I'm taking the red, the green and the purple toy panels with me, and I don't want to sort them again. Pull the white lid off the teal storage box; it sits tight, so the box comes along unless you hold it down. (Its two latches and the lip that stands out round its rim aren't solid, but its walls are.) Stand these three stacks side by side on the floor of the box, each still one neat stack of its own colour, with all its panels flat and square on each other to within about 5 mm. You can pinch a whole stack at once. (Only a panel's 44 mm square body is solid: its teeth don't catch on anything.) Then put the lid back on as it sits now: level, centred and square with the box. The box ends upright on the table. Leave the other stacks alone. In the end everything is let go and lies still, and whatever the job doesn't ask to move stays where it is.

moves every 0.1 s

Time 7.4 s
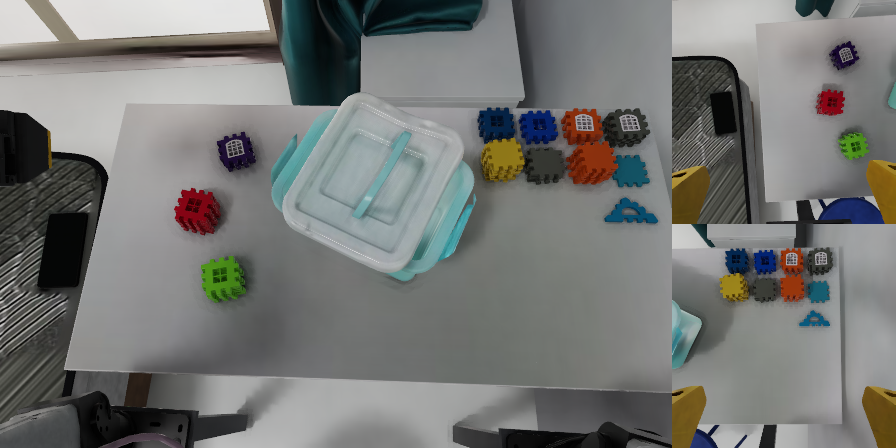C569 R588600299503588547600499496094 L410600307502589545600500496094

R494502502500501500500 L505502502499501499500
R489504503499502501500 L509505504498502497500
R478507506499504502494 L518510508496504495490
R472510508498507502494 L525513510494506492490
R466513509498509503491 L533516512493507490485
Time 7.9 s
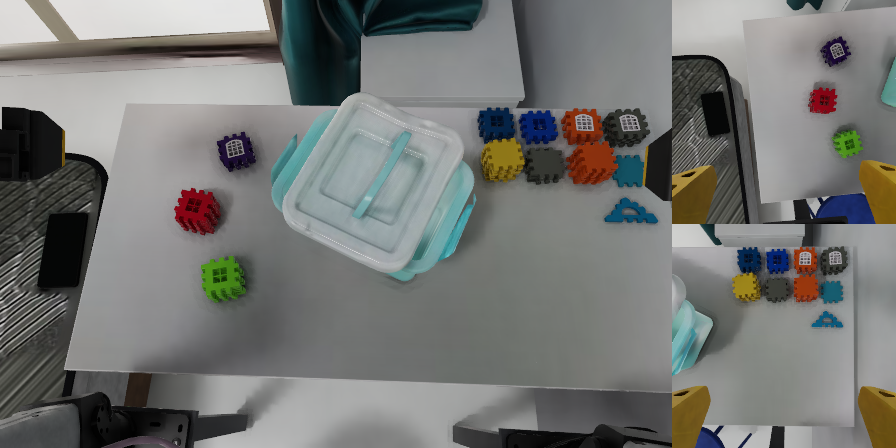C569 R579602301501589546600501497088 L414603309506591541600497491083

R465514510497512503493 L537517513493507488490
R471514509497513503500 L533514511494506489495
R471514510497514502491 L534514512493506488487
R469514510498514502492 L536515514493506487487
R465515511498514503500 L540516516493507486493
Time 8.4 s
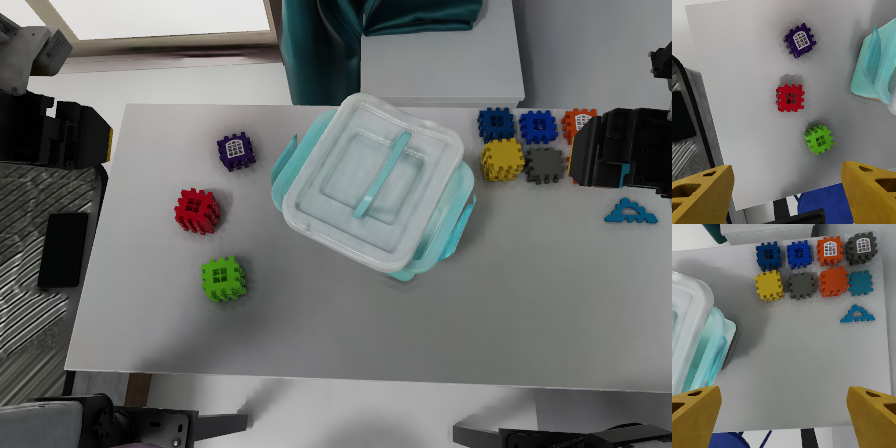C569 R564606305502590543599504488075 L426610314520594529597485483063

R476512509498512502500 L531509513496505489500
R476512509498513502492 L532508512496506489486
R471511511499512502492 L535508513496506488487
R463511513499512502500 L540511517494508486494
R472505512501511502500 L533507514496506488500
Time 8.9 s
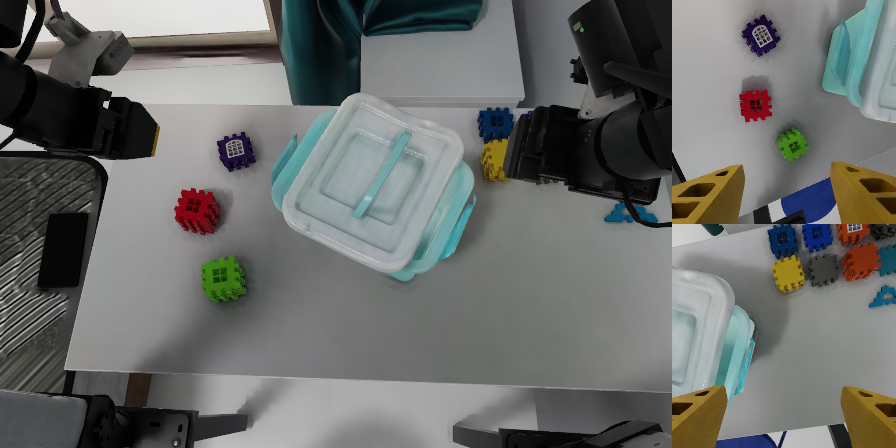C569 R551614308504593536597504478068 L437618318532593517593472478051

R472503513502512503491 L534504515497506488486
R469501514503512503491 L537502516497506487486
R461504515502511503500 L541505518496507486493
R470504512502510502500 L533504515497506488500
R470505512501511503491 L534503515497506487487
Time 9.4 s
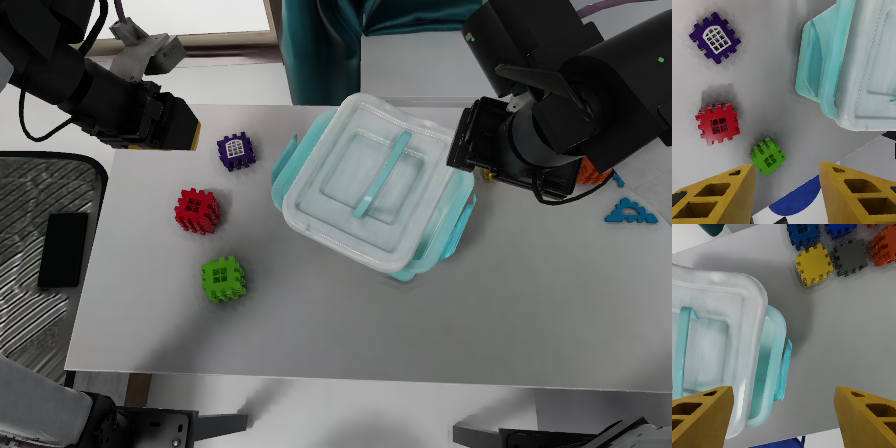C569 R538618312506594534595506468058 L448624322543590505588460474034

R468504513502512503491 L537501516497507486487
R461507514501512503500 L542504518496508485493
R471506509500510502500 L534503514497506487500
R471507510500511503489 L533502512496507487486
R468507511500512503489 L534501513497508486486
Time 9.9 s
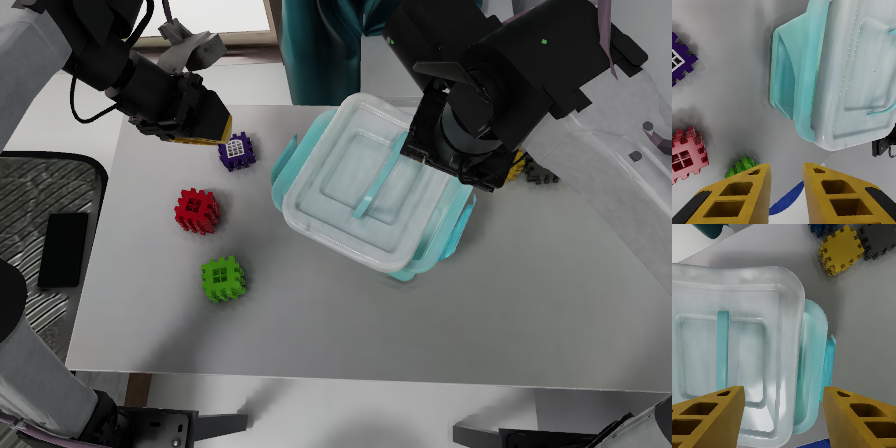C569 R525622316506595531590508458044 L459629327553585495581448472015

R461511512499513504494 L538504514495509485493
R471510508499511503500 L530503509496508487500
R475513507499508501500 L530503509496508487489
R476513507498505499500 L531501508497508487489
R474516507498503498500 L533502509497508486500
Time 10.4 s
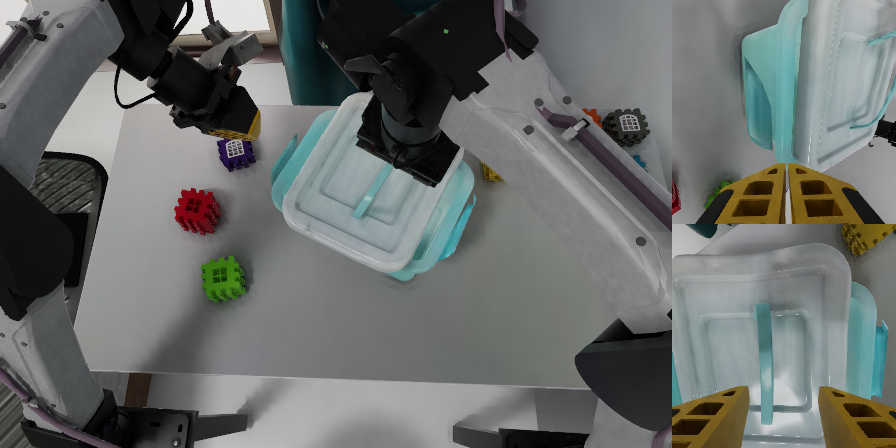C569 R514628320508596526586507450041 L468634331561577483572437471000

R481514504 L526501506498506489500
R490506502 L522501505500504491500
R495497502 L520499504502502493500
R496495502 L521500503502502494500
R497497501 L519503501500501495500
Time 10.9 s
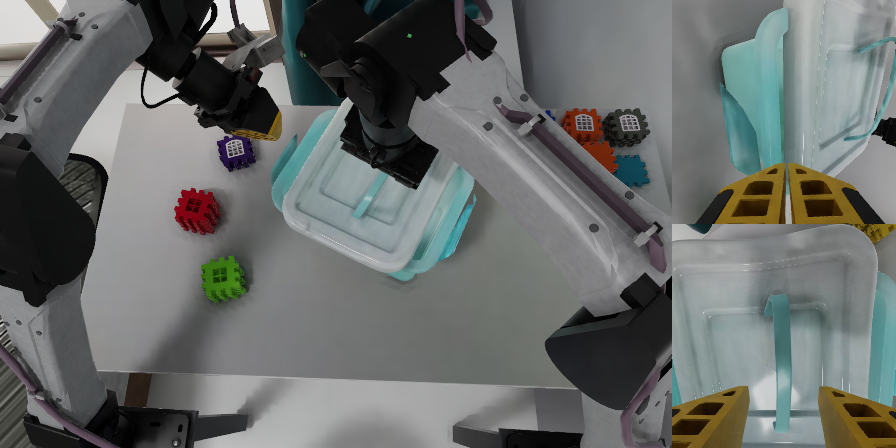C569 R511631320509597525585505448041 L474636332564574481567434467000

R497498501 L516505500498500496500
R497499501 L514507499497500496500
R498500501 L514508499497500497500
L514509498497500497500
L513508498496500497500
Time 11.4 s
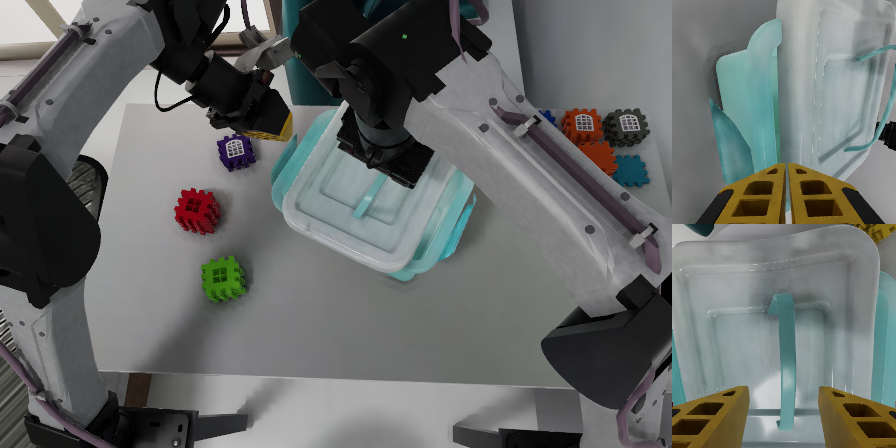C569 R510630320509596526585505448041 L477638333565574481567433466000

L510506498496500497500
L509504499497500497500
L508503499497500497500
L508502499497500497500
L508503499497500497500
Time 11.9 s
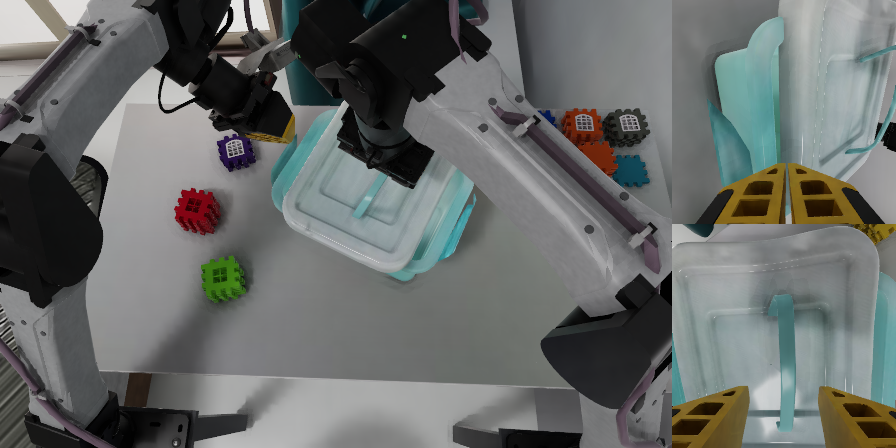C569 R510630321510596526585505448041 L478639333564574480567433468000

L508502499498500497500
L507501499498500497500
L504500499
hold
hold
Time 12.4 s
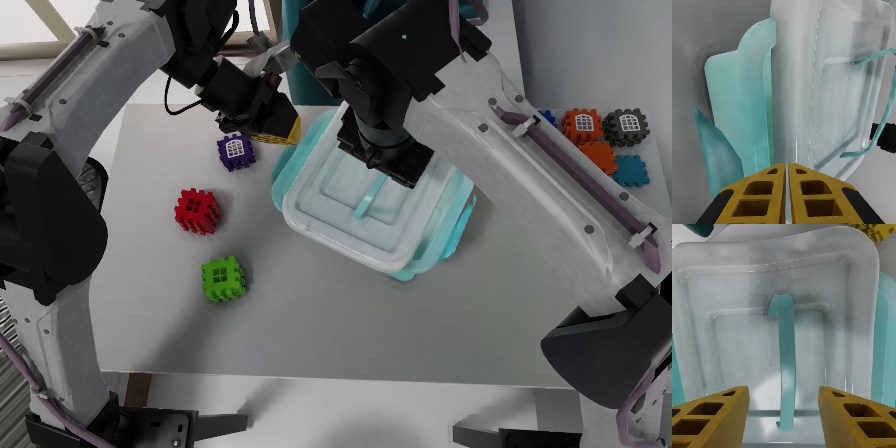C569 R510630321510596526585505448041 L480640332566572479565431469000

hold
hold
hold
R500503499498500499500 L503503499
R500506499497500499500 L507506498
R500511499496500498500 L509511496
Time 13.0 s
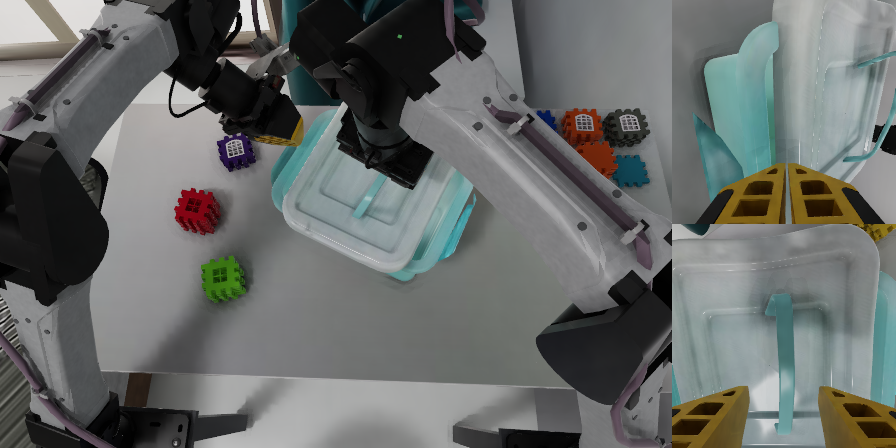C569 R510632321511596524585503448041 L481641333567572479565431469000

R500513499495500497500 L510513495
R500510499496500498500 L507511495
R499510500 L503504496
R499508499 L501499498
R500510498 L499499498
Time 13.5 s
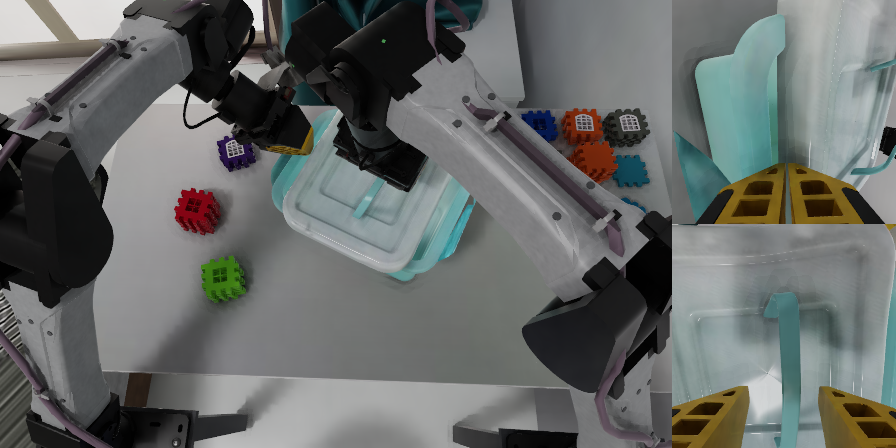C569 R510636321514597521585499448041 L484645332568570478564429470000

R502512496 L499499498
R502510496 L499499498
R502507496 L498499499
R502504496 L498499499
R502500496 L498499499
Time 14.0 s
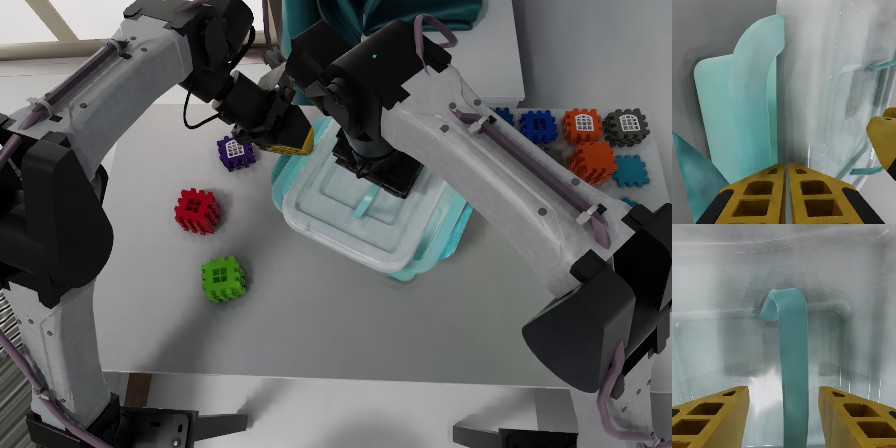C569 R510642321515597520585498448041 L484645331568570478564429470000

R503497496 L498499499
R502495496 L498499499
R502495496 L498499500
R502494497
R502493497 L499499501
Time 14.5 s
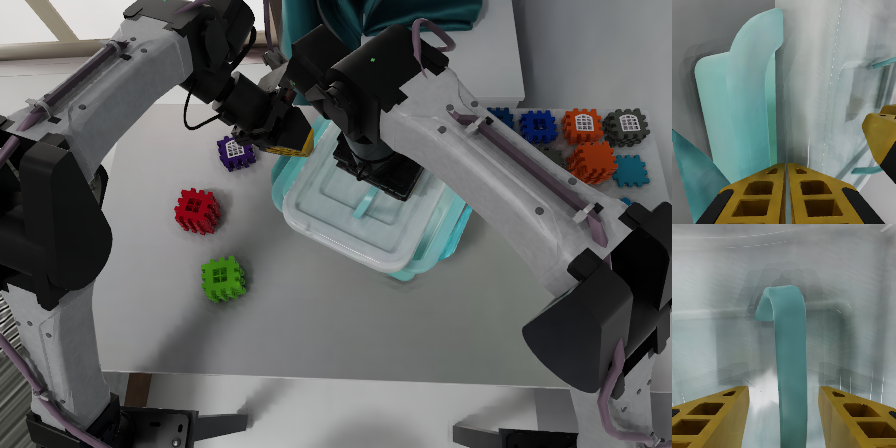C569 R510643321515597519585497448041 L484645331567571478565430470000

R501492497
R501492498
R500493499
R500497499
hold
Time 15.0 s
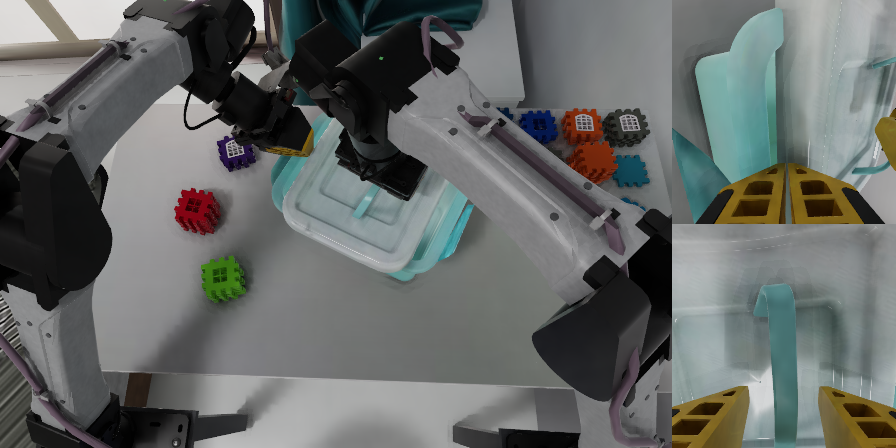C569 R510640320514597520585499448041 L484645331566572479565430469000

hold
hold
hold
R500500501500500500480
R500500501500500500480
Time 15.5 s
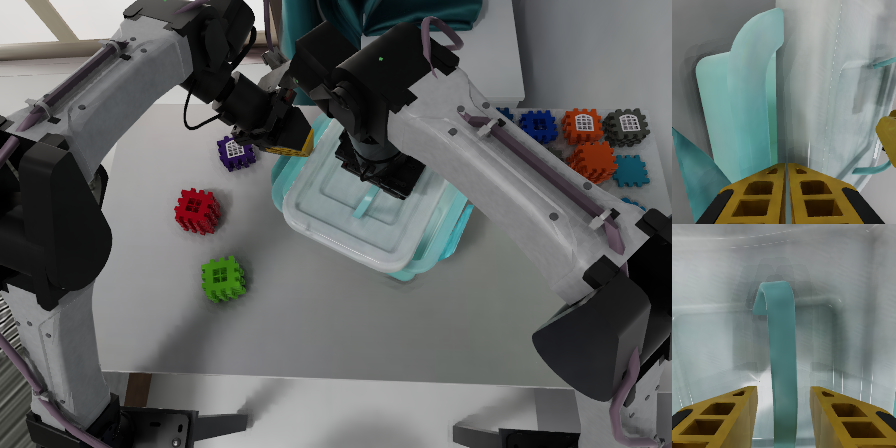C569 R510641320513597520585499448026 L484645331566572479565431469000

R500500501500500500490
hold
hold
hold
R500500501500500500479 L500500501
R500500501500500500479 L500502501
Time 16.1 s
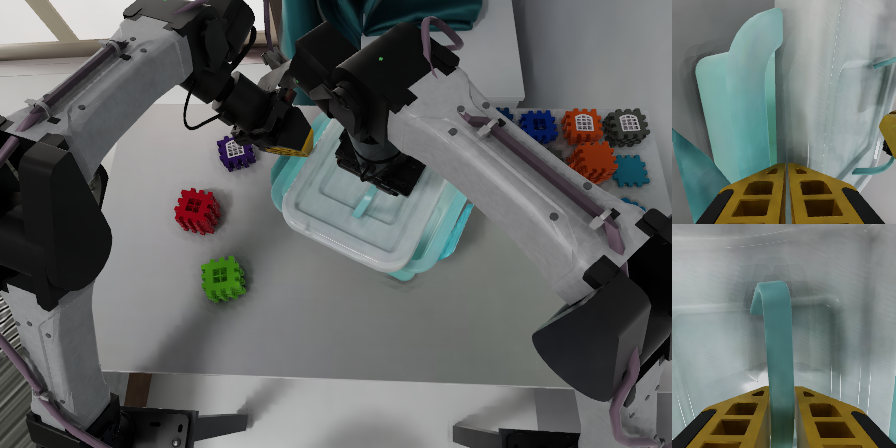C569 R510641320513597520585499448011 L484645331566572479565431469000

R500500501500500500490 L500503500
R499500501500500500490 L500505500
R499500501500500500490 L500506500
L500506500
R498498502 L500506500
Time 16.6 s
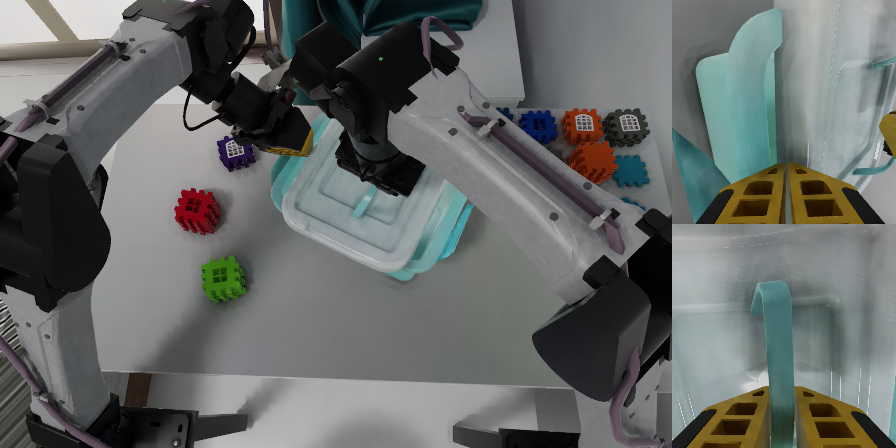C569 R510640320513597520585499448011 L484645331566572479565431469000

R496496504501500501490 L500506500
R495495505 L500506500
R494494506502500501490 L500506499
R495491505 L500506499
R496488505 L500506499
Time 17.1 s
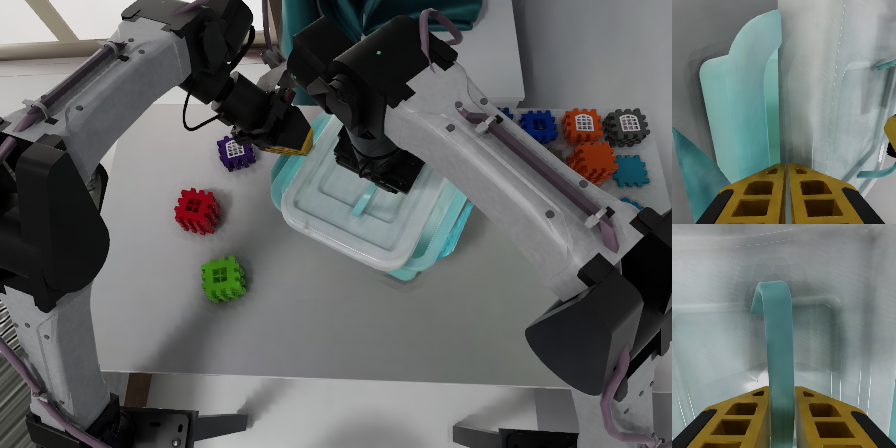C569 R510639320514597519585498448011 L484645331567571480565431468000

R496489504 L500506499
R497488504 L500506499
R498489503502500501490 L500505499
R499489502 L500505499
R499491501 L500505499
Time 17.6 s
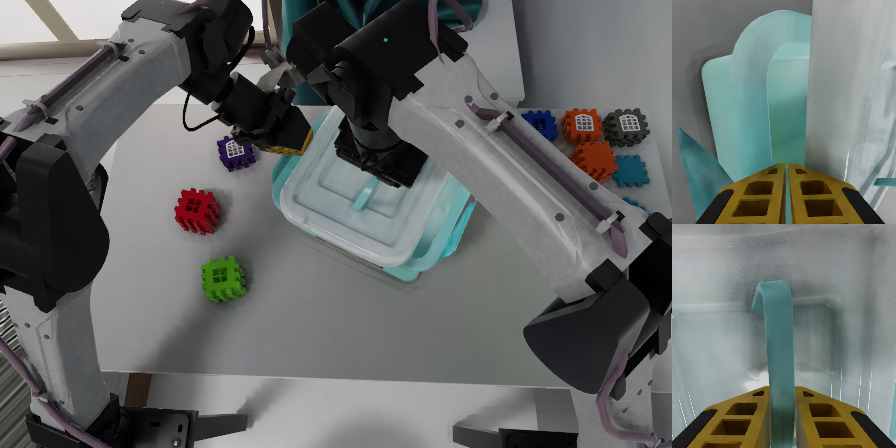C569 R510635320513597520585499448011 L484645331567571480564430469000

R500492501500500500490 L500505499
R500494501 L500505499
R499499502 L500505499
R499506501 L499505500
R500507500 L499504500
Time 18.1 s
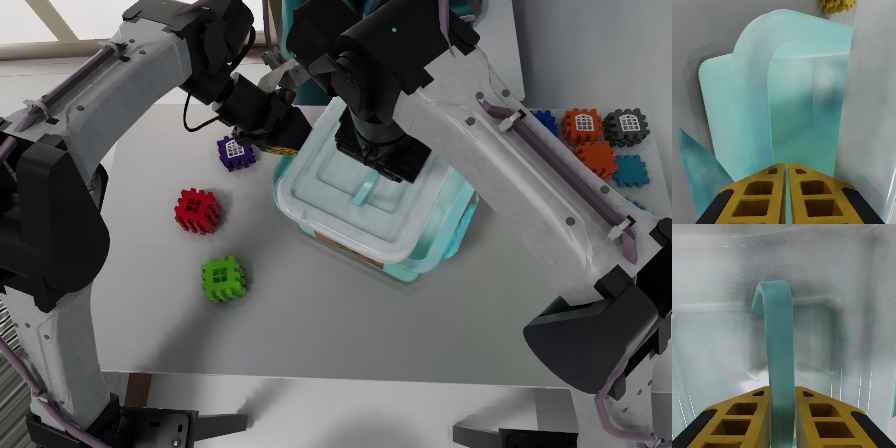C569 R510631320512597521585501448011 L484645331568571479564430469000

R500507501 L499504500
R500507501 L499504500
R500507501 L499504500
R500506500 L499504500
R500506500 L499504500
R500506500 L499504500
R500506501 L499504500
R500506500 L499504500
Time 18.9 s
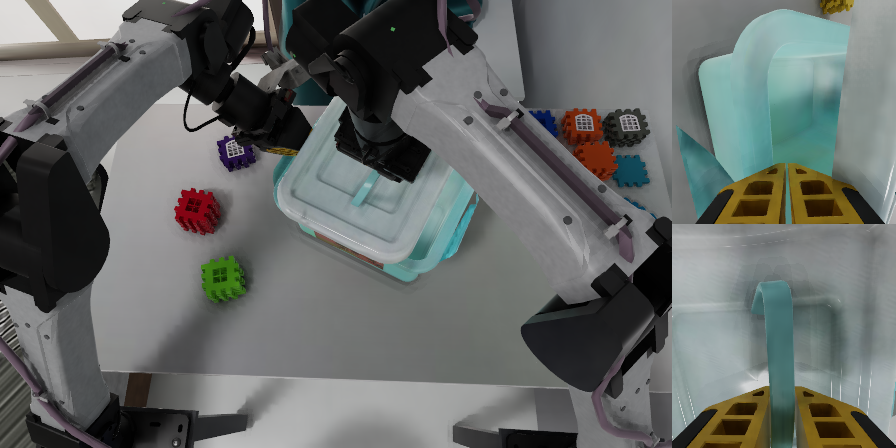C569 R510631320512597521585500448011 L484645331568571479564430469000

R500506500 L499504500
R500506500 L499504500
R501506500 L499504500
R501505500 L499504500
R501505500 L500504500
R501504500 L500504500
R500504500 L500504500
R500503500 L500504499
L501504499
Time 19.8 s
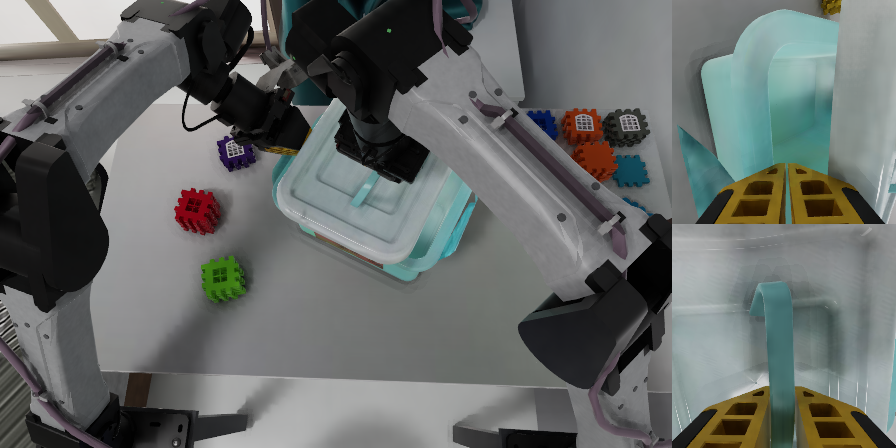C569 R510633320513597520585499448011 L483645331568571480564430469000

L501504499
L501504499
L501504499
R504497497 L501498499
R508495495 L500492499
R516488491 L492484505
R522473488503500503490 L484477512
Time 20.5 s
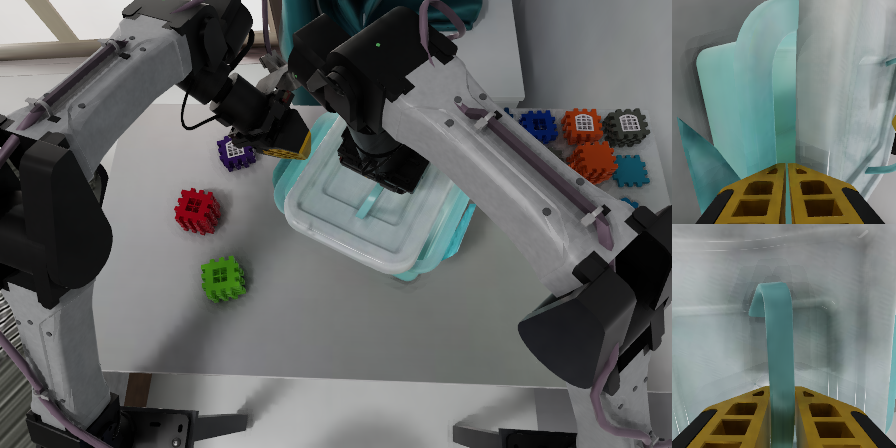C569 R513638318518597515585492448011 L482645330565572475566430472000

R531460485505499505490 L480478518509503499514
R538455481505500506490 L477479524516505497510
R530455486507500507490 L485475521517505495506
R530457485508499507490 L489476519519507494512
R533463482508499507490 L490478518520508493513
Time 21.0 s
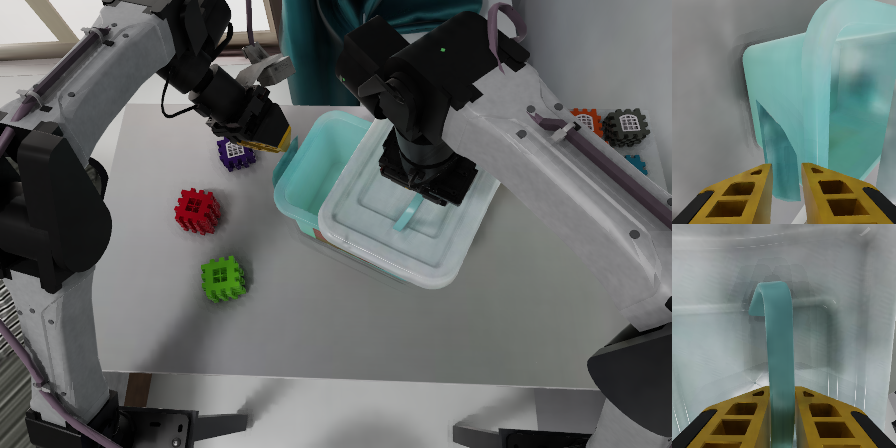C569 R525635312518597514585491448011 L473647334559577478568437461019

R539466480507499506490 L487480519520509494508
R541465480507499506490 L485482519521509494515
R540467479507498506490 L485483519521509494515
R540471478507498505490 L485484517521510495508
R540473478507498505490 L485484515521510495515
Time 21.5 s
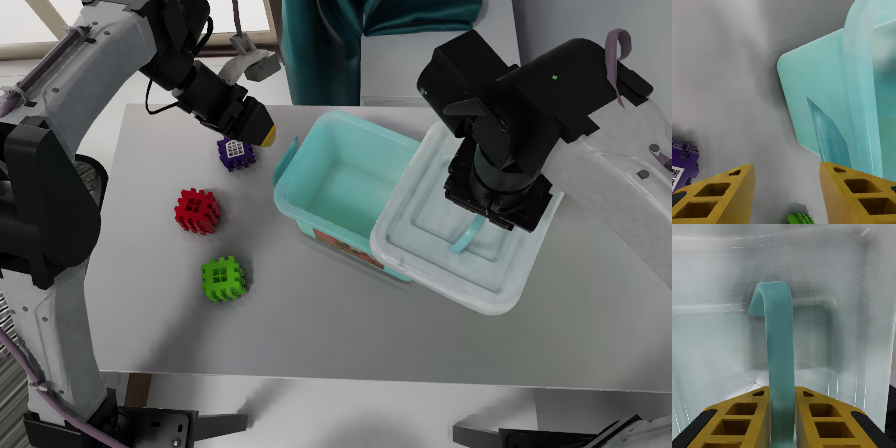C569 R541632304518597514585492447011 L466651340556581486562447442041

R540474478507498505490 L486484516521510495515
R540475478507498505490 L486481515521510495507
R539476478507497505490 L487479515522510495515
R539477478507497505490 L488478514523511495515
R537478478507497504490 L490476513523510495508
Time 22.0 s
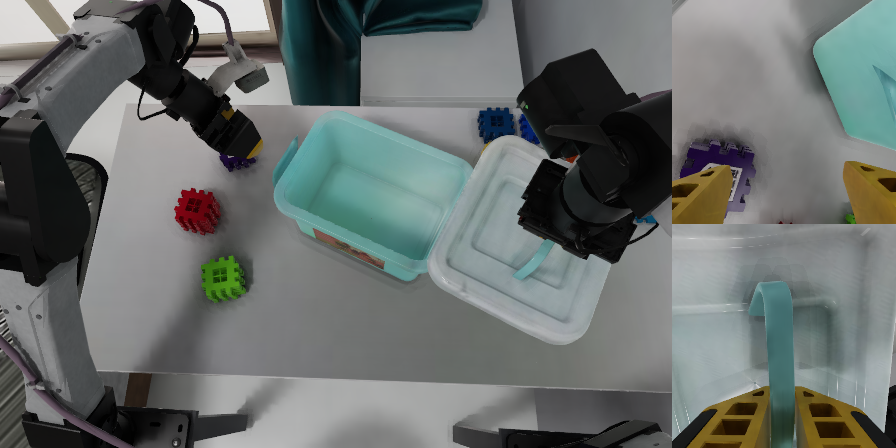C569 R558631295517598513584493446011 L459659344553584492554459427066

R536479479508496504490 L490474514525511495511
R532480480508496504490 L491472514526511494510
R527481483507496503490 L493470514524510494505
R514482489507496503490 L495472512523510494500
R505484493507496503490 L497474512523510495500
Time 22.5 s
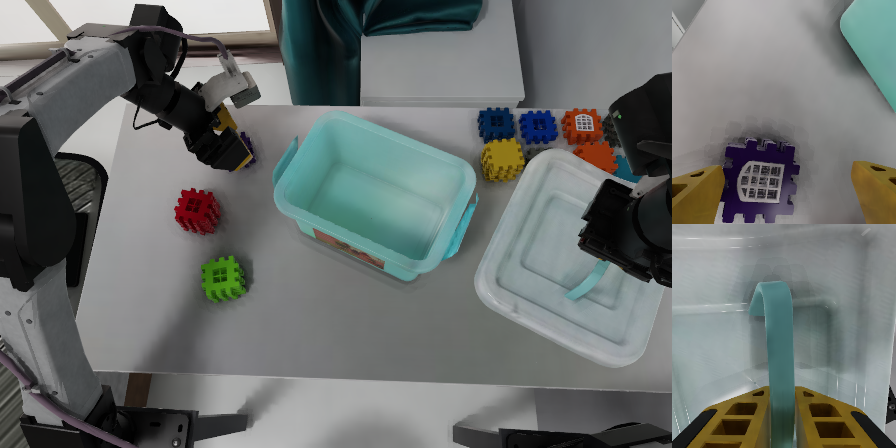C569 R570630290515598514585494447011 L454666347553585502543476413076

R500484495507497503490 L498473511522509495500
R500483496507498503490 L499470511519507494500
R500482497508499503490 L500467510517506494500
R500482497508499503490 L502466511516505494500
R500484497507500502490 L503466511516504494500
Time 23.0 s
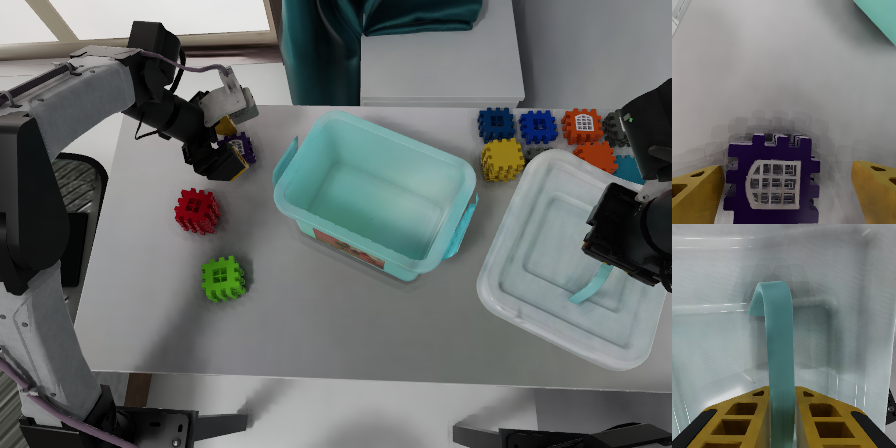C569 R570628289513598517586497449011 L452671347552585508536486408076

R500488499505500501490 L504466511516504493500
R500493500 L504466510516504493500
R500495501 L504465511515504493500
R500495501 L504461511512502493500
R500496501 L504459511511501493500
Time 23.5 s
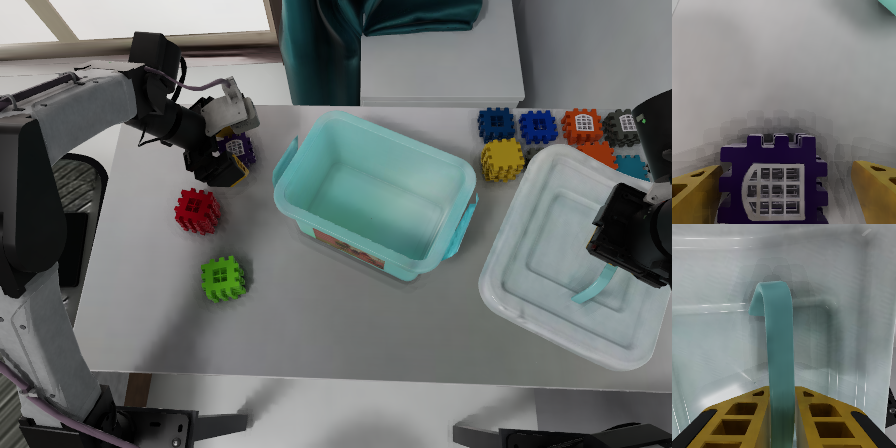C569 R570626288513597520586499449011 L452674347552585510532492405076

R500498500 L505458512511501493500
L504458512511500493500
L504458513510500493500
L504458512510500493500
L505461511509500493500
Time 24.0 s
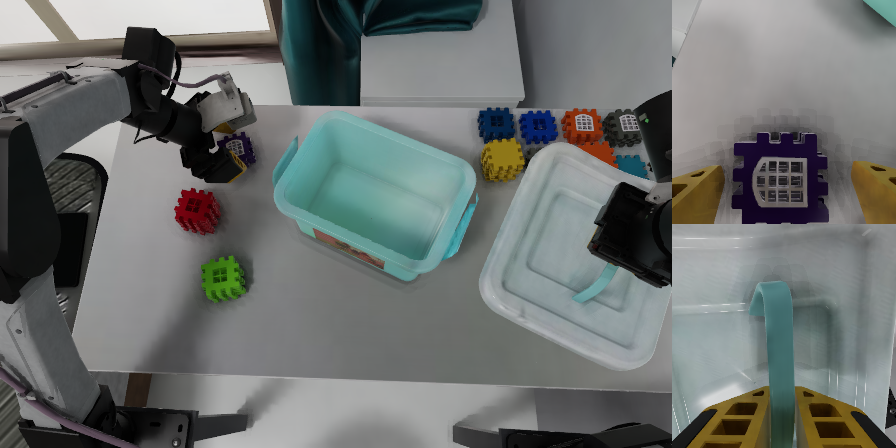C569 R570625288513597520586500449011 L451669348553583514532496405076

L506469509507501494500
L506481506504501495500
L504491505502500497500
L502496503
L500497503
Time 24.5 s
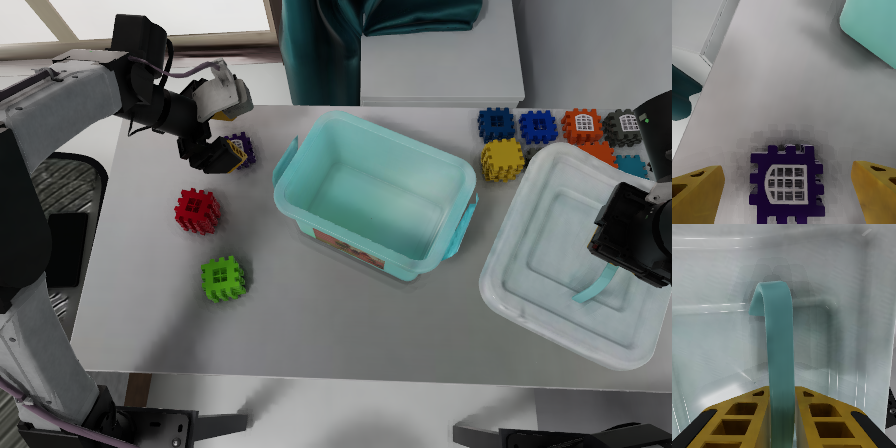C569 R570625288513597520586500449011 L453664349558580517531498405076

L500497503
L499498502
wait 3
L498505498499501501500
L496509496
L494514494498502501500
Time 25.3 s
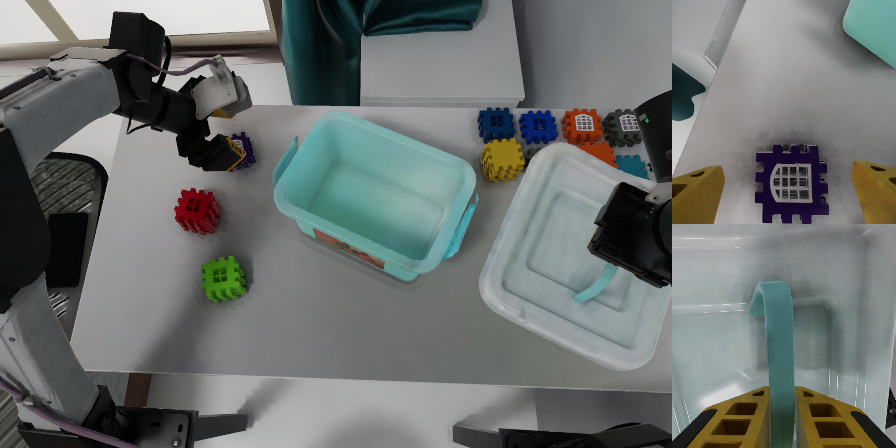C569 R570625288513597520586500449011 L452663350558580518531499405076

L493520492497503501500
L494525490496503501500
L496530488495504501500
L498535487494503500500
L499541486494503500500
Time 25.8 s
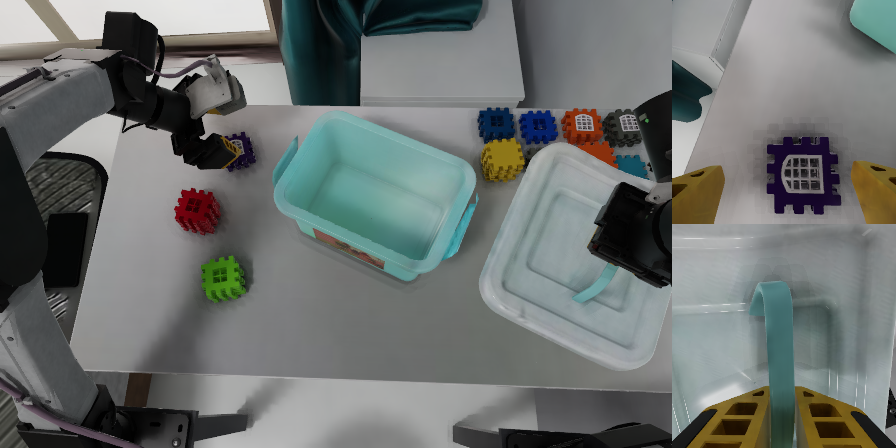C569 R570625288513597520586500449011 L451664351558579520530503405076

L499544485493502500500
L500543484492502501500
L500540485492502501500
L500535486492502501500
L500535485492502501500
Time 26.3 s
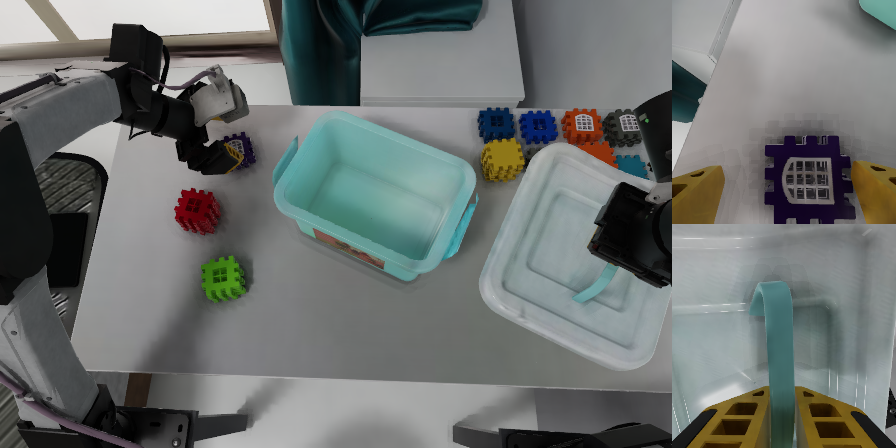C569 R570625288513597520586500449011 L451669352558579520529503404076

L500536485493502501500
L500537486493502501500
L500538484492502501500
L500536483492502501500
L500532483492502501500
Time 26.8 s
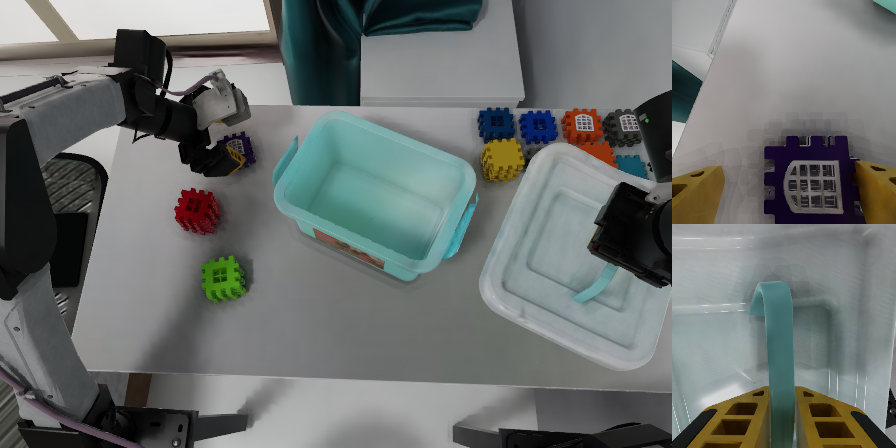C569 R570625288513597520586500449011 L451671352558579521529504404076

L500530483492502501500
L500529484492501501500
L500529484492501501500
L500529484492501501500
L500525486494501500500
L501514492497501500500
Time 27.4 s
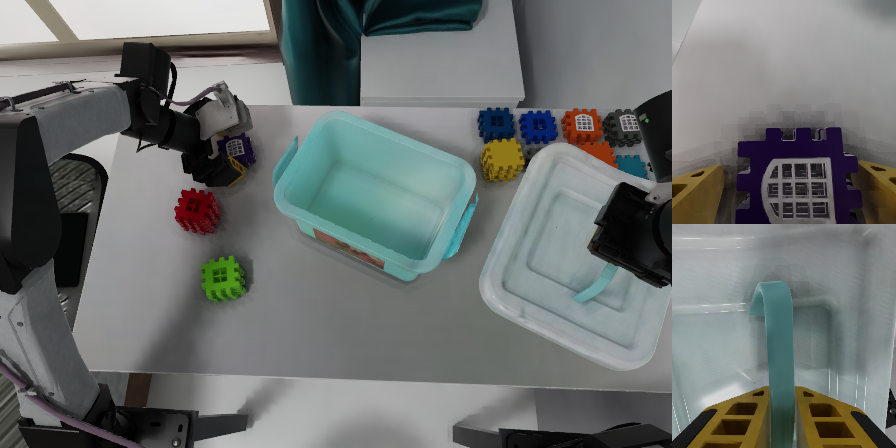C569 R570625288513597520586500449011 L450676350558579517529500404076

L501510494
L500509494497500501500
L499509494497500501500
L499509494497500501500
L499509495497500501500
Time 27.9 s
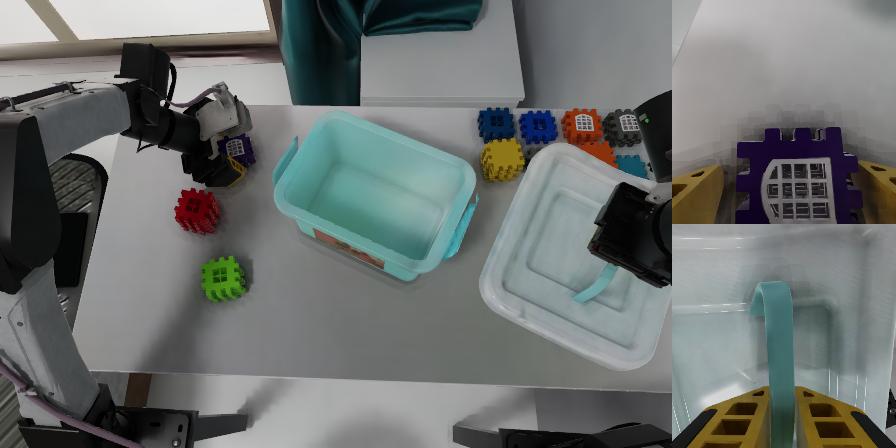C569 R570625288513597520586499449011 L450676350559579518528501404076

L498508495497499501500
L498508496497499501500
L498508496497499501500
L498508496497499502500
L498508496497499502500
L498508496497499502500
L498508496497499502500
L498508496497499502500
L498508496497499502500
L498508496497499502500
L498508496497499502460
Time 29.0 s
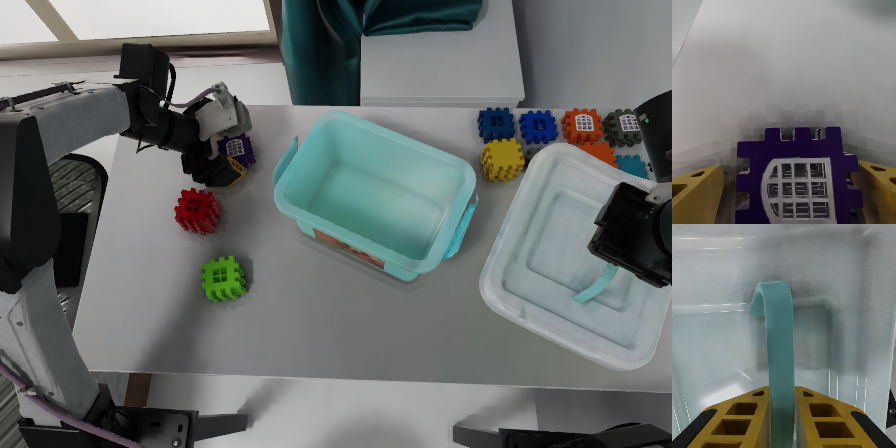C569 R570625288513597520586499449011 L451676350559578518528501404066

L498508496497499502460
L498508496497499502475
L498508496497499502488
L498508496497499502488
L498508496497499502488
L498502496497499502490
L498496496497499502490
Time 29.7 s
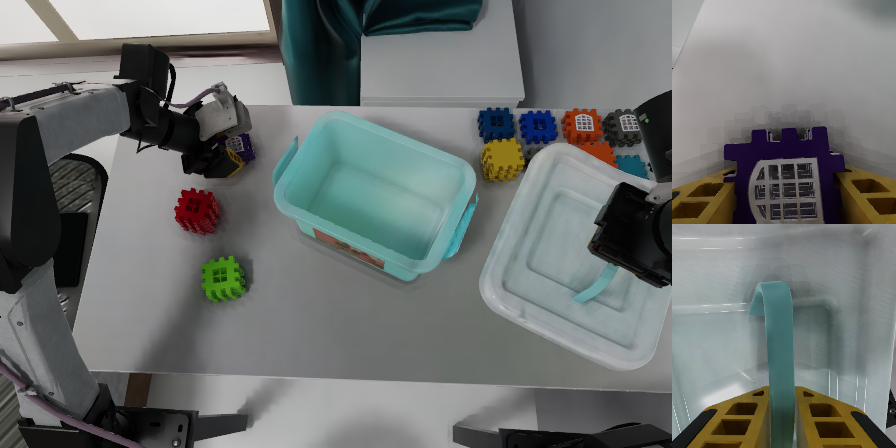C569 R570625288513597520586499449011 L451676350560578517528500404043

L498484496497501502490
L498473498499503503490
L497456504504506503490
L498440512509509502490
L502419520515512499490
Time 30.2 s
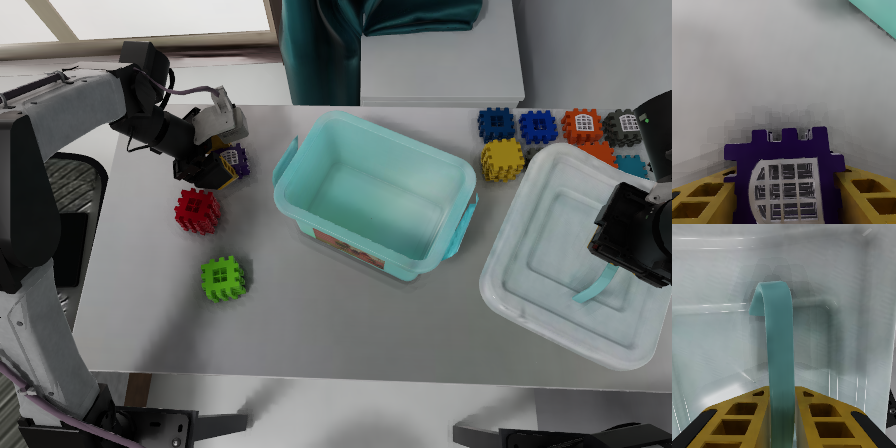C569 R570625288513597520586499449011 L450672342557582500523484404043

L505426527520510497490
L508419525522512496490
L508432518518509496490
L516419517521513495490
L516431514519510495490
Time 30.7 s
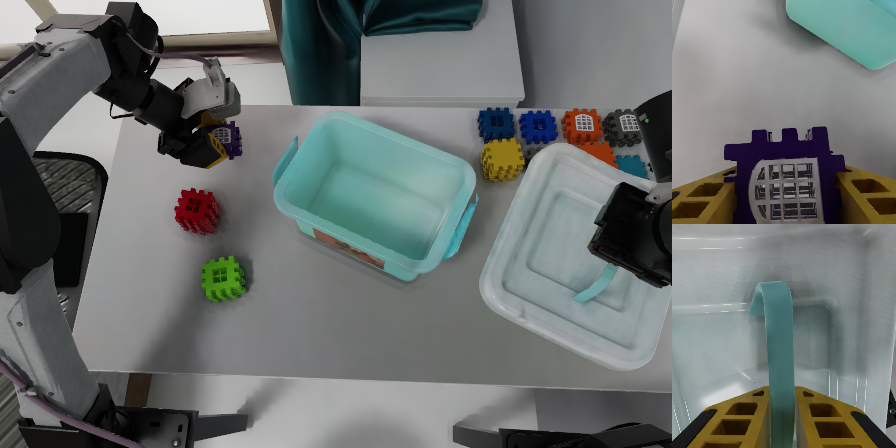C569 R570625288513597520586499449011 L450658343557582497512488402043

L525419511520514494490
L521430509518511494490
L535428504518514494490
L546431492515516494490
L540438496515514494490
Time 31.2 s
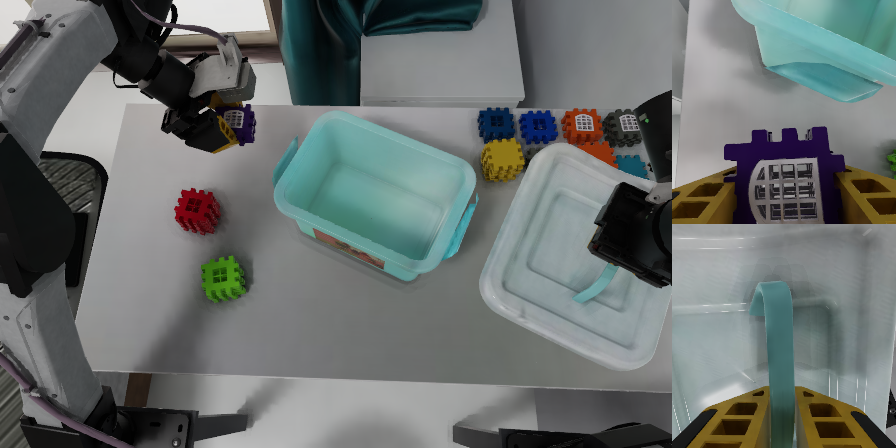C569 R570625288513597520586499449011 L460644340558581491496491400043

L539449496515512494490
L537457494512510494490
L540459490511510494490
L535460493511508494490
L536464491510508494490
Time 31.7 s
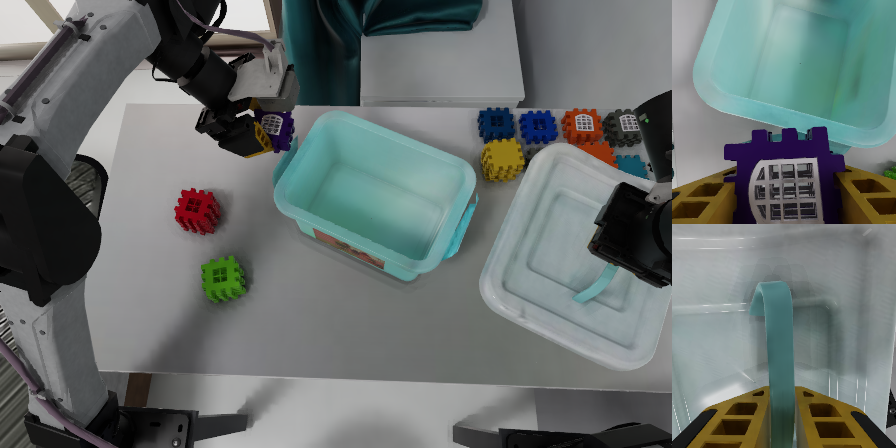C569 R570625288513597520586499449011 L473640335556581485483494402043

L537464491510507494490
L543465488509508494490
L536466491509506493490
L535467492509506493490
L537469490507506494490
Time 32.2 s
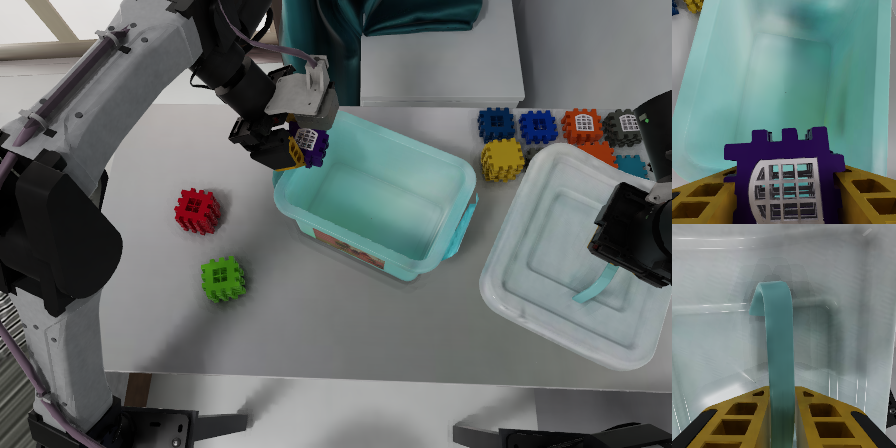C569 R570625288513597520586499449011 L485638328555581480473494404043

L544469488507507493490
L537470491507506493490
L535471490507505494490
L536470490507505493490
L538470489507506493490
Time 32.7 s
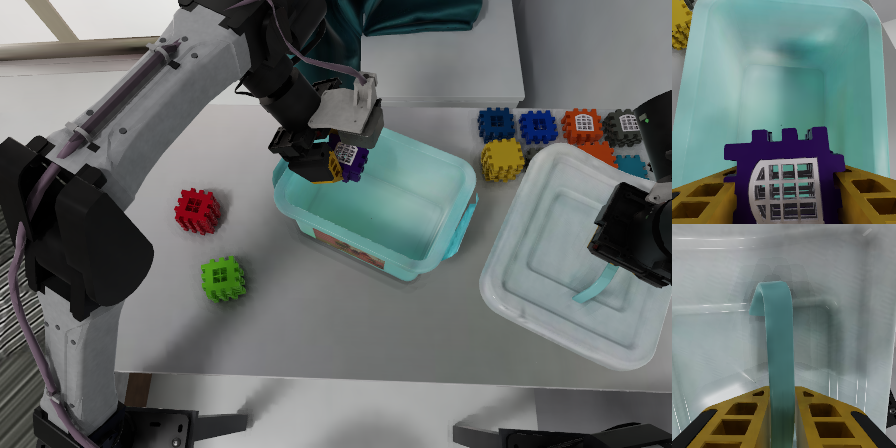C569 R570625288513597520586499449011 L498638322553581475464495407043

L535470489506506493490
L529471492506504493490
L525470496506503493490
L522469497506503493490
L521470497507502493490
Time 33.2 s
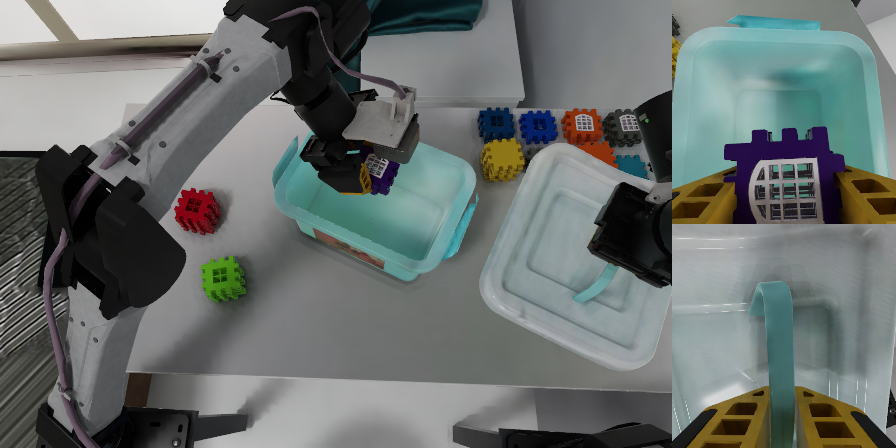C569 R570625288513597520586499449011 L507638318551581471459493409043

L518471497507502493490
L517470497506502493490
L517470499506502492490
L516471499506502492490
L515471497506502492490
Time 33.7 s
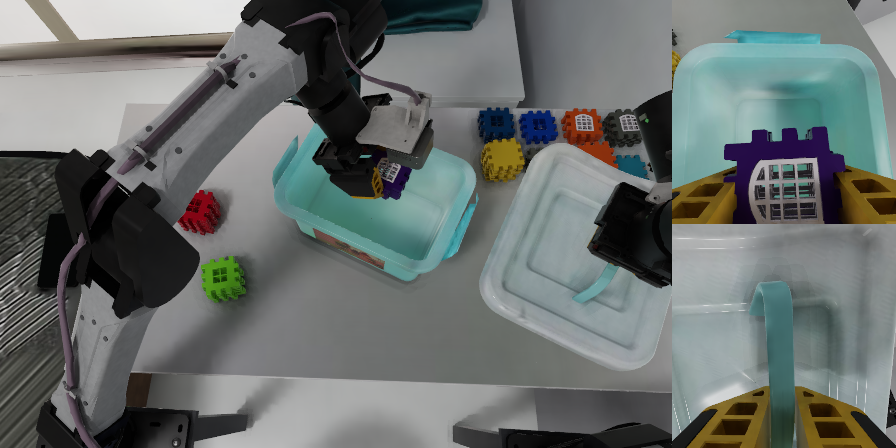C569 R570625288513597520586499449011 L510639317550581470457493410043

L513470498506502492490
L512469499506501492490
L510469501506501492490
L509470501506501492490
L509470500506501492490
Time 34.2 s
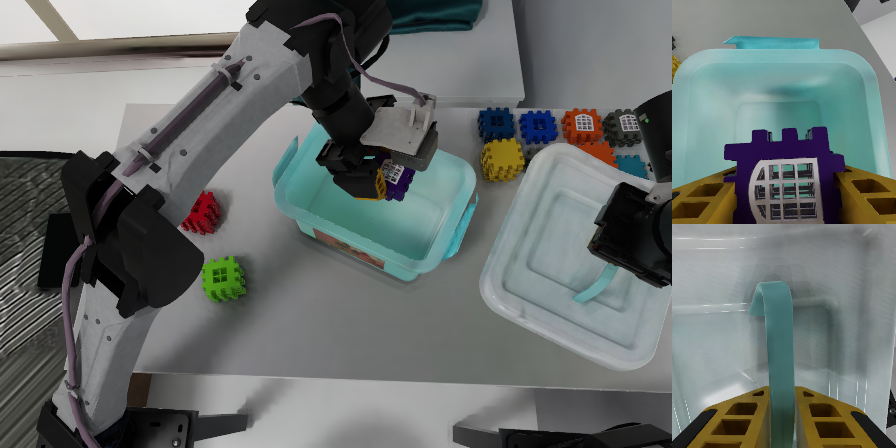C569 R570625288513597520586499449011 L511638316550581470456494410043

L509470500506501492490
L508473499505501493490
L506477498504500494490
L503482498503500496490
L500485498502500497490
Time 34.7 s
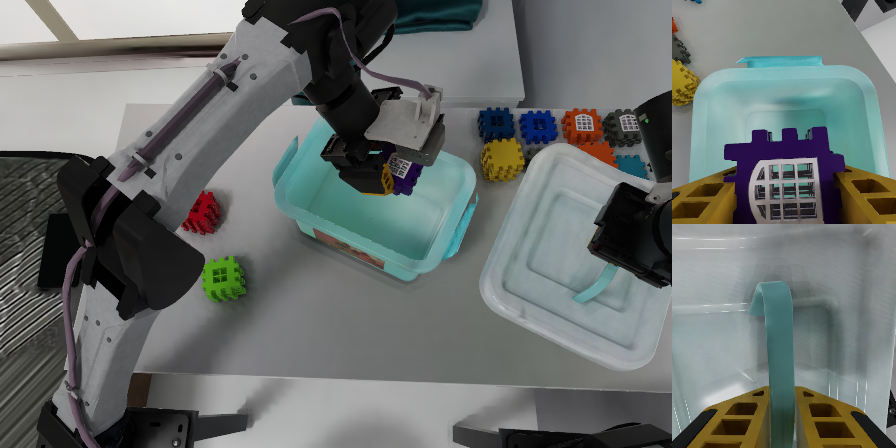C569 R570625288513597520586499449011 L513634316553580472455498411043

L500488499
L500492500
L499496500
hold
hold
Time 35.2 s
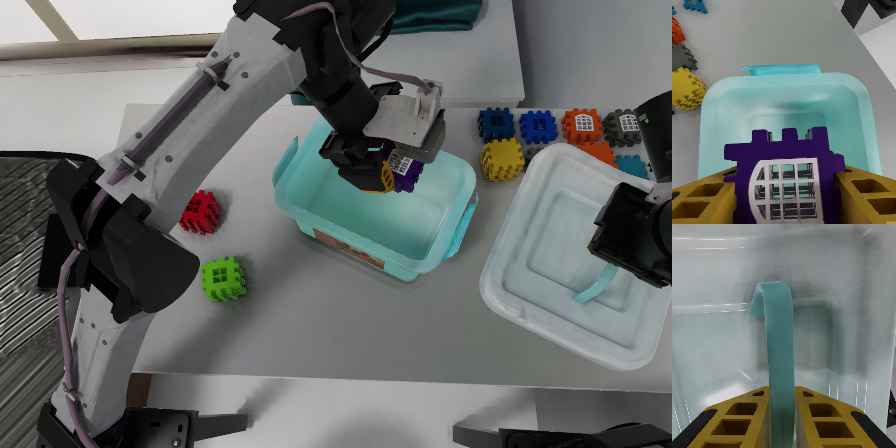C569 R570626288513597520586499449011 L513631316555579473455500411043

hold
hold
hold
L500507500
L500512500
L499523497
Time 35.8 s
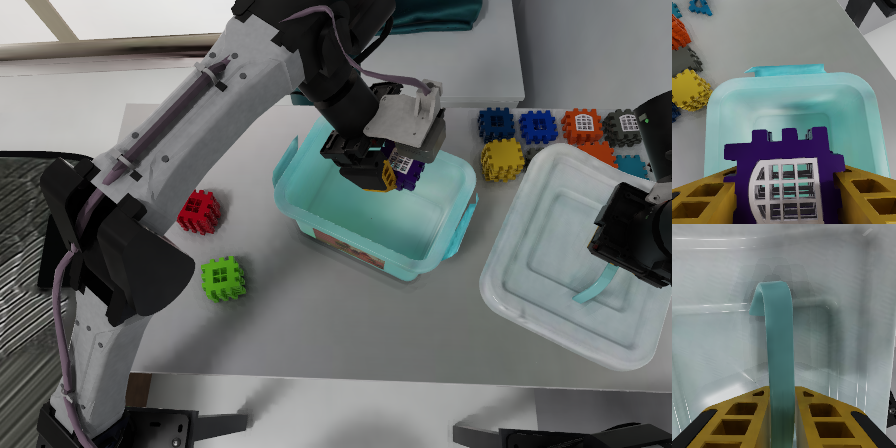C569 R570626288513597520586499449011 L514632317556579475455503411043

L499532495497499503490
L499541493496499504490
L500546491496499504490
L500548490496499504490
L500547490496499504490
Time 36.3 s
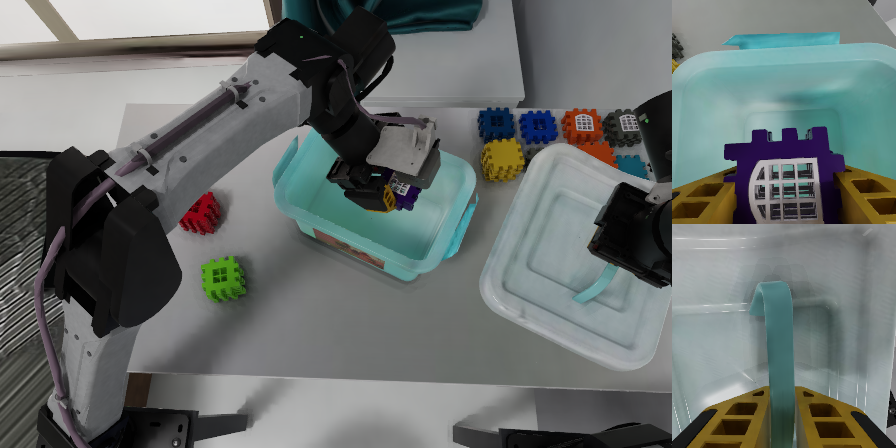C569 R570626288513597520586499449011 L515647316556579474456502410043

L501543490496499504490
L502541490496500505490
L504541490496500505490
L504545491495500506490
L502549491494499506490
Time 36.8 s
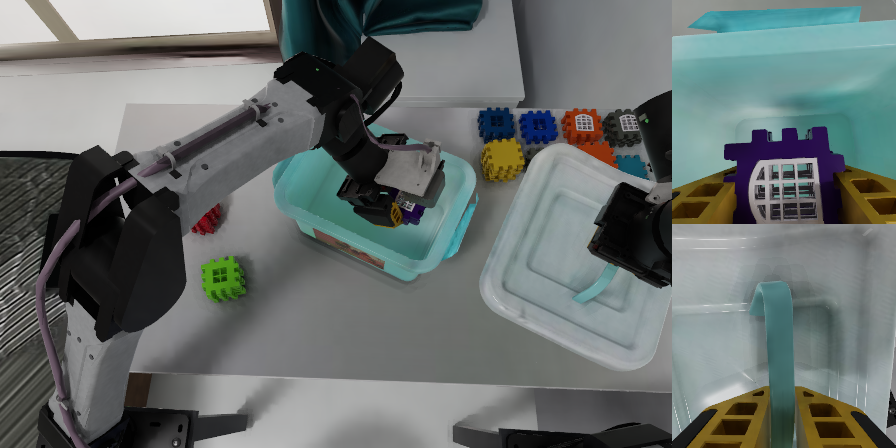C569 R570626288513597520586499449011 L518655314557578475455504411043

L500553492494499507490
L496548492494499507490
L496546492494499507490
L496543494495499506490
L497544494496499506490
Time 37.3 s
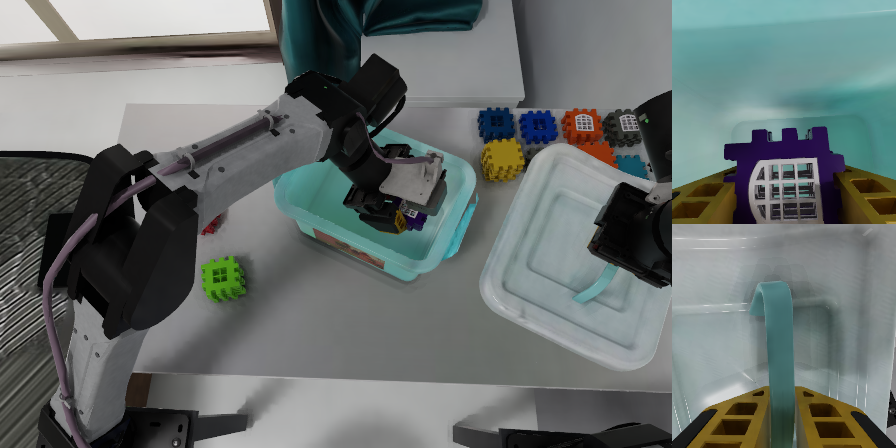C569 R570626288513597520586499449011 L520662315558578476456505410043

L495542492495499507490
L494540492495500507490
L495539493495500507490
L495541494495500506490
L495542493496499506490
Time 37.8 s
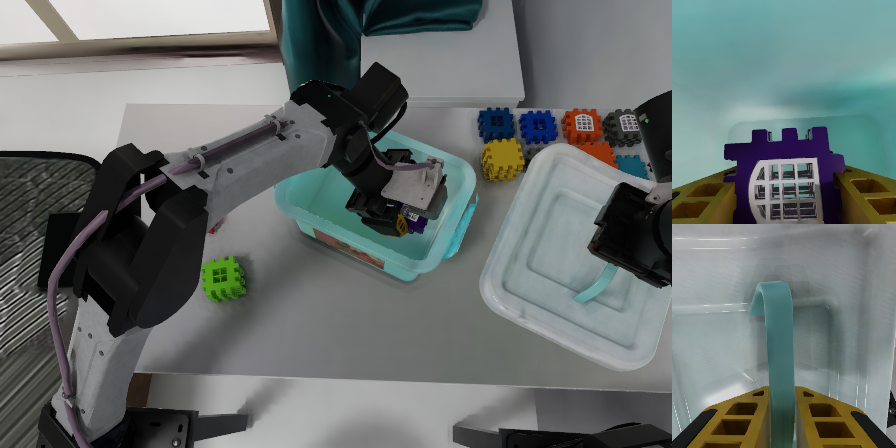C569 R570626288513597520586499449011 L521665315559577476456506410043

L494542492496499506490
L493538491495499507490
L493534492495500507490
L493533493495500507490
L493532493495500507490
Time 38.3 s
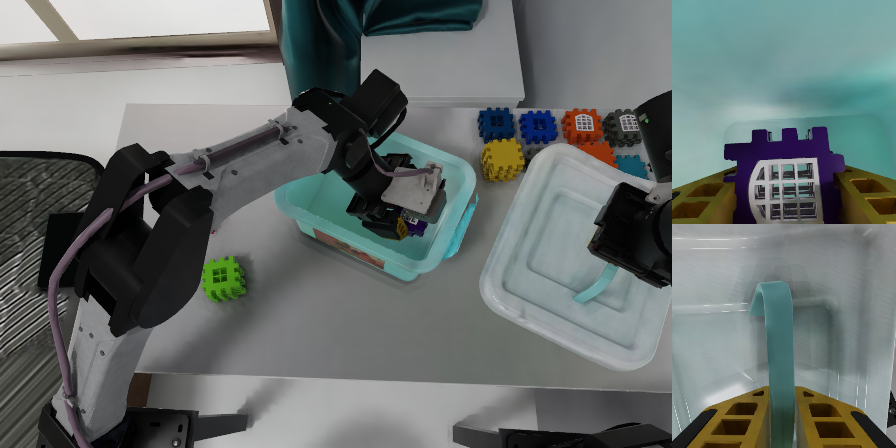C569 R570626288513597520586499449011 L521667314559577476456506410043

L493531493495500507490
L493530494495500507490
L494526494496500506490
L497515497498500504490
L499504498
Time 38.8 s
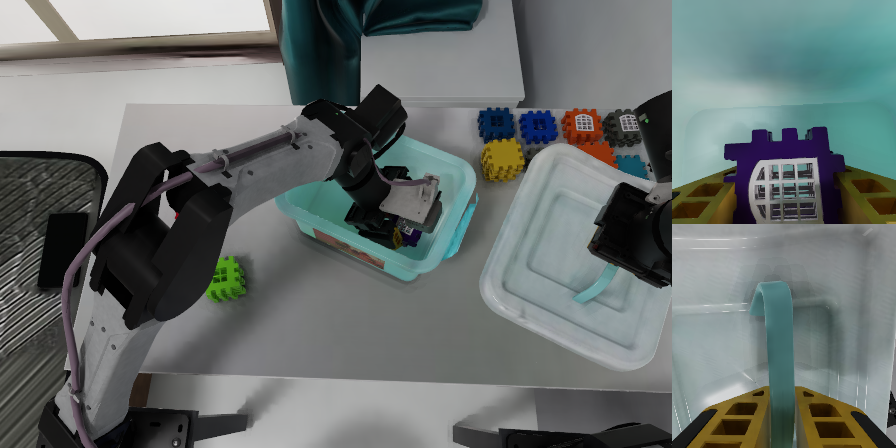C569 R570626288513597520586499449011 L520675313554580473456500410043

hold
hold
L500500500500500500526
L500500500500500500526
L500500500500500500517
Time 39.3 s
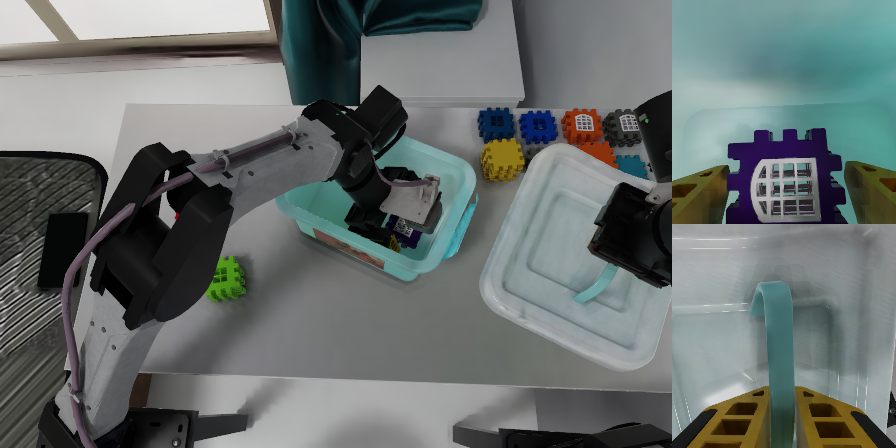C569 R570626288513597520586499449011 L520675313554580473456500410067

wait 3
L500496503501500499500
L500492506502500498500
L500487509503500497500
L500481511503500497500
L500474512504500496500
L503467514505500495500
L502460515506500495500
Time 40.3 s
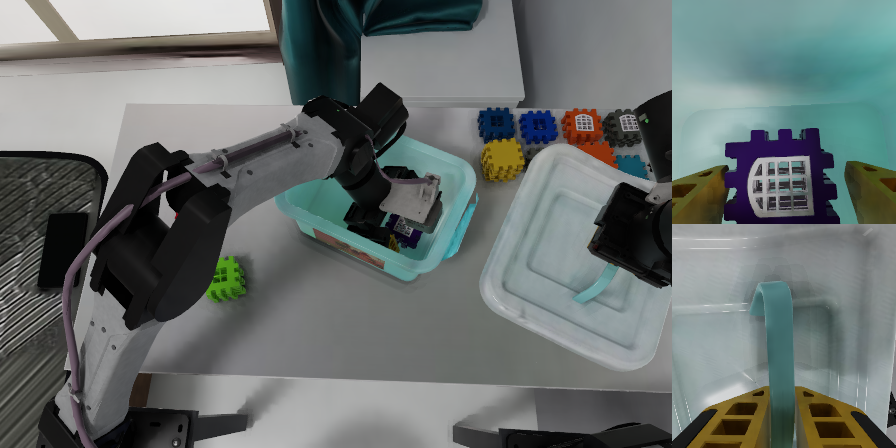C569 R570626288513597520586499449011 L519673312553580472455498411068

L501453517506500494500
L501448519507500493500
L501444521508499493500
L502438519508499492500
L503434516508500492500
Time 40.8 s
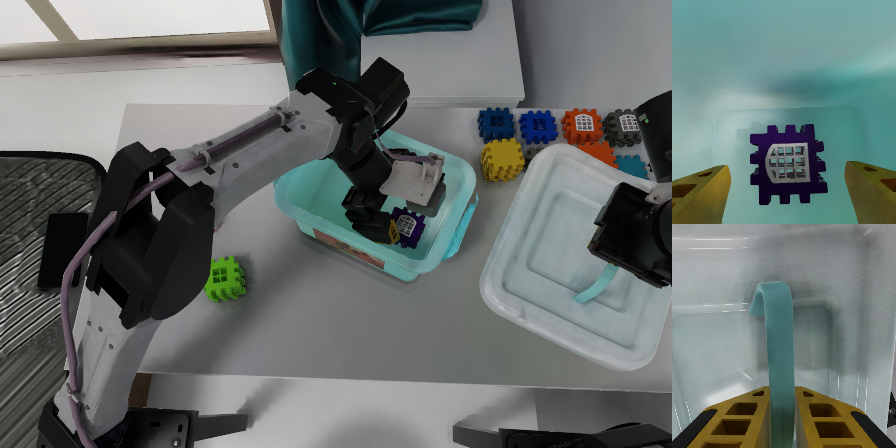C569 R570626288513597520586499449011 L518663314552580471456496410068

L503428514508500492500
L502423513507500492500
L495422510507499492500
L489425508507499492500
L475442502506495496505
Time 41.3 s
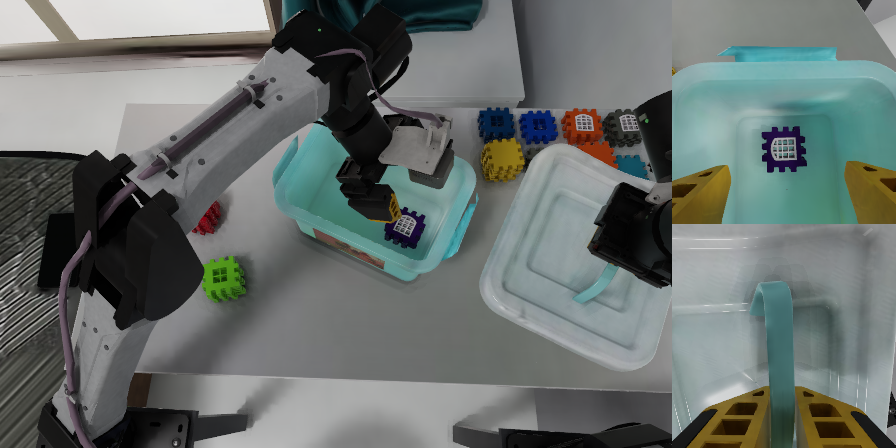C569 R570626288513597520586499449011 L516643314552580472456496410069

L467453499507492498505
L462463494506490502500
L459474493505489504500
L457484493504488505500
L453490493504487506500
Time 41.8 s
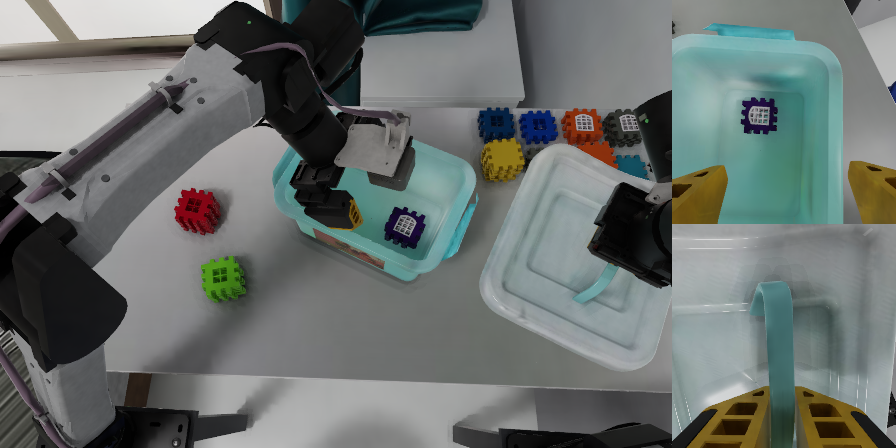C569 R570626288513597520586499449011 L502635309550584479466497406072

L465489497504490504500
L466488497504490504507
L463489494504489504507
L455490492504488505500
L466488497505490503500
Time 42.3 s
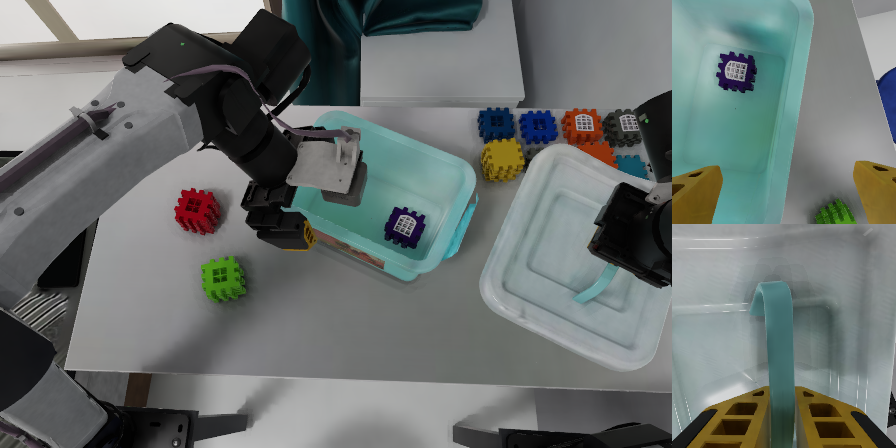C569 R570626288513597520586499449011 L488634305545588485477495403078

L466489497505491504500
L463493493503490505500
L455495491503488506500
L465492494504490504500
L466496494504490505508
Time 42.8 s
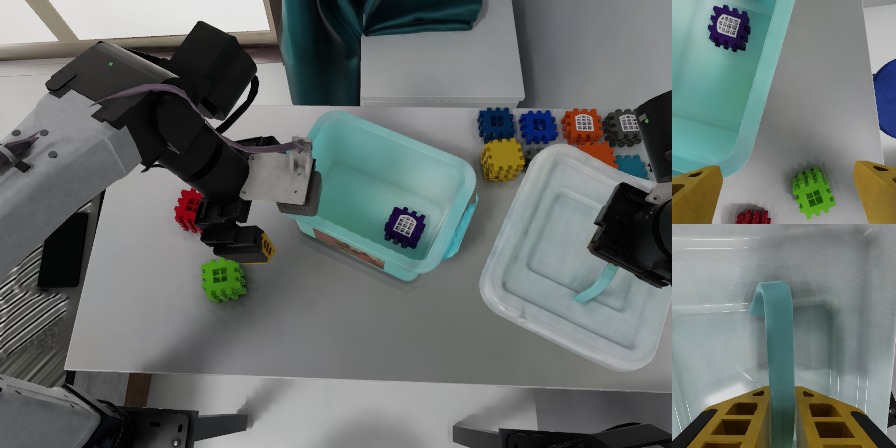C569 R570626288513597520586499449011 L475634301541591491488495401080

L463503491503488507508
L455507489502486509500
L467502495503489506500
L470508497504489506500
L469517495504488507500
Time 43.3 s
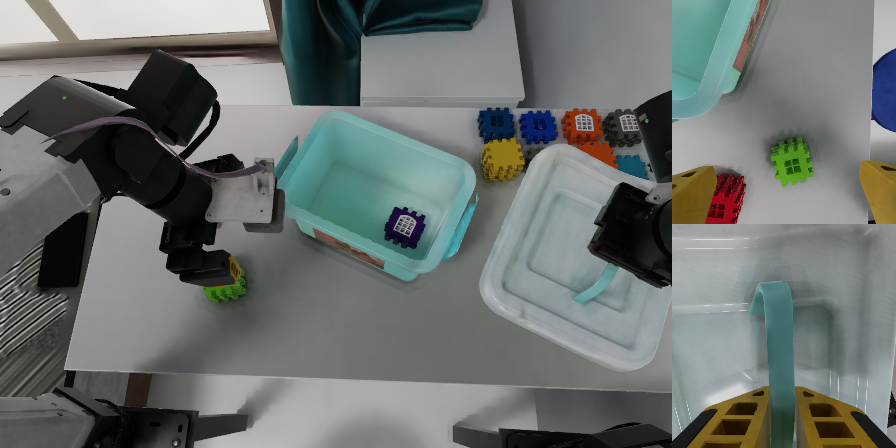C569 R570626288513597520586499449011 L462638296533594495501494400085

L465522493503486508500
L469527495504486508500
L475529498504488507500
L479529498503489507500
L482522499503490506500
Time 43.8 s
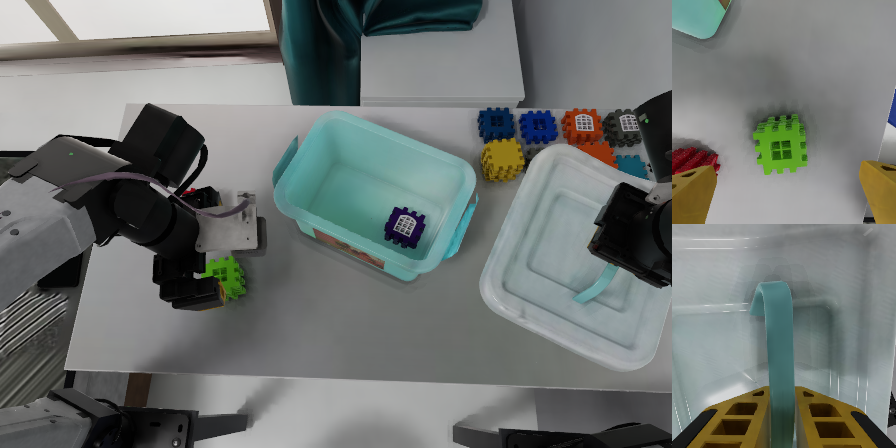C569 R570626288513597520586499449011 L454651293524597499513496401085

L487517501503491504500
L490513503504493503500
L492511503503494503500
L493509503503495502500
L495508503503495502500
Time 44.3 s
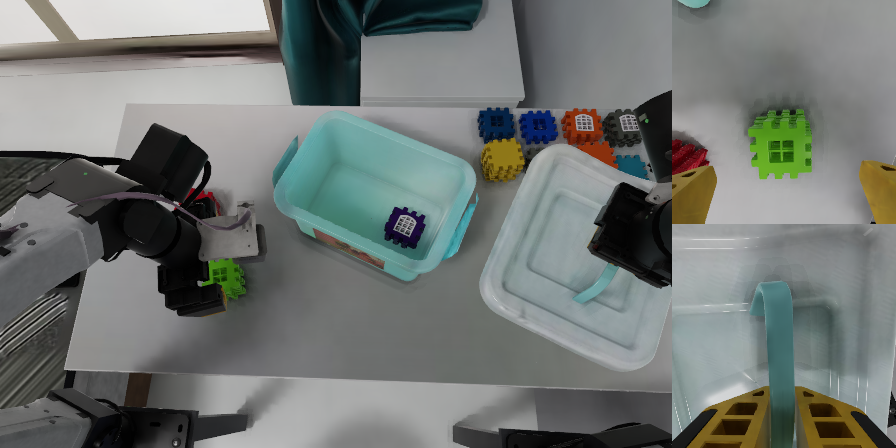C569 R570626288513597520586499449011 L452657293521598502519498402085

L495508502502495502500
L495508502502496502500
L495509502502496502500
L495509501501497502500
L496506501501497502500
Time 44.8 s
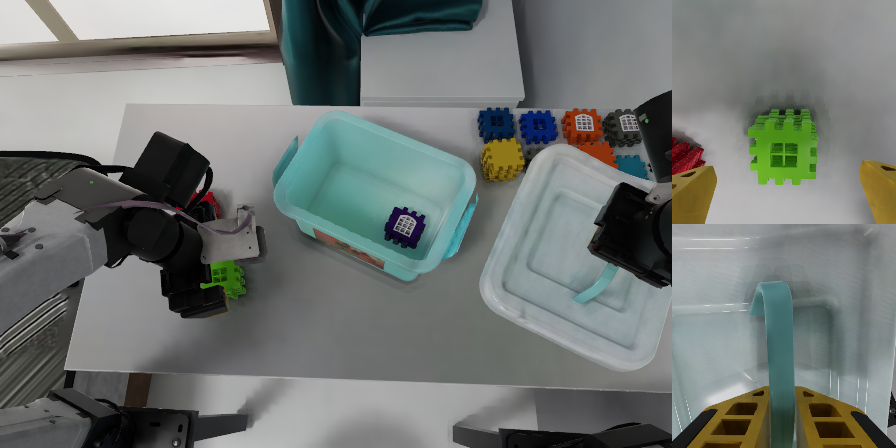C569 R570626288513597520586499449011 L451660293520598504523499403085

L497504501
L497502502
L497502501
L497502501
L498502501
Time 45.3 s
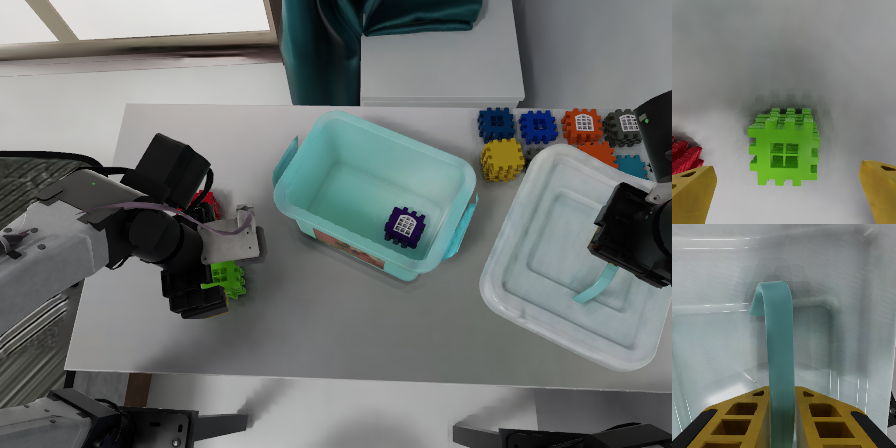C569 R570626288513597520586499449011 L451661293519598504524500403085

L498501501
hold
hold
hold
hold
L500502499500502500500
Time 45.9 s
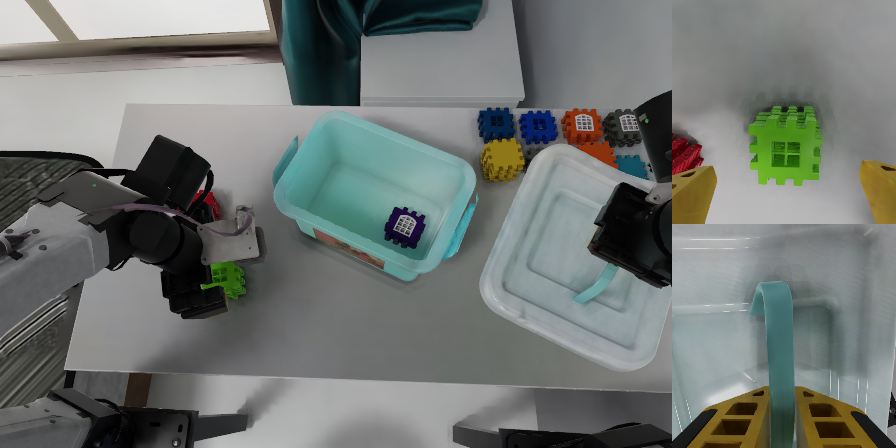C569 R570626288513597520586499449011 L450662293518598505524500403085

L499505497499504500500
L499510495498506501500
L498513494497507501500
L499517495497506501500
L499519496497505500500
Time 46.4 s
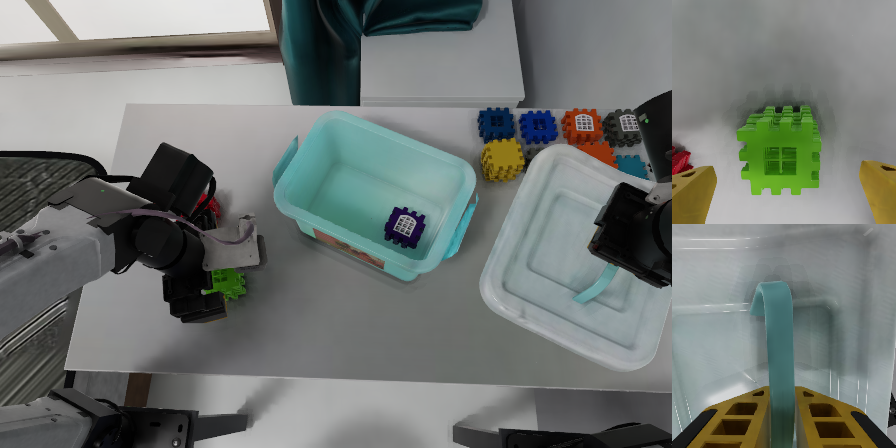C569 R570626288513597520586499449011 L450666292517598503521499402085

L500519498498504500500
L500519498498503500500
L501517499
L500516498498502500500
L500514498
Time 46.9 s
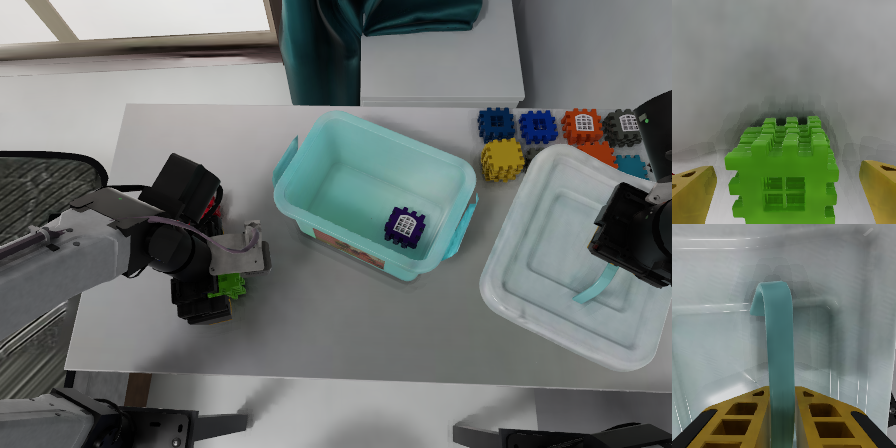C569 R570626288513597520586499449011 L450672293517598503519500402085

L500509497
L500509498499502499500
L501509499
L500511498
L500511498
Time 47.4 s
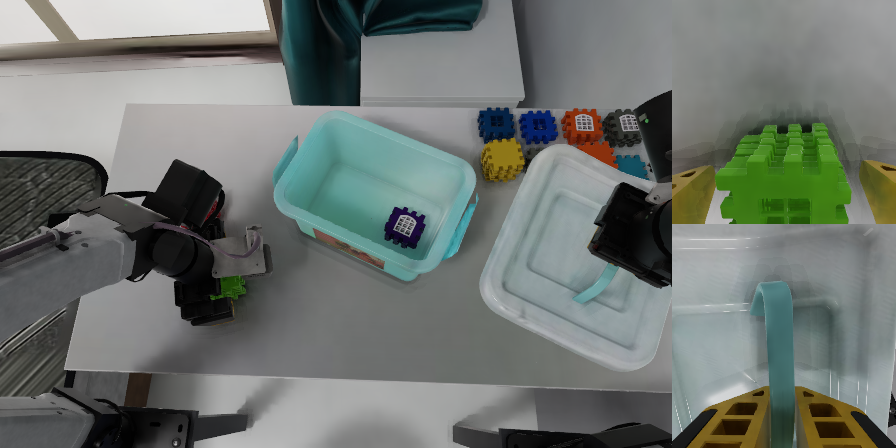C569 R570626288513597520586499449011 L450675293518598504519501402085

L500509498
L500506497
L500503497
L500503498
L501503498
L501503498
L501502498
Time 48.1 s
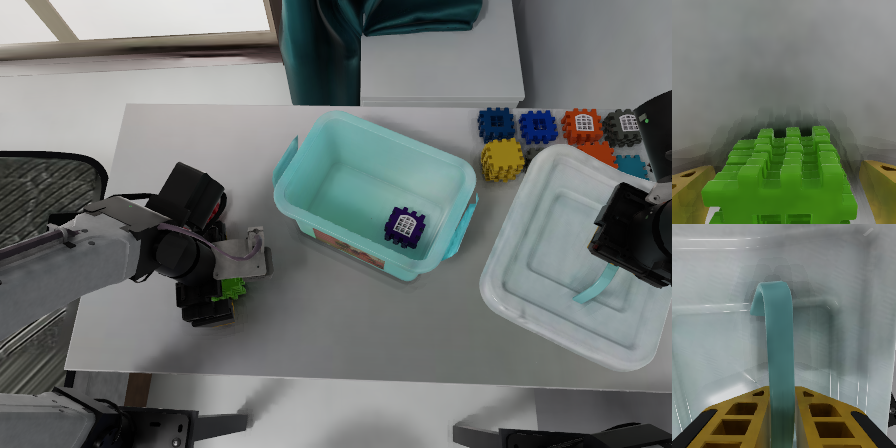C569 R570626288513597520586499449011 L450676293517598503518500402085

hold
hold
hold
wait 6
L501503499
L501504499
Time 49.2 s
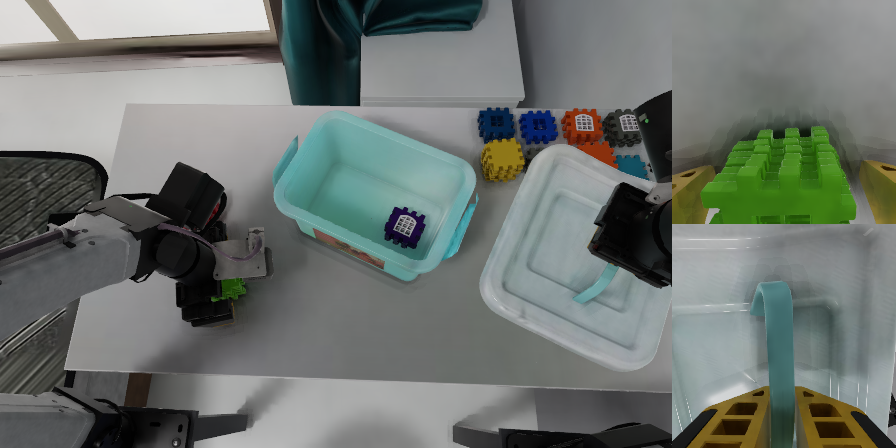C569 R570626288513597520586499449011 L450676293518598503517500402085

L501504499
L500504498
L499504498
L499504498
L499504498
L499504498
L499504497
L499504498
L499504498
L499504497
L499504498
L499504498
L499504498
L499504498499500501460
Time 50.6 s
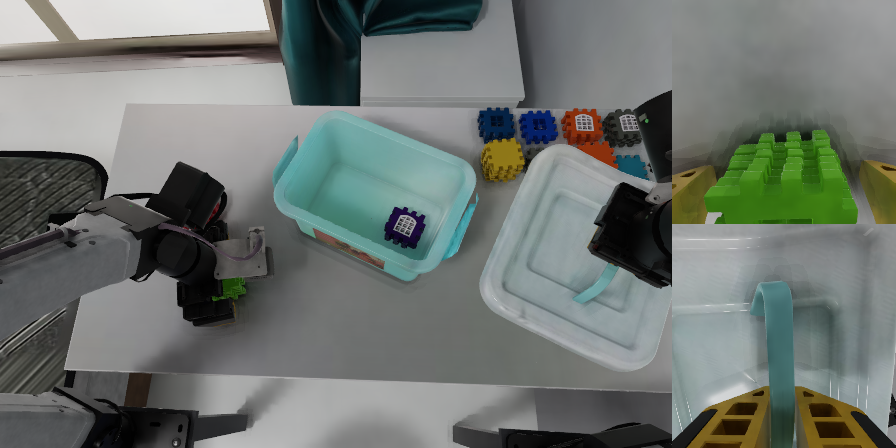C569 R570626288513597520586499449011 L451676294519598504517501401076

L499504497499500501460
L498504495498500501465
L496503495498499502484
L496503495498499502488
L496503495498499502488
L496503495498499502488
L496497495
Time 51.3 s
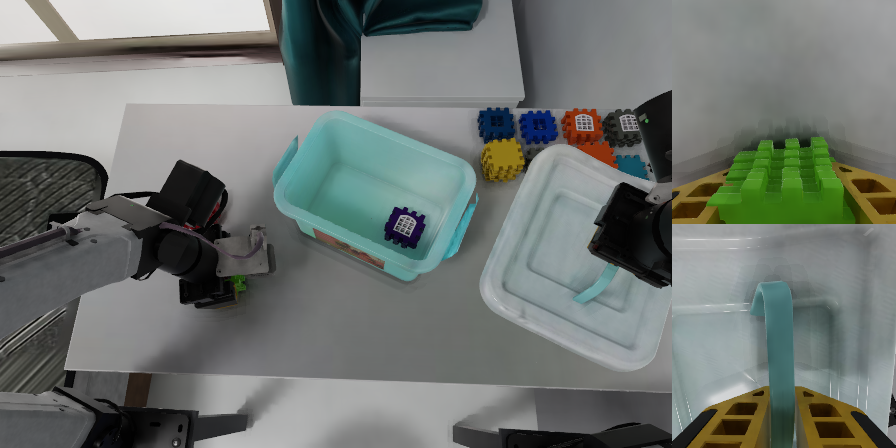C569 R570626288513597520586499449011 L451677294520598505517501401044

L496492495
L496480496499501502490
L497469501502503501490
L500452511507506499490
L506437522513508496490
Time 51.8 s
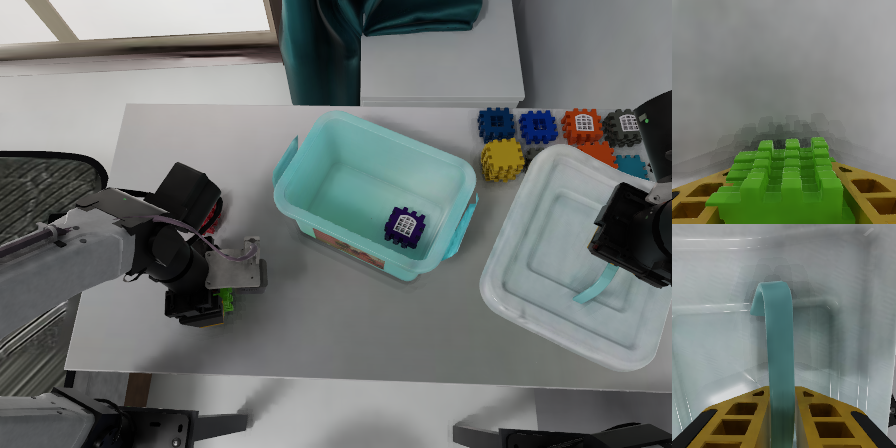C569 R570626288513597520586499449011 L448671286515598491514489402044

L513424529517511494490
L515419529516513494490
L524421531516516494490
L532423533516518493490
L539439531515518494490
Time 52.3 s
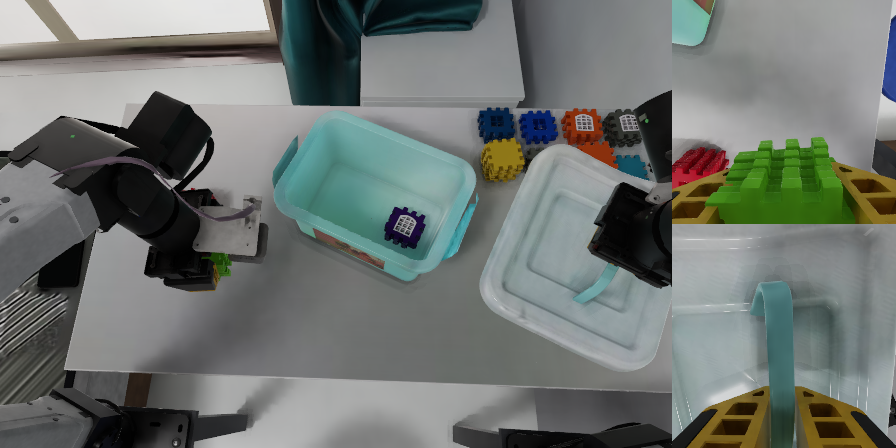C569 R570626288513597520586499449011 L456644294520598497496497400044

L540455529512515495490
L539465525510513496490
L527472519509509497490
L530475520510508496490
L534477522509508496490
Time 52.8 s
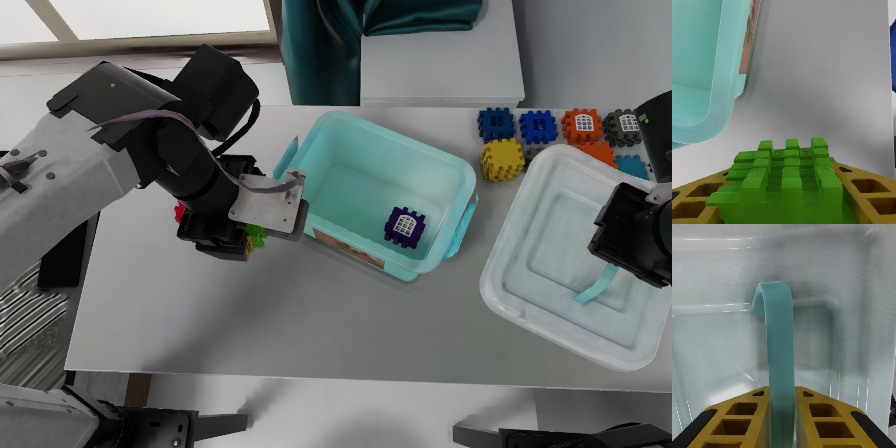C569 R570626288513597520586499449011 L469638301522597497481501402044

L541478525509509496490
L531480520508507497490
L531480519509507497490
L535480521509507496490
L542481525510508496490
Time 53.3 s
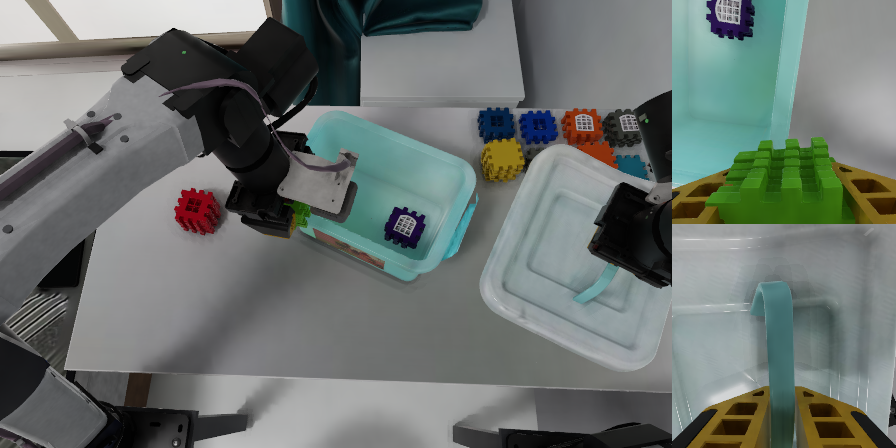C569 R570626288513597520586499449011 L482637308524597497472504404044

L531483519508506497490
L531482519508507497490
L533480520509507496490
L537480522510507495490
L531482517508506496490
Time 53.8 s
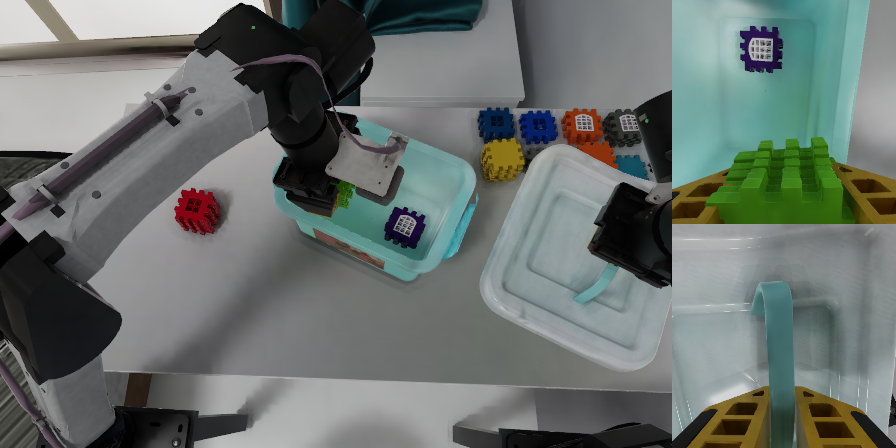C569 R570626288513597520586499449011 L495638314525597497464507407044

L526481515508505496490
L523480514508505496490
L520480512508504496490
L518481511507504496490
L515481510507503496490
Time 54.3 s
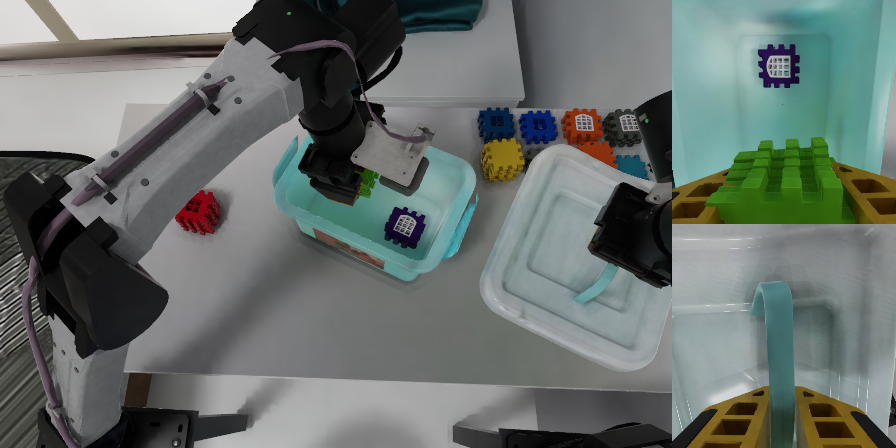C569 R570626288513597520586499449011 L502638318526597497460508409044

L515482509507503496490
L514481508507503496490
L514481507507503497490
L513481507507503497490
L511482506507502496490
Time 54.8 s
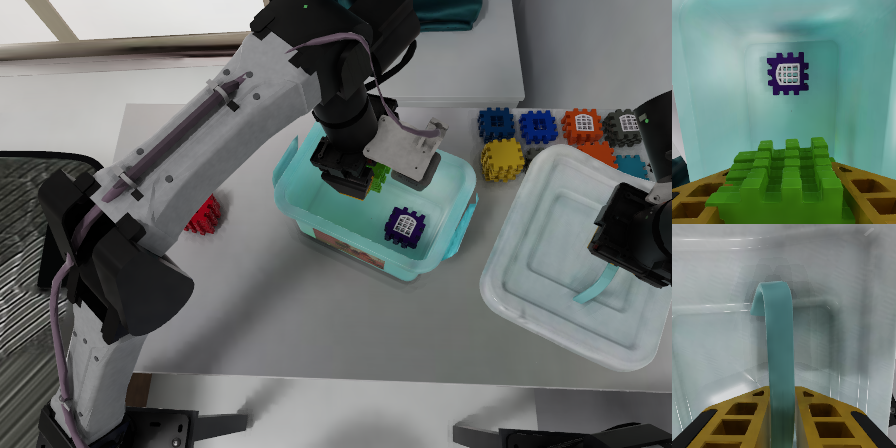C569 R570626288513597520586499449011 L505637319526597497457508410044

L508482505507501496490
L505482504506501497490
L505482504506501497490
L505482504506501497490
L505482504506501497490
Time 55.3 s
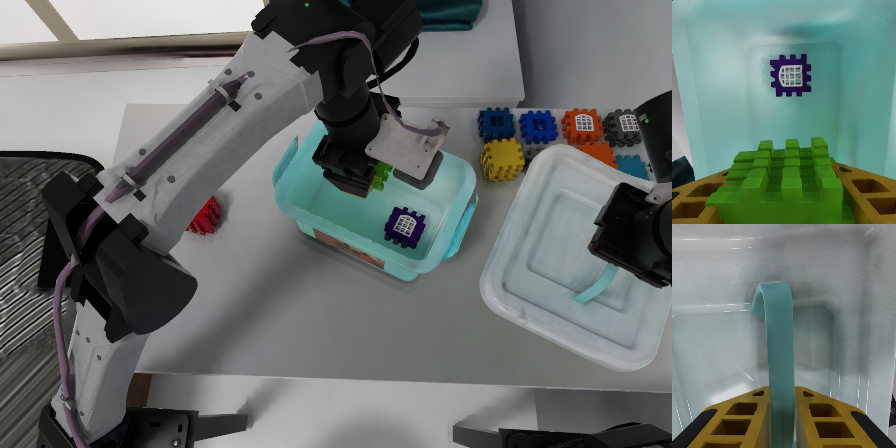C569 R570626288513597520586499449011 L506636320527596498457510410044

L504484503505501498490
L502489502504500499490
L500495502503500500490
L498498502
L498498502
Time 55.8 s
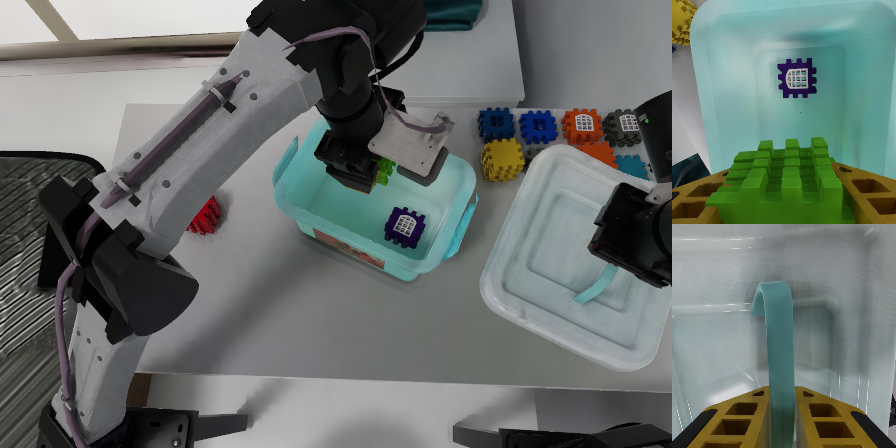C569 R570626288513597520586499449011 L507634320528596500456513411044

L499498501
L499498501
hold
L499498499
L499498499
L499498499
L499498499
L499498499
L498505498499500500490
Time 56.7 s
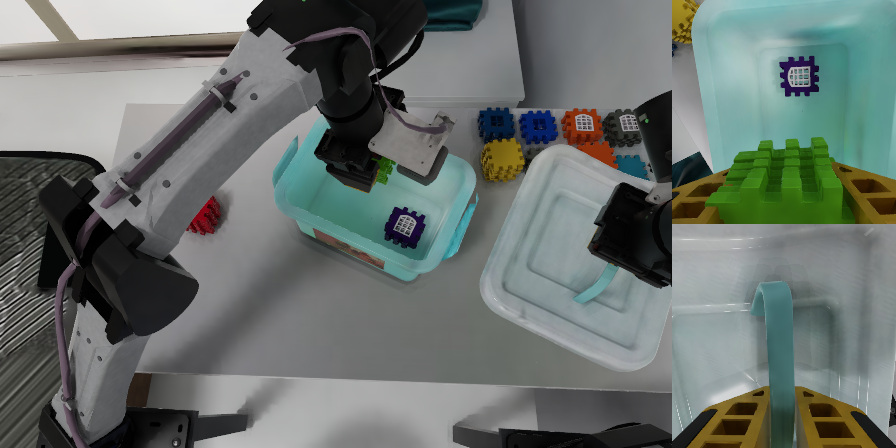C569 R570626288513597520586499449011 L507634320528596501456514411044

L498510498498500501490
L496520498497500503490
L496528499496499504490
L494536498494499506490
L493540498494499507490
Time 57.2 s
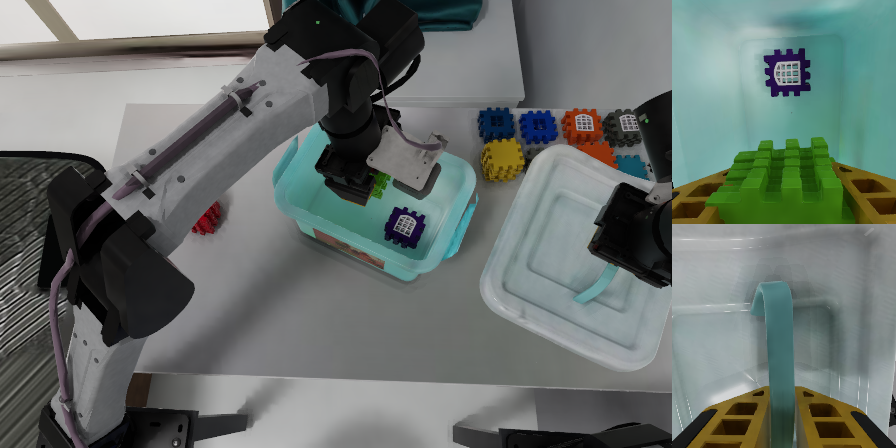C569 R570626288513597520586499449011 L505643319523597497456508411044

L495532500495499505490
L495537500494499506490
L496544501494499506490
L496553500493499507490
L496558499493499507490
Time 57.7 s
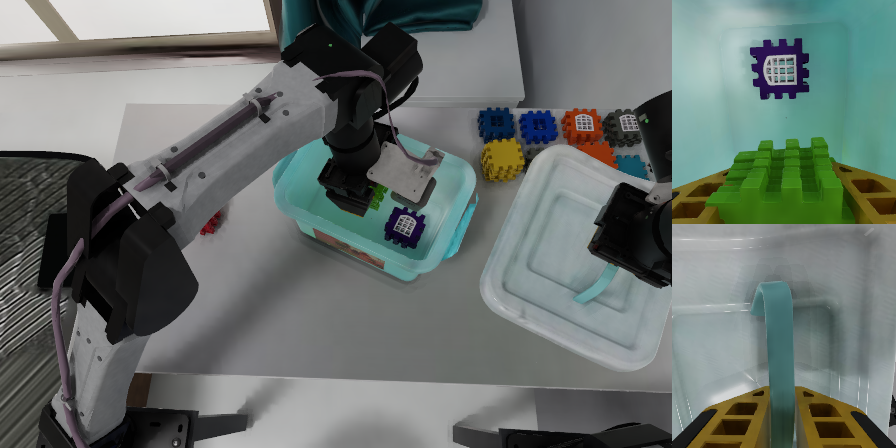C569 R570626288513597520586499449011 L505653319520598494456503410044

L496545499494499506490
L497539499495499505490
L499536500497499503490
L498533499497499503490
L497534497496499504490
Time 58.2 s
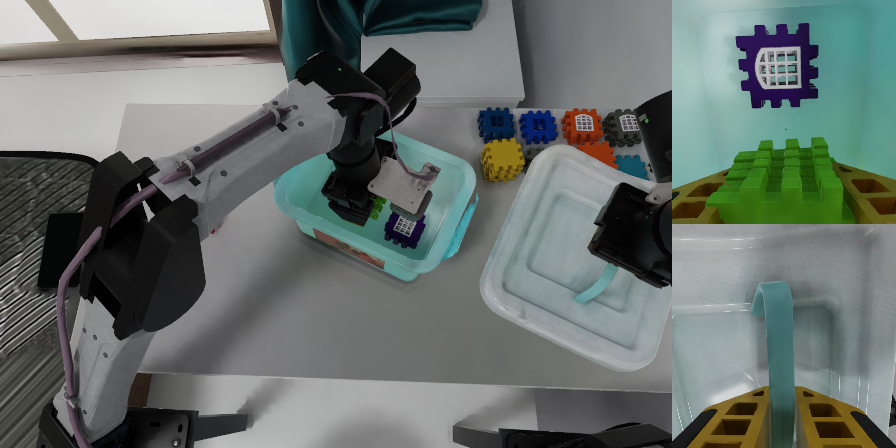C569 R570626288513597520586499449011 L505662319519598493456502410044

L499532498497499503490
L500532498497499503490
L498529496496499504490
L499528496496499504490
L500528497496499503490
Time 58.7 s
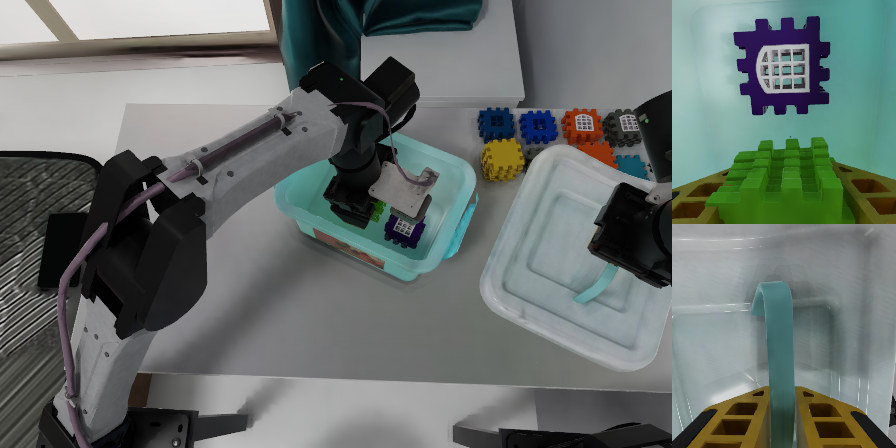C569 R570626288513597520586499449011 L506666320520598494456504411044

L500529497496499503490
L499530496496499503490
L499530495496499503490
L499527495496499503490
L499524494496499504490
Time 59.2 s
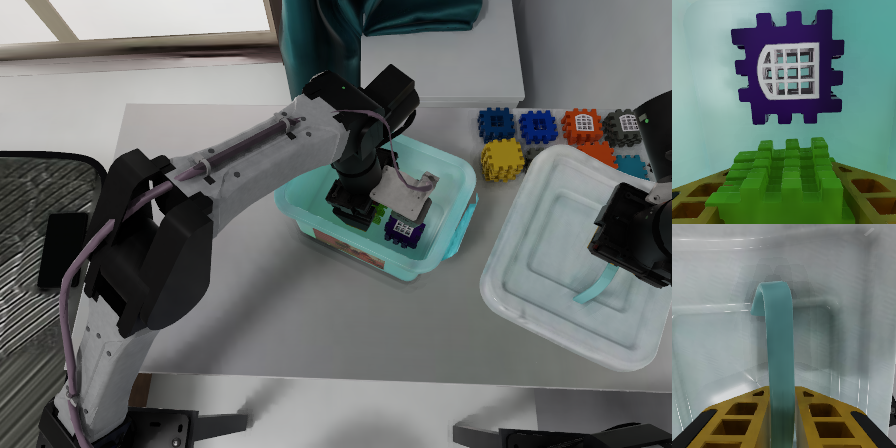C569 R570626288513597520586499449011 L507669320521598495455505411044

L498522495496499504490
L498521495496499503490
L497521496496499503490
L497521496496499504490
L498517496496499503490
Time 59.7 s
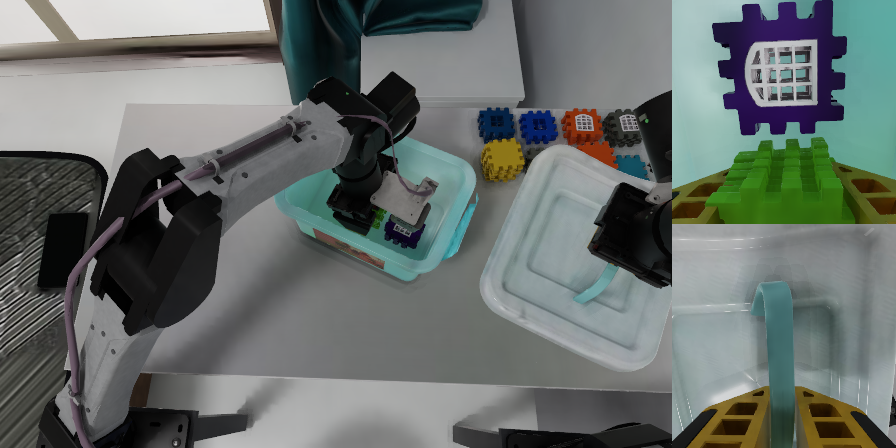C569 R570626288513597520586499449011 L506673320518598493455502411044

L499510498498499502490
hold
L501497500
L501497500
L501497501
L501497501
L501497502
L501497502
L501497502
L501497502
L501498502
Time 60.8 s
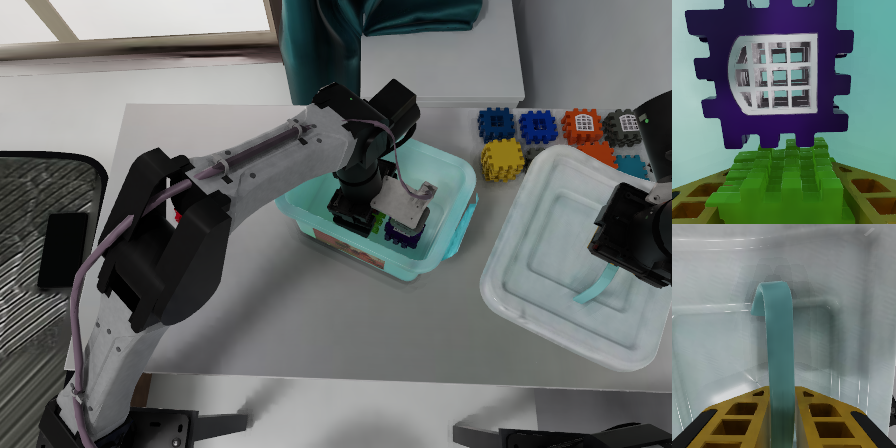C569 R570626288513597520586499449011 L506675319517598492456500410044

L501497502501500499526
L501498501500500499526
L501498501500500499517
L501497501
L501498501
hold
L503494503501500498500
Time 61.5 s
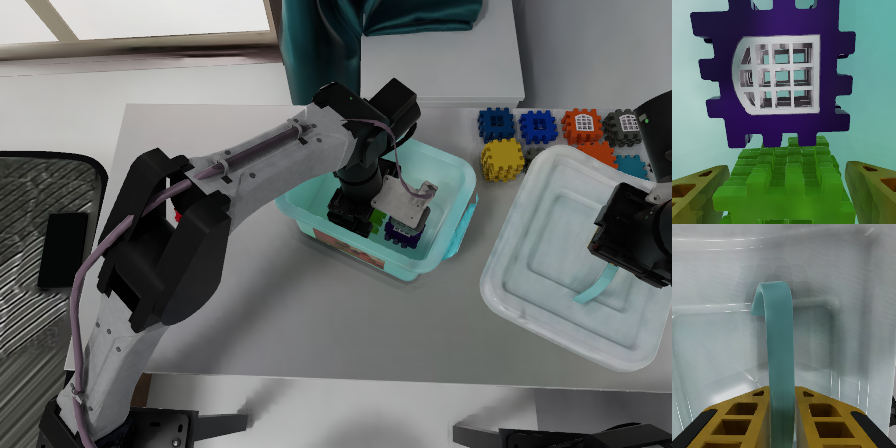C569 R570626288513597520586499449011 L506675319517598492456501410068

L505490505502500498500
L505485505502500497500
L504482505502500497500
L502479502
L503474503
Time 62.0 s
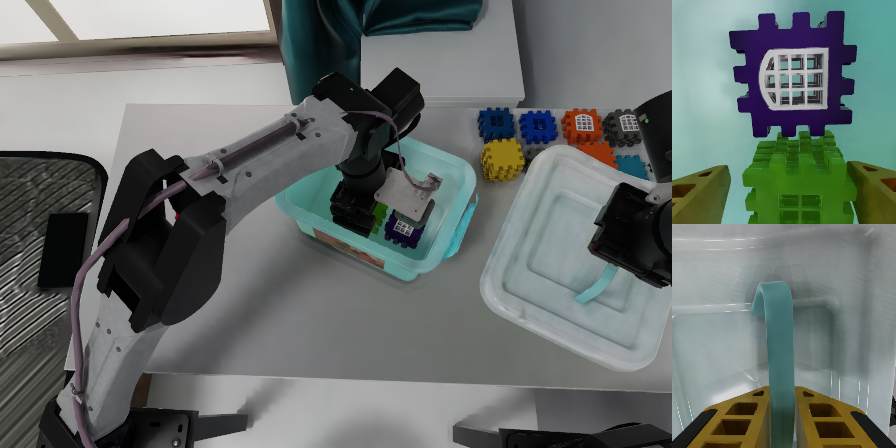C569 R570626288513597520586499449011 L508671321519598493456502410068

L503470504502500497500
L504467504503500497500
L503464504503500497500
L504460504503500496500
L503455504505500495500
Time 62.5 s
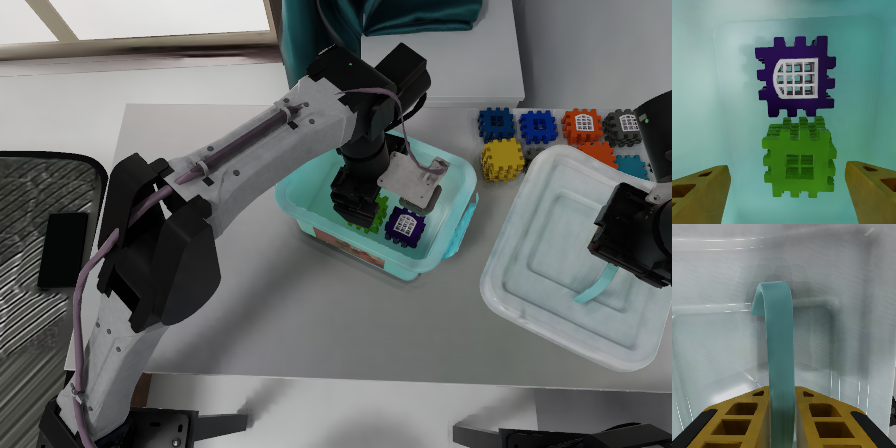C569 R570626288513597520586499449011 L508661321519598494456503410068

L503452503506500494500
L501443503507500493500
L500435503507500491500
L488437502507499492500
L476442502506498494500
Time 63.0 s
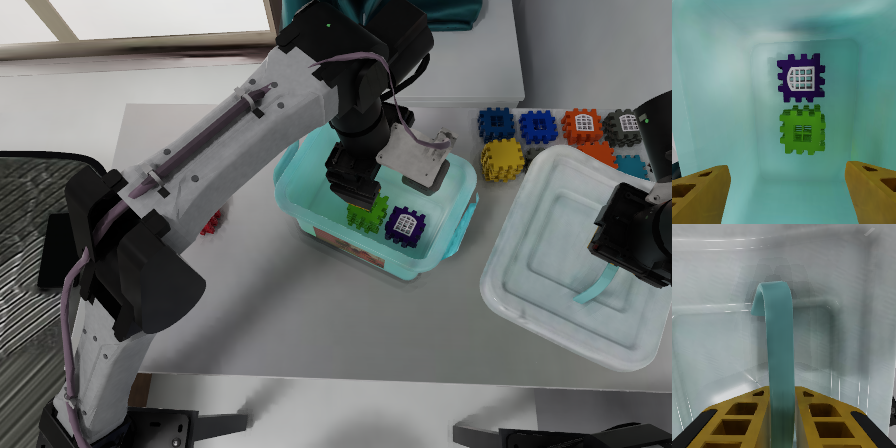C569 R570626288513597520586499449011 L508641321526597500457512411068

L463460501503498498506
L455477502502497501506
L451492500499497504500
L465500498499499504500
L464501499499499505500
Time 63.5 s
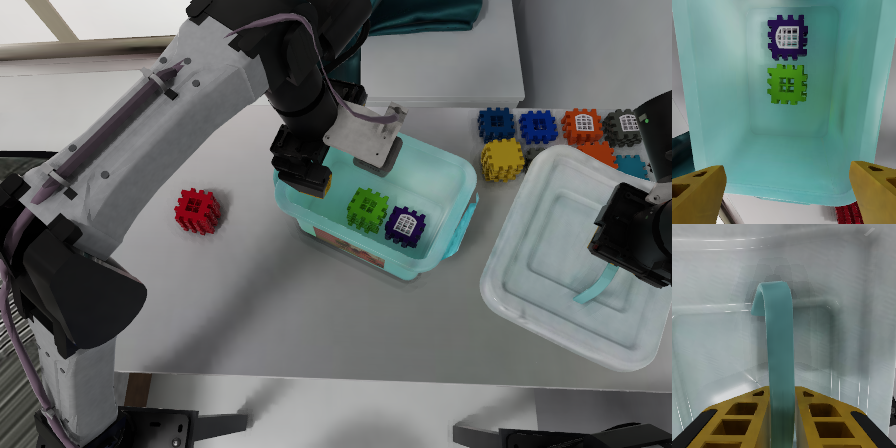C569 R570626288513597520586499449011 L493633322525597502461512409073

L459502498499499506500
L451500499499498506500
L459498499500498505500
L459498498500499505507
L457500496499499506507
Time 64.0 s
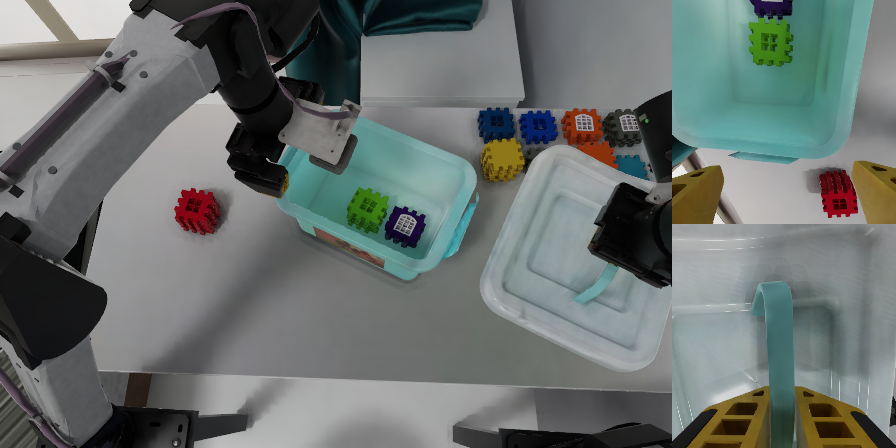C569 R570626288513597520586499449011 L479633322520598502464509407078

L450501495499498507500
L460501497500499506500
L460503496500499506505
L457506495498499506505
L450508495498498508500
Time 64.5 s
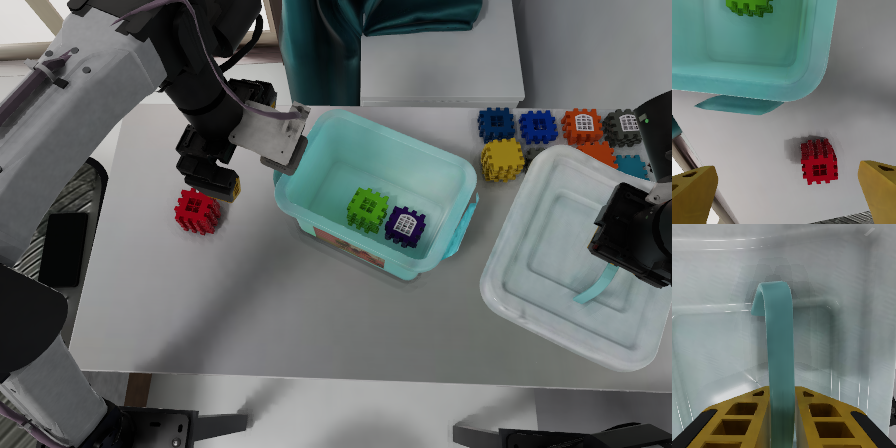C569 R570626288513597520586499449011 L464633322514599501468505405084

L460506496499499506500
L463511495499499507505
L462518494498498507505
L455523495498497508500
L464518496499498507500
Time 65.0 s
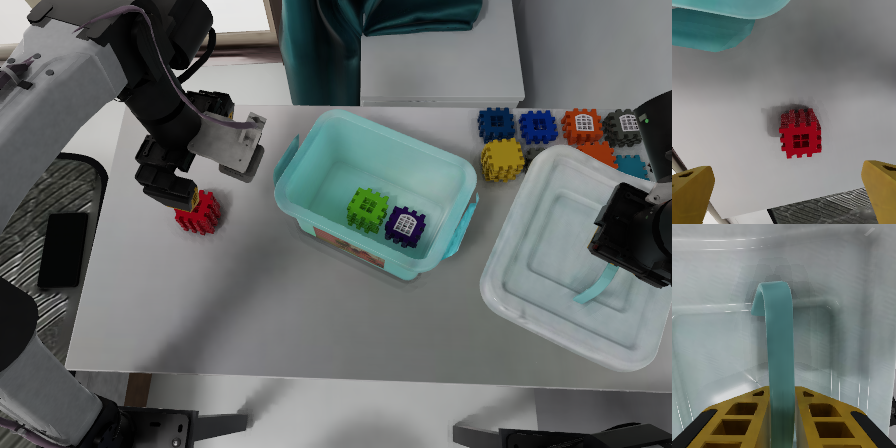C569 R570626288513597520586499449011 L449639322506600499472500404088

L471523495500499506500
L477528496501499505500
L476532494499499504500
L477528493499499504500
L482524493499499504500
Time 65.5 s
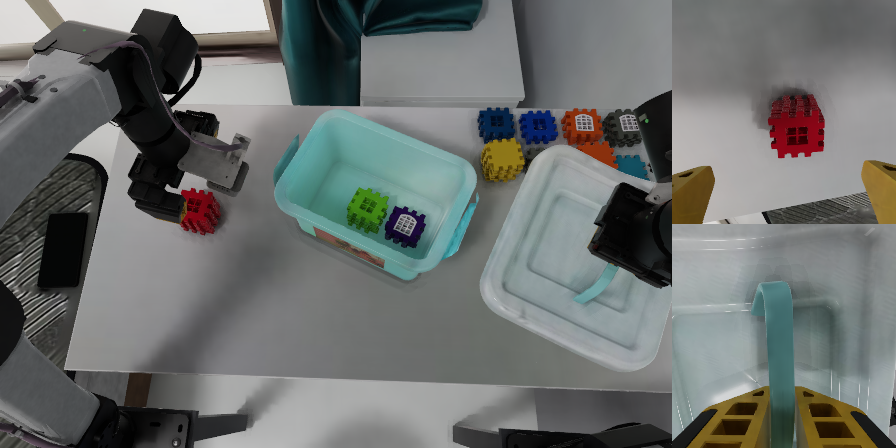C569 R570626288513597520586499449011 L442650322503600500475501403088

L487520493500499503500
L490517494
L491514493
L491512494499499503500
L491512494499499503500
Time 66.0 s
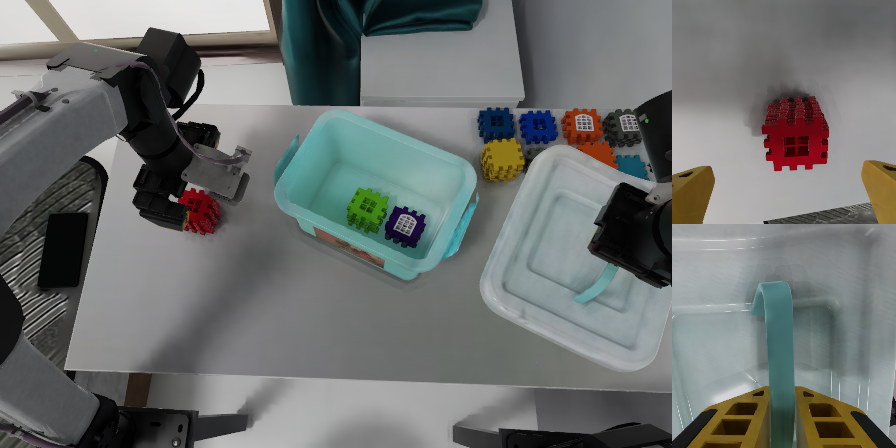C569 R570626288513597520586499449011 L441655322501600501475501403088

L491512494499499503500
L491514493499499503500
L492514493498499502500
L492511493498499502500
L492509494498499502500
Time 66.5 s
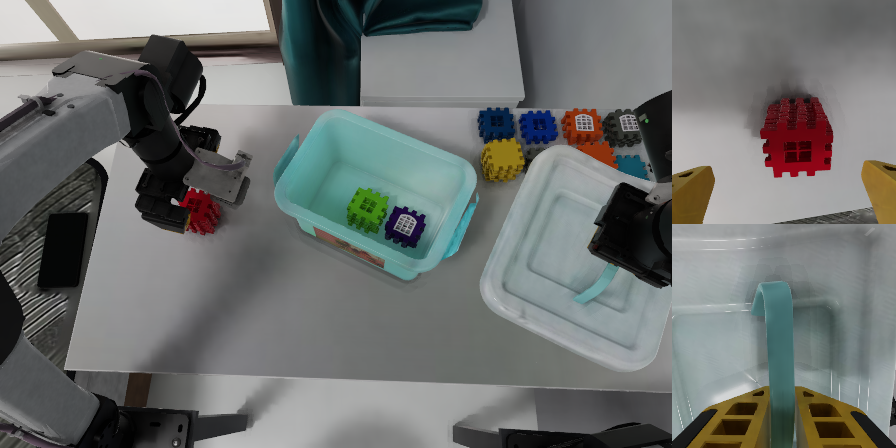C569 R570626288513597520586499449011 L441657322501600502475502403088

L493508494498499502500
L493508493498499502500
L492508493498499502500
L492508493498499502500
L494505495
L496502498
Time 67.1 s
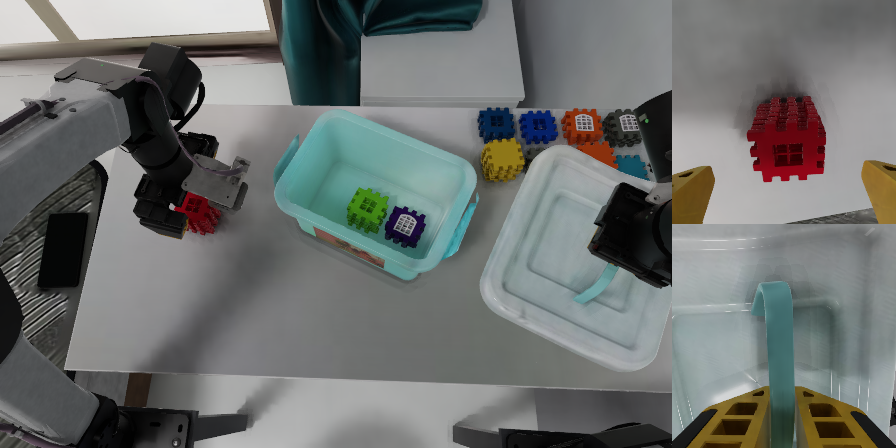C569 R570626288513597520586499449011 L439659320499600500475500403088

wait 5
L500498501
hold
hold
hold
hold
L501503497499500500500
L501508494498499501500
L501513493497499501500
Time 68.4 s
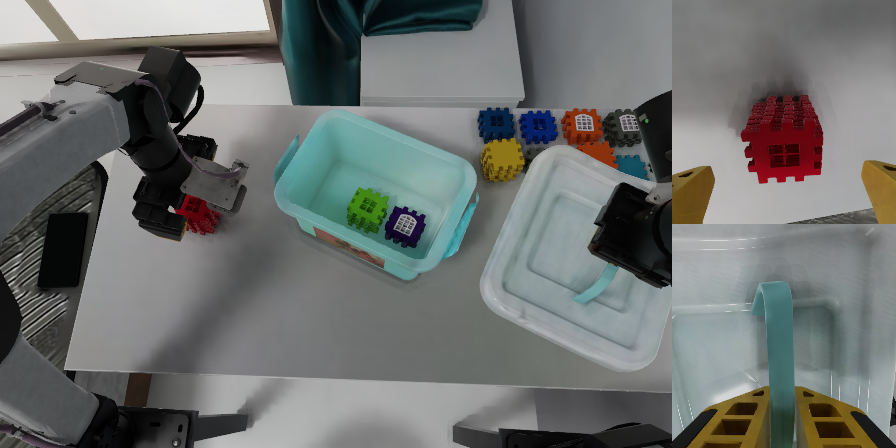C569 R570626288513597520586499449011 L439660320499600499476499403088

L502516492497499501500
L502518494497499501500
L502520495497499501500
L501522496497499501500
L501525496497499501500
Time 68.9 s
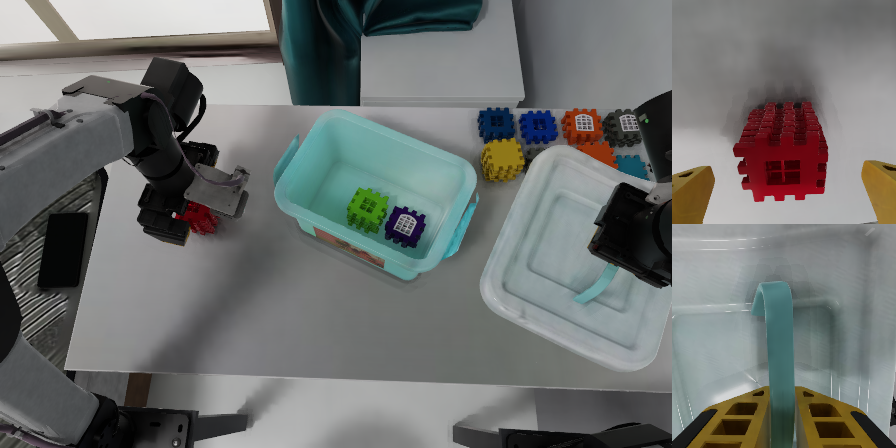C569 R570626288513597520586499449011 L439664320499600501477501403088

L501527495496499501500
L501529495495499501500
L501528494495499501500
L501526494495500501500
L501523493495500501500
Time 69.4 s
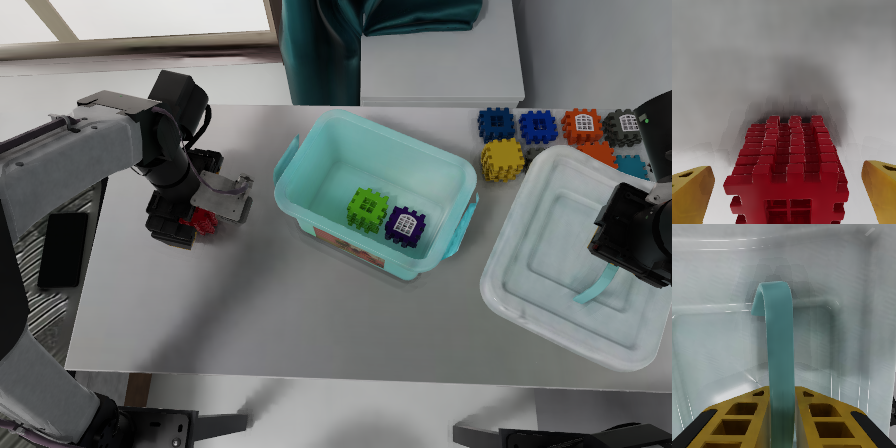C569 R570626288513597520586499449011 L439670320499600502477502403088

L501519493495500501500
L501519493495500501500
L501520494496500501500
L501522494495500501500
L501522493495500501500
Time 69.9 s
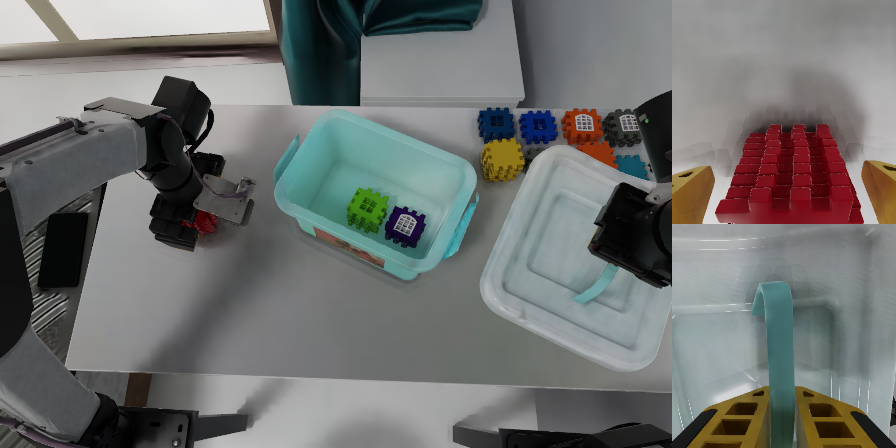C569 R570626288513597520586499449011 L439673321500600503477503403088

L501519493495500501500
L501515492495500501500
L501513493495500501500
L501513493495500501500
L501513493495500501500
L501513493495500501500
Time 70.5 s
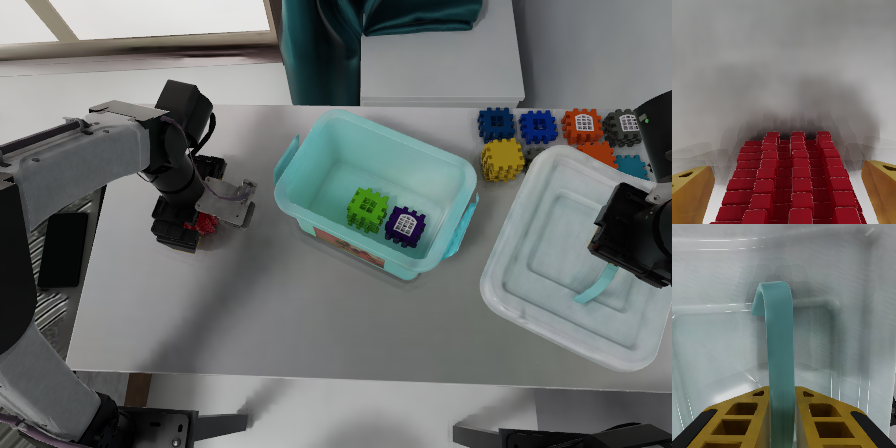C569 R570626288513597520586499449011 L439675320499600501477501403088

L501511494496500501500
L501506496
L501504497
L501504497
L501504497
L501504497
L501504497
L501504497
L501504497
L501504497
L501504497
L501504497
L501504497498500500460
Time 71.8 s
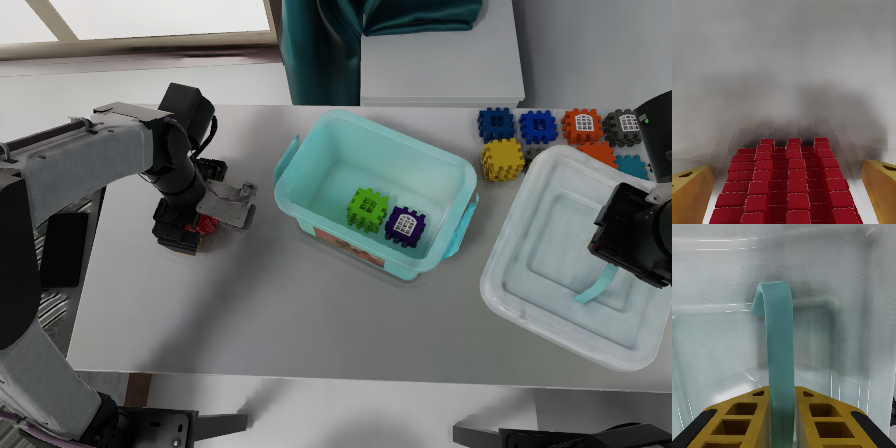C569 R570626288513597520586499449011 L439676320499600500477500403078

L501504497498500500460
L501504497498500500463
L501504496498500500481
L501503496498500500488
L501503496498500500488
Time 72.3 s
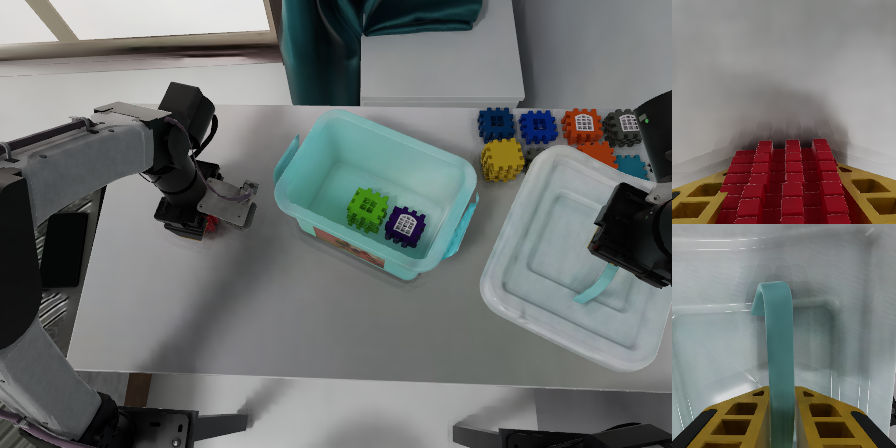C569 R570626288513597520586499449011 L439676321499600501478501402043

L501503496498500500488
L501497496
L501491496
L501480497499501500490
L502468503502502499490
L504451511507503497490
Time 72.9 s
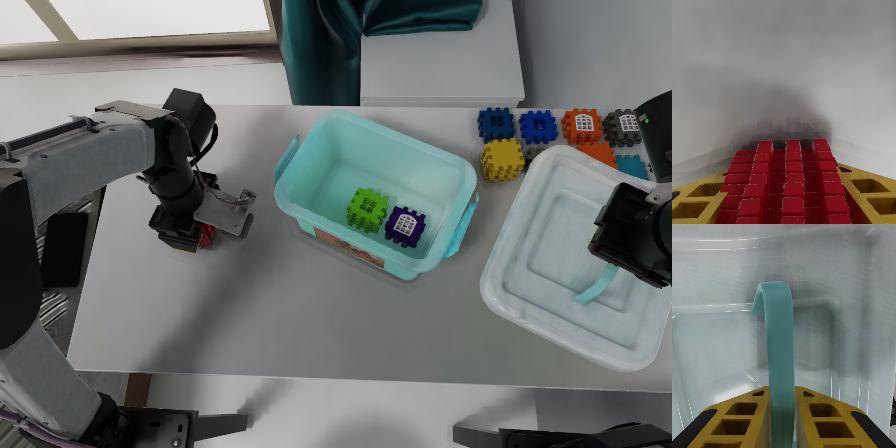C569 R570626288513597520586499449011 L437675314496599490478489403043

L507435521512504495490
L514419525516506494490
L514433525516505494490
L519431523516506493490
L530432518514507493490
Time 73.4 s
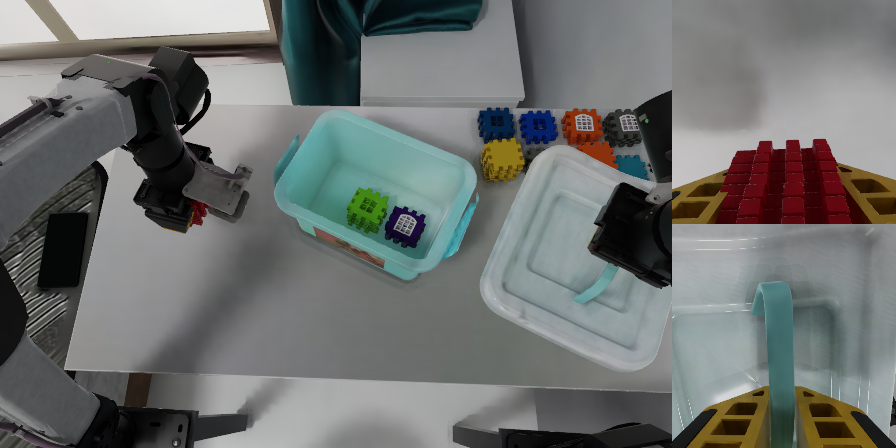C569 R570626288513597520586499449011 L441657316497600492473492404043

L543425521516509492490
L536440520516506492490
L534454517513504493490
L533465512510502494490
L542465515511503494490
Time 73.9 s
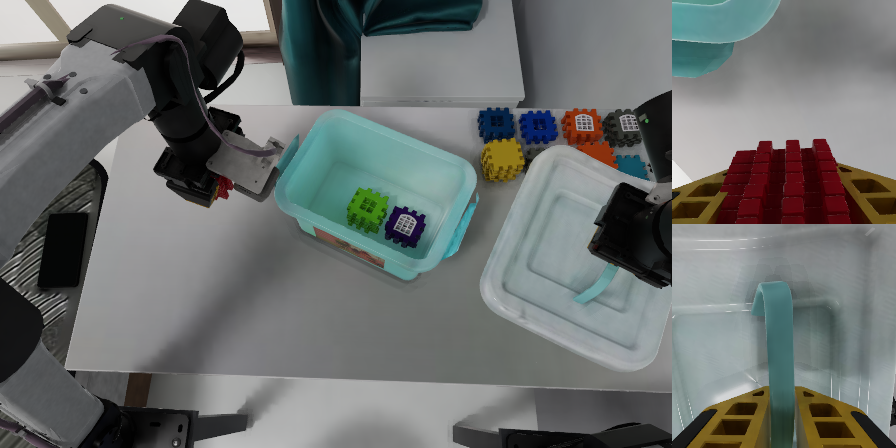C569 R570626288513597520586499449011 L455642320501600501464502407043

L533472512509501495490
L533477512508500495490
L536479513508500495490
L545479514508502494490
L534480511508501495490
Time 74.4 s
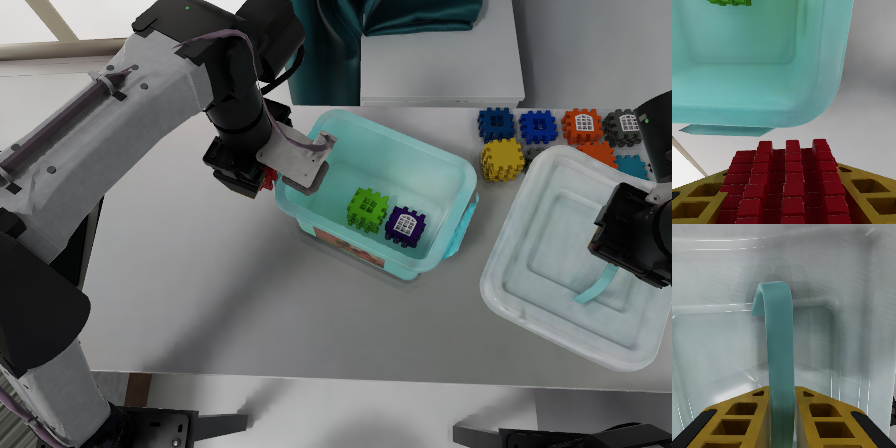C569 R570626288513597520586499449011 L470641322503600504460505409043

L534480512508500495490
L535479513508500495490
L538479514509501494490
L532480511508501495490
L526479510508500495490
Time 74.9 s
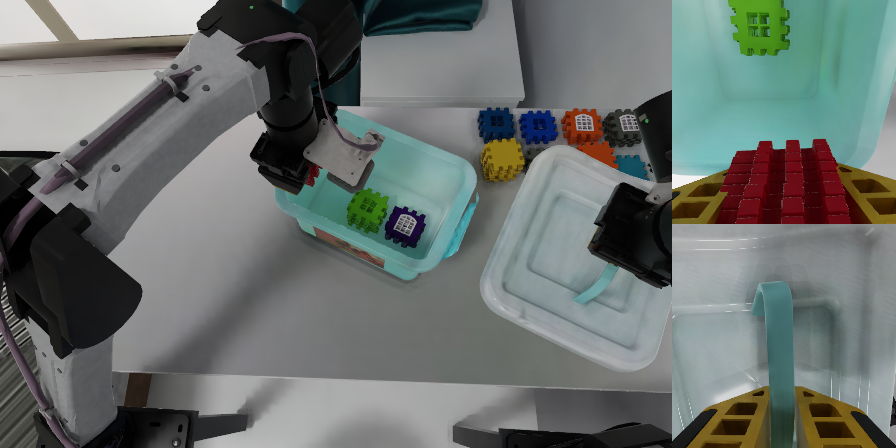C569 R570626288513597520586499449011 L484641324505600505457507410043

L522478511508500495490
L519479511507500495490
L516480510507500496490
L513480510507499496490
L512479509507499496490
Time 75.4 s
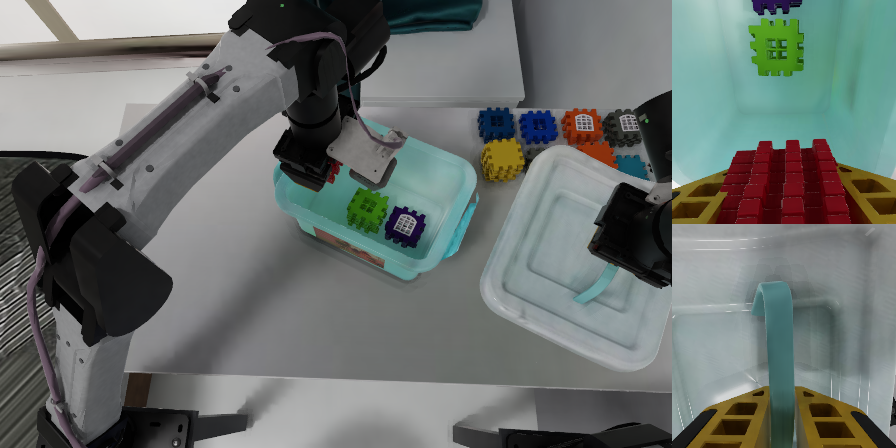C569 R570626288513597520586499449011 L490641325505600506456508410043

L512478509508500495490
L512479509508500495490
L511479509508500496490
L508479509507500496490
L505479508507500496490
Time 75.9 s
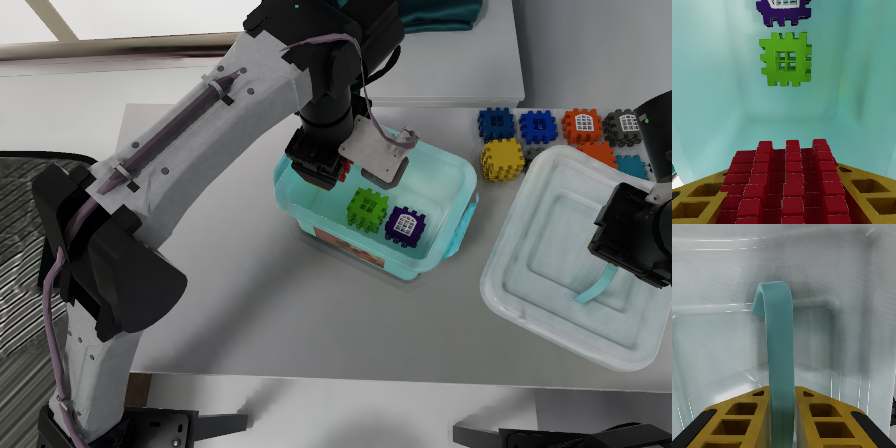C569 R570626288513597520586499449011 L493641325506600507456509411043

L503479508507499496490
L503479508507499496490
L502479508507499496490
L503479508507500496490
L501481506506500497490
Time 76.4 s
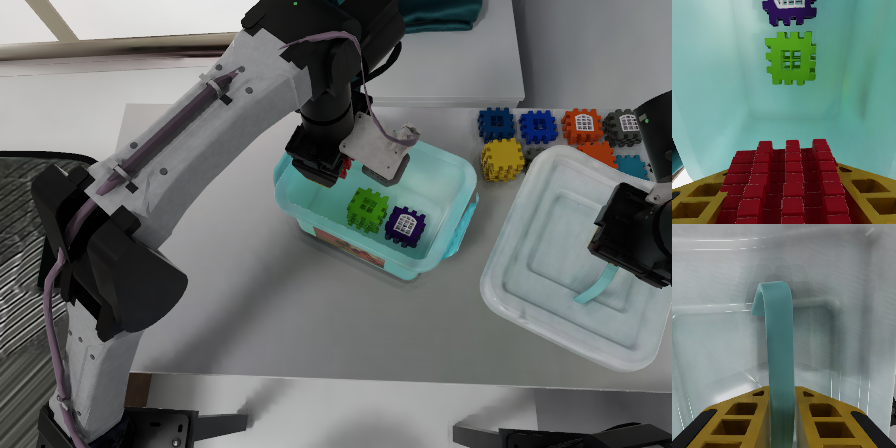C569 R570626288513597520586499449011 L494640326507599509456511411043

L501484504504500497490
L500487502503500498490
L500489501502500498490
L499492500
L499493500
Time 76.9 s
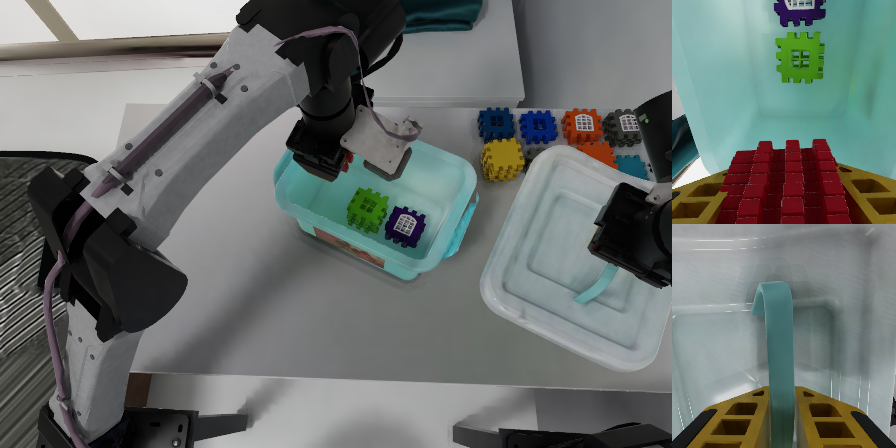C569 R570626288513597520586499449011 L494637327508599512456514411043

L498493499
L499495500
L499498500
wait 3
L499507499499500501490
L499512498498500502490
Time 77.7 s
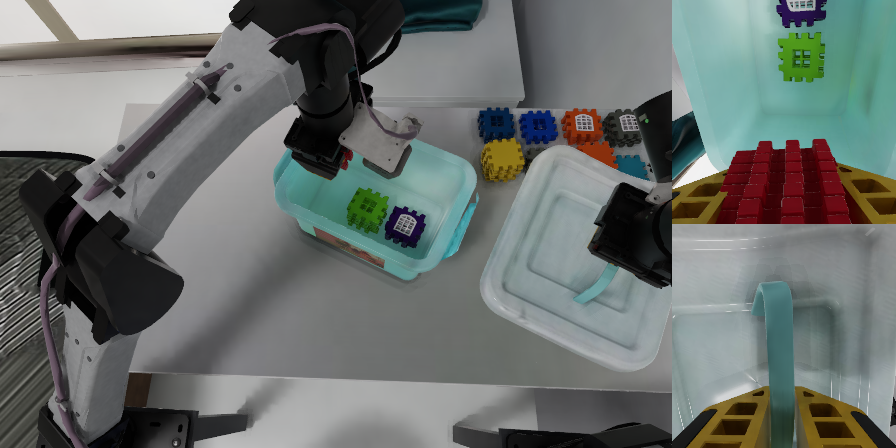C569 R570626288513597520586499449011 L494636327509599512457515411043

L498524497495500504490
L497534498493501506490
L497545498491501507490
L497558497489501509490
L497568497488501510490
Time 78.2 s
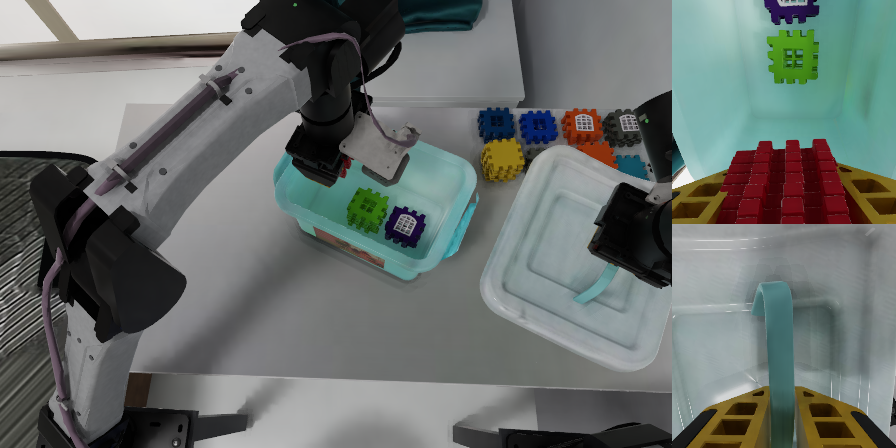C569 R570626288513597520586499449011 L493642326505600508456510411043

L497570496489501510490
L497565496491501508490
L496560496492501507490
L496555496493500506490
L496553496494501505490
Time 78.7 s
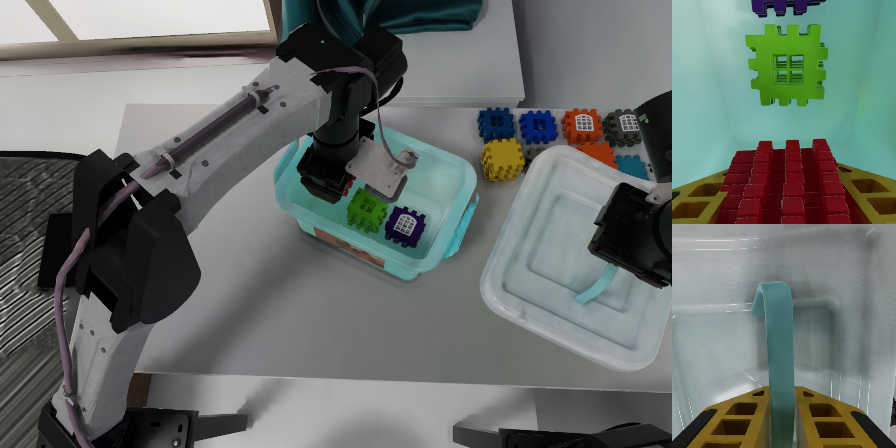C569 R570626288513597520586499449011 L494657327502600504456504410043

L496544495494501505490
L495541494494501505490
L496540495495500504490
L496541495495500504490
L495536494495500504490
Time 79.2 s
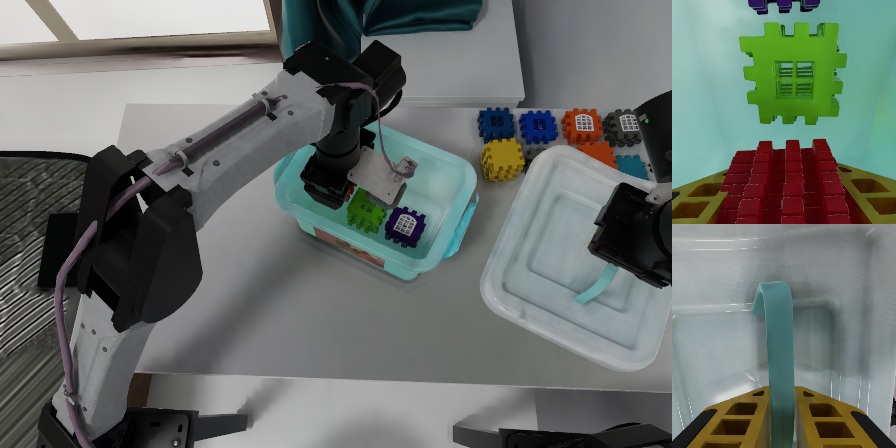C569 R570626288513597520586499449011 L494663327502600505456505411043

L495535494495500504490
L495535494495500504490
L496535494495500504490
L496536495495500504490
L495537495495500504490
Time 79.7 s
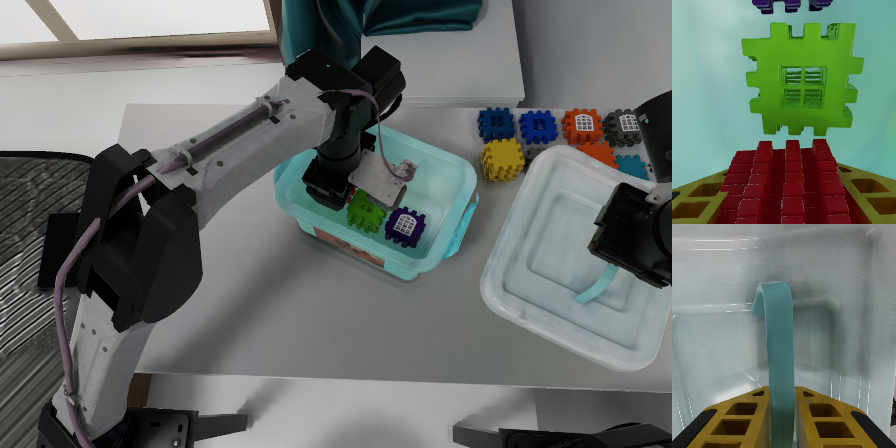C569 R570626288513597520586499449011 L495666328503600506456507411043

L494536493494500505490
L493534492494500505490
L494531492494500505490
L494530492494500505490
L494529493494500505490
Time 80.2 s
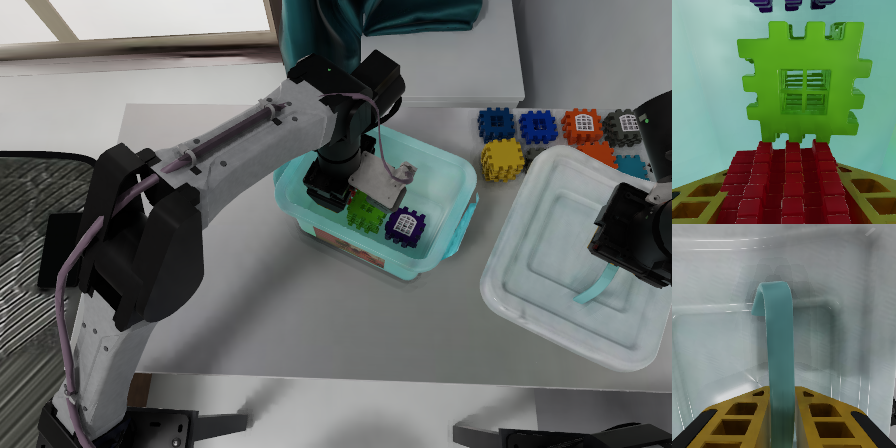C569 R570626288513597520586499449011 L495668328503600505456506411043

L494529493495500504490
L495525494495500504490
L496514496497500502490
L499504499
hold
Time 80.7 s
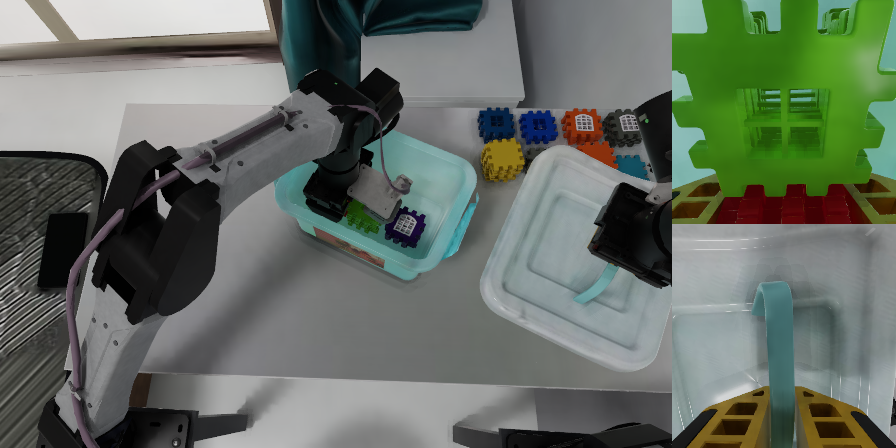C569 R570626288513597520586499449011 L493675326499600501455500410043

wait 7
L501498500
L501498500
L501498500500500500526
L501498500500501500526
L501498501501500500517
L501498501
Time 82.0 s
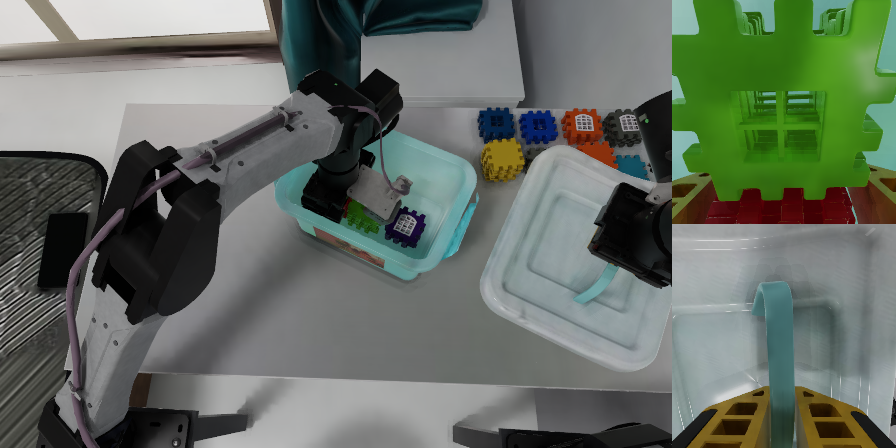C569 R570626288513597520586499449011 L493675326499600501455500411067

L500498501
L500498501
L504495502501500499500
L507492502502500498500
L511489504503500498500
L514485504504500497500
L515480504504500497500
L511478501502500498500
L509474502502499498500
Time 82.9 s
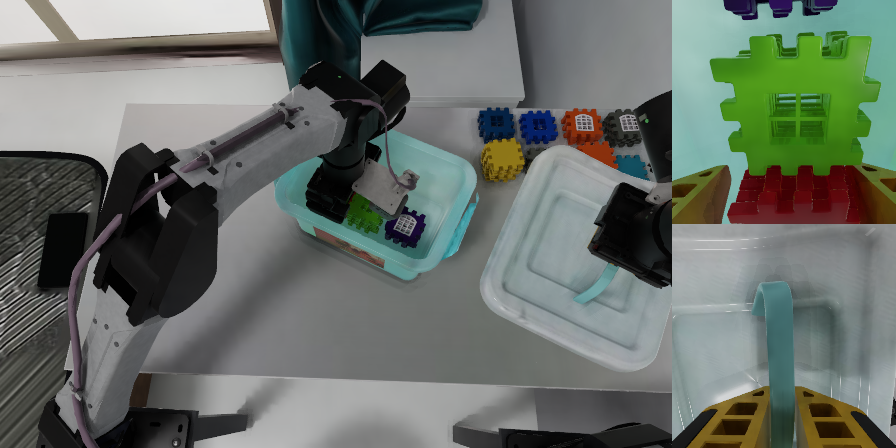C569 R570626288513597520586499449011 L496671327500600502455502411067

L509473503503499498500
L510474501503499498500
L511473501503499498500
L515471499503499497500
L518470499503499497500
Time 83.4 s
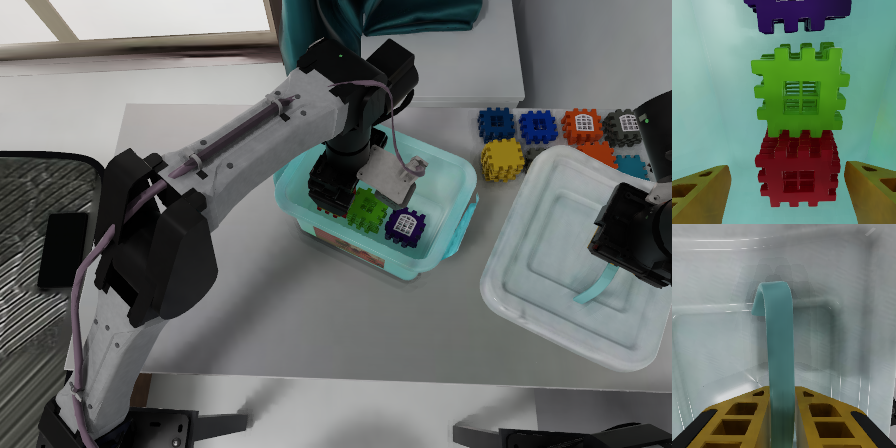C569 R570626288513597520586499449011 L498661327502600504455504411067

L515470499501499497500
L512472500499499497500
L509479500496500493500
L507485500494500489500
L506486499493501486500
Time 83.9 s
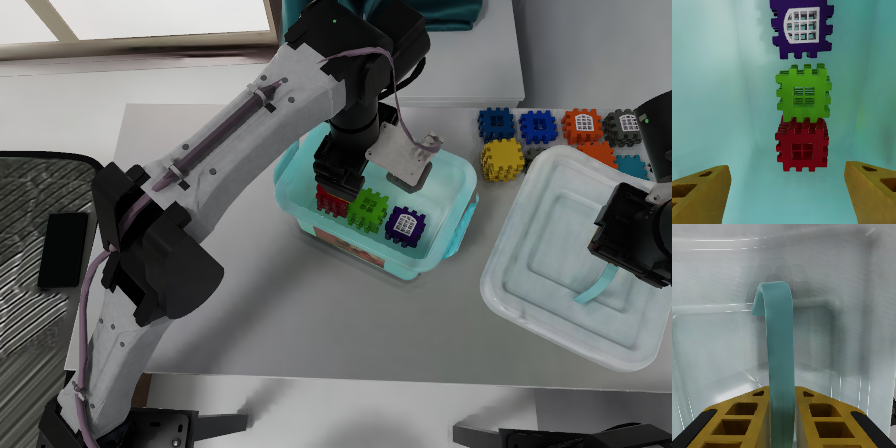C569 R570626288513597520586499449011 L502648326510599502455507411067

L503480500493501484500
L502475499494501485500
L503470497495501485500
L505474497498502488500
L505479499500502491500
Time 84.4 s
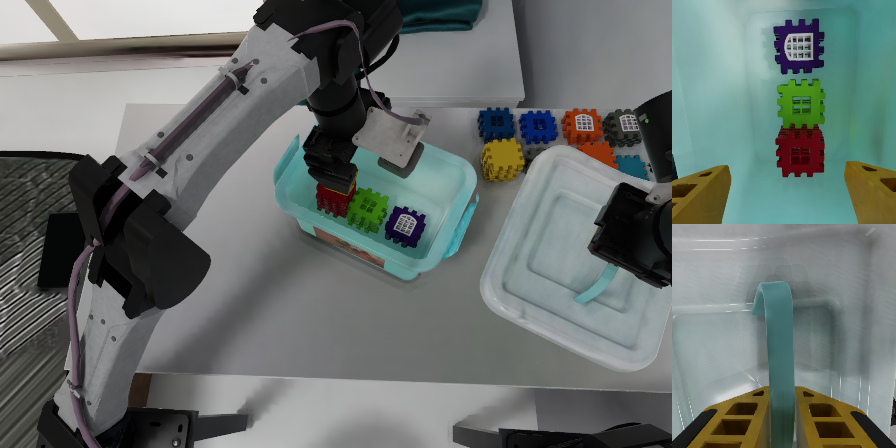C569 R570626288513597520586499449011 L502644326523597494456505410067

L504483499501501494500
L502486500501500496500
L501487501502500497500
L501487502502500497500
L501488501502500497500
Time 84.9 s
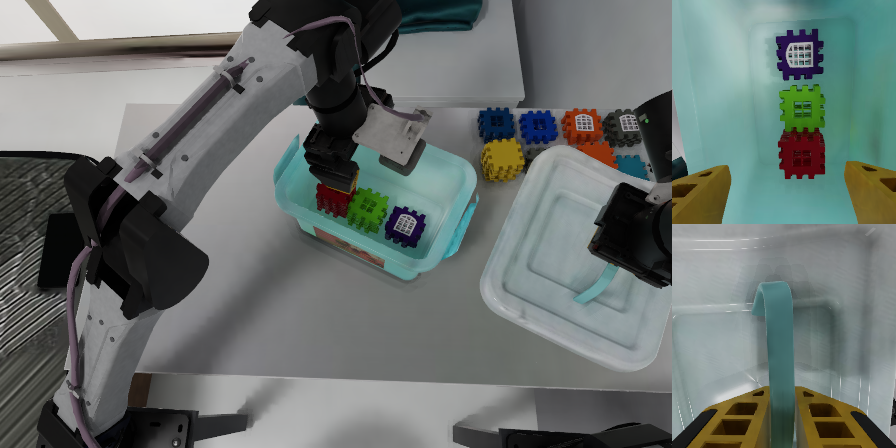C569 R570626288513597520586499449011 L502642326526596494455507411068

L500491501
L500495500
hold
L500503500
L500503500
L500503500
L499503500
L500503500
L500503500
L500503500
L499503499
L500503500
L498505500500500503500
L495506499500500505500
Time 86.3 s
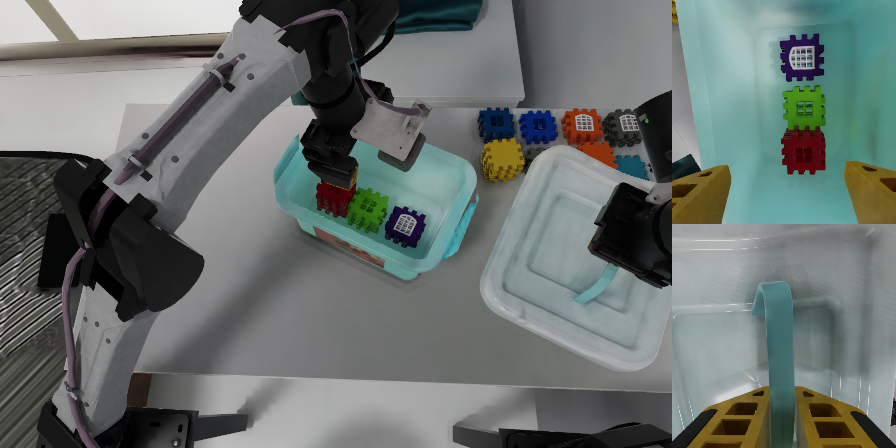C569 R570626288513597520586499449011 L502639326528596495456508411068

L492509501502499508500
L490512502503499511500
L486516502504498515500
L483519502505498518500
L485521501505498519500
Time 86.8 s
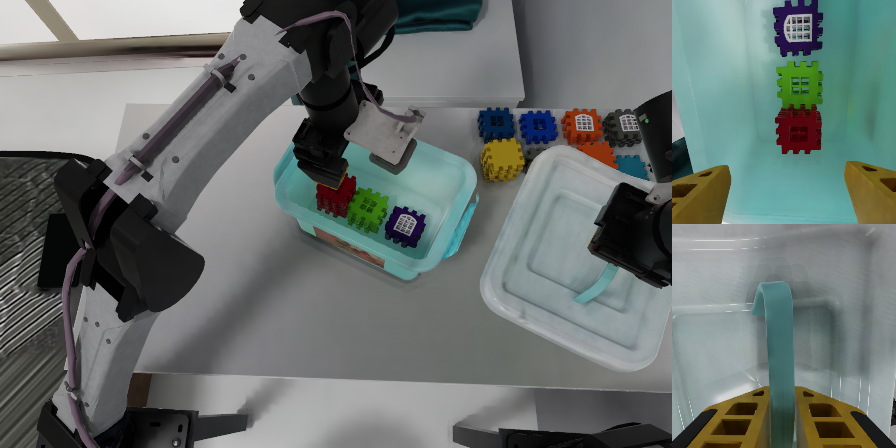C569 R570626288513597520586499449011 L497641327516599500456507411068

L486524498503498519500
L489528498502498515500
L490533500500498512500
L492534499499499510500
L496529500500499507500
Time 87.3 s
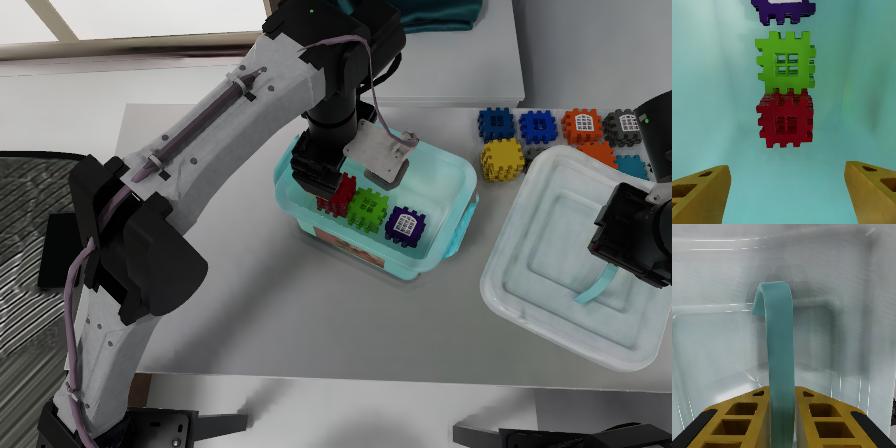C569 R570626288513597520586499449011 L494648327504600501456503410068

L497523500500499505500
L498521499500499504500
L498519499500499504500
L498518499500499504500
L498515499500499504500
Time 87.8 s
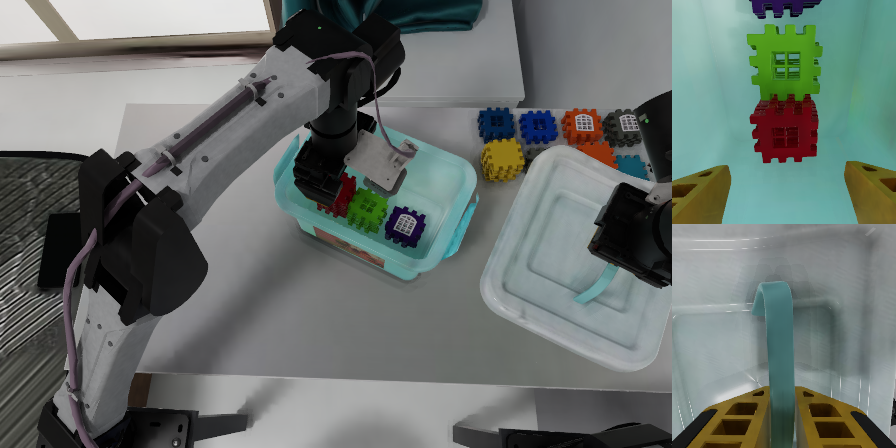C569 R570626288513597520586499449011 L493654327502600500456501410068

L498515499500499504500
L498517499500499504500
L498518499500499504500
L497519498500499504500
L497516498500499504500
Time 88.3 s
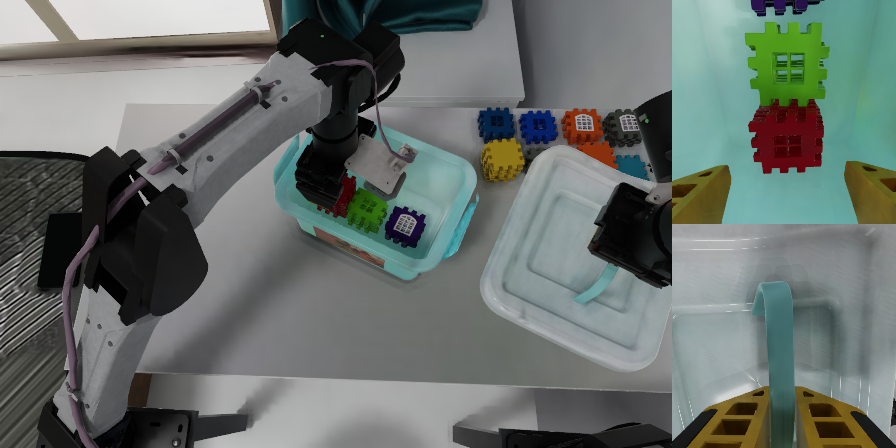C569 R570626288513597520586499449011 L493658327501600500456501410068

L497513498500499504500
L498509499500499503500
L498508499500499503500
L498508499500499503500
L498508499500499503500
L498508499
L499507499
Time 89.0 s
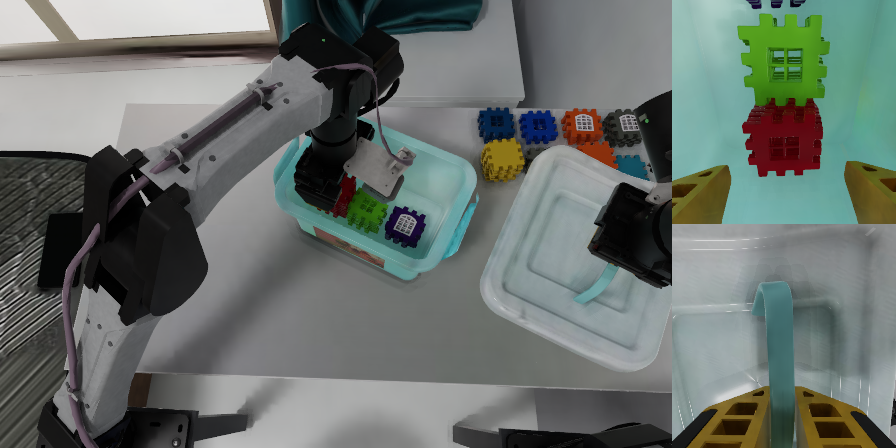C569 R570626288513597520586499449011 L493659327500600500456500410068

L500506499
L501505499
L501505498
L501504498
L501504499
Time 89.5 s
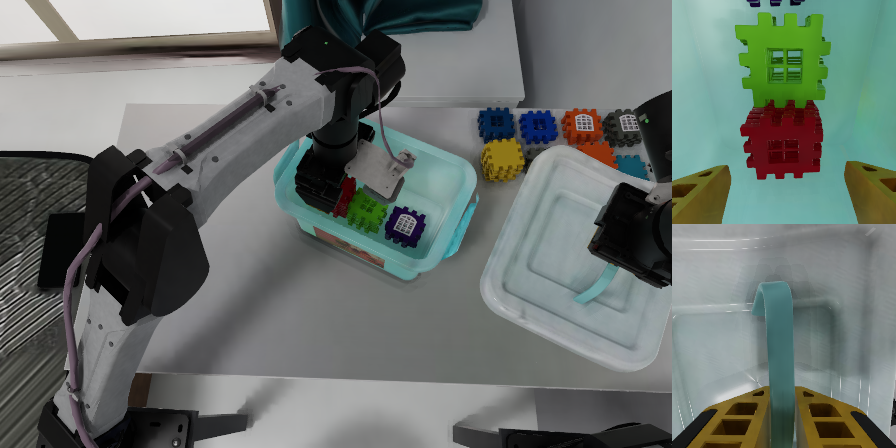C569 R570626288513597520586499449011 L493660327499600501457500410068

L500502500
L500501500
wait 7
L500502500
L500506499
L499510498
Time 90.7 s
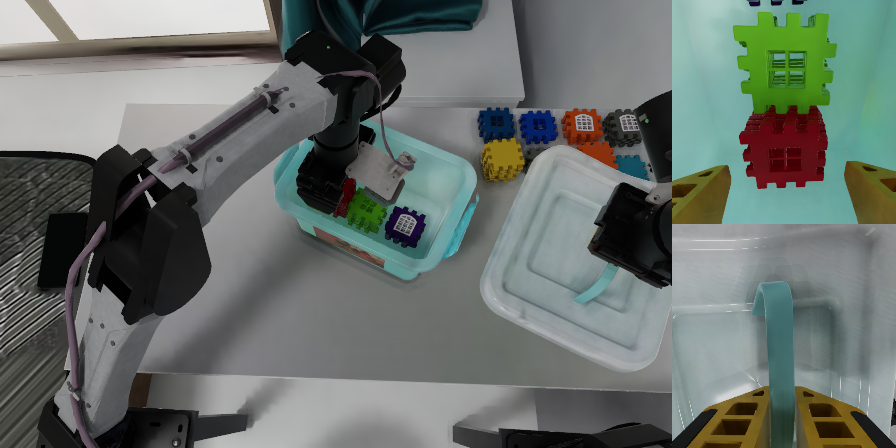C569 R570626288513597520586499449011 L493662327499600500457500410068

L498511497
L499509498
L499507499
L499507499
L499507499
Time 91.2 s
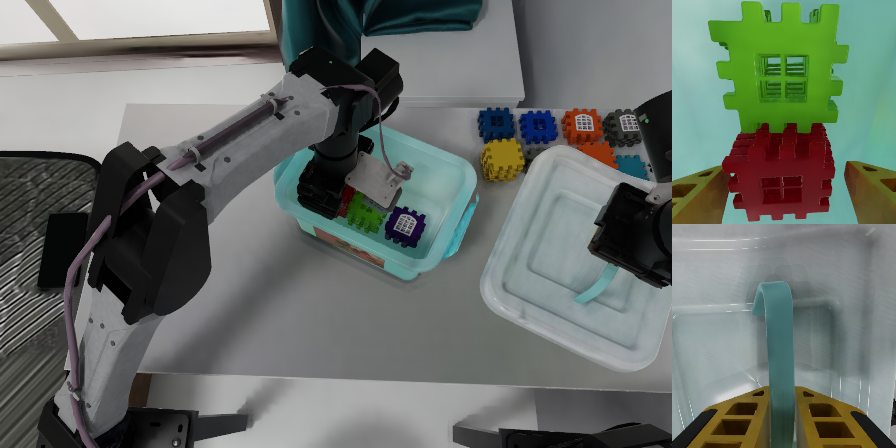C569 R570626288513597520586499449011 L492667327498600500457499410068

L500508499
L500508499
L499509498
L499510498
L499507498
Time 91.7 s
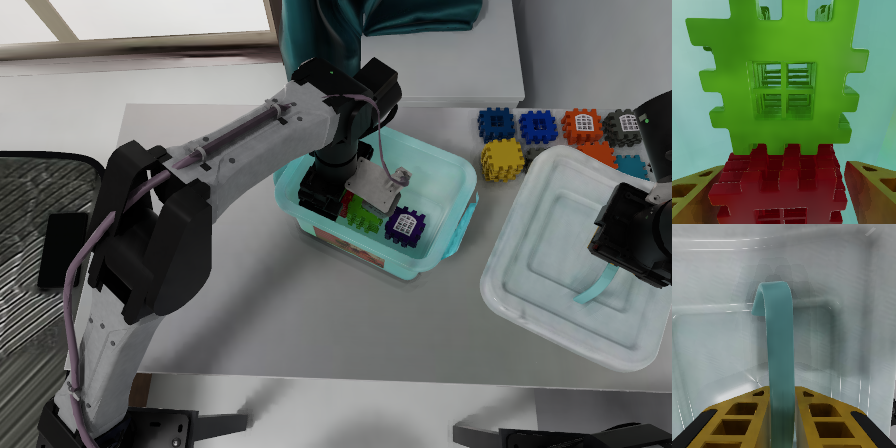C569 R570626288513597520586499449011 L493671327499600500456500410068

L500506499
L500508499
L500508499
L499510499
L499512499
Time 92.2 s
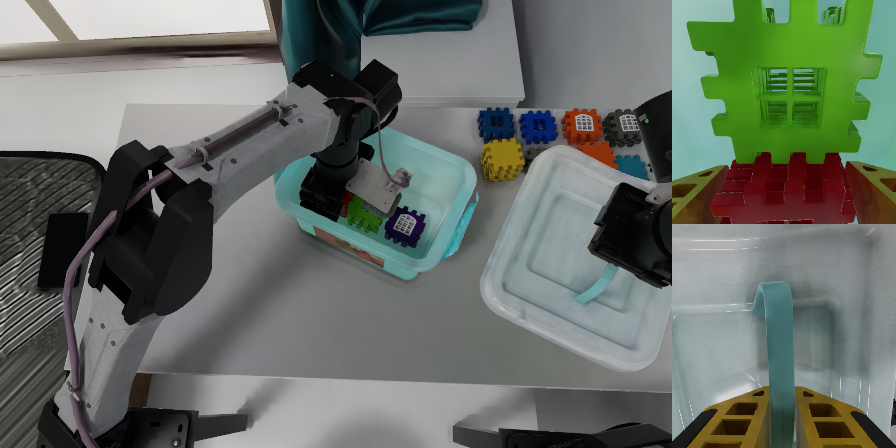C569 R570626288513597520586499449011 L493672327499600501456501410068

L499512498
L498510497
L498507498
L498506498
L499505498
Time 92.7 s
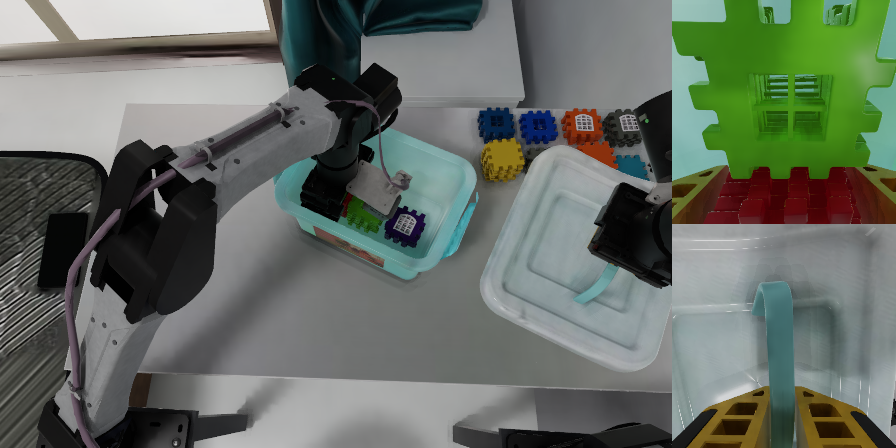C569 R570626288513597520586499449011 L493674327499600501456501410068

L499505498
L499504499
L499503499
L499502499
hold
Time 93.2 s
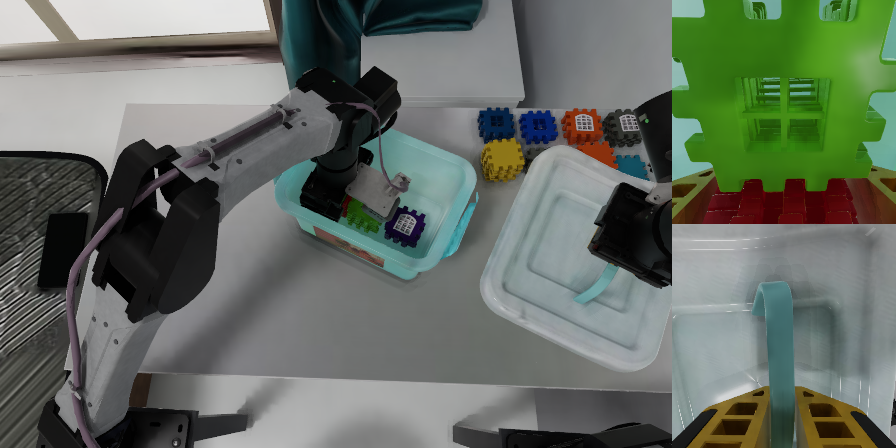C569 R570626288513597520586499449011 L493675327498600500456499410068

hold
hold
hold
L500500500500500500470
L500500500500500500470
L500500500500500500485
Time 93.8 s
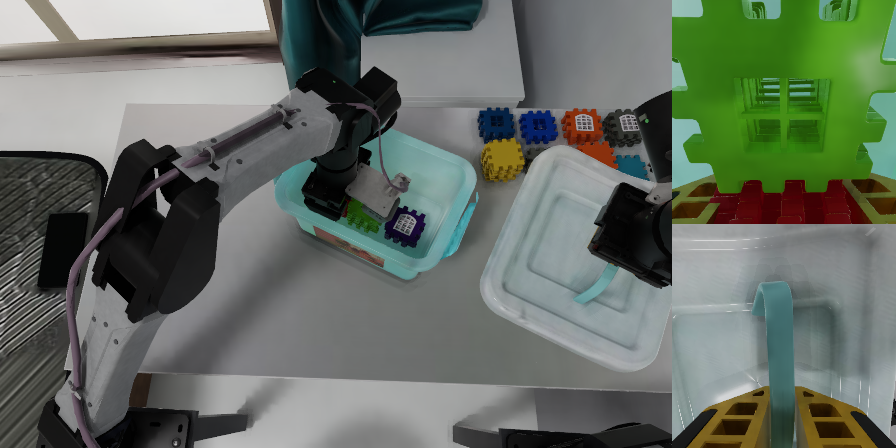C569 R570626288513597520586499449011 L493675327498600500456499410044

L500500500500500500495
L500500500500500500495
L500500500500500500495
L500500500500500500528
L500500500500500500528
L500500500500500500515
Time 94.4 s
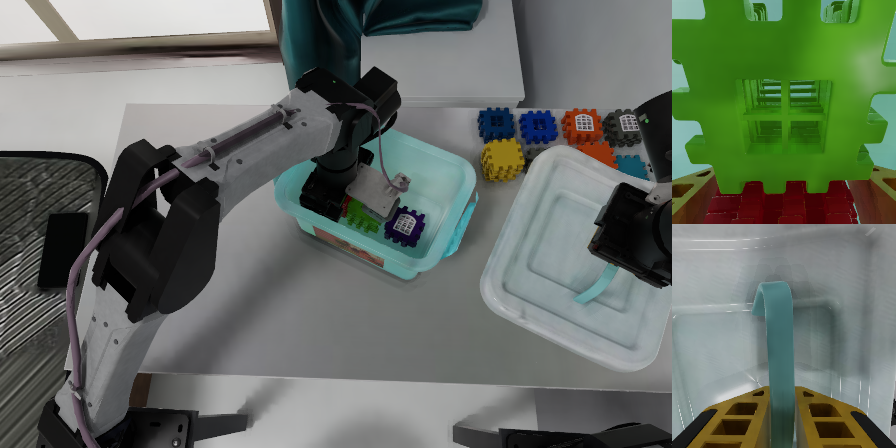C569 R570626288513597520586499449011 L493675327498600500456500410070

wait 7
L501497501
L502494502501500499500
L503491503
L503488504
L504484504
L504480505503500498500
L505478506503500497500
L505476506503500497500
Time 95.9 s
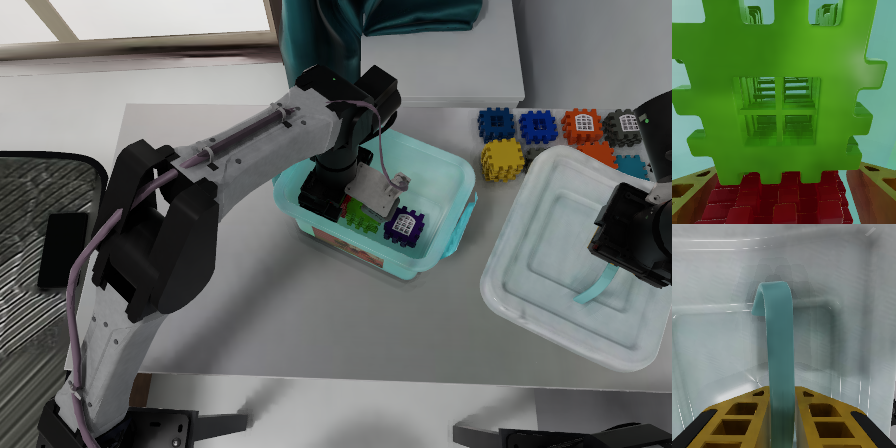C569 R570626288513597520586499449011 L492674326497600499456498410070

L506472507504500497500
L506471507504500497500
L506470507504500497500
L506470508504500496500
L507470508505500496500
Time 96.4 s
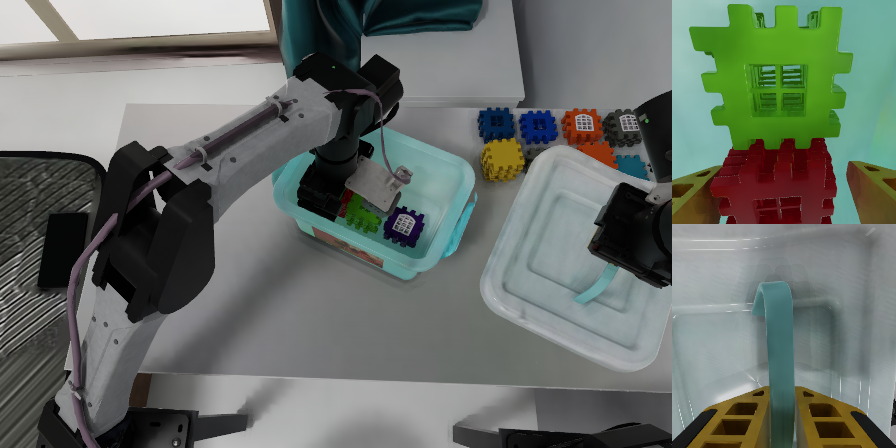C569 R570626288513597520586499449011 L492669326497600498456497410070

L506470506504500497500
L507468505504500497500
L508467505504500496500
L507474505504500497500
L507480504504500497500
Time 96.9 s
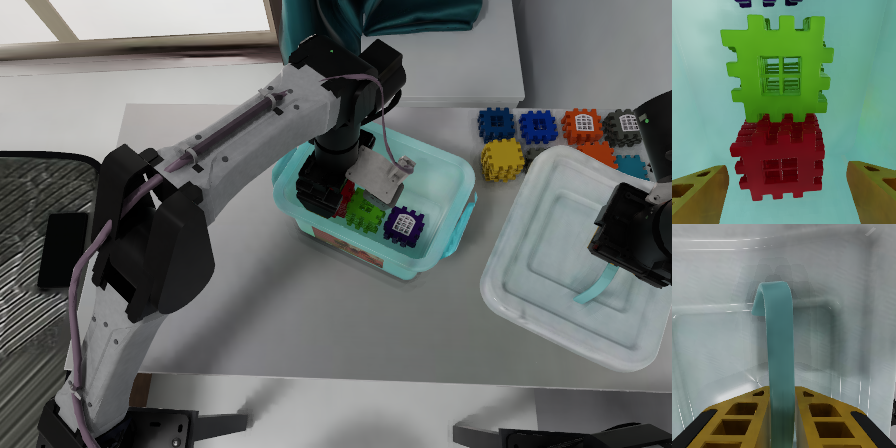C569 R570626288513597520586499449011 L493663326497600499457497410070

L506484504504500497500
L506485504504500497500
L506485503503501497500
L505485503503501497500
L505486503503501497500
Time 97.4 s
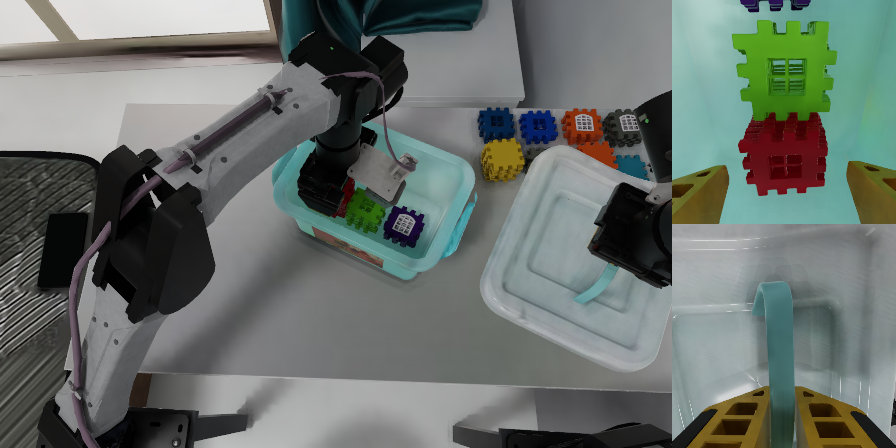C569 R570626288513597520586499449011 L493662327498600500457499410070

L503489502503500498500
L503490502
L502491502
L501491502
L500493502
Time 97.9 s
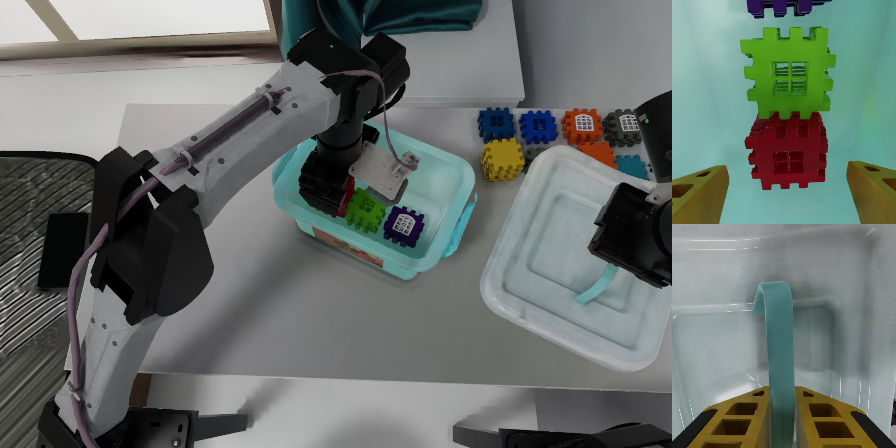C569 R570626288513597520586499449011 L494660327499600501456501410070

L500496501
hold
L499502500
L499502500
L499502500
L499502500
L499502500
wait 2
L499502499
hold
L501496499
L503490499
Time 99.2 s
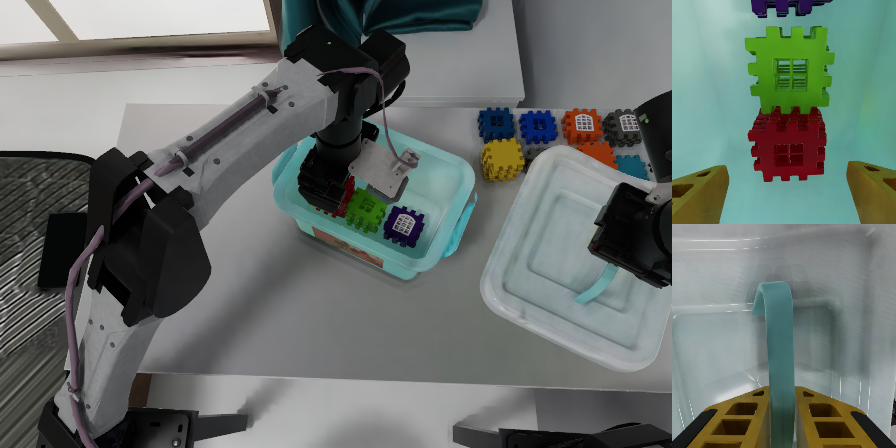C569 R570626288513597520586499449011 L494658327499600502457502410070

L507480501501500499500
L510478502502501498500
L508476501504501496500
L505475501505500495500
L501483499503500497500
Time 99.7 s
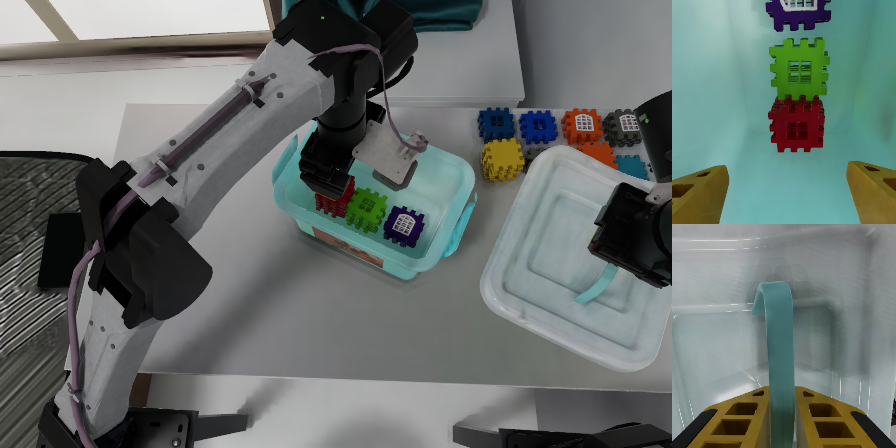C569 R570626288513597520586499449011 L496647328504600507456508410070

R496500503 L496470501506500494500
R491500505 L491462504508500491500
R491500506 L490467504507500492500
R483501511 L485477504500497488500
R476500516 L481490506493495485500
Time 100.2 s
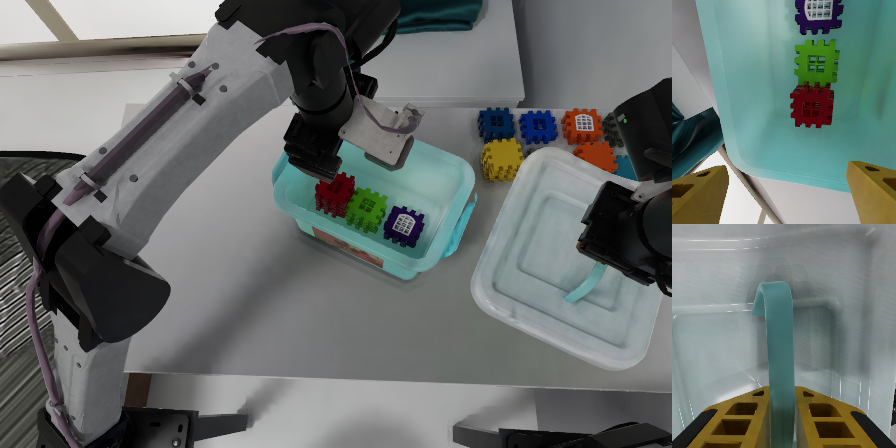C569 R566627289512597519586499450011 L494633329516597517461522411070

R468500522 L476500507488494482500
R464500524502502501490 L476501507487495480500
R472499521503503501490 L484500501489498482500
R471499520503503501490 L488499500490499482500
R468499521503503500490 L488499500491499482500
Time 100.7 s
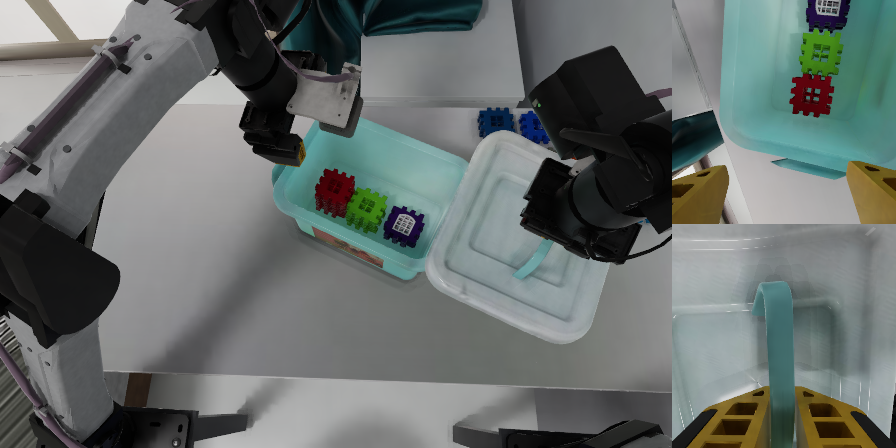C569 R553628297511598519587500451011 L484633333534594508474517405070

R462501524502502500490 L486500501491499482500
R461502525502503500490 L483499503491498482500
R461502526502503500490 L485499503491498481500
R461501525503503500490 L486498502491498480500
R473501518502503500490 L492498499494500484500
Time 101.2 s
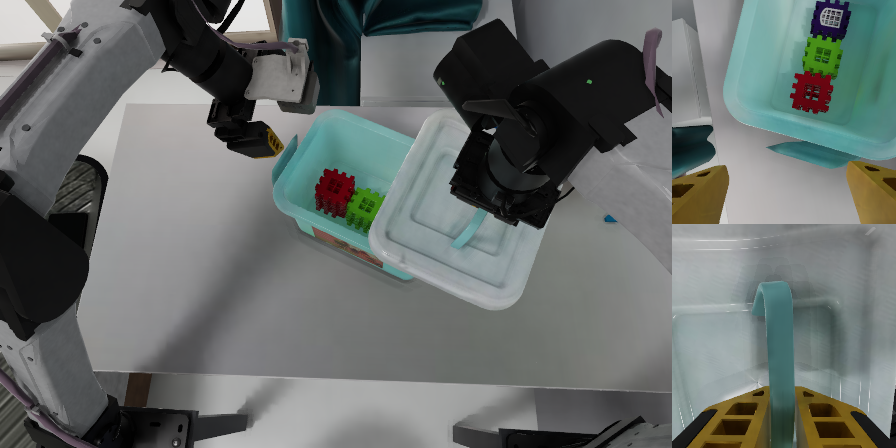C569 R538629306510598519587500451011 L476634337550587502484511402070

R473501516502503500490 L493498499494499484500
R470500519502502500490 L493497500494499483500
R462502522 L490497501493498482500
R473504515 L492498501495498485500
R474504515 L494499501494499485500
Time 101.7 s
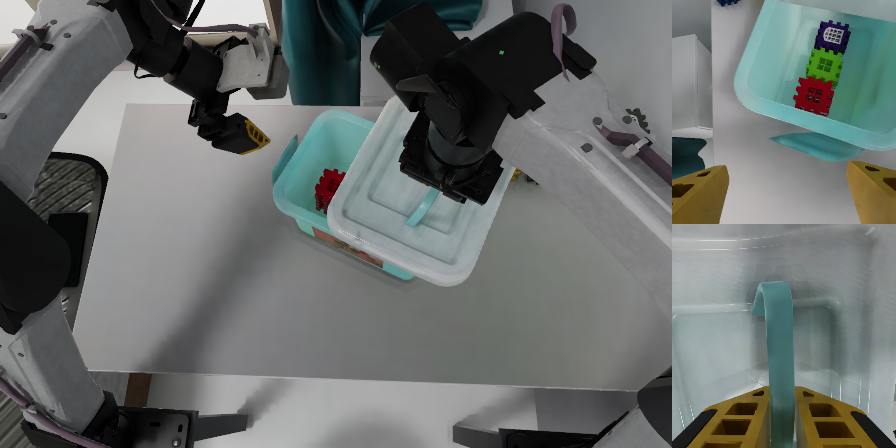C569 R526630313510598519587501450011 L472634338563578500491507401070

R473502516 L495499499494499484500
R470502518 L493500500494498484500
R473504514 L493503500494498485500
R483503509 L497502499495499488500
R487506507 L497504500496500489500
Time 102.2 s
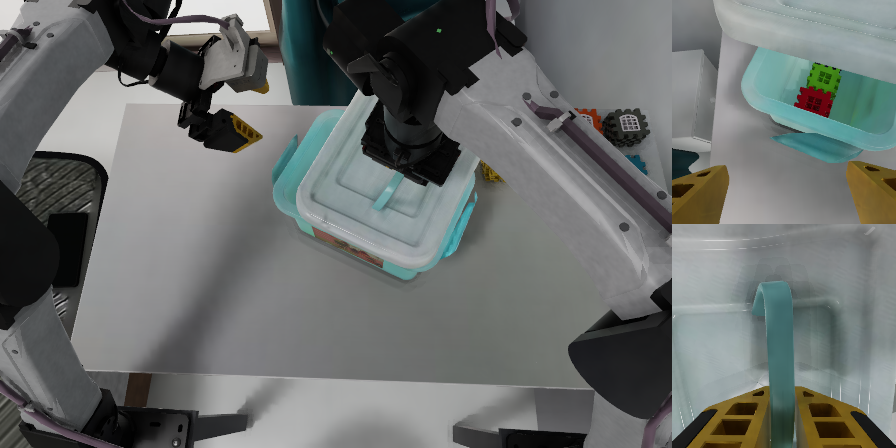C569 R516631318509598520586502450011 L469633339572569498495503400070

R490508506 L495507501496500490500
R491511505 L492510502497499491500
R491511505 L492512502496499491500
R490510505 L493513500496499492500
R491509505 L494512501496500492500
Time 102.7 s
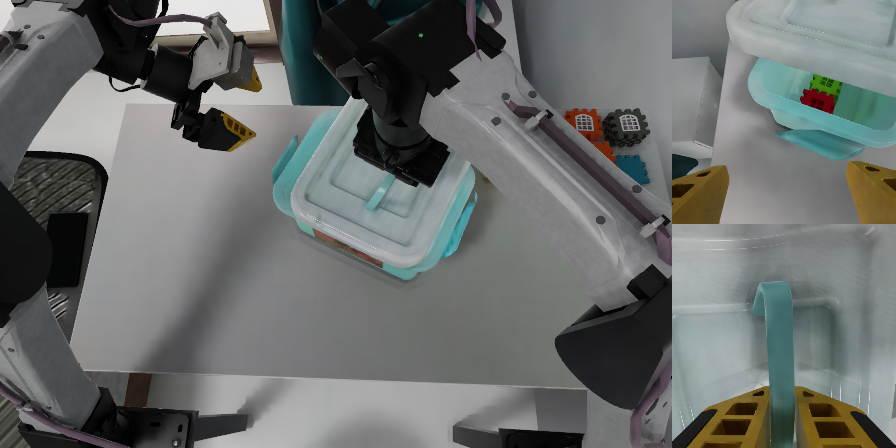C569 R514634319510598519586501449011 L466634340576564500498502400070

R490510505502500500490 L494513501496500492500
R491509506 L494513501496500492500
R494508503 L496514500496500493500
R496509500 L498514500496500495500
R496509500 L499514500496500495500
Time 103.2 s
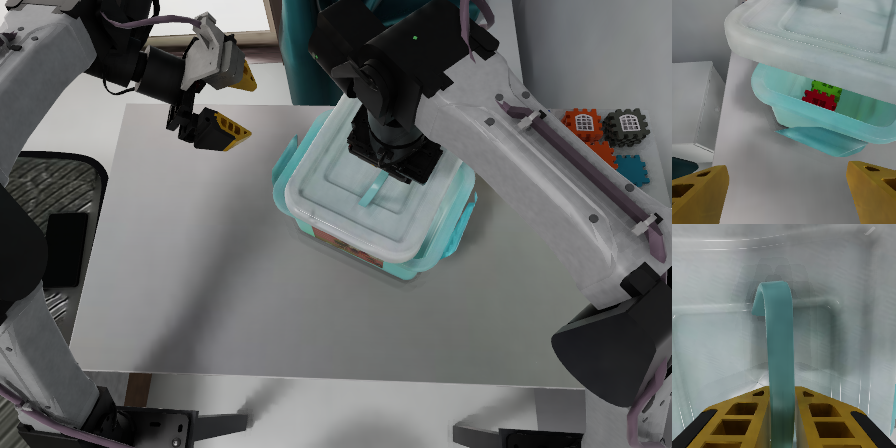C569 R513635321508597522586504449011 L465634341579562500499502400070

R497509499 L499513499496501496500
R497508500 L499513499496501496500
R497508499 L499513499496500496500
R498508499 L499512499496500497500
R499505500 L499509500497500498500
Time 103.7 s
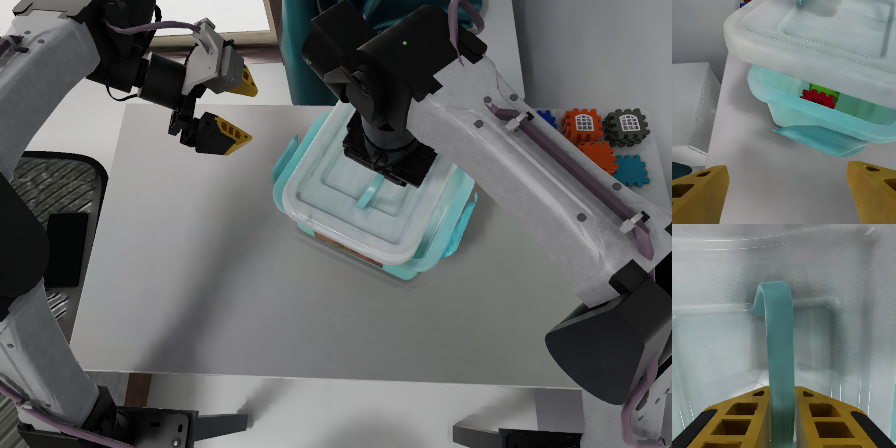C569 R511636321509597521586503450011 L465637341580559498499499400070

R501502500 L500504500
hold
hold
hold
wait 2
R499501498
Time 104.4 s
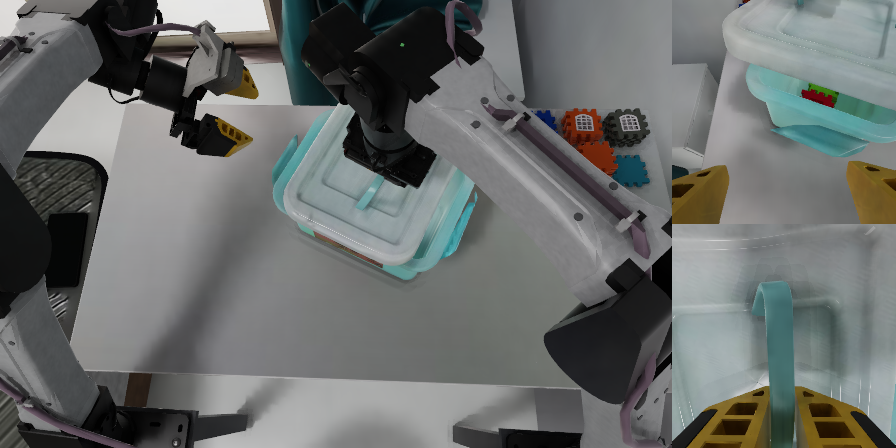C569 R512637321510597521586502449011 L465637340581558498498498400070

R498503497
R498502497
R498498498
R499496499
R500496499
R500496500
R500496499
R500496499
R500496499
R500496499
R500496499
R500496499
R500496500
R500496500
R500498499
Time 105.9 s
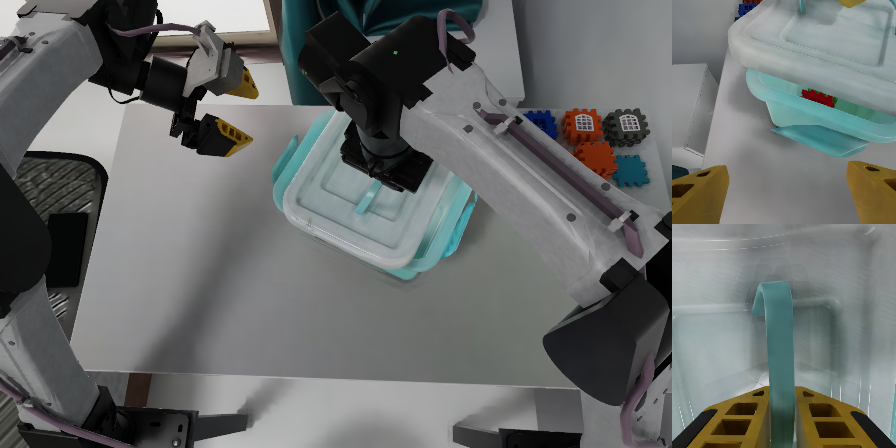C569 R511639320511597521586501449011 L465637340581558498498498400070

R501500498500500500490
R501502498
R501504499
R501506499
R502508498498500499490
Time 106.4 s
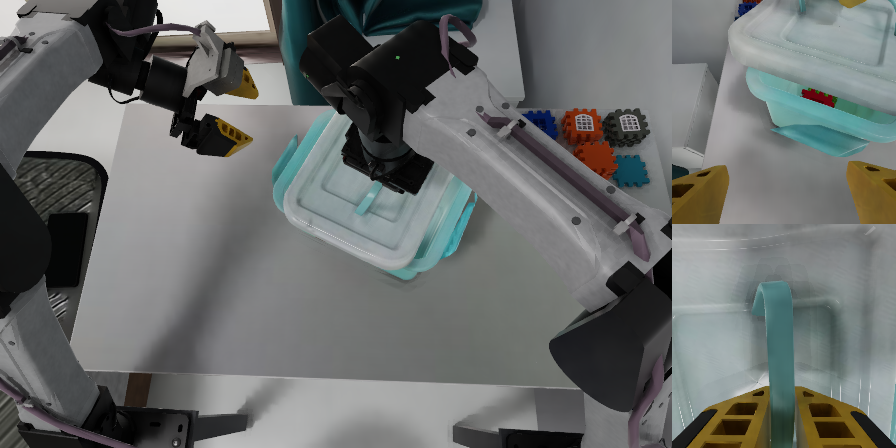C569 R511639320510597522586502449011 L465637340581559498498498400070

R502508497
R501507497
R501507497
R501507498
R501507498
R501507498
R501506498
R501506498
R500506499
R500506499
R500506499
R500506499
R500506499
R500506499
R500505499
R501505499
R501505499
R501505499
R501504500
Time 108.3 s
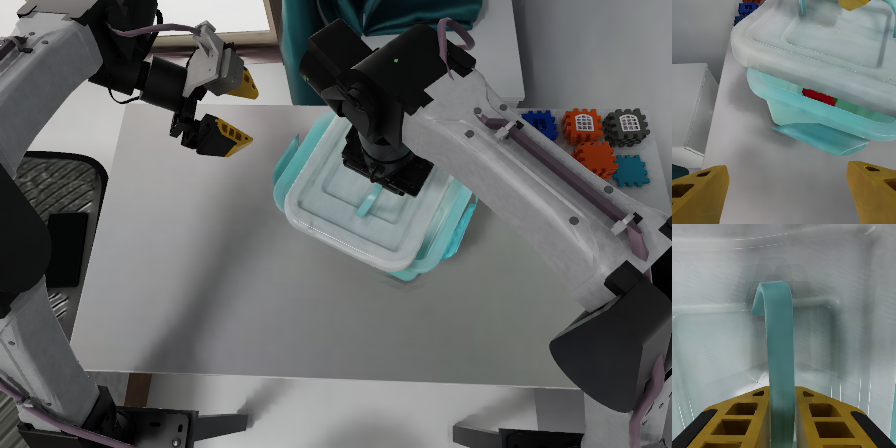C569 R512640320511597521586502449011 L465638340581559498498498400070

R500502500
R500502500
R500502500
R500502500
R500502500
R500502500
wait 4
R501504499
R501506498
R502508497
R502510495498500499490
R502508495
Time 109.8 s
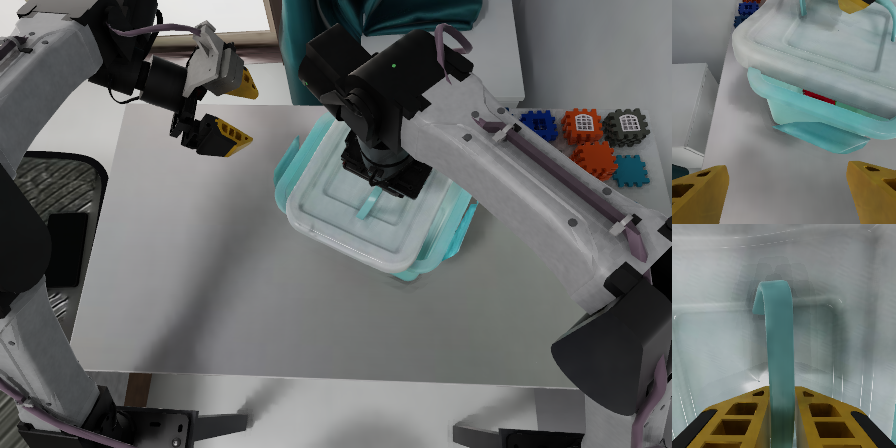C569 R512641320511597522586501450011 L465638340581559498498498400070

R502507496
R502507496
R501507496
R501507496
R501507497
R502507497
R502507497
R501507496
R501507496
R501507496
R501507497
R501507497
R501507497498500500535
R501507497498500499535
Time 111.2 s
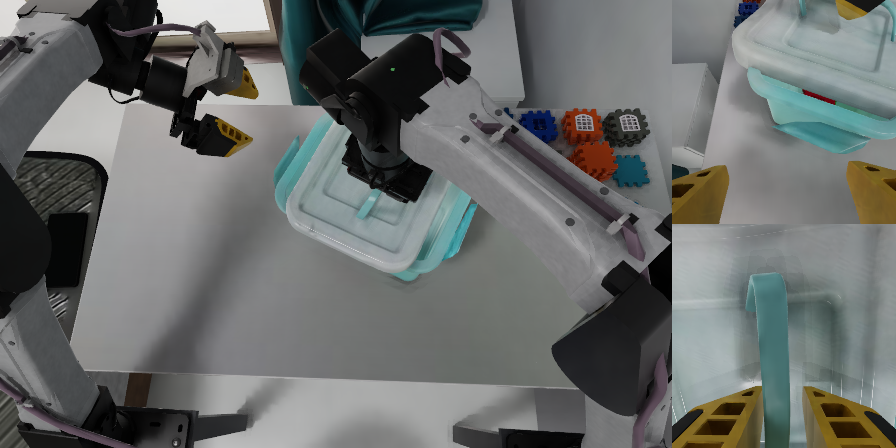C569 R512643319512597520587500450032 L465638340581559498498498400070

R500503498499500500523
R500497501
R500497501
R501497501
R501492501
R501488501
R500479501
R498470504503500502500
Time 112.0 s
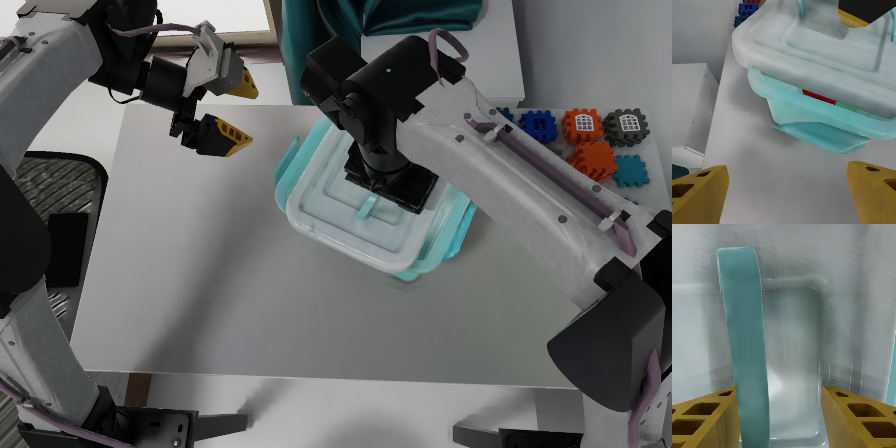C569 R513643316515598514587494450044 L465637340581559498498499400070

R497461505506500504500
R498454505509500506500
R501451500511500507500
R504448496513501508500
R507444494514501509500
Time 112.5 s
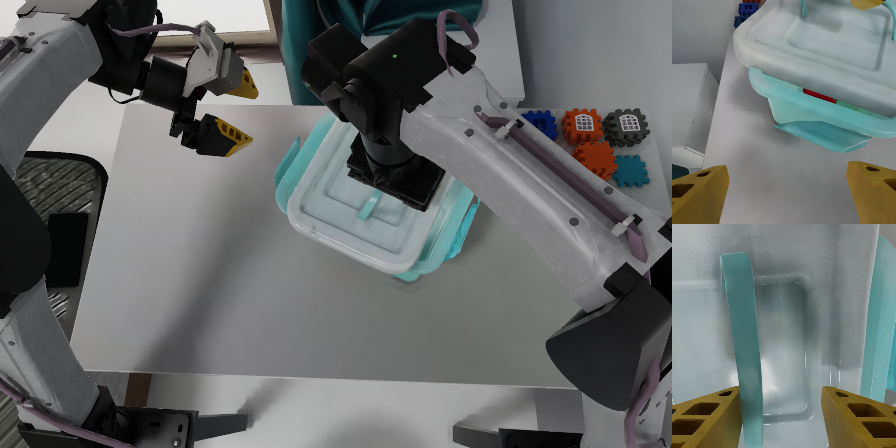C569 R514637314514598514586495450044 L465637340581559498498499400070

R509443493514501509500
R507453496512500507500
R504465499509500505500
R503473500508500504500
R502475502508500504500
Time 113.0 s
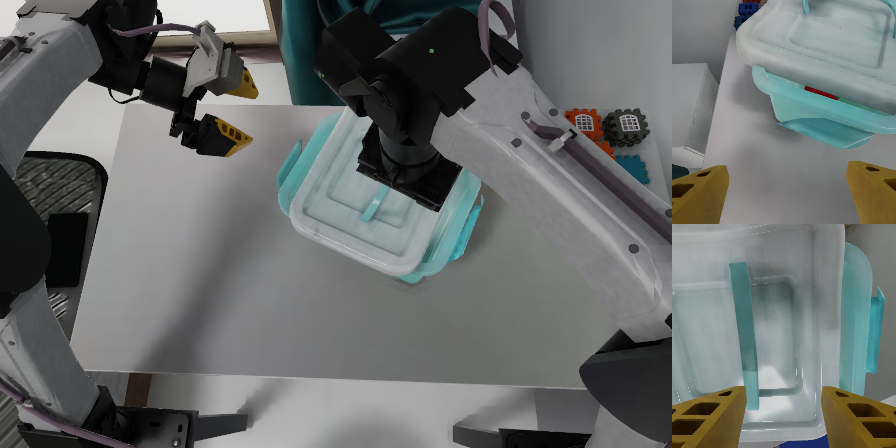C569 R516631312511598518586499449044 L465637340581559498498499400070

R502474501508500504500
R501473502508500504500
R501475502508500504500
R500480503507500503500
R500487503505500501500
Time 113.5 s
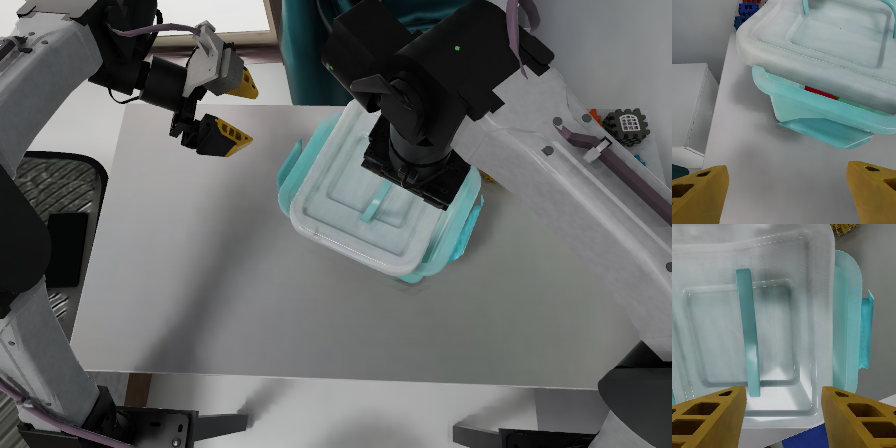C569 R517625312508597522586505449044 L465637340581559498498499400070

R499493504
R499498502
hold
R499502500
R499502500
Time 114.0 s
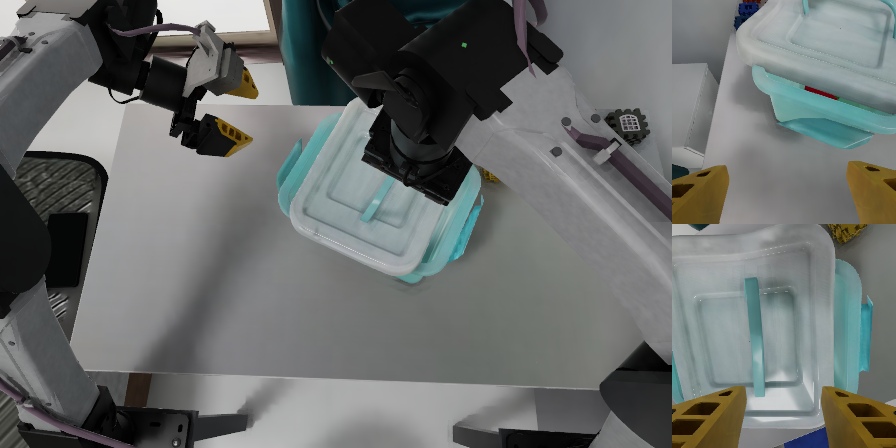C569 R517624313508597525586506450044 L465637340581559498498499400070

R499502500
R499502500
R499502500
hold
hold
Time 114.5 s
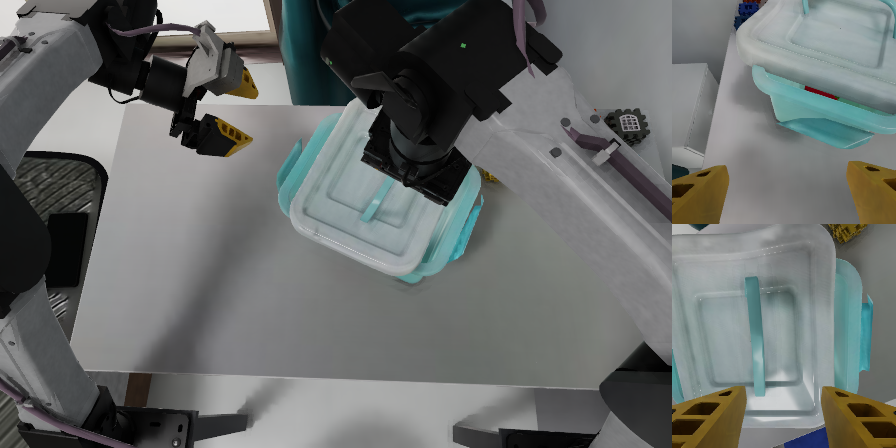C569 R517624312508597525586506450044 L465637340581559498498499400070

hold
hold
hold
hold
hold
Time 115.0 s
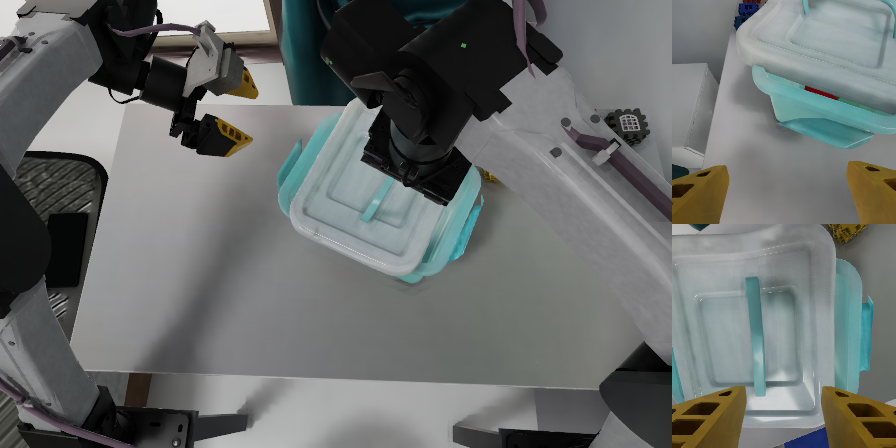C569 R517624312508597525586506450044 L465637340581559498498499400070

done
